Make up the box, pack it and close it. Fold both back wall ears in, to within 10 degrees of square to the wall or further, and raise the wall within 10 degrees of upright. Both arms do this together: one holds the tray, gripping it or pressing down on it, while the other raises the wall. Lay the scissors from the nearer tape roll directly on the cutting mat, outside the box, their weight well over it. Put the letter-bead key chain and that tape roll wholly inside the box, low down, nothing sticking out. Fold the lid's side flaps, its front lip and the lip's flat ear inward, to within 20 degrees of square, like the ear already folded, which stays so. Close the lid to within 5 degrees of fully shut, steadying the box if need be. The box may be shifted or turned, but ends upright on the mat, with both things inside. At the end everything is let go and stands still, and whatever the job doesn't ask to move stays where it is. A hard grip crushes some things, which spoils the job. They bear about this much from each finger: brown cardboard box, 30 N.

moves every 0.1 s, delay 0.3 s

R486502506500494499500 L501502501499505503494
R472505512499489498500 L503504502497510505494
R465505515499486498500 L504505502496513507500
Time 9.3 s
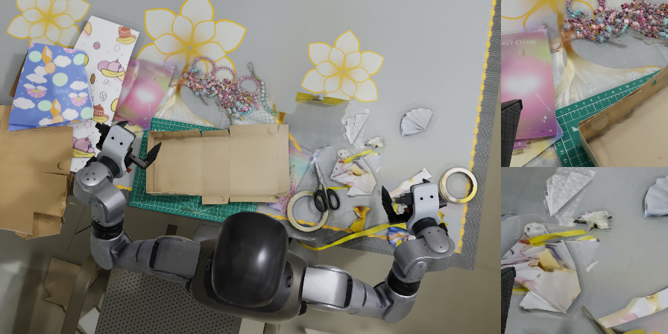C582 R574805285487560579599500515083e567801224 L440805310543559568585500447082e425802249

R463507515499485498500 L505506502496514507494
R462508515498484498500 L505506503496515507494e489480500
R463507515498485498500e503497512 L505505503497514507500e488479500
R463507515498485498500e504496514 L506504503497515506494
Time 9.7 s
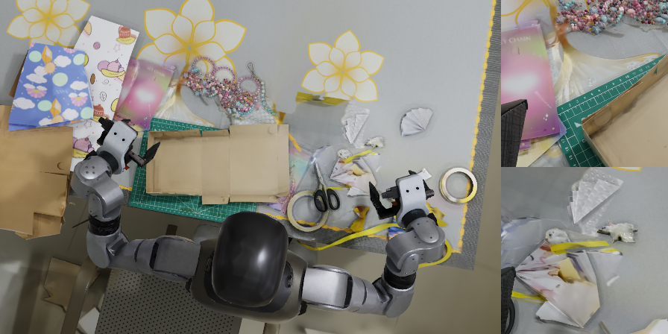C582 R566807289479561577596499527083e567802227 L440806310545564562579503439076e423800249

R461507514498484498500 L506503503497515505494
R463507514499485498500 L504503503497514506500
R463508513499485498500 L504504503497514507494
R461508514498484498500 L504504503497514507494e494478508
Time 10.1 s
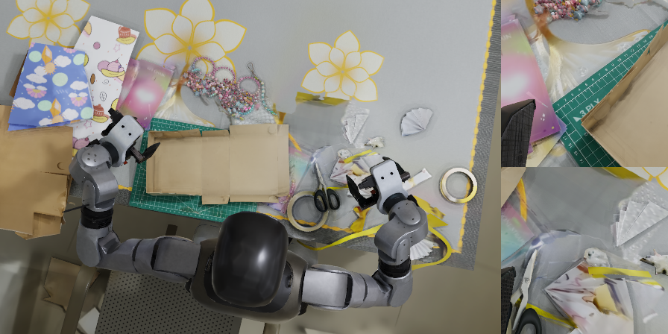C582 R553809294467562571590497544083e568801232 L441809311549572550567506426068e420793250

R463507514498485498500 L503504503497513507500e495476507
R464508514498485498500 L505504502497514506494
R463509514498485498500 L506504504497514505494
R464508514499485498500 L504503503497513505500
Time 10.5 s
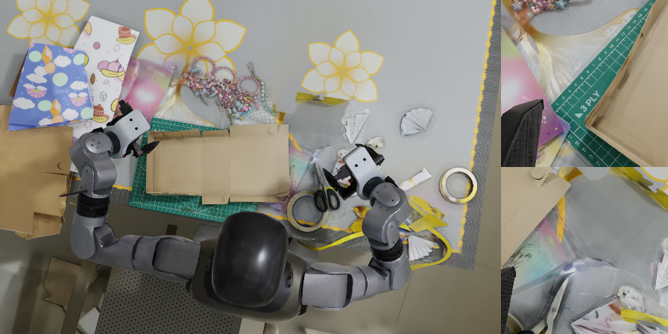C582 R540811299457564564580495560083e567801241 L442811312549579538553508416061e418788254

R464508515499485497500 L503504502497513506494
R463508516499484497500 L502505502496514507494e502481513
R465507515499485497500 L502505503497513507500e503481514
R466508515499485498500 L502507502496513506494
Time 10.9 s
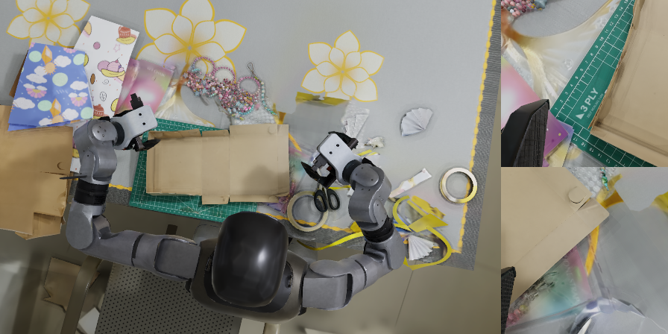C582 R528813304448566554568495573083e564801250 L444812313549583527538507408055e418782258

R464507516500485498500 L504509502496513506494
R466506516500486497500 L501508503496513507500
R465507513500486496500 L500515501496513508495
R464508511499485495500 L500518502496513508495e508500515
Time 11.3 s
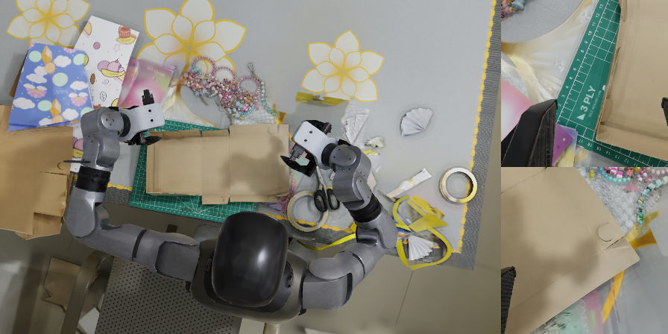C582 R515816309440568542553495585083e560799259 L445814315545588515521506402047e419778263

R465508510499485496500 L501517502497512508500e507498514
R465510506499486494500 L500521501498507505500
R464512503499486493500 L500527501499503502500
R467510501500488493500 L501523503
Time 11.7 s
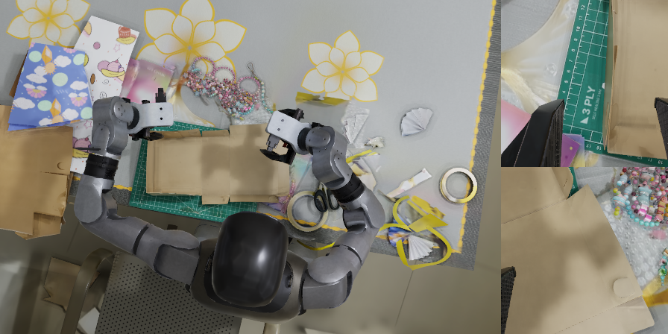C582 R503819313437572530537495593083e553796267 L446819315539592504504502400041e422780269

R468512499499489492500 L501518504502500500493
R469512496499489492500 L500514504503500500493
R471511496499490492500 L500511504e501499502
R484506499500494495500 L500505505e500495502
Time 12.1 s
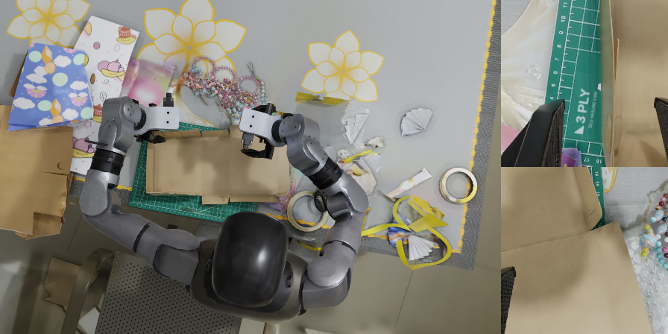C582 R491824313439577518522495597083e544794274 L447829315536593499499499400039e423782271

R486504499501495496500 L501499504502499499493
R485502498501494496500 L502496504501499498493
R483501498501494496500 L501494505502499499486
R486501499501495497500 L502494505502499499489
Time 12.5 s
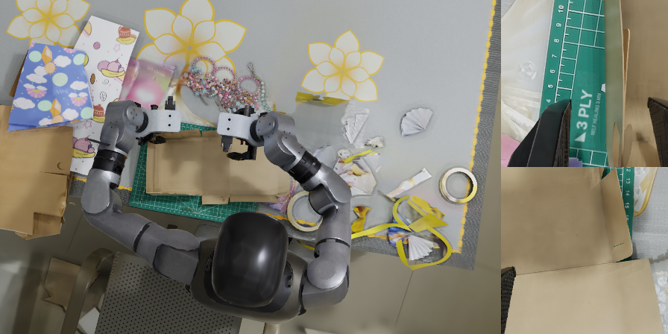C582 R483829311444582510513497599083e535792276 L446834315535594499499500400033e424783271

R488500500501496498500 L502494504502500499495
R489499500502496498500 L502495504
R490498500502496498500 L501496503
R491498500502496499500 L500497502
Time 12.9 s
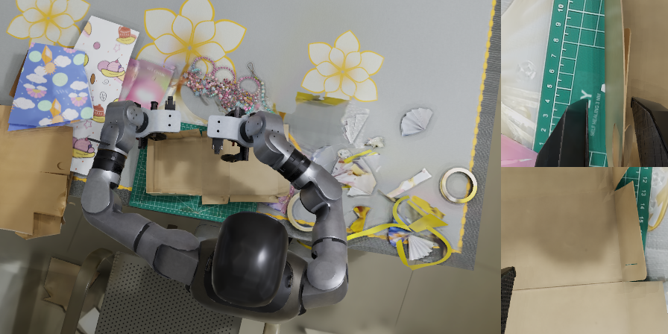C582 R479831310447585506508498600083e531791277 L446834315535594499499500400019e424782271

R491497500501496499500 L500498501
R491497500501496499500 Le500493501
R492497500502497499500 Le500493501
R494496500 L499502498499500500493
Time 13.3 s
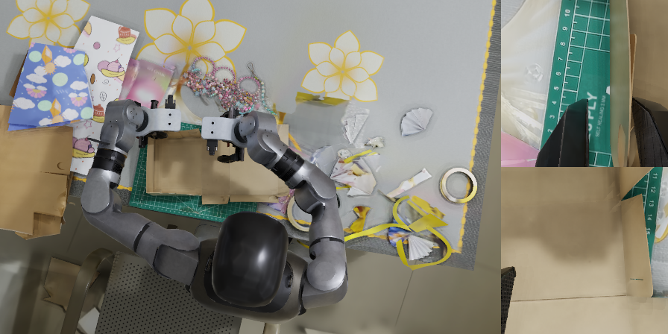C582 R477832310449586505505498600083e528790277 L447833316535594501500501400018e424782271

R495495501 L499504497498500500493
R496495501 L500501500500500500490
R496494501 L500500501500499500492
R495494501 L501500500500500500494
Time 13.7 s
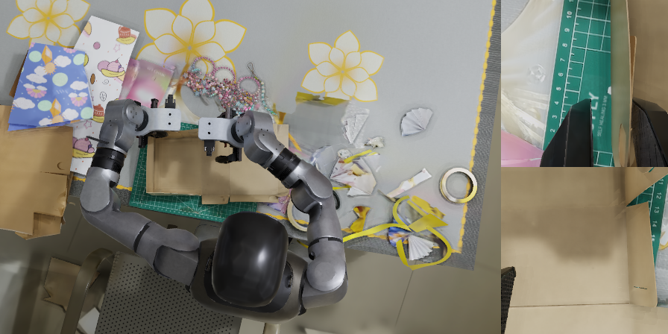C582 R476833309450587503504498600083e527789278 L447832316535593501499501400014e424780271

R496495500
R498497500
R498498500
hold
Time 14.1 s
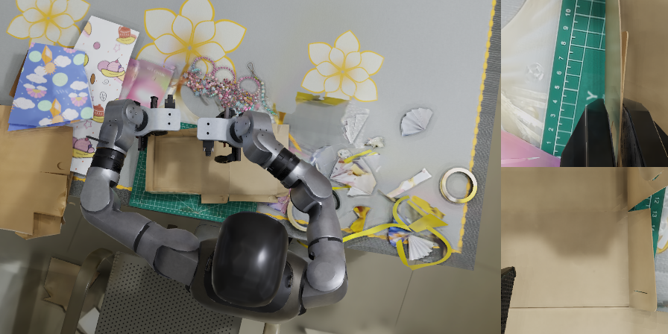C582 R475832309450587504503497600083e526789278 L447833316535594500499501400004e424780272

hold
hold
hold
hold
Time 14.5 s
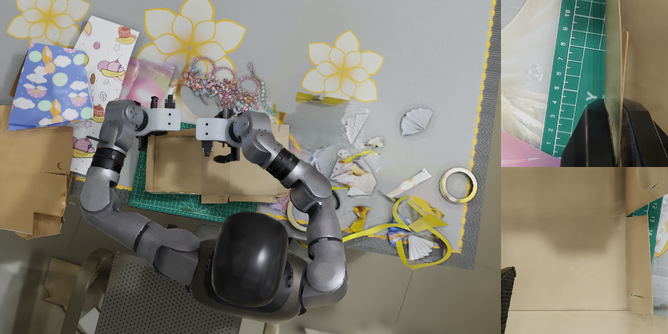C582 R475831309450586504502496600083e526789278 L447833315535594500499501400004e424780272

hold
R500509500
R500517499500501500500
R500522499
R500522499500501500500
R500518499
R501514499
R501508493
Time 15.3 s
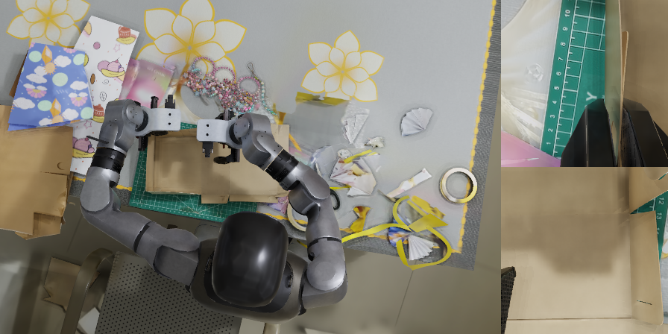C582 R475836309449586505503496600083e525791277 L447833315535594500499501400004e424780272

R500504486
R499499483
R500497485
R500498489
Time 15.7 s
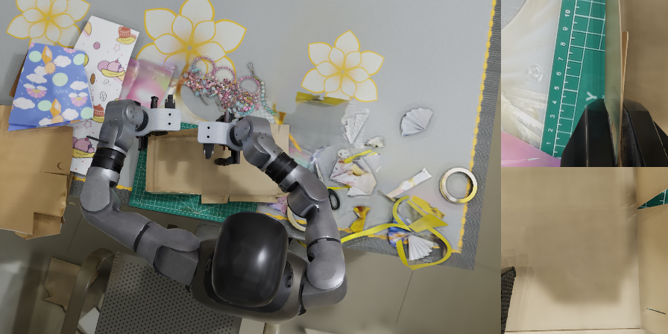C582 R474840308449586505504497600083e525793276 L447833315535594500499501400004e424780272

R500499493
R501491492
R502481489
R501484476502500499500
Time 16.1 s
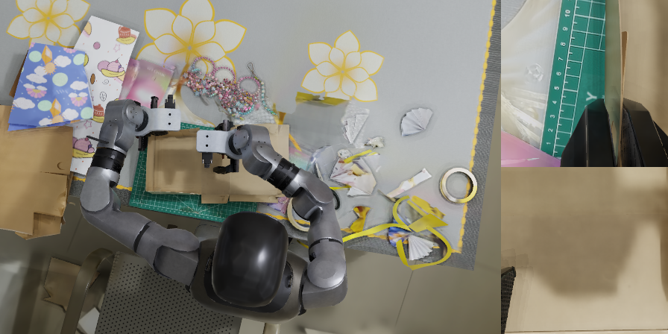C582 R474839304449586505503496600083e528795275 L447833315535594500499501400004e424780272

R499492465503500500500
R499500462504500500500
R500502462505500499500
R501503461505500499500
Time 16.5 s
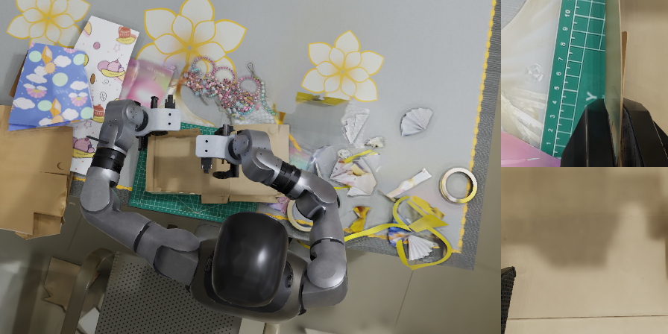C582 R474834299449586506503495600083e530796274 L447833315535594500499501400004e424780272

R501503465504500499500
R500513476
R500523487
R500523493
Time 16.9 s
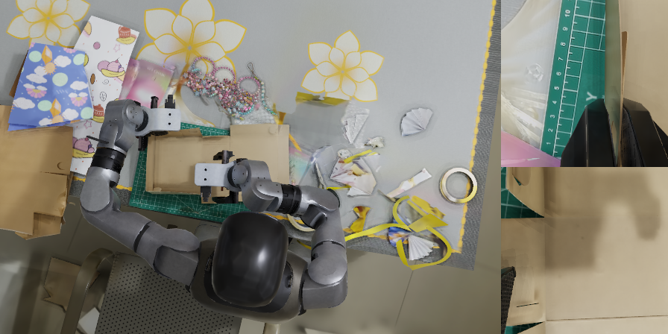C582 R474835286450586510504490599083e532802270 L447833315535594500499501400004e424780272

R500517497
R500510503
R500506508
R501500510
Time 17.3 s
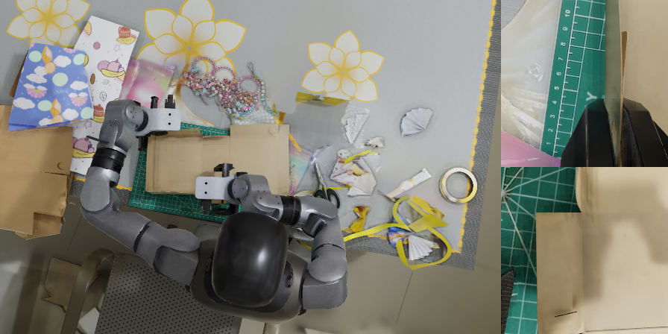C582 R474840282450586512504488599083e532806266 L447833315535594500499501400004e424780272

R500495510
R500493509
R501493510
R500494510
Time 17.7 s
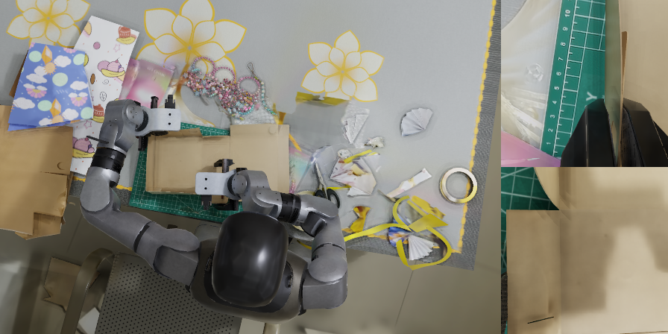C582 R474841285451586513503487599083e532805267 L447833315535594500499501400004e424780272

R500496511
R500499507
R500500503
R501489498
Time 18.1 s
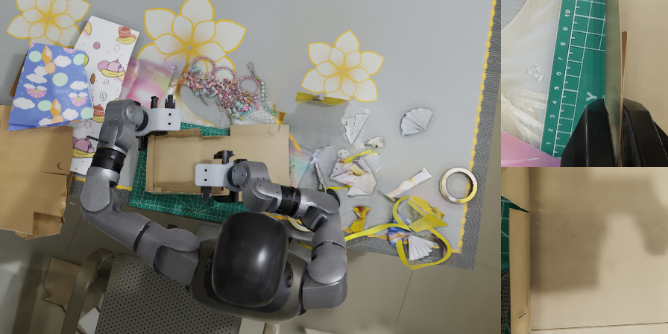C582 R474838290451586513503487599083e532803269 L447833315535594500499501400004e424780272

R501479497
R514481488496500500493
R526490479492500500493
R532496476491500499486
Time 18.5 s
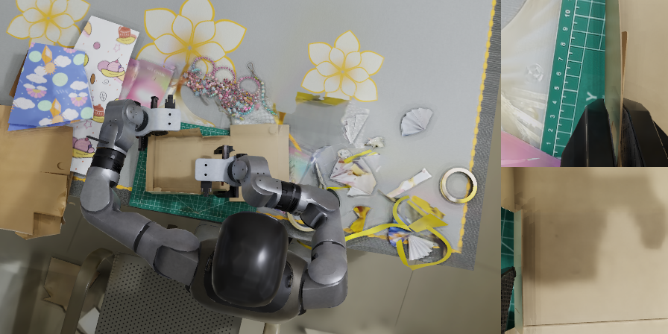C582 R475836292451586513503487599083e532801270 L447833315535594500499501400004e424780272

R526498475491499500486
R522499479492500500486
R513500486494500500492
R511500489496500500486
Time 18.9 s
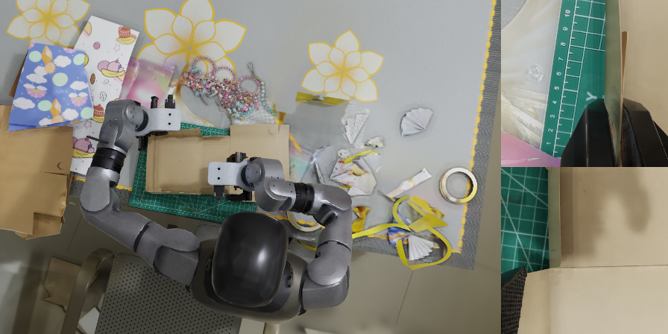C582 R483832286452588507503494600069e538799271 L447833315535594500499501400004e424780272

R511501489496500500487
R512501489496500500492
R510501490496500500500
R508501492496500500500
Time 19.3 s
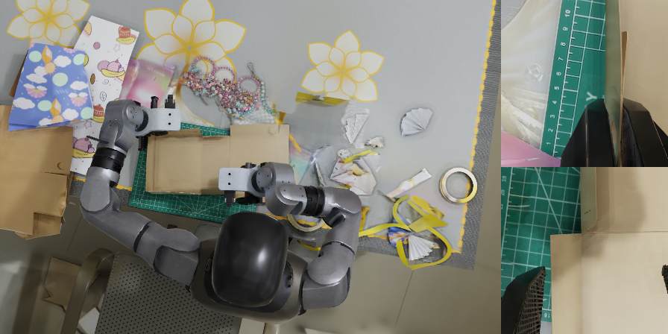C582 R489832282453588502503499600051e543799270 L447833315535594500499501400004e424780272

R507502493496500500500
R506502493497500500500
R506502493
R506501493497500501500
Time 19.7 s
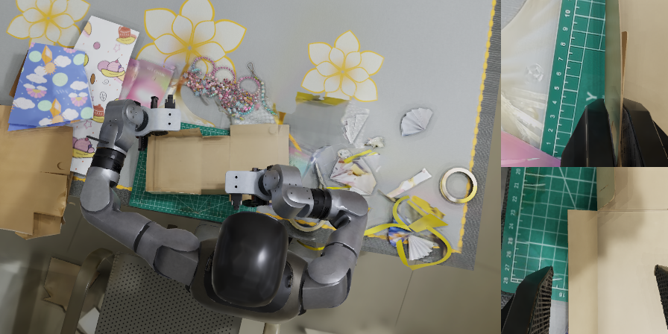C582 R492831280453588500503502600047e546799269 L447833315535594500499501400004e424780272

R506501494497501500500
R503501496
R502501496
R501502497
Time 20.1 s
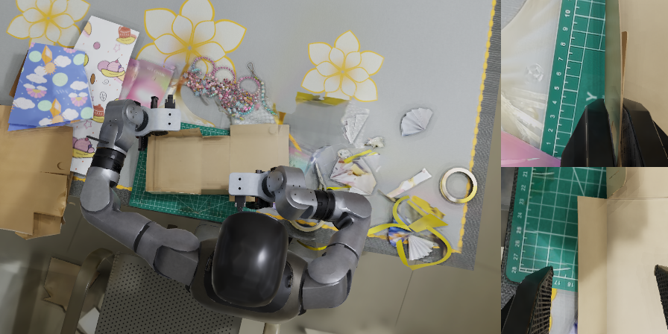C582 R494832278453588498503503600047e548799268 L447833315535594500499501400004e424780272

R501501497
R501502497
R501502497
R501501498
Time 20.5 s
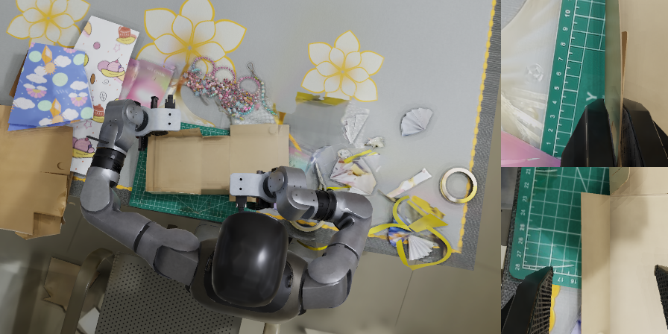C582 R494831278454589498503504600047e548799268 L447833315535594500499501400004e424780272

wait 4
R501509501500499497500
R501518501500499493500
R501523502500499491500
R501522502500498491500
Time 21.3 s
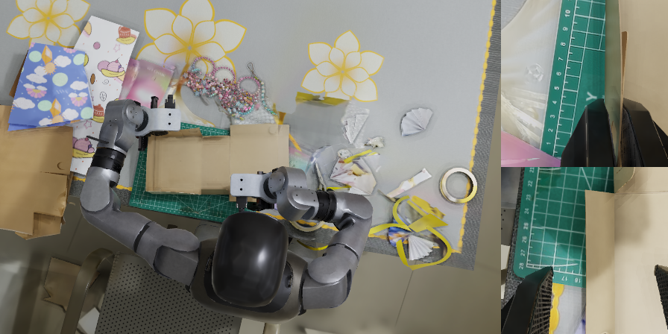C582 R494832277454589497503505600047e548799268 L447833315535594500499501400004e424780272

R501517503501498493500
R500513502501499494500
R499507503501499497493
R500504505501499498493
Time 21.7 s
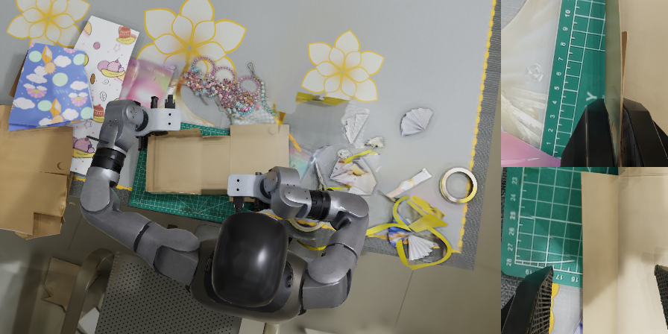C582 R495839277462592495503507600047e546800268 L447833315535594500499501400004e424780272

R500501506502499499486
R500501507502500499486
R500500505501500500486
R500500505501499500486
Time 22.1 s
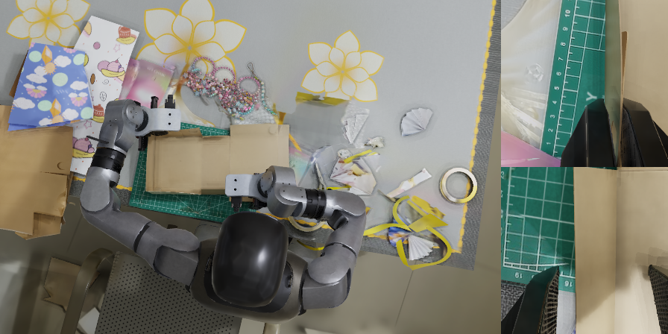C582 R495841278465593495502507600039e545800269 L447833315535594500499501400004e424780272

R499500504501499500486
R500500503501500500488 Le500495501
R499497502501500500491 L500499502e501495502
R499494502501500501493 L500499502500501499497
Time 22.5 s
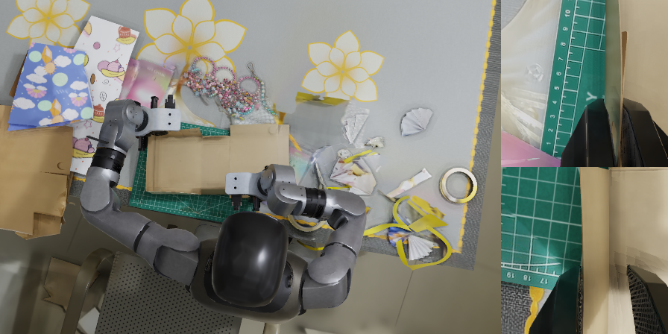C582 R495841279465594495502506600018e545800269 L447833315535594500499501400004e424780272

R499490500501500503495 L500500501
R499488497500500505500 L502499501
R499488495499501510500 L505499500
R499488494499501514500 L508499499500501500497
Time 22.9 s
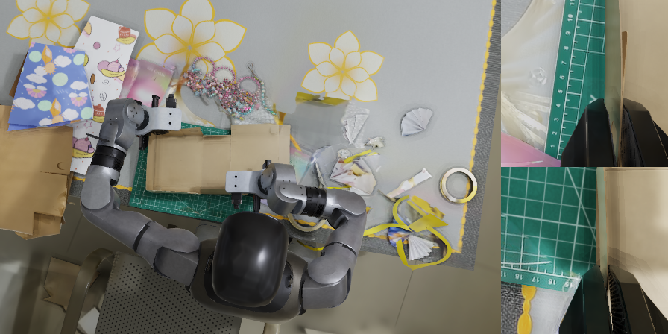C582 R495840280465593497503505600002e546800269 L447832316536593500498501400004e424779272

R497488493500501516499 L510500499500502500497
R495486493501501516499 L512500499
R494486493501502515499 L515500498500502501497
R494487493502502514499 L518500497500503501497
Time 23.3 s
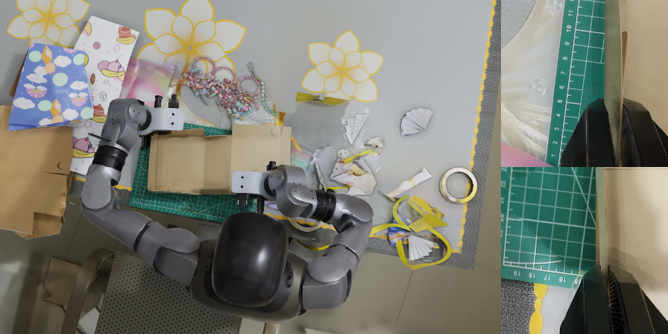C582 R496837279454589498505505600001e549801265 L449832316536593500496501400004e424779273

R495489493502502512499 L519500497500503500497
R495491493502502510499 L519501497499503500497
R496493493501502507499 L519500497499503500497
R496495493501502506499 L519500497500503501497
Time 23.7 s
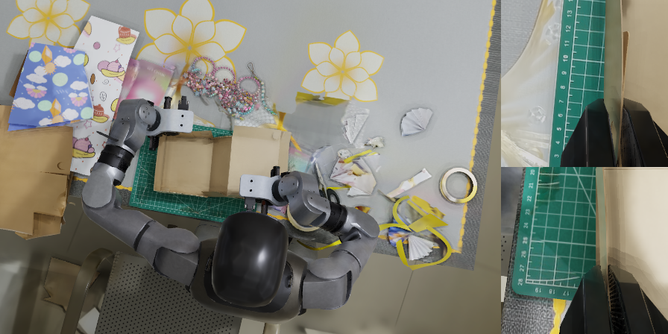C582 R494833277439579500508506599002e553805258 L454832315536593499493502400004e425779273

R496497493500502505499 L517500496500503501497
R496499493500502506499 L515501497500503501497
R496501495501502508499 L512501497
R495503495502501510499 L509501498500502501497
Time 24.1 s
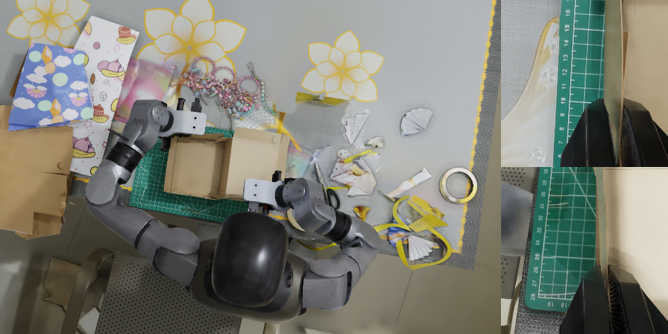C582 R493831275433574504512505599002e554808253 L461832314537593497489501401004e426780275

R496504497503500512499 L505501499
R496504499503499513499 L503501500
R497504499502499513499 L502501501
R496503499502499512499 L502502501
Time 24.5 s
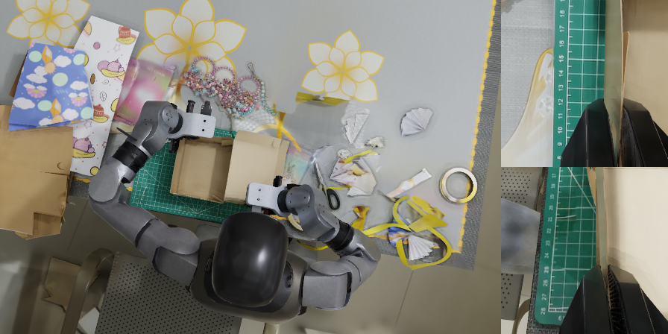C582 R492832273426567507515506599002e554811246 L465832313536593496486501401004e427781276

R497501499501499507515 L502502501
R498500499501499503515
R498499497500499502511
R497500497
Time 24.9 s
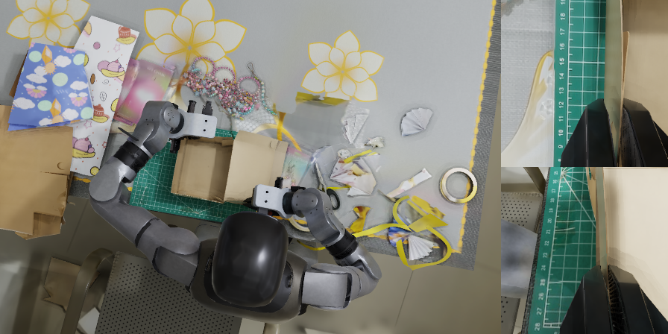C582 R491833274417556509514505599003e555812238 L466832313536593496486501401004e427781276

R498500496
R498500496
R498500496
R498500497499499500515
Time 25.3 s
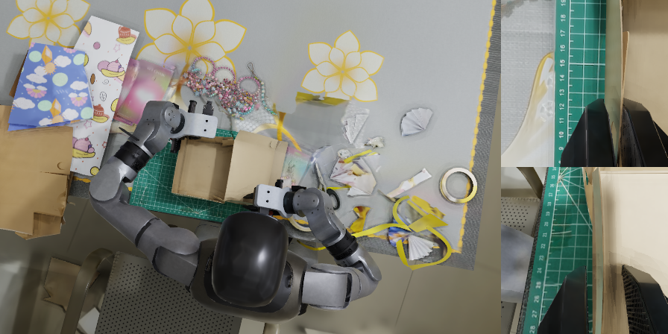C582 R491833274417554510514504599015e555812237 L466833313536593496486501401004e428781277

R498500498500499500515
R499500498500499500508
hold
hold
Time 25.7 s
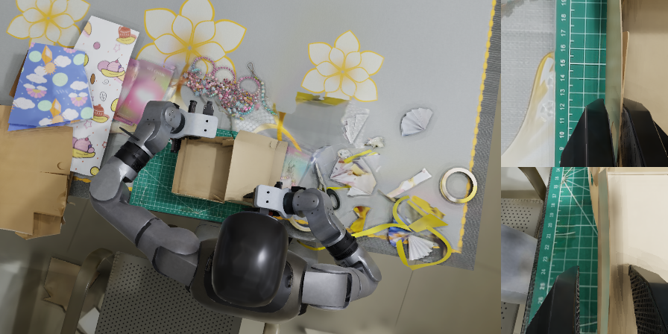C582 R491833274416554509514505599025e555812237 L466833313536593496486501401004e428782277

hold
R509488501500501499500
R518476502499502499500 L500500500500500500514
R518476503499503499500 L500500500500500500496
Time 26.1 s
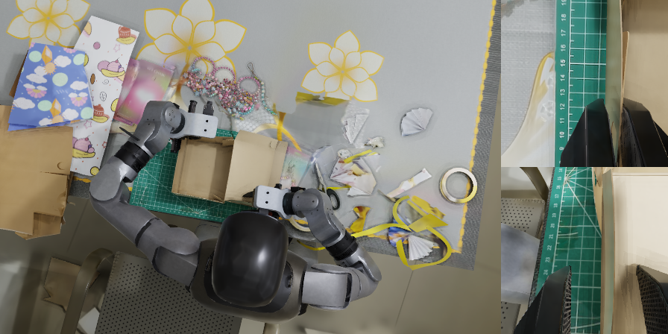C582 R491833273416554508513505599029e555812237 L466833313536593496486501401004e428782277

R513482516498510497500 L499499497498501500494
R510487528497516494500 L499498497
R509490538495520492500 L499499497
R509494538494522491500 L500499498
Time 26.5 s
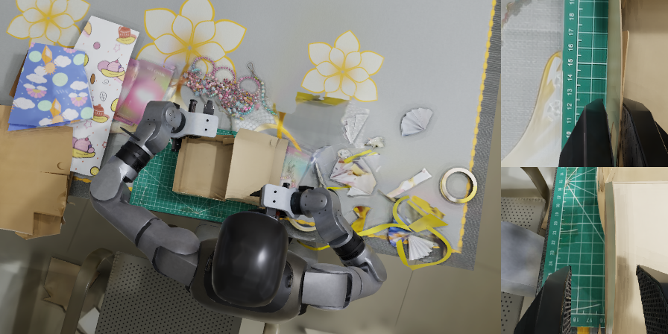C582 R495827274417555510515506599029e557811239 L466833314536593498487503401005e428782277

R509498539493523491500
R511500541493524490500
R512505544494522492500
R509504528494517493500
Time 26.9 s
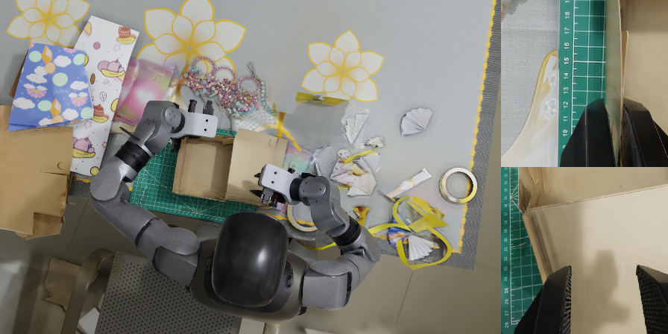C582 R496822286425562523534506594029e554810250 L466833314535594497486502401004e428782277

R509503528494518493500e510474524
R508502535495521491500e507470529
R503500535491521493500e497472531
R501499524492516497500
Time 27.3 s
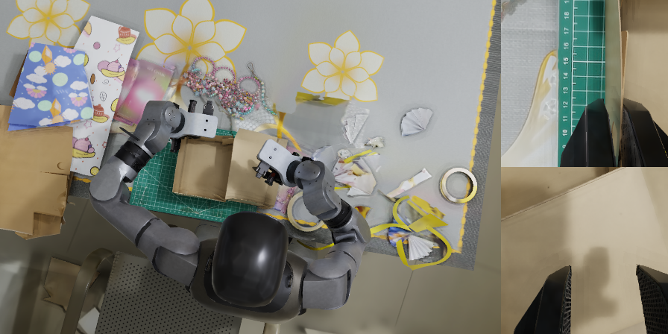C582 R499824298438570535554506584029e549807260 L466833314535594497486502401004e428781277

R504506526494515497496
R506509532496516496500
R506507531498514495500
R507511531497514494500
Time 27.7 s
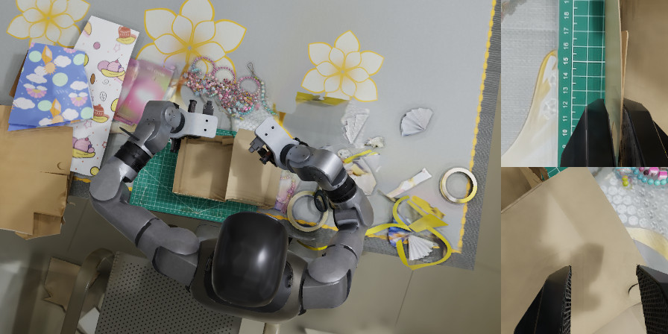C582 R500825309454578542571504571029e548799268 L466833313535593497486502401004e428781277

R507512532498514494500e491483514
R506511532498514494500e490481515
R504507520498509497500
R503506516498508498494
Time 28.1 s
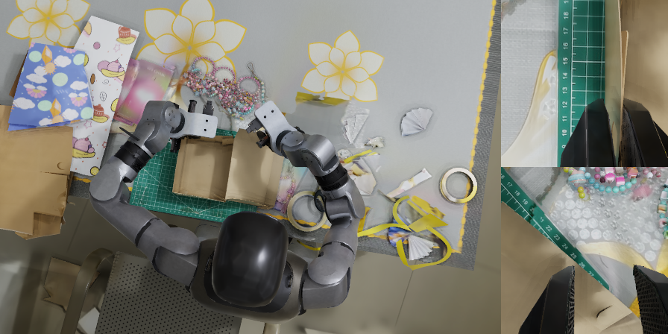C582 R501829319465582545581502559026e544797272 L466833313535593497486502401004e428781277

R502504516499507498494
R502503518500507497500
R504502516500506497500
R503501514500505498500 Le500495501
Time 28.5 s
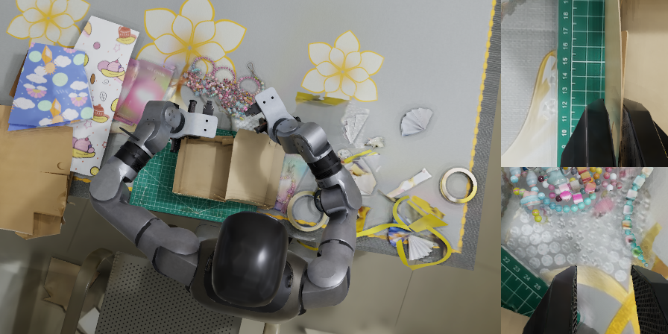C582 R503832325474585546587500549023e541792275 L466833313535593497486502401004e428781277

R503500512500504499500 Le500495501
R502499511501504499500
R501499510501504498500
R500498510501503498500
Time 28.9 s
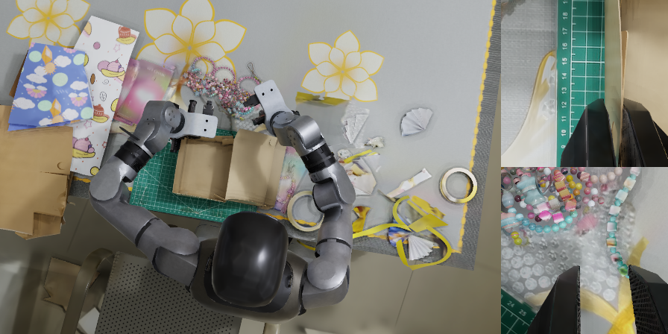C582 R503835330480586546590498544021e538790277 L466833313535593496486502401004e428781277

R502498510501503498500
R502498508
R501497505
R500495504
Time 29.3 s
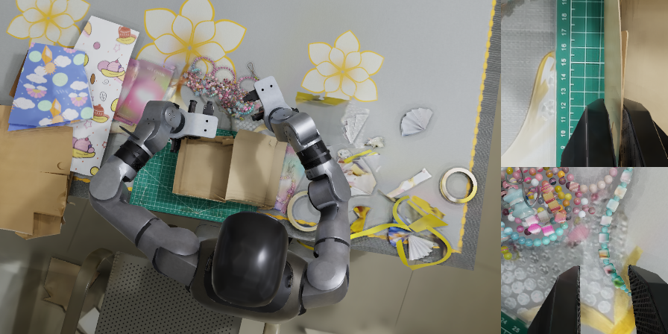C582 R503836332483587546592497540021e535788278 L466833313535593496486502401004e428780277

R499494504
R499494504
R499494504
R500496503
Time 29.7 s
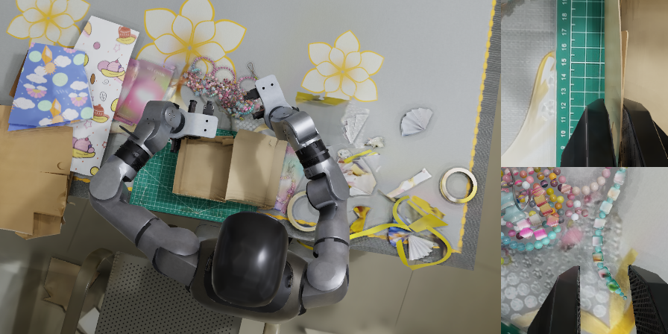C582 R504836333484587546592497539021e534788278 L466833313536593496486502401004e428780277

R500498502
hold
hold
hold
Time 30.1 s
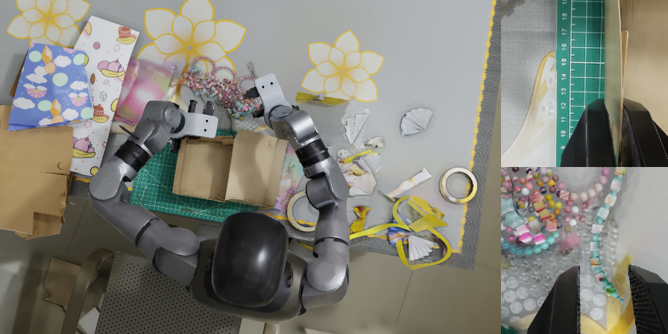C582 R504835333484587547592496539021e534787279 L466833313535593496486502401004e428780277

hold
R496512504502501501500 L500500500500500500514
R493525508505501502500 L500500500500500500511
R496530508504501501500 L500499500499500500518
R502526506 L500498500500500500512
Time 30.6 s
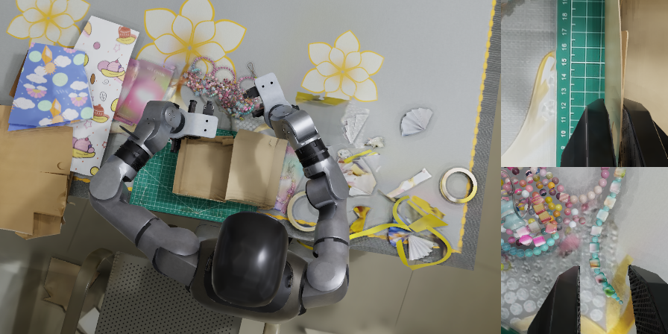C582 R504835334484586547592496539021e534787279 L466833313535593497486502401005e428780277

R503519503 L499484501500499500510
R503513502 L498469502500499499505
R503507502 L499472502
R503504501500499499493 L487483505499496499500
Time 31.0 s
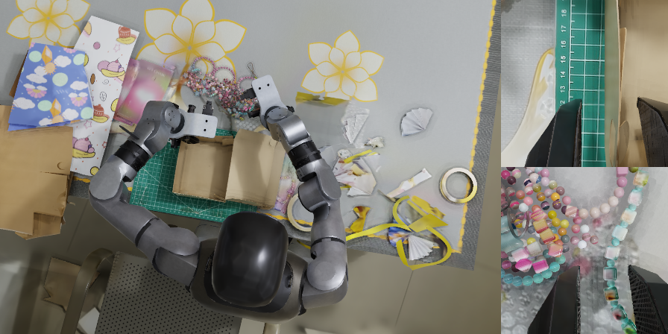C582 R501844336482584550593498537021e530789278 L466833313535594496486501401026e428780277

R502502500500499499493 L474489509499493499500
R501502499500499498492 L468489512500491499500
R501502499500500498490 L466492513500491499500
R502501500500500498491 L465494513500490499500
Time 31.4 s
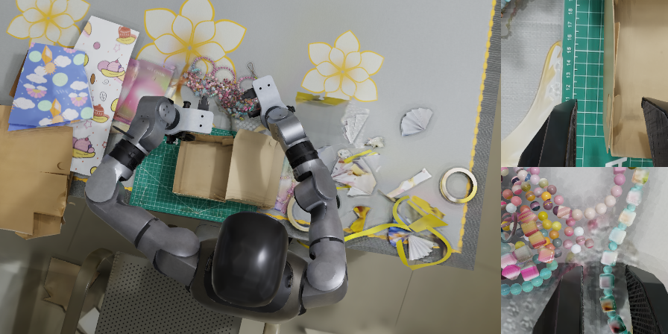C582 R501846337482584551593498537017e529789278 L463825314535594497489501401029e427777276

R501501500500500499495 L463495514501490499500
R500501499500500500495 L461495514501489500505
R500501499500500500495 L460495515500489500505
L461495514500490500500
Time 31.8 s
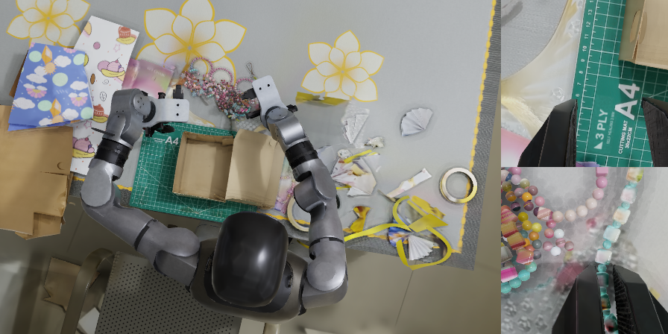C582 R502846337483584551593496537006e528789278 L451823319535594501500501400029e425775275

R502498499 L475497509500494500500
R502494500 L487499503500497500500
R500480497500498501495 L496500500
R499467495500497501495
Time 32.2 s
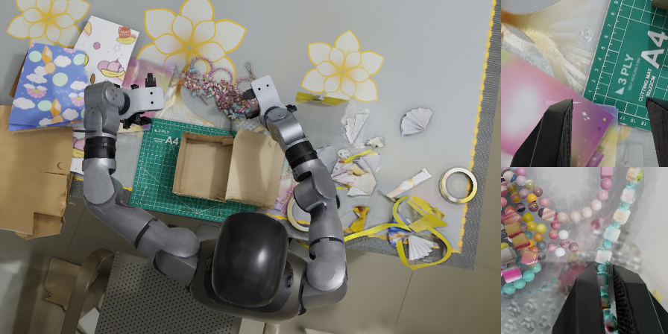C582 R501846337483584551592496538006e529789278 L438821324536593505513501401033e426776276

R496466494500496502495 Le500494500
R490469490499490502495 Le500493500
R489467492500485502495
R487469491500480501495 L498502498
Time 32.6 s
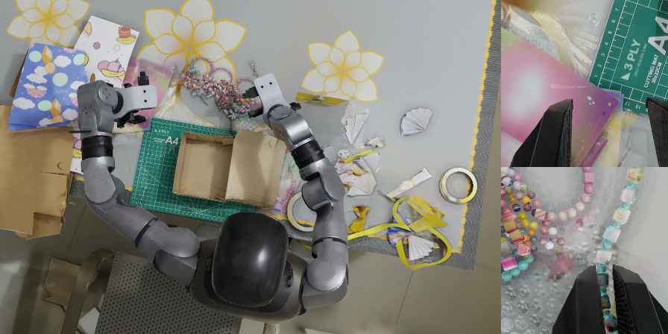C582 R503839336483584551592494539006e533788278 L436821324535593506514501401033e427776277

R486476488499478501495
R487483486499479501495 L499498501
R489485487500480500495
R492490491500486500495
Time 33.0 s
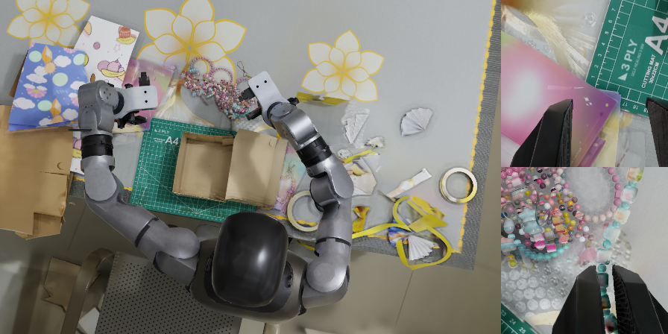C582 R500829333473584547583496556006e536784280 L436822324535593505513500401033e427774277

R493491492500488500495
R493492493500488501495
R493491493501488501495
R495493497501492501495
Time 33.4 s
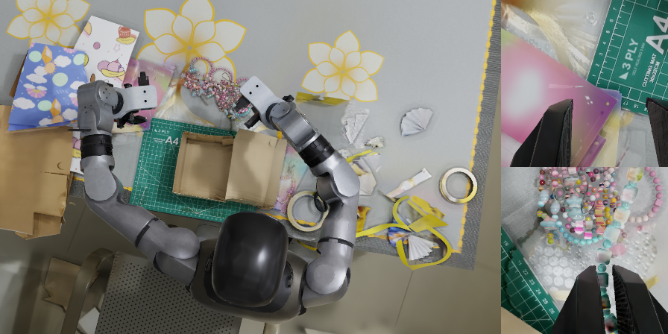C582 R497825328464585538569496572006e538780280 L436821324535593505514500401033e427774277

R496494497501493502495
R496493498501494502495
R496493498502494502495 Le500494500
R495492498501494501495 Le500493500
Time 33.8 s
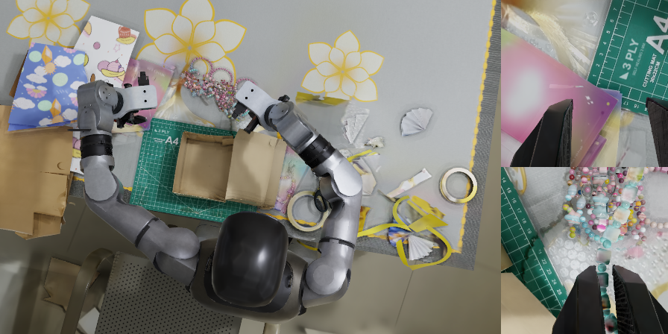C582 R495823325460585533559497581006e539778280 L436821324535593505514500401033e427774277

R496492498501493501495 L500502499
R497493499501494501495 L500504498
R498495500501497502495
R499495502
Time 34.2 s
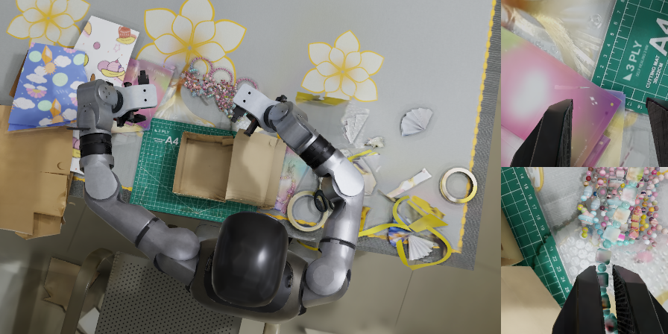C582 R493822323457585529552497585006e540777281 L436821324535593506514501401033e427772277

R499495503
R500495503
R500495503
R500496503
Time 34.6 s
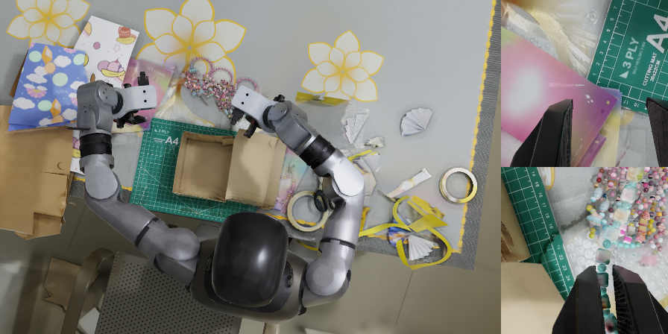C582 R493822323455585527548497588006e540776281 L436821324535593505514500401033e427773277

R499496502
R500498501
hold
hold
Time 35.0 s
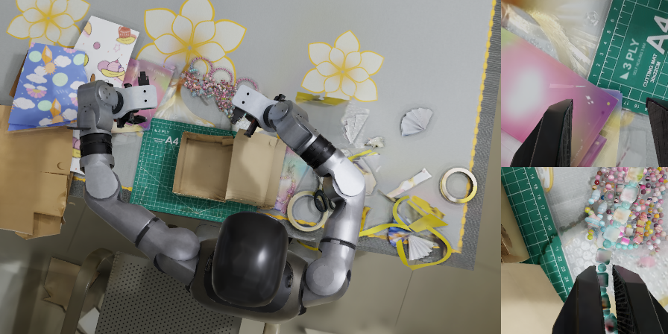C582 R493821323455585528548497587006e540776281 L436821324535593505514500401033e427772277

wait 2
R496500494500492498495
R492500489500484496495
R491500486500479494495
R491502485500478494495
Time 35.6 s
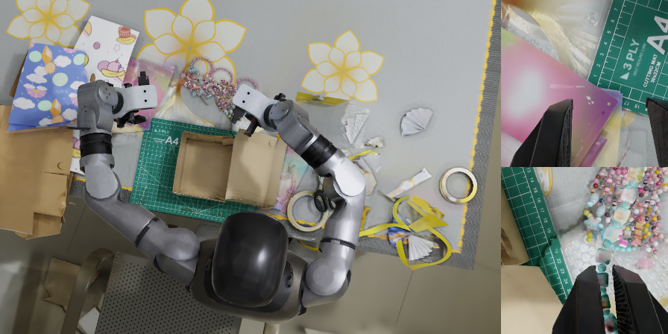C582 R493820323454584528548497588006e540775281 L436821324535593505514501401033e427772277

R490503484499478494495
R491503484499478494495
R492502484500478494495
R492502485500478494495
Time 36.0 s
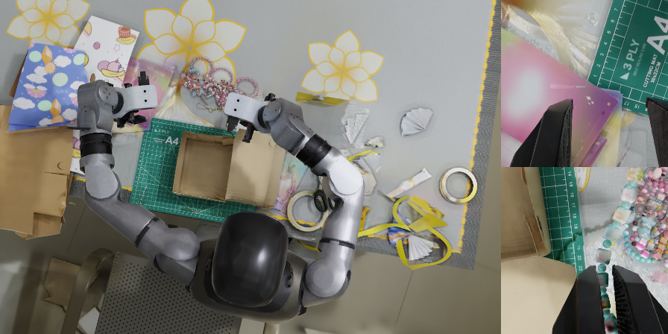C582 R489819318453586517526495597006e539773281 L436821324535593505514501401033e427772277

R491502485500478494495
R492502486500478494495
R493502486500478494495
R493501486500478494495
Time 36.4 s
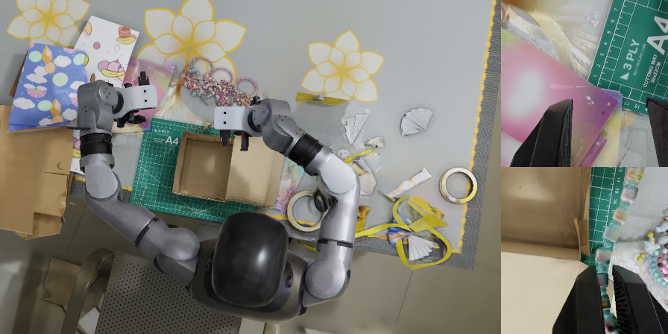C582 R486819312455589504498495600006e535770282 L436821324535593505514501401033e427772277

R493501486500479494495
R494501487500479494495 Le500494500
R494501487499479494495 Le500494500
R494501488499479494495 L498501498
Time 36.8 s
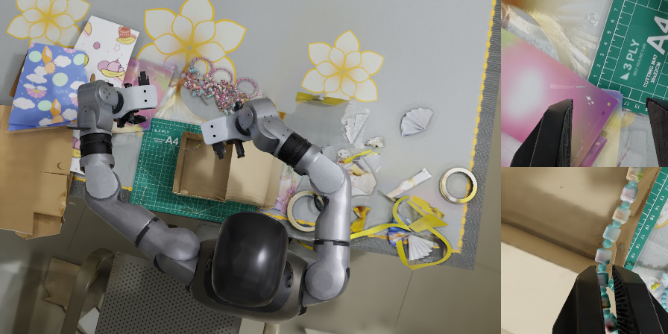C582 R482819307460591492471496596006e530769282 L436821324535593505514501401033e427772277

R494501488500479494495 L495503497
R494501488500479494495 L498499500
R498511493500487496495 L500498501
R501522499500495498495
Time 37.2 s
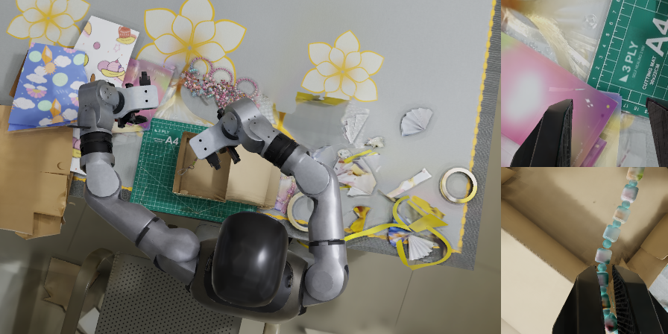C582 R479818301469593481446499584006e524769281 L436821324535593505513500401033e428771278

R500530499
R496532497
R498534498
R501536501
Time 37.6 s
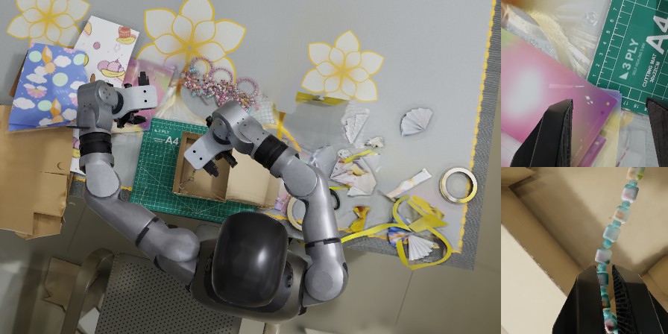C582 R477822298475594476433501575006e520771280 L436821324535593505514500401033e427771277

R503531503
R504524504
R505514504502501498514
R504508502501501498506
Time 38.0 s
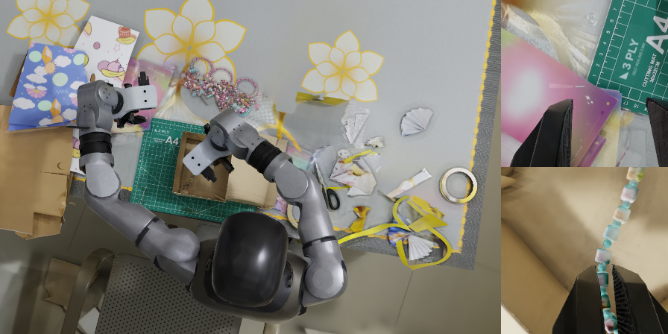C582 R475833297475594476433502575006e517777279 L436821324535593505514500401033e427771277

R504504500
R504504500
R503504499
R503504500
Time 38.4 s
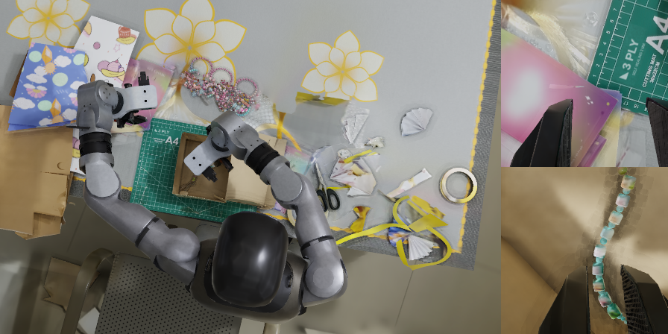C582 R476837298475594477434500575013e515780278 L436821324535593505514500401033e427771277

R502503500
R501502500
hold
hold
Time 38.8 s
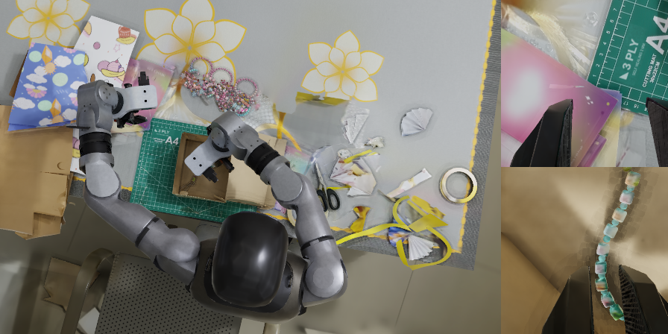C582 R476838298476594478434501575012e515780278 L436821324535593505514501401033e427771277

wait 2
R500485499
R500470500
R499465498
R506467495499501501500
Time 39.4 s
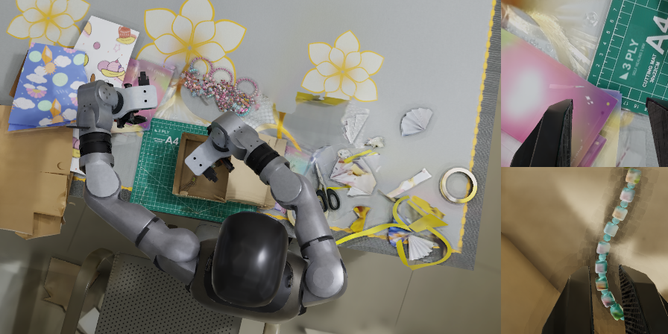C582 R476838298476595478434501575012e515780278 L436821324535593505514501401033e427771277

R517468496499504502500
R518471495500504502500
R521481492500505503500
R528488492500506503500
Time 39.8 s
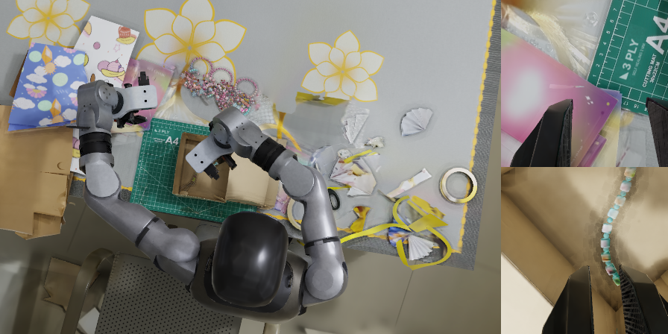C582 R480827298477595478436502577012e521773280 L436821324535593505514501401033e427771277

R535492494500508503500 Le501495501
R521494493500504502500 Le501494501
R521494494501504503500 L512501499501505501500
R527494496501506503500 L523502497502509502500
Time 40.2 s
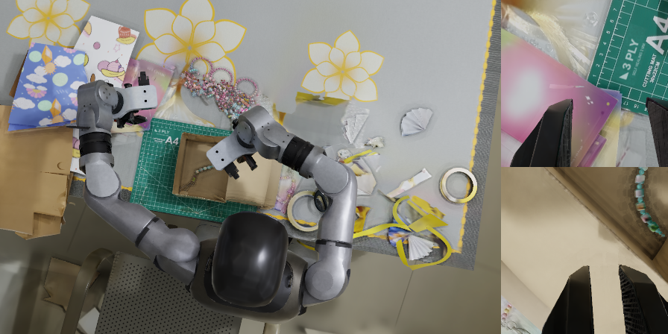C582 R491822297474595480443502582012e536768281 L436821324535593506514501401033e427771277

R536493497501509503500 L534499498503513503500
R520494496501505503500 L524500499502509503500
R521494497502505503500 L524500499502510503500
R527493498502506503500 L529499499503512503500
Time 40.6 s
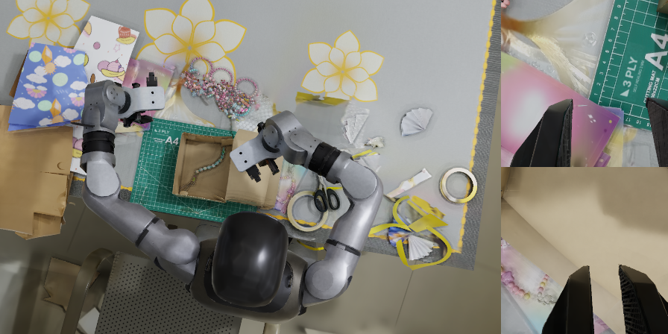C582 R503821296471594482451502587012e548767279 L442820324536593506507503400033e428769277

R536492498502509503500 L536498499504514503500
R522493498502504503500 L526499499503510502500
R522494498502505503505 L525500498503510502500
R527494499502506503505 L527499498504512502500
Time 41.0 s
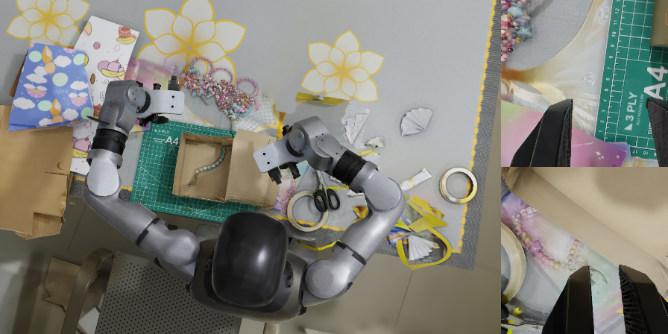C582 R514821294469594485460501591012e558766273 L451820324534594504494507400033e428767278

R536494499502509503500 L533498497505514503500
R523494500502505503500 L524498498503510503500
R524494500503506503505 L523499496503510503500
R529494501503508503505 L525499495504512502500
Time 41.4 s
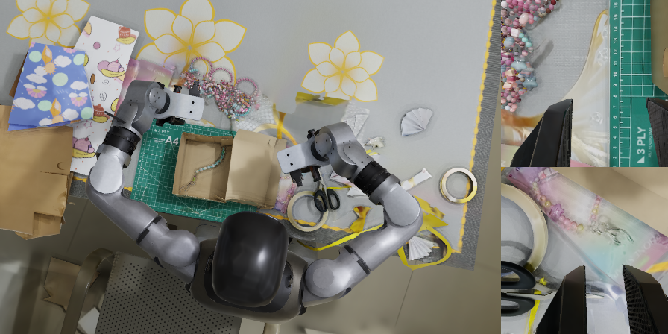C582 R525820293465593488469501595016e565765266 L460820323533595503480510402033e430767280

R538494500503510503500 L530499493505515502500
R524494502503506502500 L522499496504511502500
R526494502503507502505 L521499495504510503500
R531495501502509502505 L523499493504512503500
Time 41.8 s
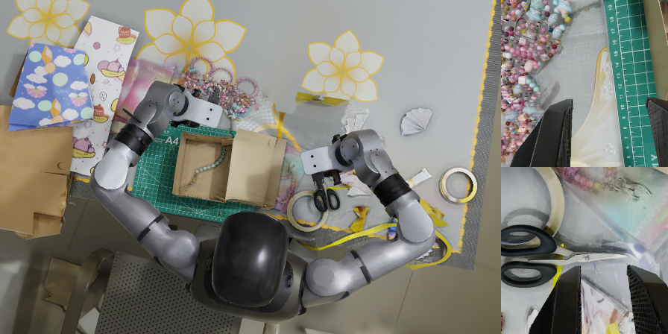C582 R536820291462592492478500598020e571765258 L469820321531595503467513406033e432766282

R540495501502512503500 L527499490505515503500e509504508
R527494503503508502500 L519499494504511502500e506505506
R528494503503508502505 L520497494505510502500
R532494502503510502505 L524496493505512502500
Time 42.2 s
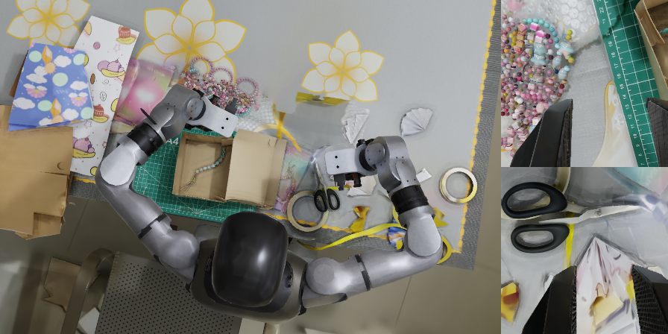C582 R547820291460592496489500599024e574764252 L477820319529596502455515412033e435766284

R541495501503512502500 L528498490505515502500
R529494502503509502500 L520498494505511501500
R530494502503509502505 L519499493505510502500
R535494501503510502505 L522499492505512502500
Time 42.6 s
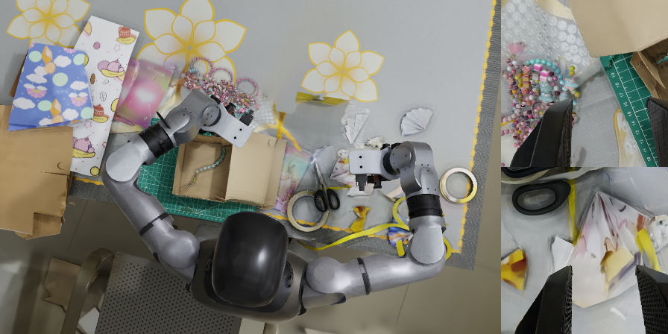C582 R557820290458591501501499600029e575765249 L484820316527596501443517420033e437768286

R543494500503513502500 L526499490505515503500
R530494502503509501500 L517499493504511502500
R515494503503505501500 L522499491505513503500
R505495502 L530500487507517504500
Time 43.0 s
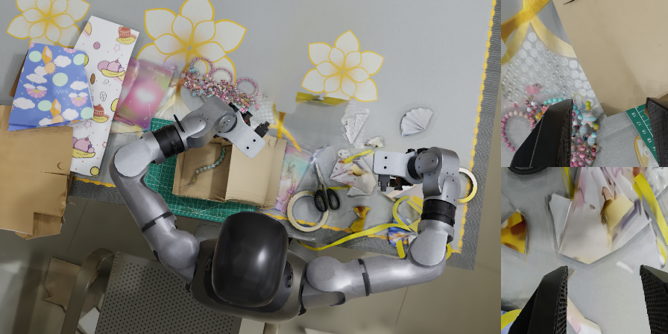C582 R569820289457590506512499599033e575766248 L491820313526597502433520429033e442768289

R502497502 L526499489506514503500
R501497502 L524500490506514503500
R501497502 L528500489506516503500
R500497501 L525500490506515503500e524503506
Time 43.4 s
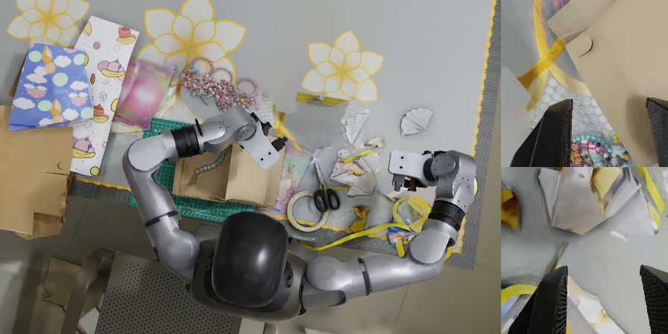C582 R574819290456589510518498598033e575767248 L500820308524597502421521442033e448768292

R501498501 L523501492506513503500e524505504
L530501489507514503500
L533501488507515502500
L530505490506511502500
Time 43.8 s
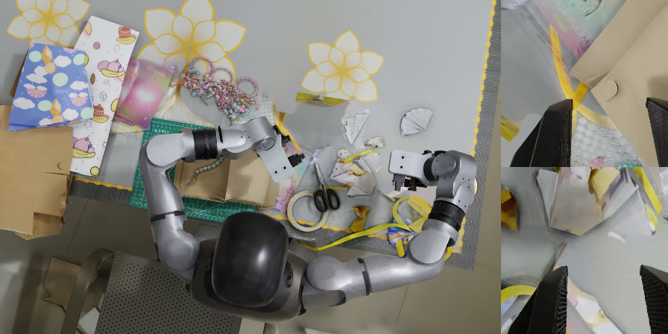C582 R574818290456589511518497598033e575767248 L509821304522598502412521457033e456769294

Re499495502 L530510490505509502500
Re499494502 L532511488505508502500
R501501498 L523507495505505502500
R501503497 L518508497505503501500
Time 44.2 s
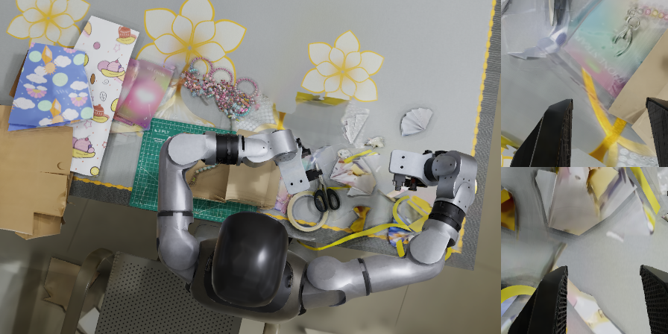C582 R574818290456589512518496598033e575767248 L520823299521598503406521472033e466771294

L516509497504501501500
L516509495503501501500
L513508497
L510506499503501500500
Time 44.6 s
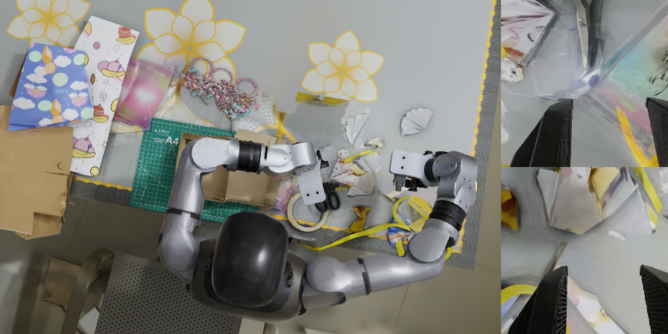C582 R575818290456589511519497598033e575766248 L529827295520598504405520478033e476773293

L508505499503501500500
L507504499503501501500
L506504499503501501500
L505503500503501501500
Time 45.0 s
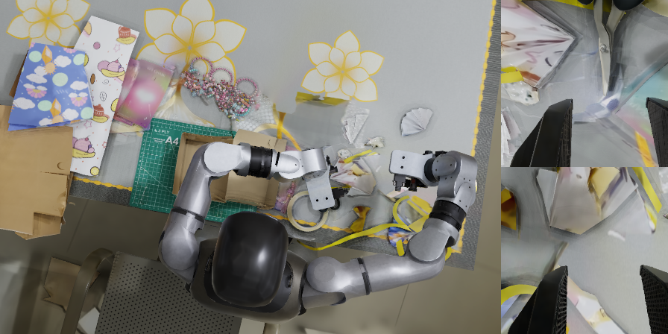C582 R574818290456589511519497598033e575766249 L534830292520598504405520478033e480775291

L505503500503501501500
L506504499503502501500
L504503500503502501500
L502501501503502500500
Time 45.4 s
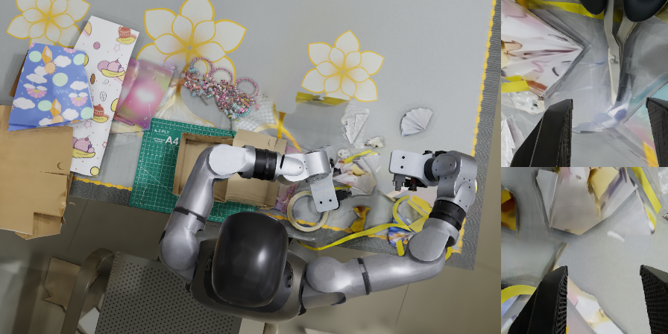C582 R574818290456589511519497598033e575766249 L536831292520598504405520478033e482776290

L501500501502502500500
L501500501502502501500
L500500501502502501500
L500499501502502501500
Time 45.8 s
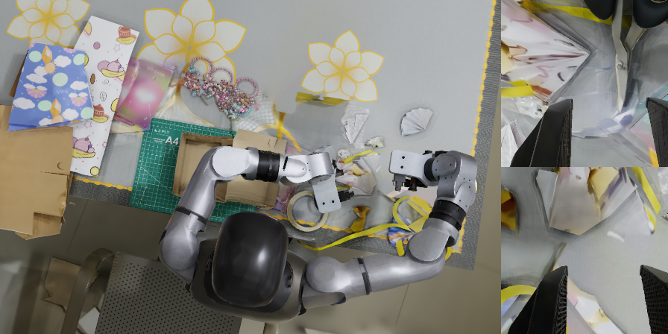C582 R574818290456589511519497598033e575766249 L537832291520598504405520477033e484777289

hold
hold
hold
hold
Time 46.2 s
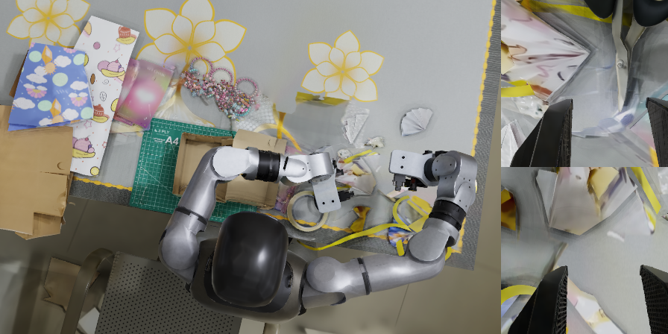C582 R574818290456589511519497598033e575766249 L537832292520598505405520478033e484776289

hold
L499515500501501500500
L497529501501503500500
L498532502
L499526504
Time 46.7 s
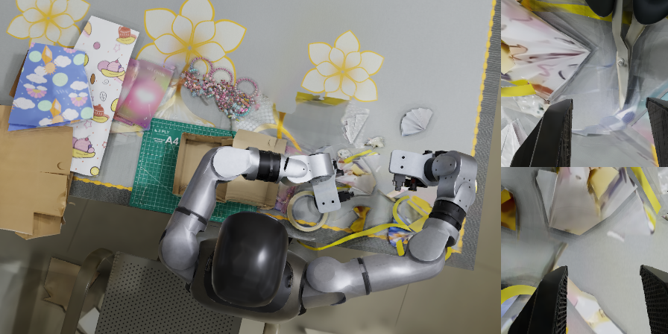C582 R574818290456589511519497598033e575766249 L537832292519598506404520479033e484777289

L501517503
L500513503
L500507502500499500493
L500504501500499500493
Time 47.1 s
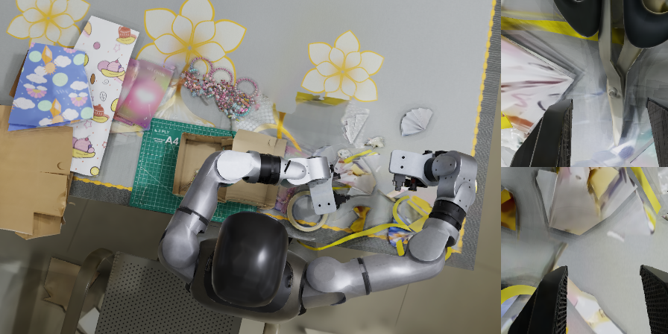C582 R574818290456589511519497598033e575766249 L536842291519598505404520482033e485781288

L500502501500499500493
L499502500
L499502500
L499502500
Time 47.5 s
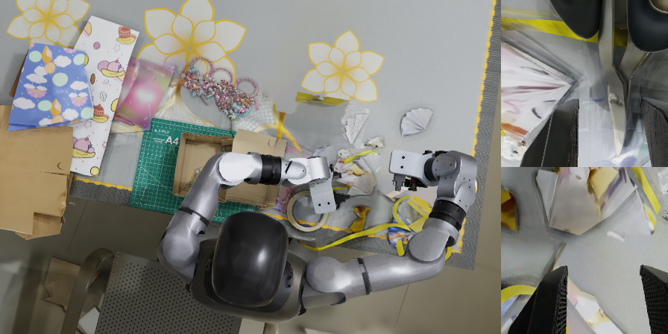C582 R574818290456589511519497598033e575766249 L537844292519598506404520482027e485783287

hold
hold
L500501501500500500493
L500500501500500500493
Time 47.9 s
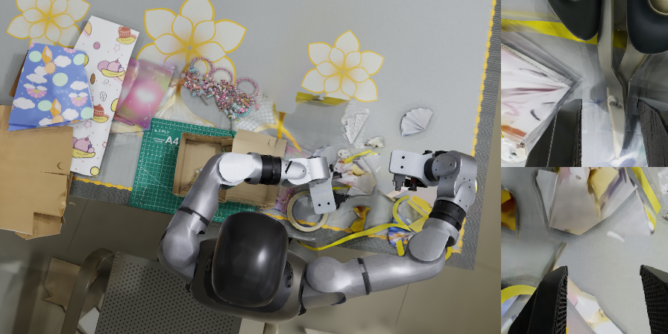C582 R574818290456589511519497598033e575766249 L537844292519598506404520482024e485783287

L500500501500500500487
L500500499500501500489
L500500499500501500491
L500500500500500500493
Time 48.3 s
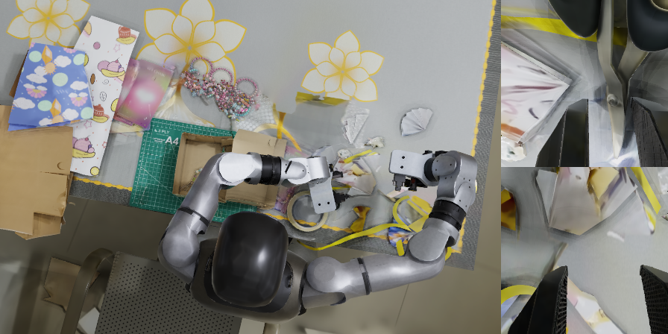C582 R574818290456589511519497598033e575766249 L536844292519598506404520481016e485783287

L500500500500500500495
L500500500500500500495
hold
hold
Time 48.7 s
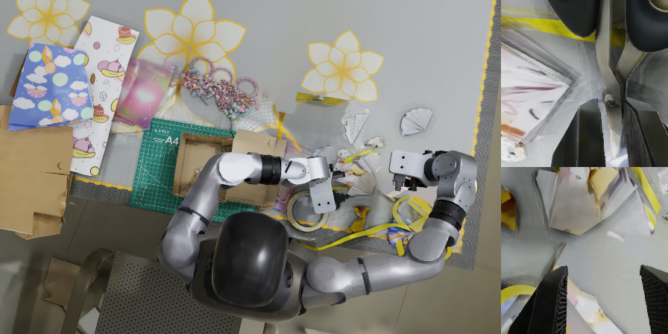C582 R574818290456589511519497598033e575766249 L537844292519598506404520481009e485783287

L500496500
L500493500
L498479501
L496466503
L496465501
L488472503
L479476510498499498491
L473477515e466492512
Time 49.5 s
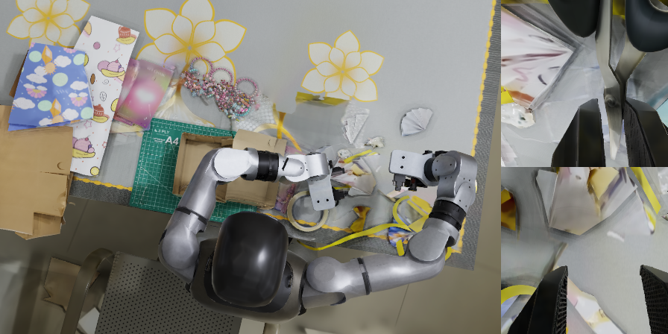C582 R574818290456589511519497598033e575766249 L535837294519598508404520482009e483779289

L484484506e478497506
Re499495503 L485485507500502497491
Re498495503 L479483513
R501502498 L471481517500500497491
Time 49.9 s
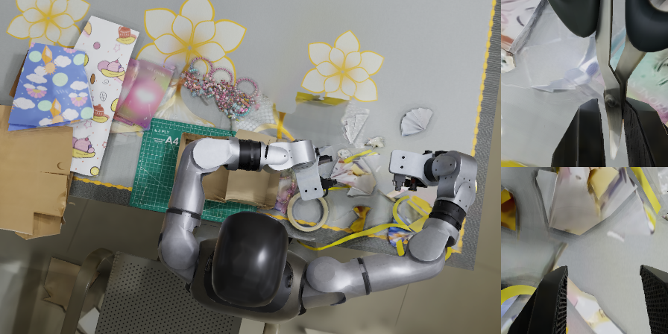C582 R574818290456589511519497598033e575766249 L527829299519598507404520479009e474774293

R502503497 L483486508
L482487507500501498491
L476488508500500497491
L467486513500499497491
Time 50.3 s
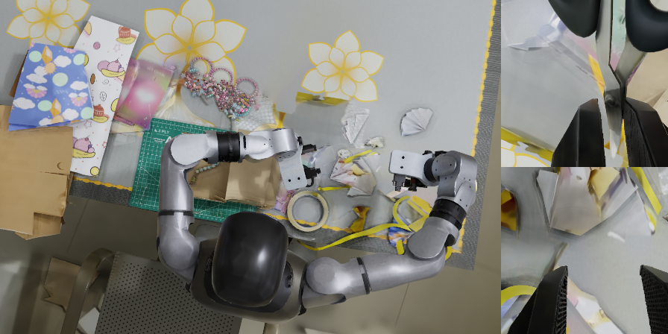C582 R574818290456589511519497598033e575765249 L518825304521597508405522479009e464772294

L480490506499501497491
L481492504499501497491
L474494506500500496491
L465494509500499496491
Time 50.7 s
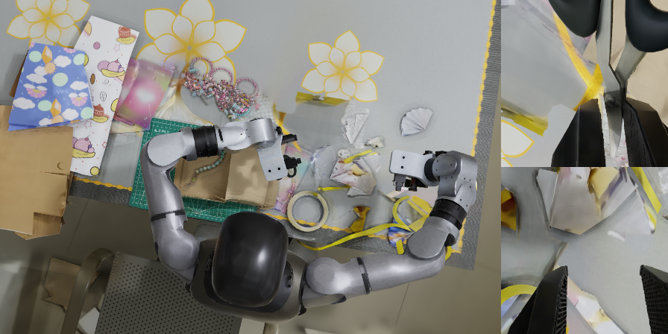C582 R575818290456589511519497598033e575765249 L508821309522597509405524478009e454770293

L479495504500501496491
L479495503500501496491e479504490
L473496505501500496491e476504487
L463496509502499496491
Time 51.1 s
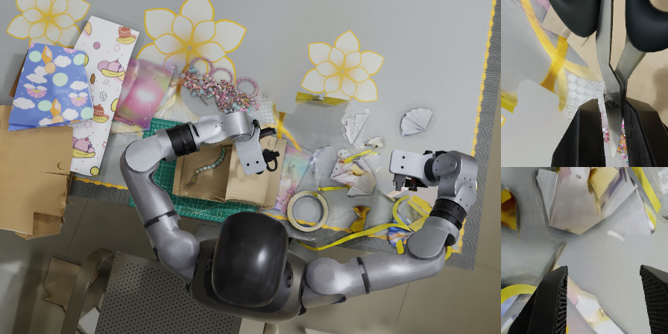C582 R575818290456589511519497598033e575765249 L497820311524597509406526476009e444769290

L478494506502500497491
R488502496499498499500 L477496505501500497491
R476504492499497498500 L472497505501499496491
R467506488498495497500 L462498506501498496491
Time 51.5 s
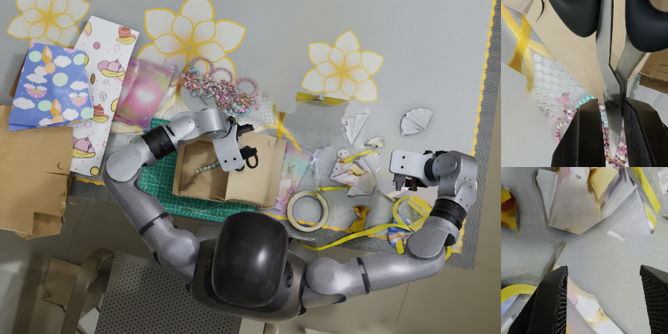C582 R575818290456589511519497598033e575764249 L486820313527596510407528475009e436769285

R476507489498496497500 L476497503501500497491
R475507490498496497500 L476497502501500497491
R473507490499497497500 L470498501501500497491
R467507489499496497500 L460499502501498497491
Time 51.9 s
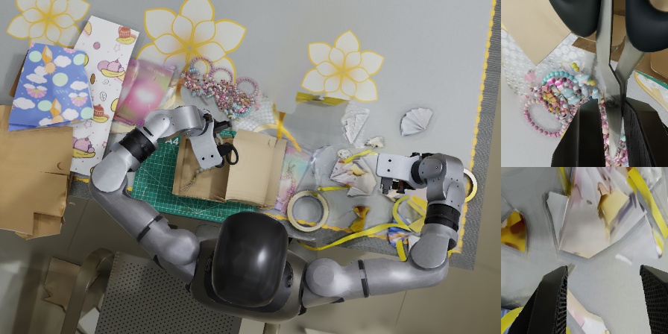C582 R567818288457590510515496599033e575761245 L475820315529595511408531474009e430768280

R477506491499497498500 L475498501
R477507492499497497500 L474498500
R474508492500497497500 L469499498501499497491
R468509490499496497500 L459500497501498497491
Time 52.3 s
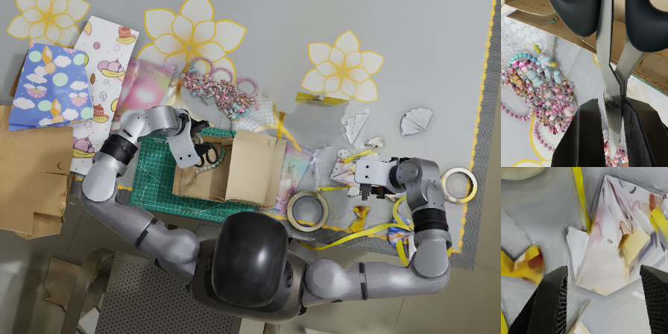C582 R557820285459591508511496599033e575759242 L464820315531594512409533474009e426767276

R478507493499497497500 L473499498
R477510495500497497500 L473501498
R473513496500497498500 L468504497500499498491
R469514494500496498500 L462506496500498498491
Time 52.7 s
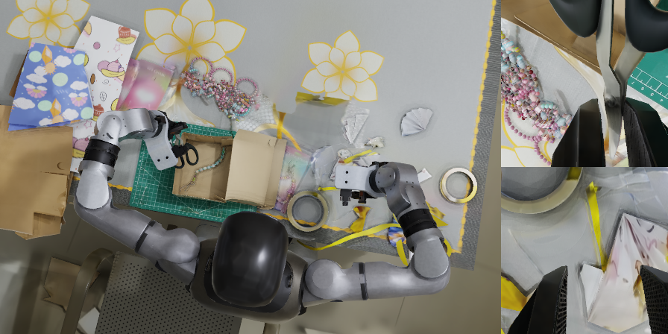C582 R548823283461592506508497600033e575759243 L453821314533594512410535473009e424767272

R479510495499497498500 L471504498
R483509496 L481510497
R484509498 L488514497
R484509498500498499500 L489516497501499499491
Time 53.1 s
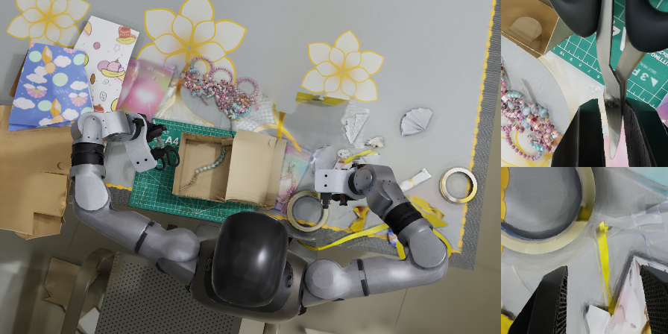C582 R540827282463593505504497600033e574760247 L442823313534593513411537473009e424768272

R487508497 L492512499
R490506498 L493510500
R491505498 L495508501
R492504498 L496507500
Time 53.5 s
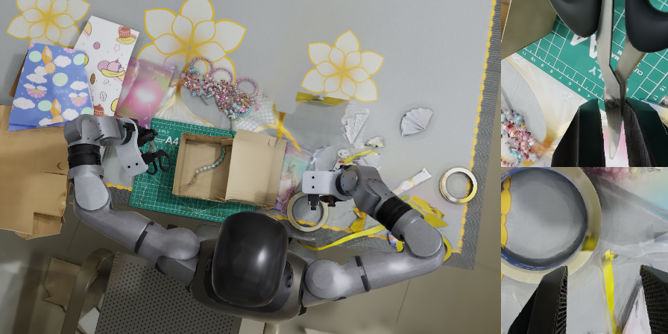C582 R535830281464593504503497600033e573761252 L438828311536593512411538473009e423769272

R493503498500498500500 L495506500
R493503498 L495506500
R493503498 L495506500
R493503498 L495506500
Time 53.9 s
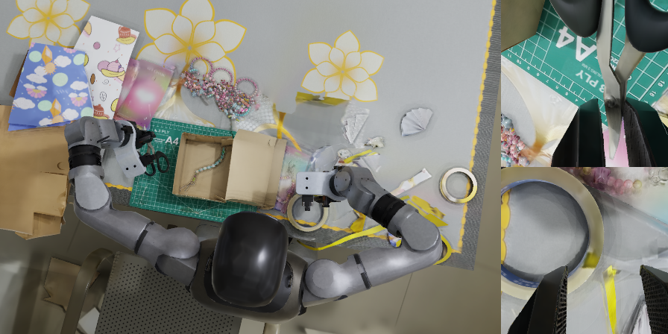C582 R532831281465594504503497600033e572762254 L436831311536592513411538474009e423770271

R495502498 L496504500
R496501499 L497502500
R497500499 L498500501
R498500499
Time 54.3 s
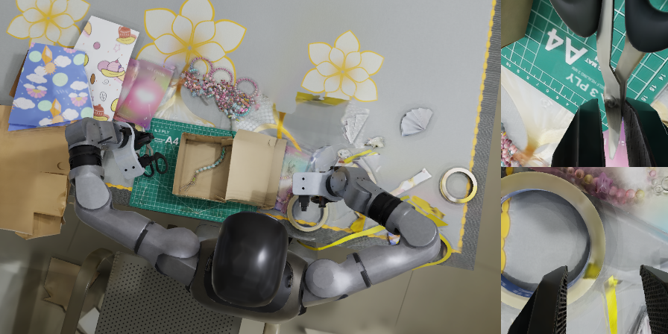C582 R531832281465594503502497600033e572762256 L435833310536592513411538474009e423771272

hold
hold
hold
hold
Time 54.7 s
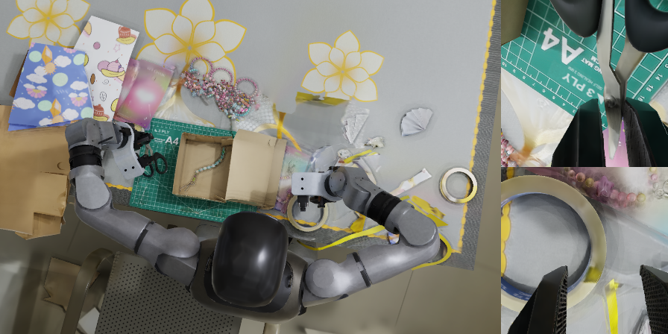C582 R530833281465594503502498600033e572763256 L435833310536592513411538473009e423771272

hold
hold
hold
R499515500 L501509498500499499491
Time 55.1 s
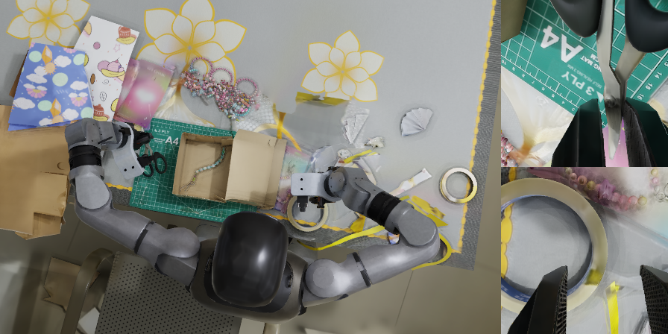C582 R530832281465594503501497600033e572763256 L435833311536592514412538473009e423771272

R499530501 L503518497
R499526502 L503515498
R502520503 L505515500
R500517502 L505517499
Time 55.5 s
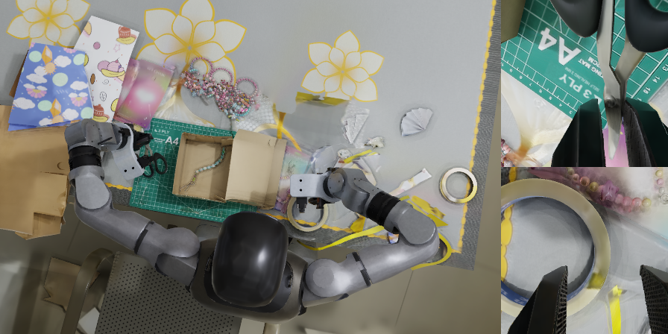C582 R529835280464593502500498600033e572764257 L435835310536592514412539472009e423772271

R500517500 L503518498
R501513501 L500515499
R501507500500500499493 L499509499500501501514
R501504500500499499493 L498506499500500502507
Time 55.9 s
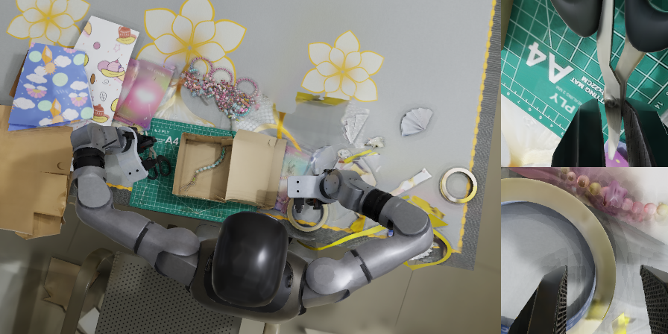C582 R528843280464593503500497600033e570769260 L436840310537592514413540471009e423774271

R501502499500500499494 L498503499
R501501499 L499502498
hold
R500501498
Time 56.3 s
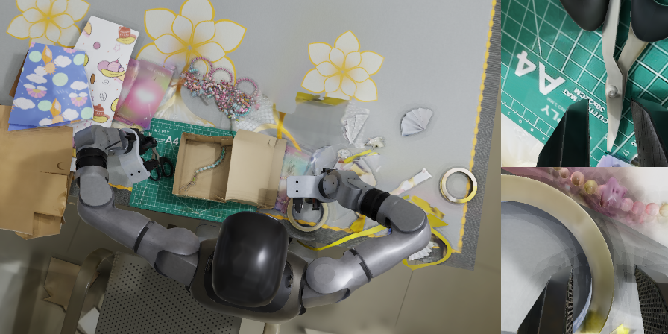C582 R528845281465594503500497600027e570771261 L436843310537592515413540472017e423776272

hold
R500500499500500500493 L499500500499500500506
R500500500500500500493 L499500500499500500506
R500499500500500500487
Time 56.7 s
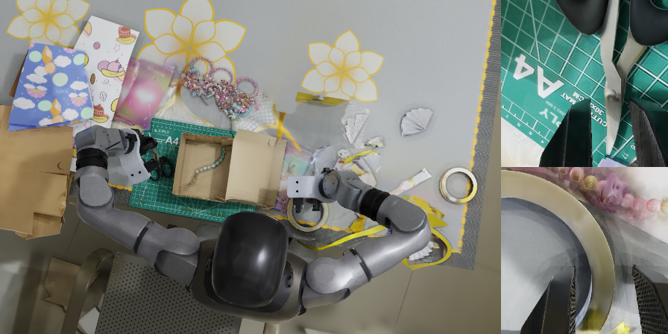C582 R529846281466594503501497600026e570771261 L436843309536592514412539472016e423776272

R500499500500500500488
R500500500500500500491
R500500500500500500493
R500500500500500500495
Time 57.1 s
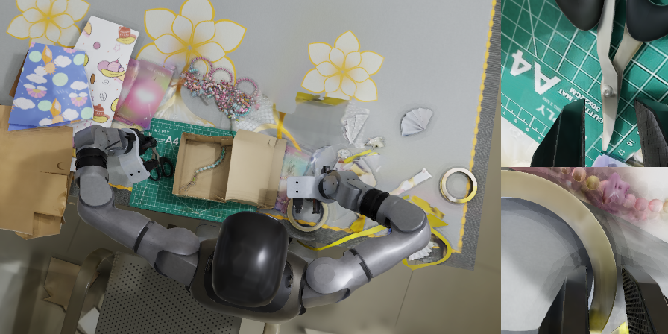C582 R529846281466594503501497600013e570771261 L436843310536592514413539471021e423776272

R500500500500500500495
L498485500500498500500
L495470501499497500500
L498471500499497499500
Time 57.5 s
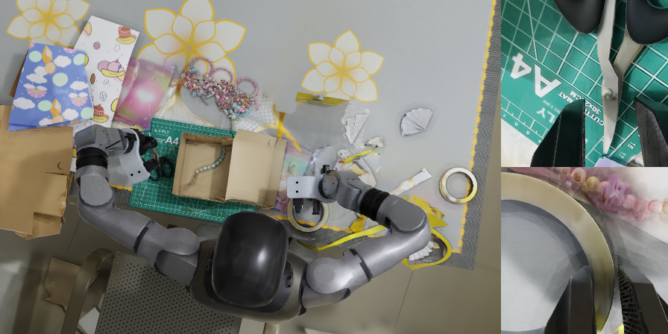C582 R529846281466594503501497600011e570771261 L436843309536592514412539471021e423775272

R501497500 L500479504496490499508
R501493500 L500484507494483500508
R499480501 L502485512493479499507
R498469501 L503488512492478498500
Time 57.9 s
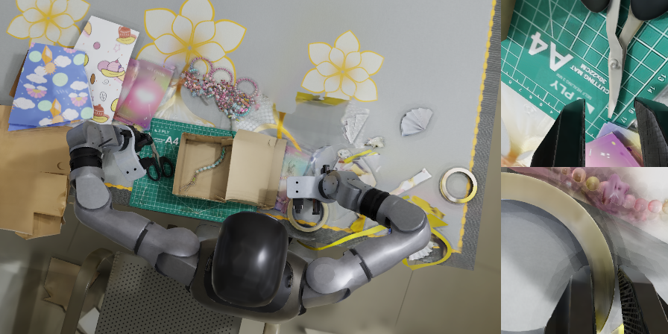C582 R529846281466594503501497600011e570770261 L434836310534593514413537468023e423772271

R491462503 L502491514492477499500
R485463503e499488499 L502492513493477499500
R487475502e499495501 L502495509495484499500
R485475505500502501490 L502494509495485499506
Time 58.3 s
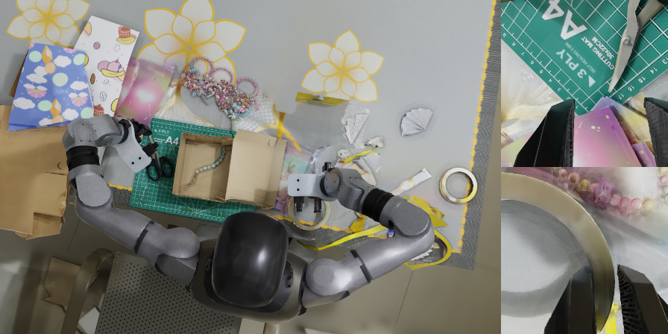C582 R529838282466594504501496600011e570766260 L434831313530595513422532446031e424772272

R482472507 L501493510495484500506
R483475506 L503494509496485499500
R491487503 L503495509494484499500
R497495501 L502493511493481499500
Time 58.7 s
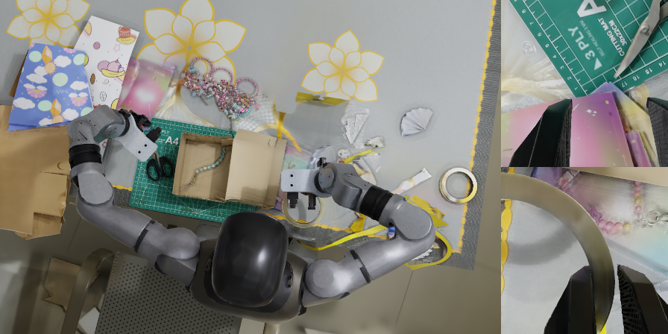C582 R524828283466594504501496600011e570763260 L434829316527596512434527429035e424771273

R498497502 L502491514493478500505
R499498503 L501492513492477500505
R499498503 L503493512492477500506
R498498503 L502493513492476499500
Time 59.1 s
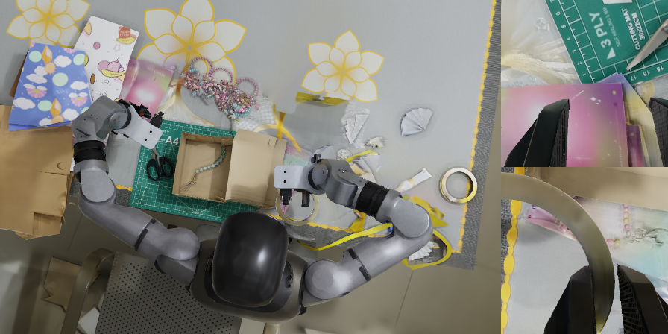C582 R521824283466594503502497600011e568761262 L434828319524597510450521416038e425771274

R498498502 L501492512492478500505
L502493510493481499500
L500493508495484500500
L500496505497490499500
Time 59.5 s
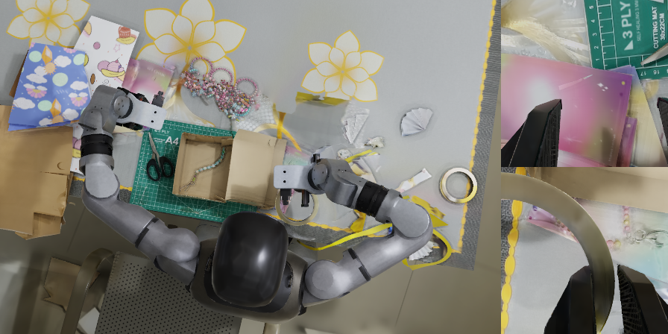C582 R521824283465594503501497600011e568761262 L435825323520598507473512404045e427771277

L501496505497491499500
L502496505497491499500
L502494507497489499500
L502495506497489500500
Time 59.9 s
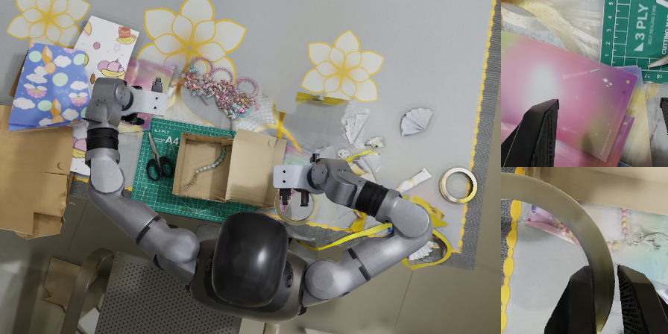C582 R520823284465594504501497600011e568761262 L435824325519598504489506401047e429771280

L501496505497491500500
L501497503498495499500
L500498501
L501497501
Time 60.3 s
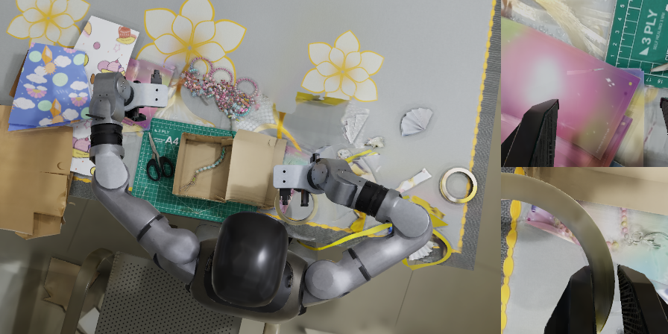C582 R520823284465594504501497600011e568761262 L435823327518598502500502400047e431771282

L503498501
L502498501
L502498501
L502498501
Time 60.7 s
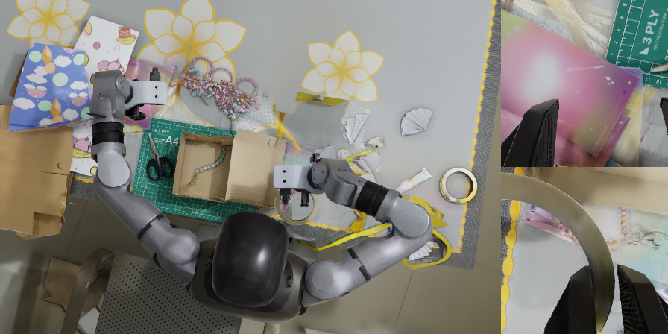C582 R520823284465594504501497600011e568761262 L435823327518598501504501400047e432772283

L502499501
hold
hold
hold
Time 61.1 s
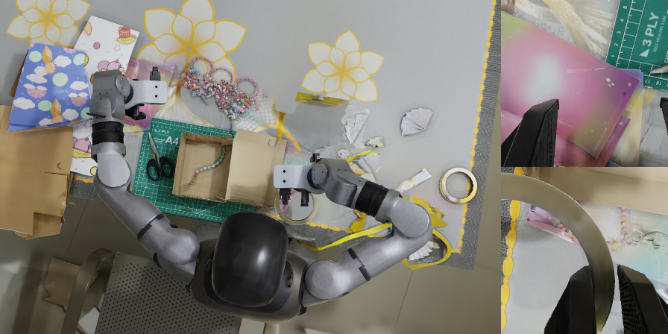C582 R520823284465594504501497600011e567761263 L435822328519598502504501400047e432771283

R486499505500501500490
R472498510500502500490
R463497513499503500490
R477498511500504499490
R478497512500505499490
R473497514500504500490
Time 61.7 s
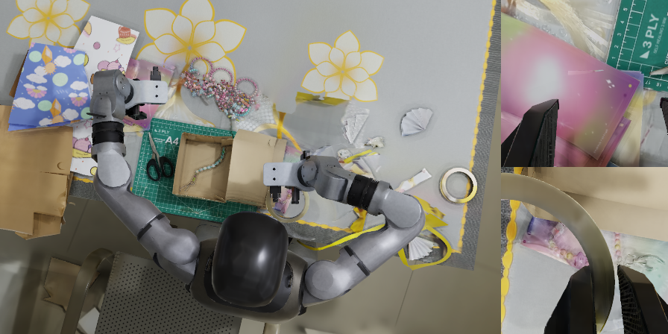C582 R514823285465594503501497600011e563761267 L436822328519598502504501400047e432771283

R463496515500504500490
R477497512501504500490e479507513
R476496512500504500490e478508511
R472496515501504500490
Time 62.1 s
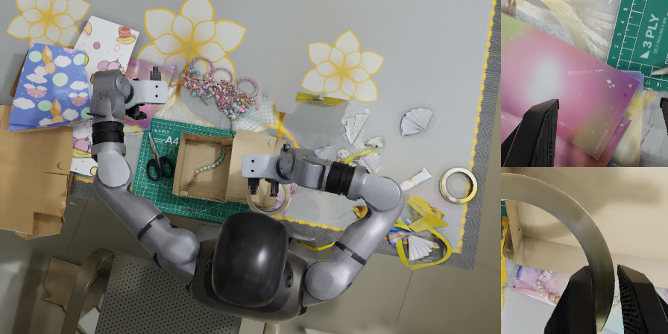C582 R503823289466594504503497600011e554762275 L436822328519598502504501400047e432771283

R464496518501504500490
R478496516502504500490
R477496515501504501490
R471496515501503500490 Le501494500
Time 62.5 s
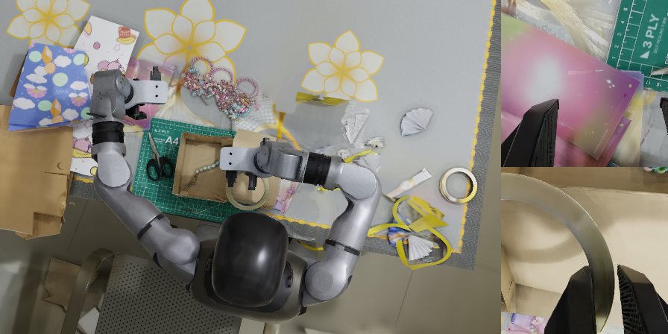C582 R492822292467594504505498600011e544765280 L436822328519598502504501400047e432771283

R463495517501503500490 Le501494501
R477496516501504500490 L498501498
R480504517501504500490 L497503497
R476511517501503500490
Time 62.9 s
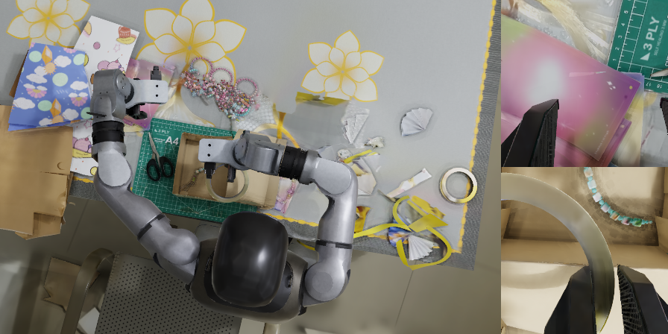C582 R481821296467594505508497600011e532765281 L436822328519598502503501400047e433771283

R475511515
R490520516503504499490
R500531512503503499490
R503528507
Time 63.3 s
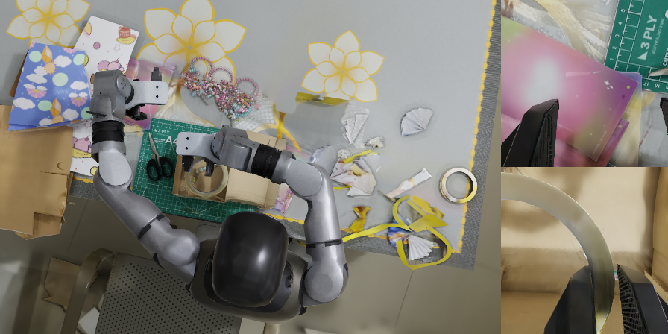C582 R470823299466594505510499600011e521766281 L436823327519598501503501400047e433770283

R504529507
R503534505
R503528504
R504519506503500498490
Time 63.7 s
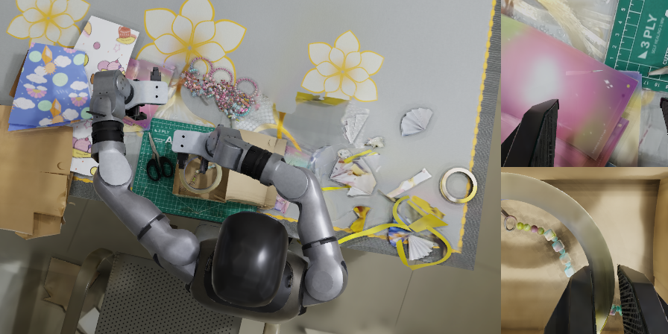C582 R468831301466594506513498599011e516772279 L436822327519598501503501400047e433770283

R504515505
R503512503501499499515
R504506503501499499515
R504503502501499499512
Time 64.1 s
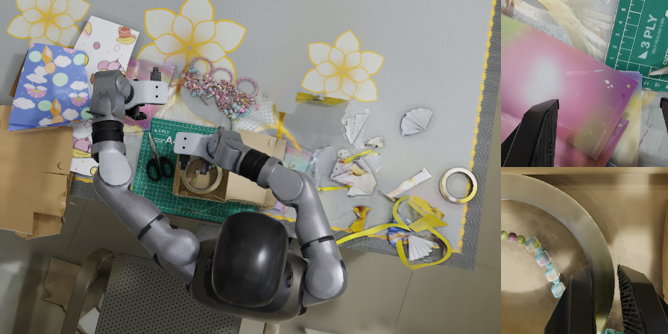C582 R467840302466594507513497599011e515777278 L436822327519598501504501400047e433770283

R503503501
R504503501
R504503502
R503502501
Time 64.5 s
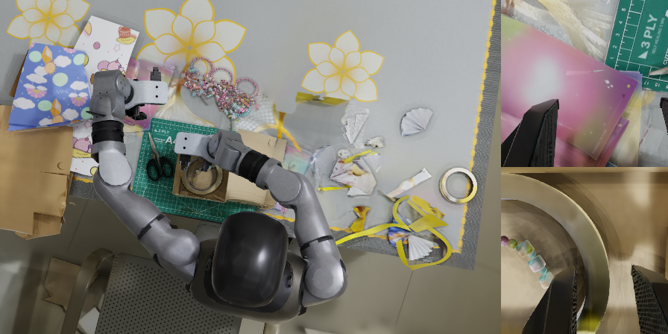C582 R467841302465593507513497599024e514778278 L436822327519598501504501400047e433770283

R502501501501500499505
R500500499500500499505
hold
Re501504500
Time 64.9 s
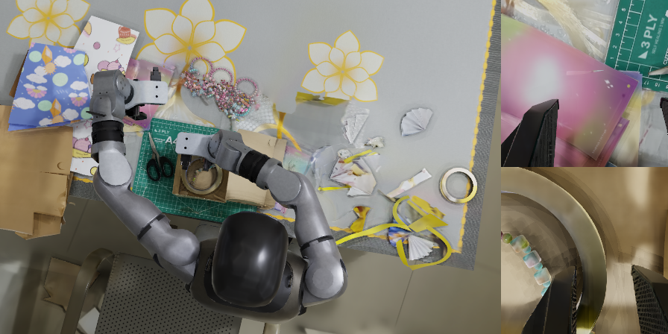C582 R468842303466594508512496599025e514779278 L436822327519598501504501400047e433770283

Re501504500
hold
R498483500
R499469500
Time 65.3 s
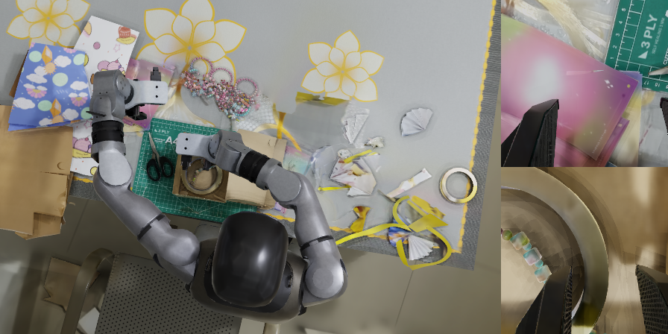C582 R469842303467594508513496599029e514779278 L436822327519598501504501400047e433770283

R499467498
R502467496
R506465496
R507466497 Le502495501
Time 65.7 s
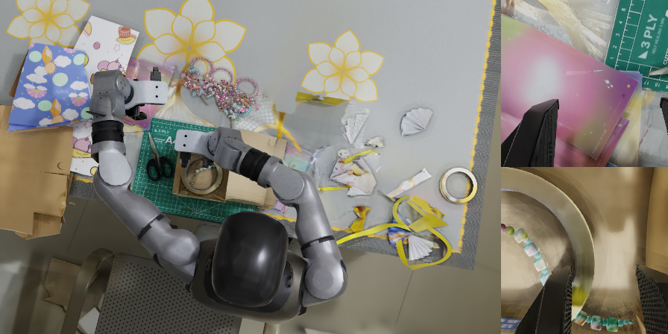C582 R469836304468594509512494599029e515775279 L436822327519598501504501400047e433770283

R517476496 Le502495501
R528483496
R535485496 L498503499
R535488494
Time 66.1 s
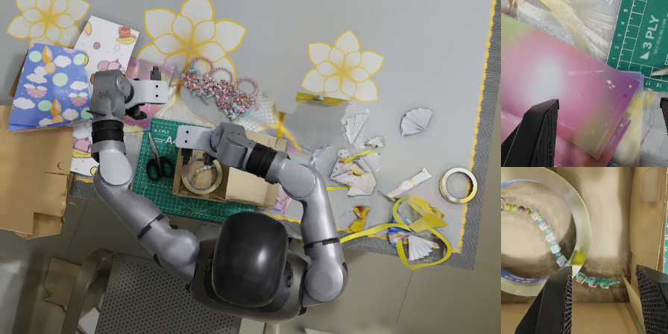C582 R472825303468594509513495599029e520768280 L436822328519598502504501400047e433769283

R535489495e540501498
R535490496e539502495
R522492498502498502500
R523490501502498502500 L515497497500501503500
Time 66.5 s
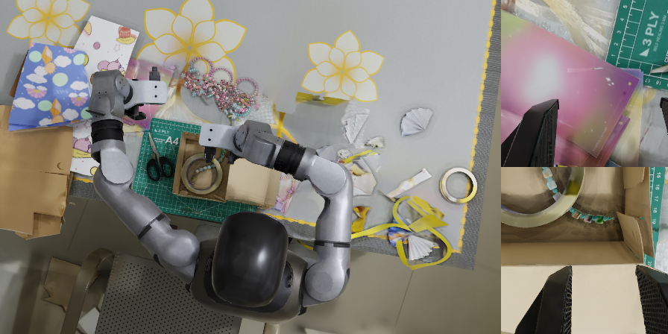C582 R485820303468595507514497599029e533765282 L435822328519598502504501400047e433769283

R528491501502499503500 L528496494499501505500
R537490504502500503500 L537498490498501507500
R523494500501498502500 L522502491497500506500
R522494501502498502493 L522500491498499507500
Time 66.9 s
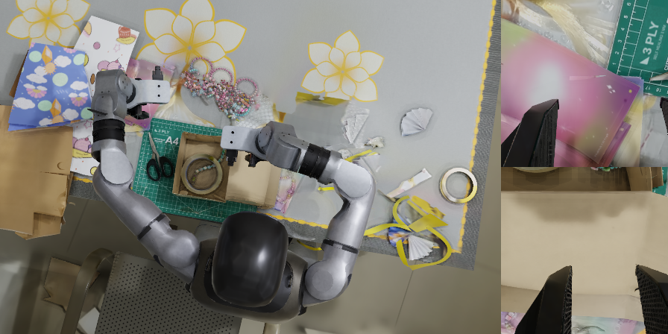C582 R496818302467594506513498599029e544765280 L439821328519598502503502400047e433767283

R529494503502498503493 L527498493499499507500
R539492506502499503492 L536497491498501508500
R524495504502498502495 L523499494499500506500
R524495504502498502489 L523498494499500505500
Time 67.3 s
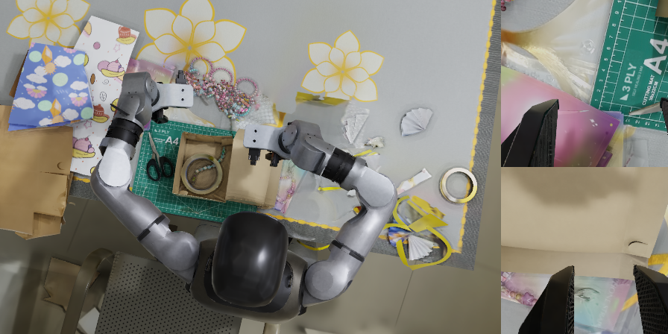C582 R507816302465594506514498599025e553763275 L449820325512599500503499400047e434763283

R530495504502499503491 L529497494499500506500
R540493507503500503495 L538495492499501507500
R527495506503499502500 L524496495500499504500
R527494506502499502495 L523495495500498504500
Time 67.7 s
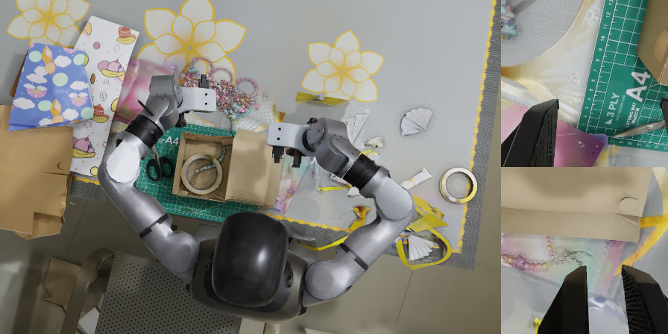C582 R518814302462592506513499599013e561762270 L459819322505600498502497400047e438761285

R533494506502499503495 L530494495500499505500
R542493507502501503495e513508485 L539494494500501506500
R529495505e508507490 L524495497500499504500
R514494506504500500500 L524496497500498504500
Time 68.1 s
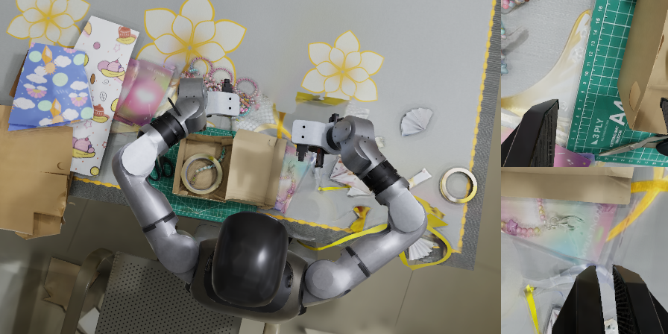C582 R528813304458591506513499599004e566762265 L470819320498600495501495400047e445760289

R504493505504499500500 L530497495500499505500
R503495504 L539498493500500506500
R503496504 L535504495500498506500
R503497504 L534509495500498507500
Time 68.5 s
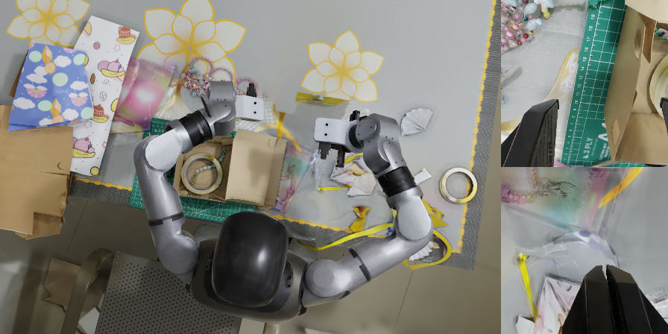C582 R536812304456590507513499599000e569764261 L481818317491599494500494400047e456759292

R502498502 L530512496500498507500
L517508500501498505500
L511508504502498504500
L510509503501499504500
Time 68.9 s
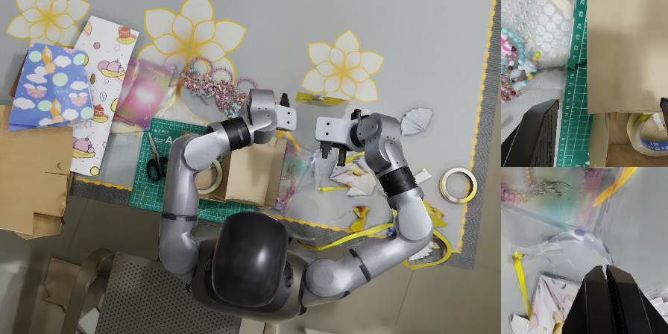C582 R537811305456589508513497599000e569764261 L496821313483598491498491400047e472762292

L512510501501500504500
L507506504502499504500
L505505505502499504500
L503504505503499503500
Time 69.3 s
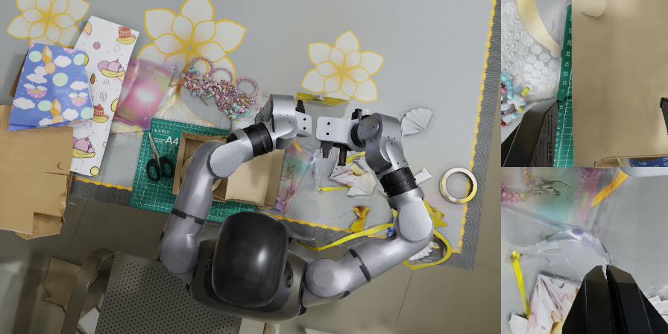C582 R537811305456589509513497599000e569764261 L502825311479597489499489401047e482767290

L502503506503499503500
L501502504502500503500
L502503504502501503500
L500502505503500503500
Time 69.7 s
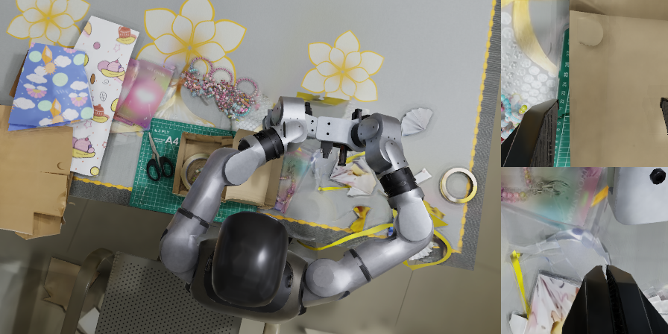C582 R537811305456589509513497599000e569764261 L506827310477597489500488401047e488771287

L500502505503500503500
L498500506503500503500
L496499506503500502500
L495498506503500502500
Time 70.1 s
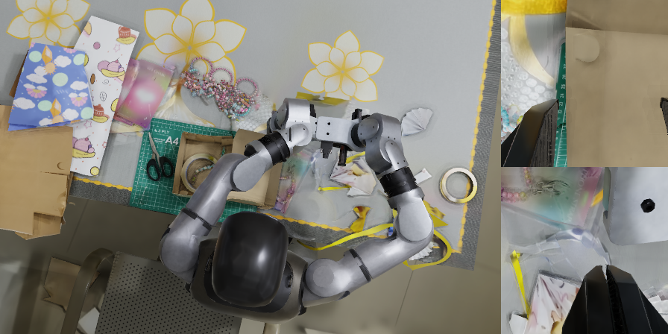C582 R537811305456589509513497599000e569764261 L508829310476596488500488401047e491774285

L496499504e502498498
L498498504
L498499504
L499500502
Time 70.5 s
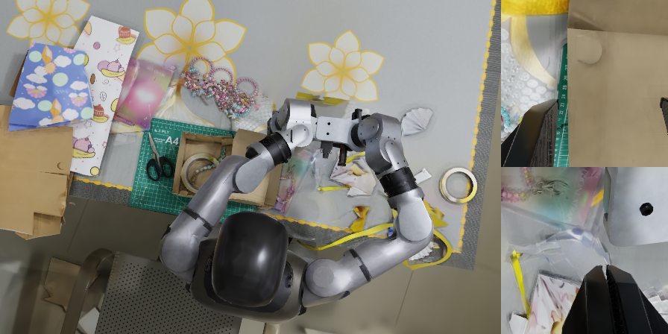C582 R537811305456589509513497599000e569764261 L507829310475596489499488401047e492775284

L499500502
hold
hold
hold
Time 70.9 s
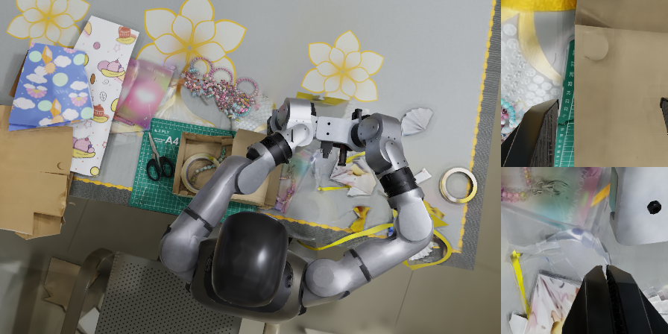C582 R537811305456589509513497599000e569764261 L507828311474596490500490401047e492774284

hold
hold
hold
hold
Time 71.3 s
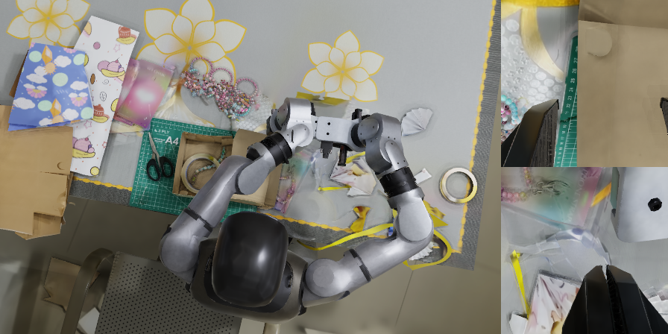C582 R537811305456589509513497599000e569764261 L507829311473596491500490400047e492774284

L495507500
L489514500
L487517498
L489515497
L493512497
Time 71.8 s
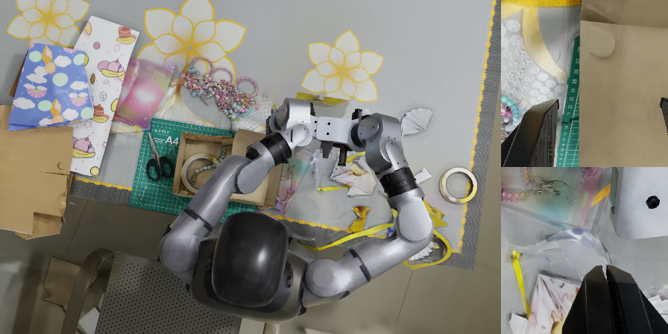C582 R537811305456589509513497599000e569764261 L506830312473596492499491400047e492774285

L495509498
L498504495
L499501493
L502497491
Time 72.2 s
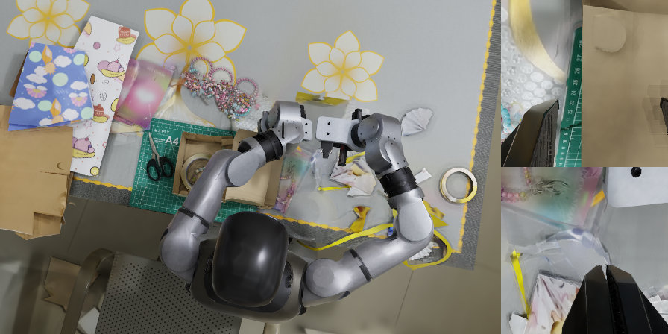C582 R537811305456589509513497599000e569764261 L502835311473596491499491400047e488774287

L505494492
L505493494500500499493
L504495495501500499493
L502497496504502498488
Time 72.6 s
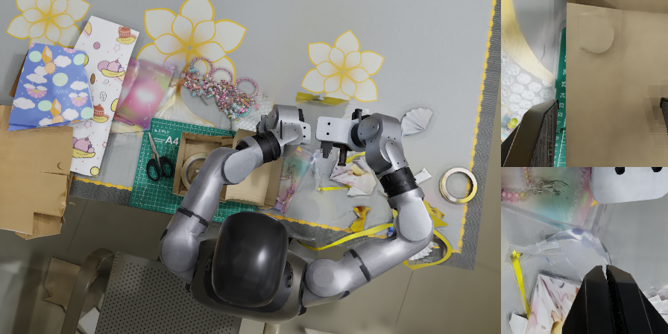C582 R537811305456589509513497599000e569764261 L501835309473596491499491400047e486774288

L502498497506504498491
L501499497508507498486
L502500498509508498487
L502500499510509497486
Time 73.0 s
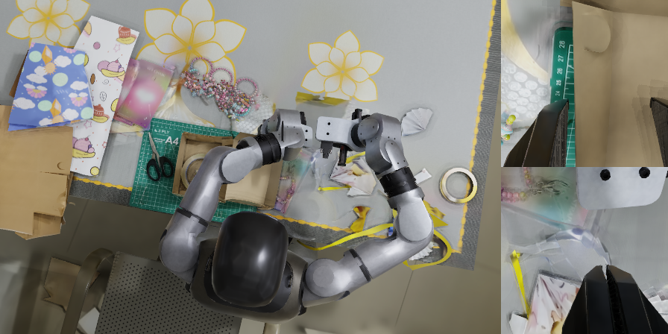C582 R537811305456589509513497599000e569764261 L502834308473596495497494400035e485772289

L503501499510509497487
L503500498506506498489
L504499498502503498491e500496500
L503498498500500498494e501495500
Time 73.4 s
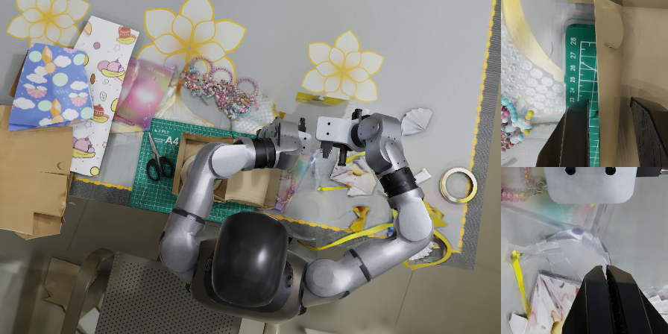C582 R537811305456589509513497599000e569764261 L501835309474596510488507401015e482771290

L503499498
L502499498
L503499499
L503499499
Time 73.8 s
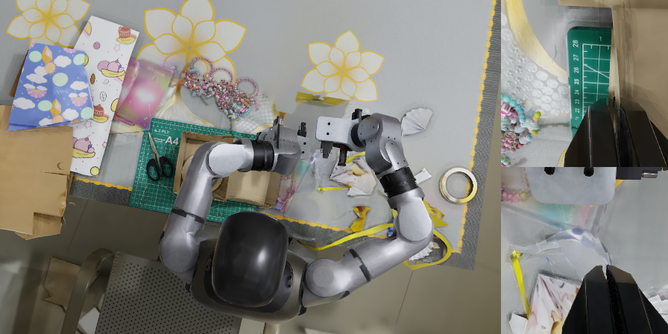C582 R537811305456589509513497599000e569764261 L501835309476596515484511402002e481770291

L502499499
L503495499499500491499
L505490499498500484499
Re499495500 L506487497497501479499
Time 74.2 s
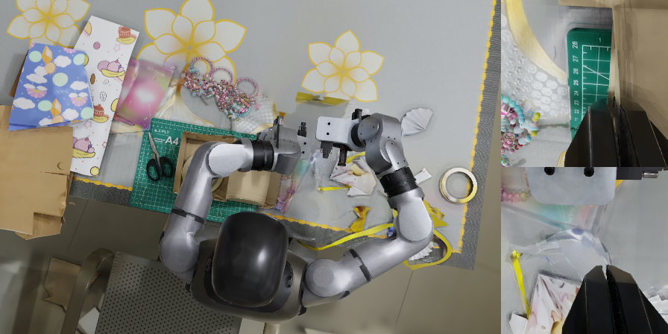C582 R537811305456589509513497599000e569764261 L502835309476596514484511402002e480770291

Re499494500 L509487494497502478499
L509486495497503477499
L509485495497503476499
L508484495497503476499
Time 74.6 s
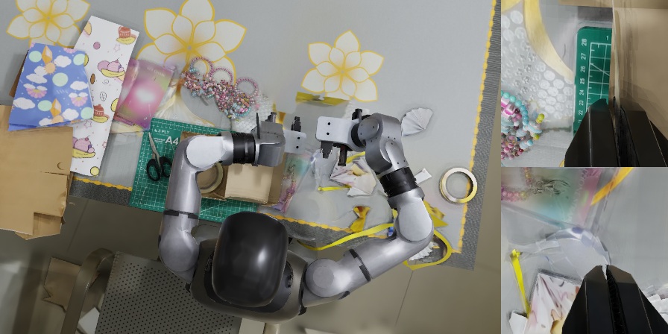C582 R537811305457590509513497599000e569763261 L501832310493599512489512401002e470769294

L508484495497503476499
L508483495497503476499
L507483496498503476499
L505483496498503476499
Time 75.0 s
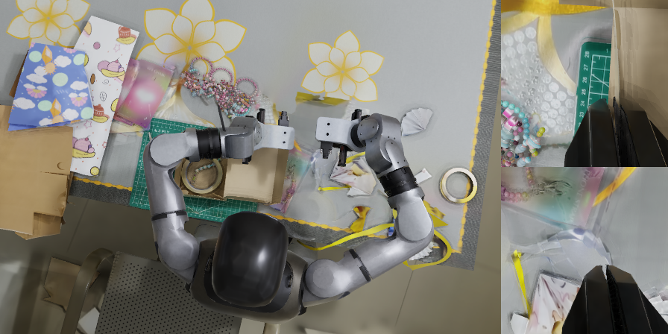C582 R537811305456590508513497599000e569762261 L501827310520598509493511401002e455769293

L504483496498503476499
L503484496497503476499
L502484496498503476499
L500485496498503476499
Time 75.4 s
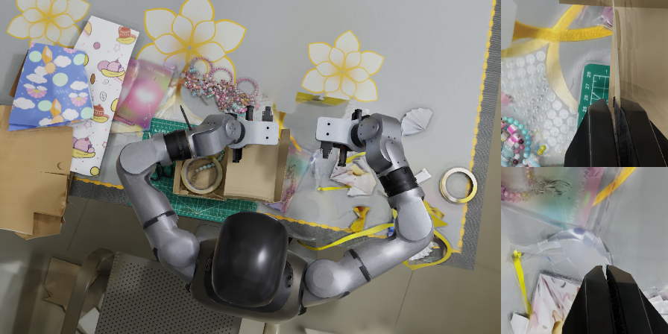C582 R537811305456590508513497599000e569762261 L500823310545589507496510401002e442771289

L498485497498503476499
L497486497498503476499
L495486498497502476499
R486494504498496498500 L494488499497501479499
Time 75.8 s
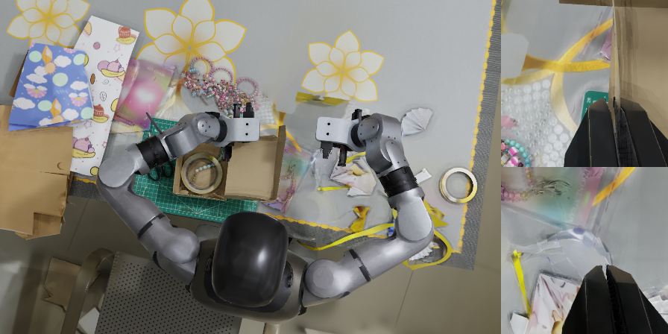C582 R537811305456590508513497599000e569762261 L499818310568573505499508400002e432774283

R473489507497491497500 L493490499497501481499
R468488508496490496500 L494491500498501484499
R470489507496491495500 L493492500498500484499
R469489508496491495500 L492492500498500483499
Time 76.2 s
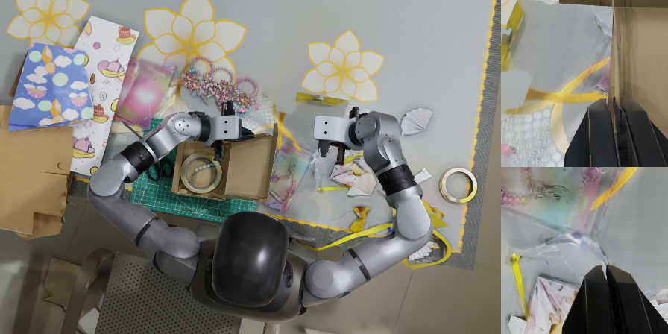C582 R534809306456590507509497600000e567762263 L497815310585553502499506400002e428777278

R472490508496492496500 L493493500498500484499
R476492508497495497500 L493493500497500484499e500519494
R479494508498497497500 L493494500498500485499e501519494
R481495506499498498500 L492495500498500486499
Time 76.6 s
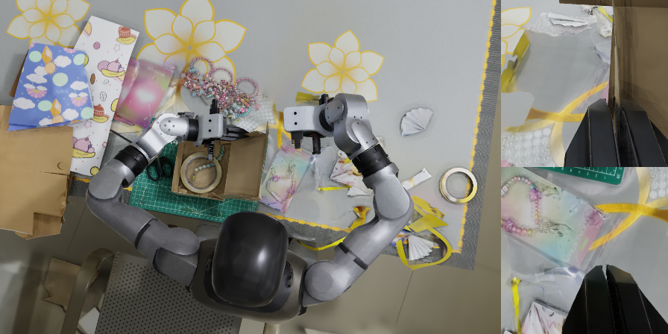C582 R521805309460592497495501600000e558759272 L494813310593536501500504400002e426781275

R488497505 L494496500498500490499
R490498504 L496497500499500494499
R490499503e486493503 L498498499
R490499503e487492503 L500498499
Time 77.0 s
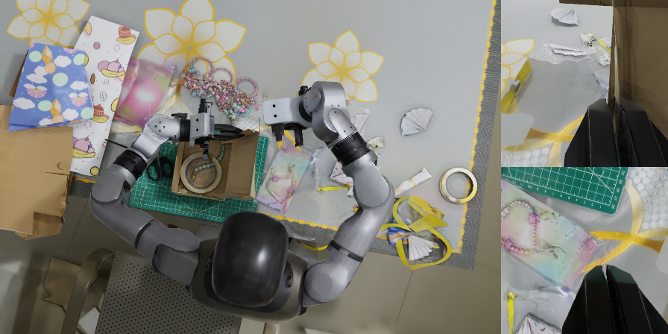C582 R513802311462592493490503599000e549758277 L492812310598520501500502400002e427786274

R492501502
R493502501499499499500
R494500502
R494500502
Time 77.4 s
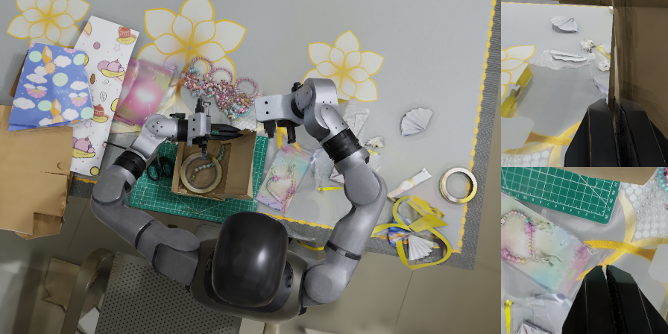C582 R510801312463593493490503599000e545756278 L491811310598518500500502400002e427787273

R494500502
R495500501
R498500501
hold
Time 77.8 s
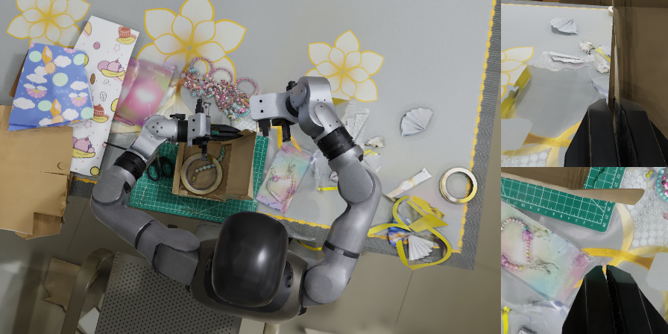C582 R507802313463593493490503599000e543756278 L491811310599517500500501400002e427787273

hold
hold
hold
hold
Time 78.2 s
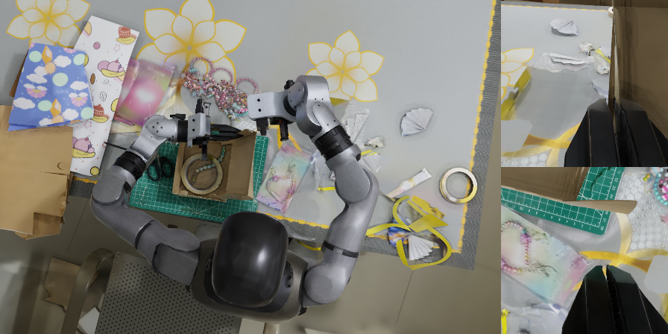C582 R507801313463593493490503599000e542756279 L491811310599516500500501400002e427787273

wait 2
R493504501
R486507503
R483506503
R486503504
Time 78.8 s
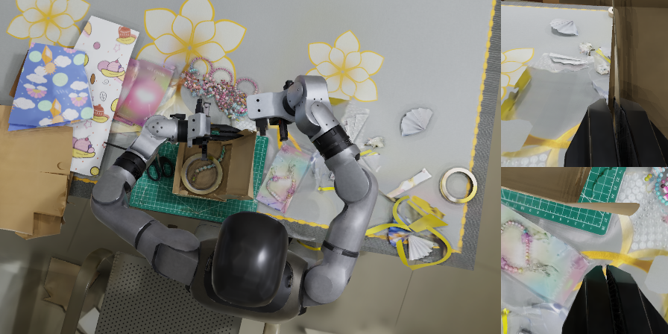C582 R506802313463593492489504599000e541757279 L491811310599516500500501400002e427787273

R487501504
R486499504
R486498503
R488498502
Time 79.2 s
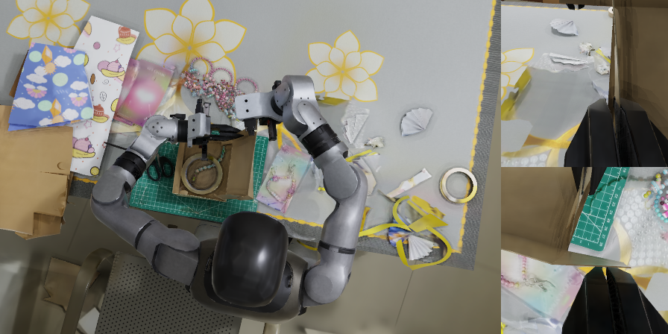C582 R500804314464593492488504599000e536758280 L491811310599516500500501400002e427787273

R490499500
R491498498
R493498496
R493499494
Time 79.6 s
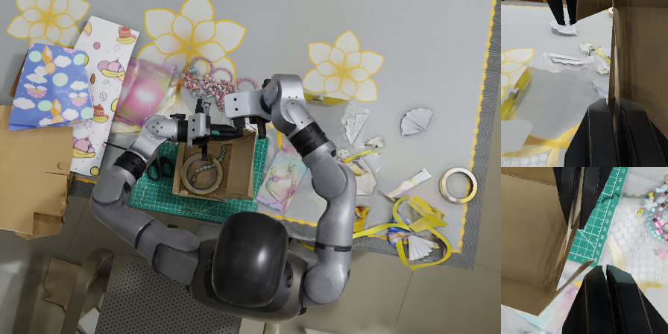C582 R496804314464593492489504599000e532758281 L491811310599516500500501400002e427787273

R495500495
R499499499
R509492504e502493498
R519485507e505491498
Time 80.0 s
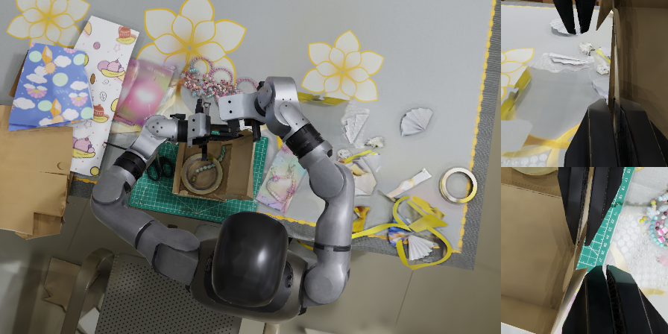C582 R493804313465593493489504599000e531758280 L491811310599516500500501400002e427787273

R527485496500502502500
R530489483500504503500
R522493476500503502500
R503498470501505506500
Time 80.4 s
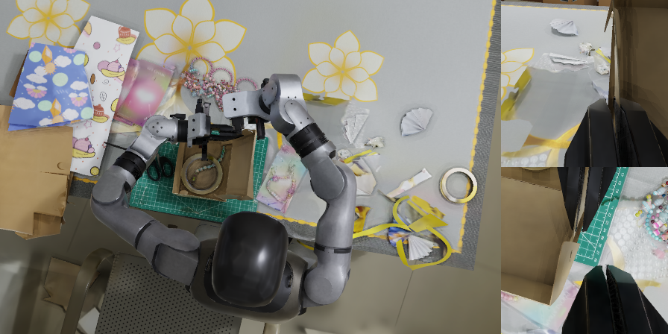C582 R497800314464593494489503599000e533755279 L491811310599516500500501400002e427787273

R491501468502510510500
R487501464503514513500
R485503461503514513500
R482503473501508509500
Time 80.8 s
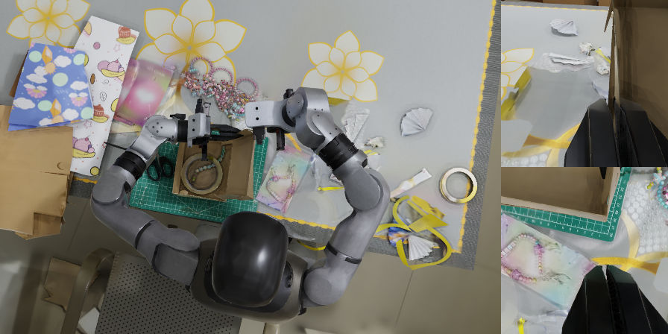C582 R505798308459591500498500600000e547751275 L491811310599516500500501400002e427787273

R479504486500502504500
R481504497
R488504500
R492503501
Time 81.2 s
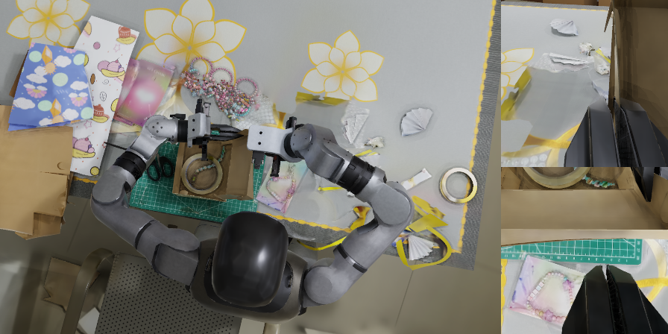C582 R500799298449586510513497599000e556751270 L491811310599516500500501400002e427787273

R493504500
R496502500
R497501499
R509498497500500506500e516511493
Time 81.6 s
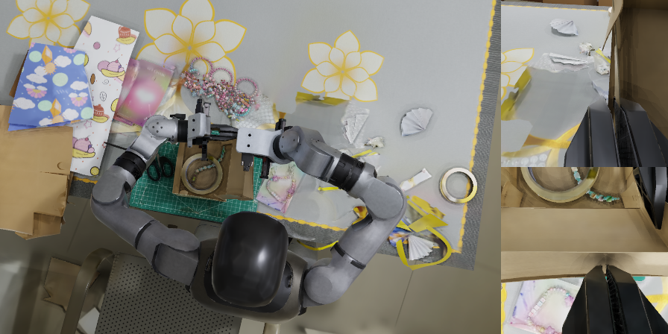C582 R496800298449586510512496599000e554752272 L491811310599516500500501400002e427787273

R519496493500500511500
R526502490502498517500
R522508489504495520500
R512508491504494515500
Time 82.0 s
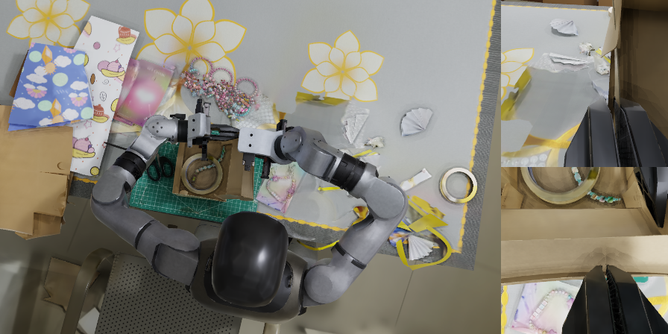C582 R498801297447584510514498599000e556754271 L491811310599516500500501400002e427787273

R495508495504494512500
R486510498503496510500
R486514500502498510500
R487512500502499509500
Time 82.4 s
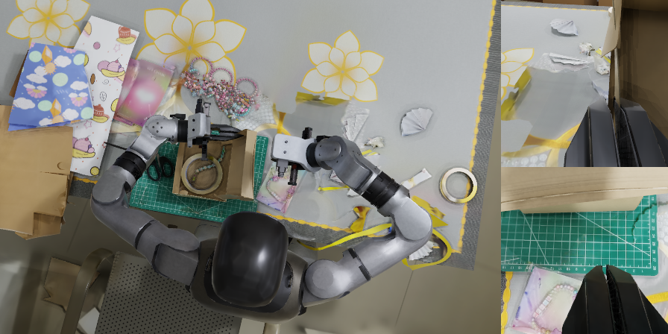C582 R506804295431572510514499599000e568762262 L491811310599516500500501400002e427787273

R492507500502499506500
R492502500501499503500
R491501500
R491501500500500502500
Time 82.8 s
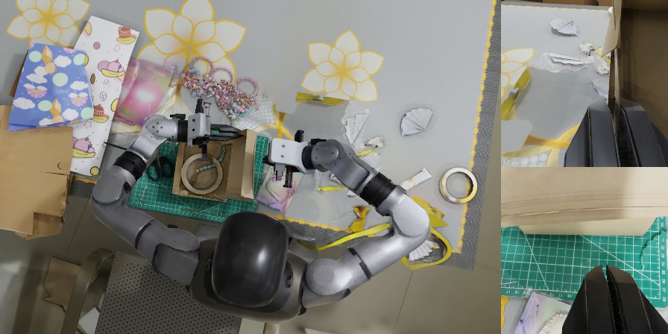C582 R502809295424565509511499599000e568767263 L491811310599516500500501400002e427787273

R493501501
R492501500
R492501499
R492501499499500502500
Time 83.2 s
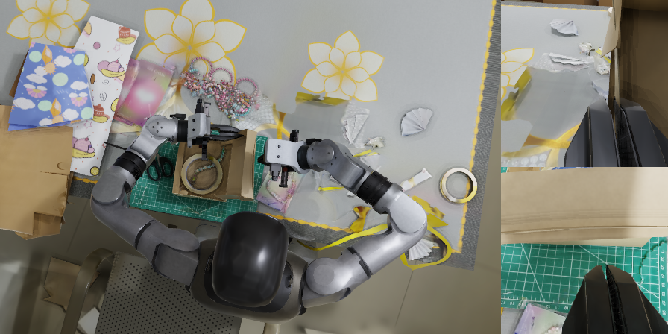C582 R499810295423563509510498599000e567768264 L491811310599516500500501400002e427787273

R494500499
R496500499
R498500498
R498500498
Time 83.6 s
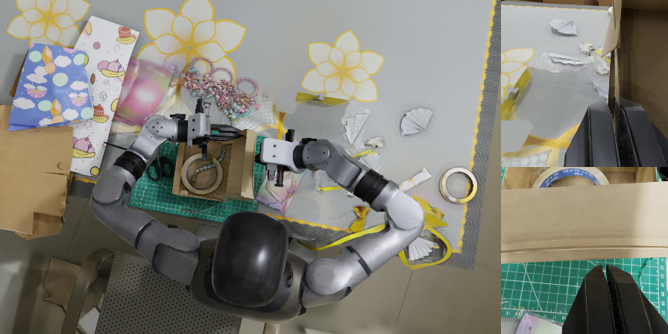C582 R497810295423563509510497599000e566769265 L491811310599516500500501400002e427787273

R498499498
R498499498
R499499498e501506499
Re501506499
hold
R499498500
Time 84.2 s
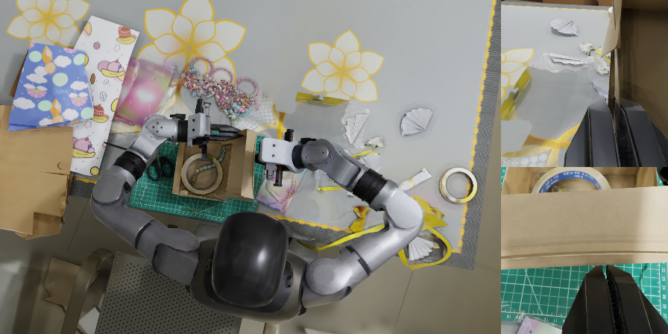C582 R496810295422562509511499599000e566769266 L491811310599516500500501400002e427787273

hold
hold
hold
hold
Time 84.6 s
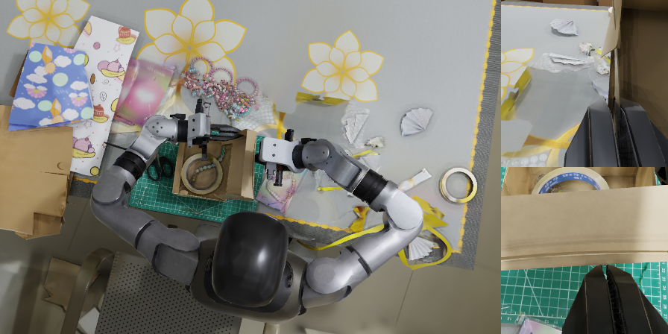C582 R496810296422562510511499599000e566770265 L491811310599516500500501400002e427787273

hold
hold
R498500500 L500500500500500500514
R497499500 L500500500500500500513
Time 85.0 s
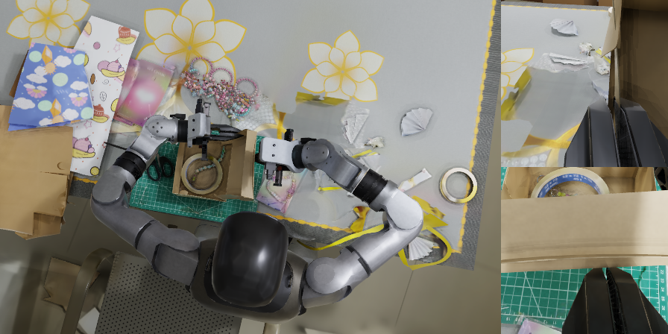C582 R496810296422562510511498599000e566770266 L491811310599516500500501400002e427787273

R498499501 L500500500500500500516
R499498501 L500500500500500500509
R499498501 L500500500500500500505
R499498501
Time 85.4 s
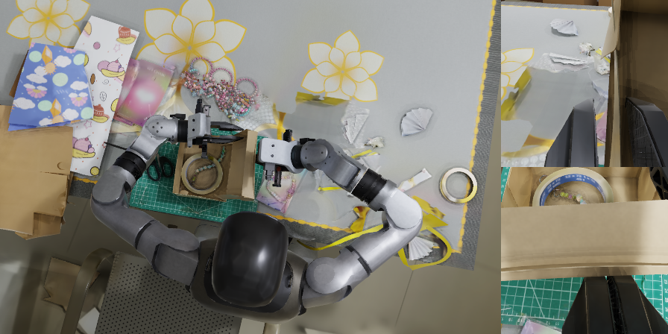C582 R496810295422562509510499599000e566771266 L491811310599516500500501400015e427787273

R499498501
hold
L485498500
L470496501
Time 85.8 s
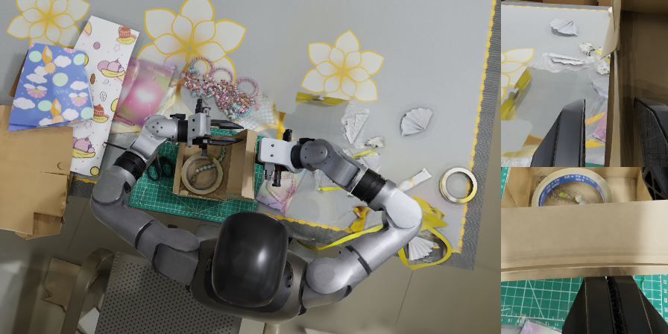C582 R496810295422562509510498599000e566771266 L491811310599516500500501400021e427787273

L472496502
L474497510499497504500
L472498518499494510500
R495497501 L469500528497491516500
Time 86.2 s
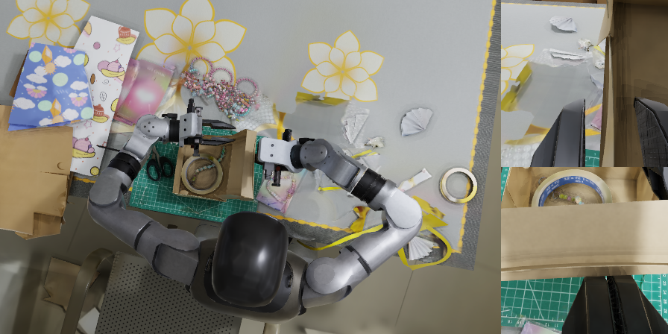C582 R495810295422562509510498599000e566770266 L486810310599517500500501400021e425786272

R490494501 L472501531497490518500
R480492503 L473505533496489520506
R473491504 L471508532495488521506
R466495505 L471508531495488520506
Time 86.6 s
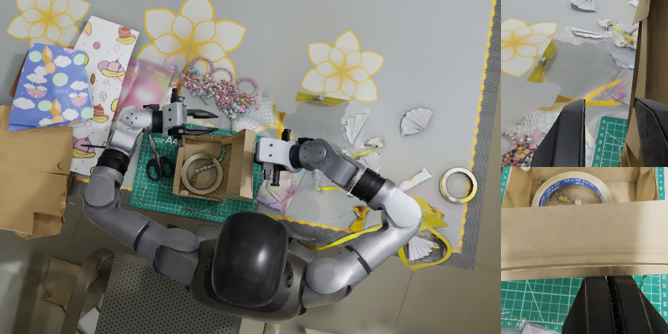C582 R494809295422562509510498599000e565770267 L477808317596528506506502400021e425782272

R465499507 L472509529495488520500
R473502506 L479509521495491515500
R475507508 L486509510496495509500
R472513508 L492508503497498504500
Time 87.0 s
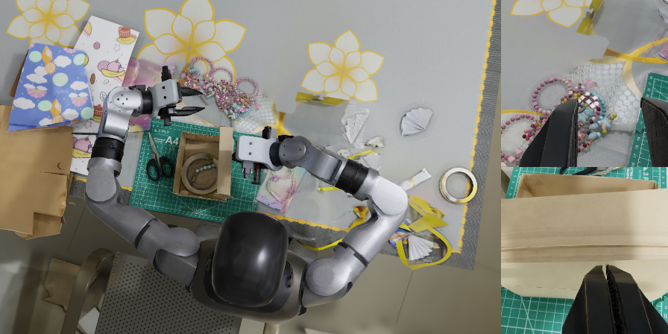C582 R483806296422562508508498600000e558770273 L469807329586548517518502402029e427777276

R475513506e477515510 L496505500
R480520509e479518506 L498504500
R480525509501503499500 L498503500
R484519508 L498503500
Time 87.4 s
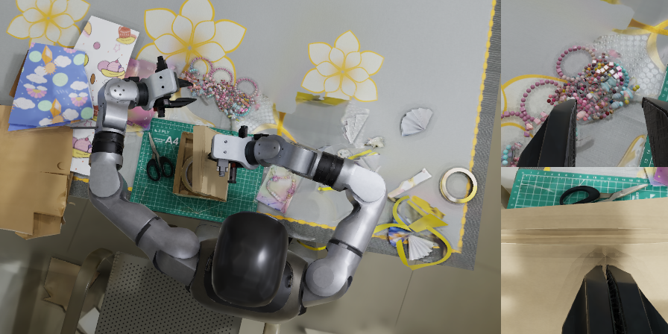C582 R472809296421561507508499600000e549773278 L465809332580557520523501403029e428776278

R489525507 L499502500
R489532505
R491526503
R496523504
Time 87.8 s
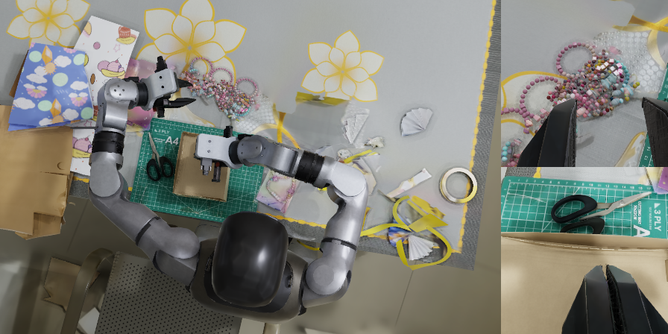C582 R464815298422561509510499599000e541778280 L464809332579557520524501403029e428776279

R499524502
R499524499
R500519500
R501512499
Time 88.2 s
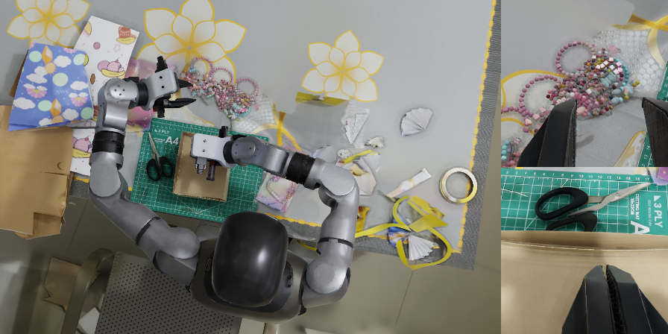C582 R461824300422562510512499599000e538783280 L464809332579558520524501403029e429776279

R501507498
R501490497501499500514
R502476498501499500505
R514471499500502503508
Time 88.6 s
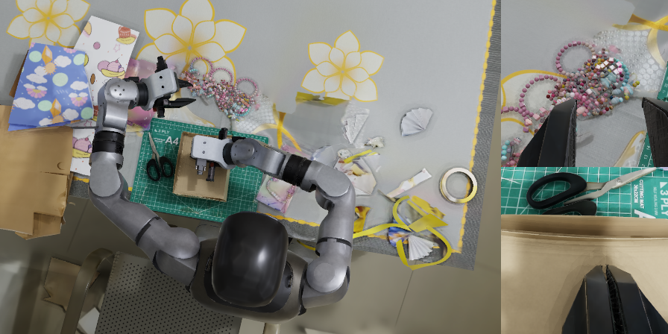C582 R461829300422562511512498599000e537786279 L464809332579558520524501403029e429776279

R525473502500505505506
R523482500500504505506e528504491
R523485498501504506515e527507488
R526487501502505506515
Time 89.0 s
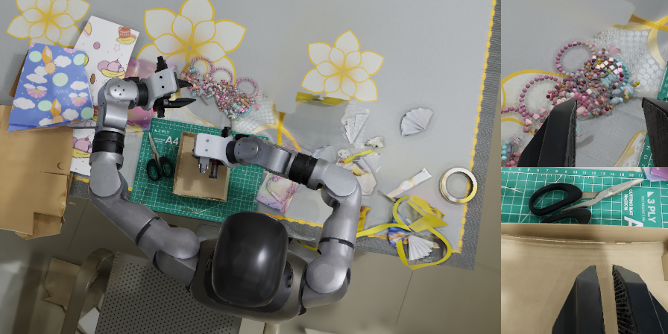C582 R465822301422560513515497599009e540783279 L464809332579558520524501403029e429776279

R529487504503506506508
R514490500502502505500
R511491499501502505515
R511492500501502504515
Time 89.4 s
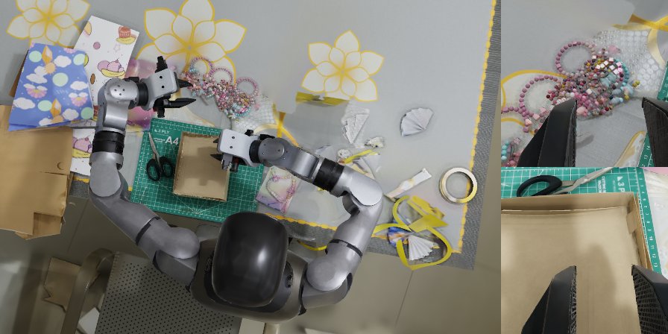C582 R475818303420556520523498597025e551784275 L464809332579558520524501403029e429776279

R514493500501503504508
R510494499501501504500
R508495499500501503500
R507495499500501503500
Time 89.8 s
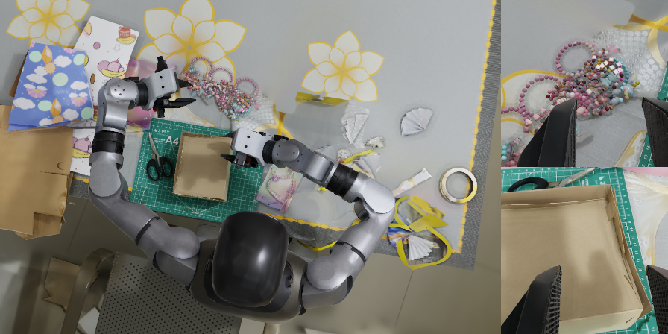C582 R480815304418552525528498596039e557784272 L464809332579558520524501403029e429776279

R506496499
R506497499501501502500
R505497499
R506497499501501502500
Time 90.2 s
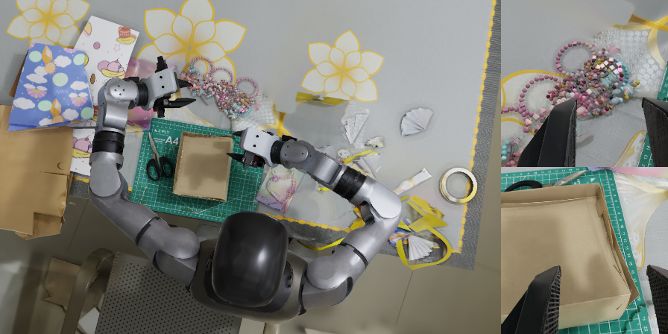C582 R484814305418550527531498595040e560784269 L464809332579558520524501403029e429776279

R504498499
R502499499
R500499498
hold
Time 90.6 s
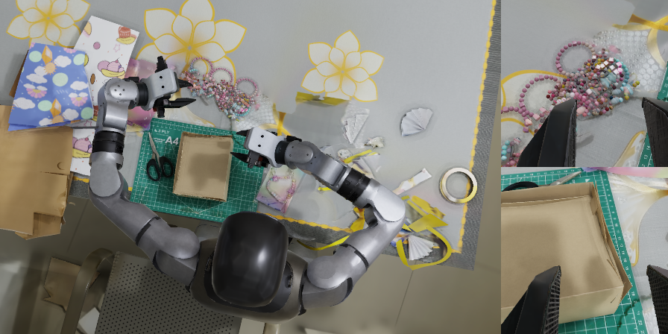C582 R486813305417548529532498595040e561783268 L464809332579558520524501403029e429776279

hold
hold
hold
hold
hold
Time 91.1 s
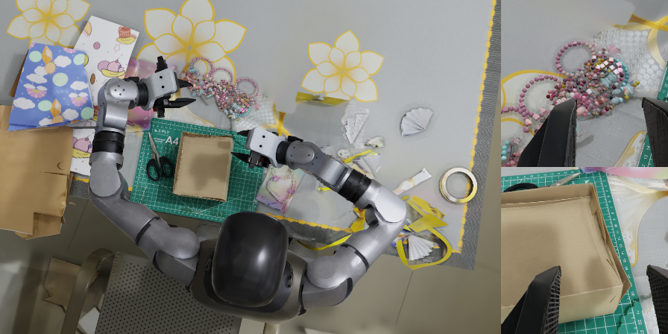C582 R486813305417547529532498595040e562784268 L464809332579558520524501403029e429776279

hold
hold
hold
hold
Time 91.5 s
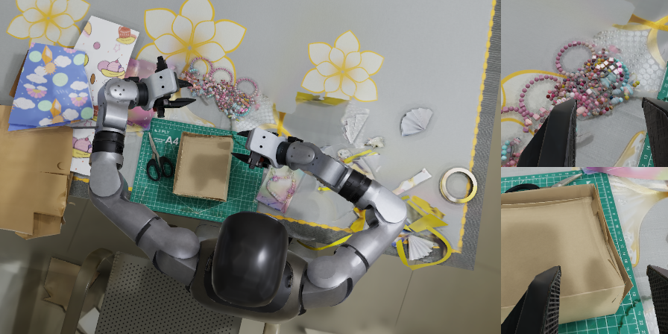C582 R486812305417547529532498595040e562784268 L464809332579558520524501403029e429776279

hold
hold
hold
hold
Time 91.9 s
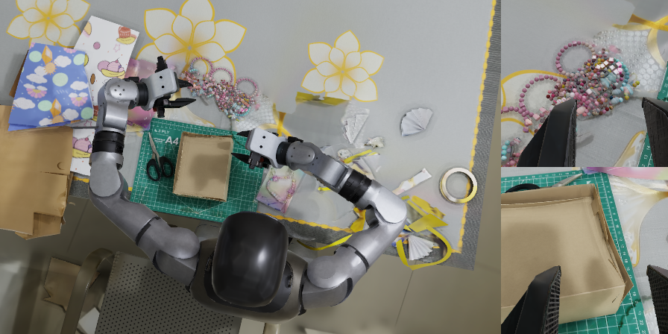C582 R486812305417547529532498595040e562784268 L464809332579558520524501403029e429776279

hold
hold
hold
hold
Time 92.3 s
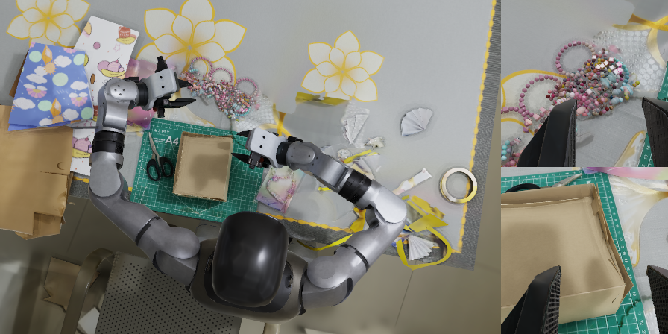C582 R486812305417547529532498595040e562784268 L464809332579558520524501403029e429776279

done
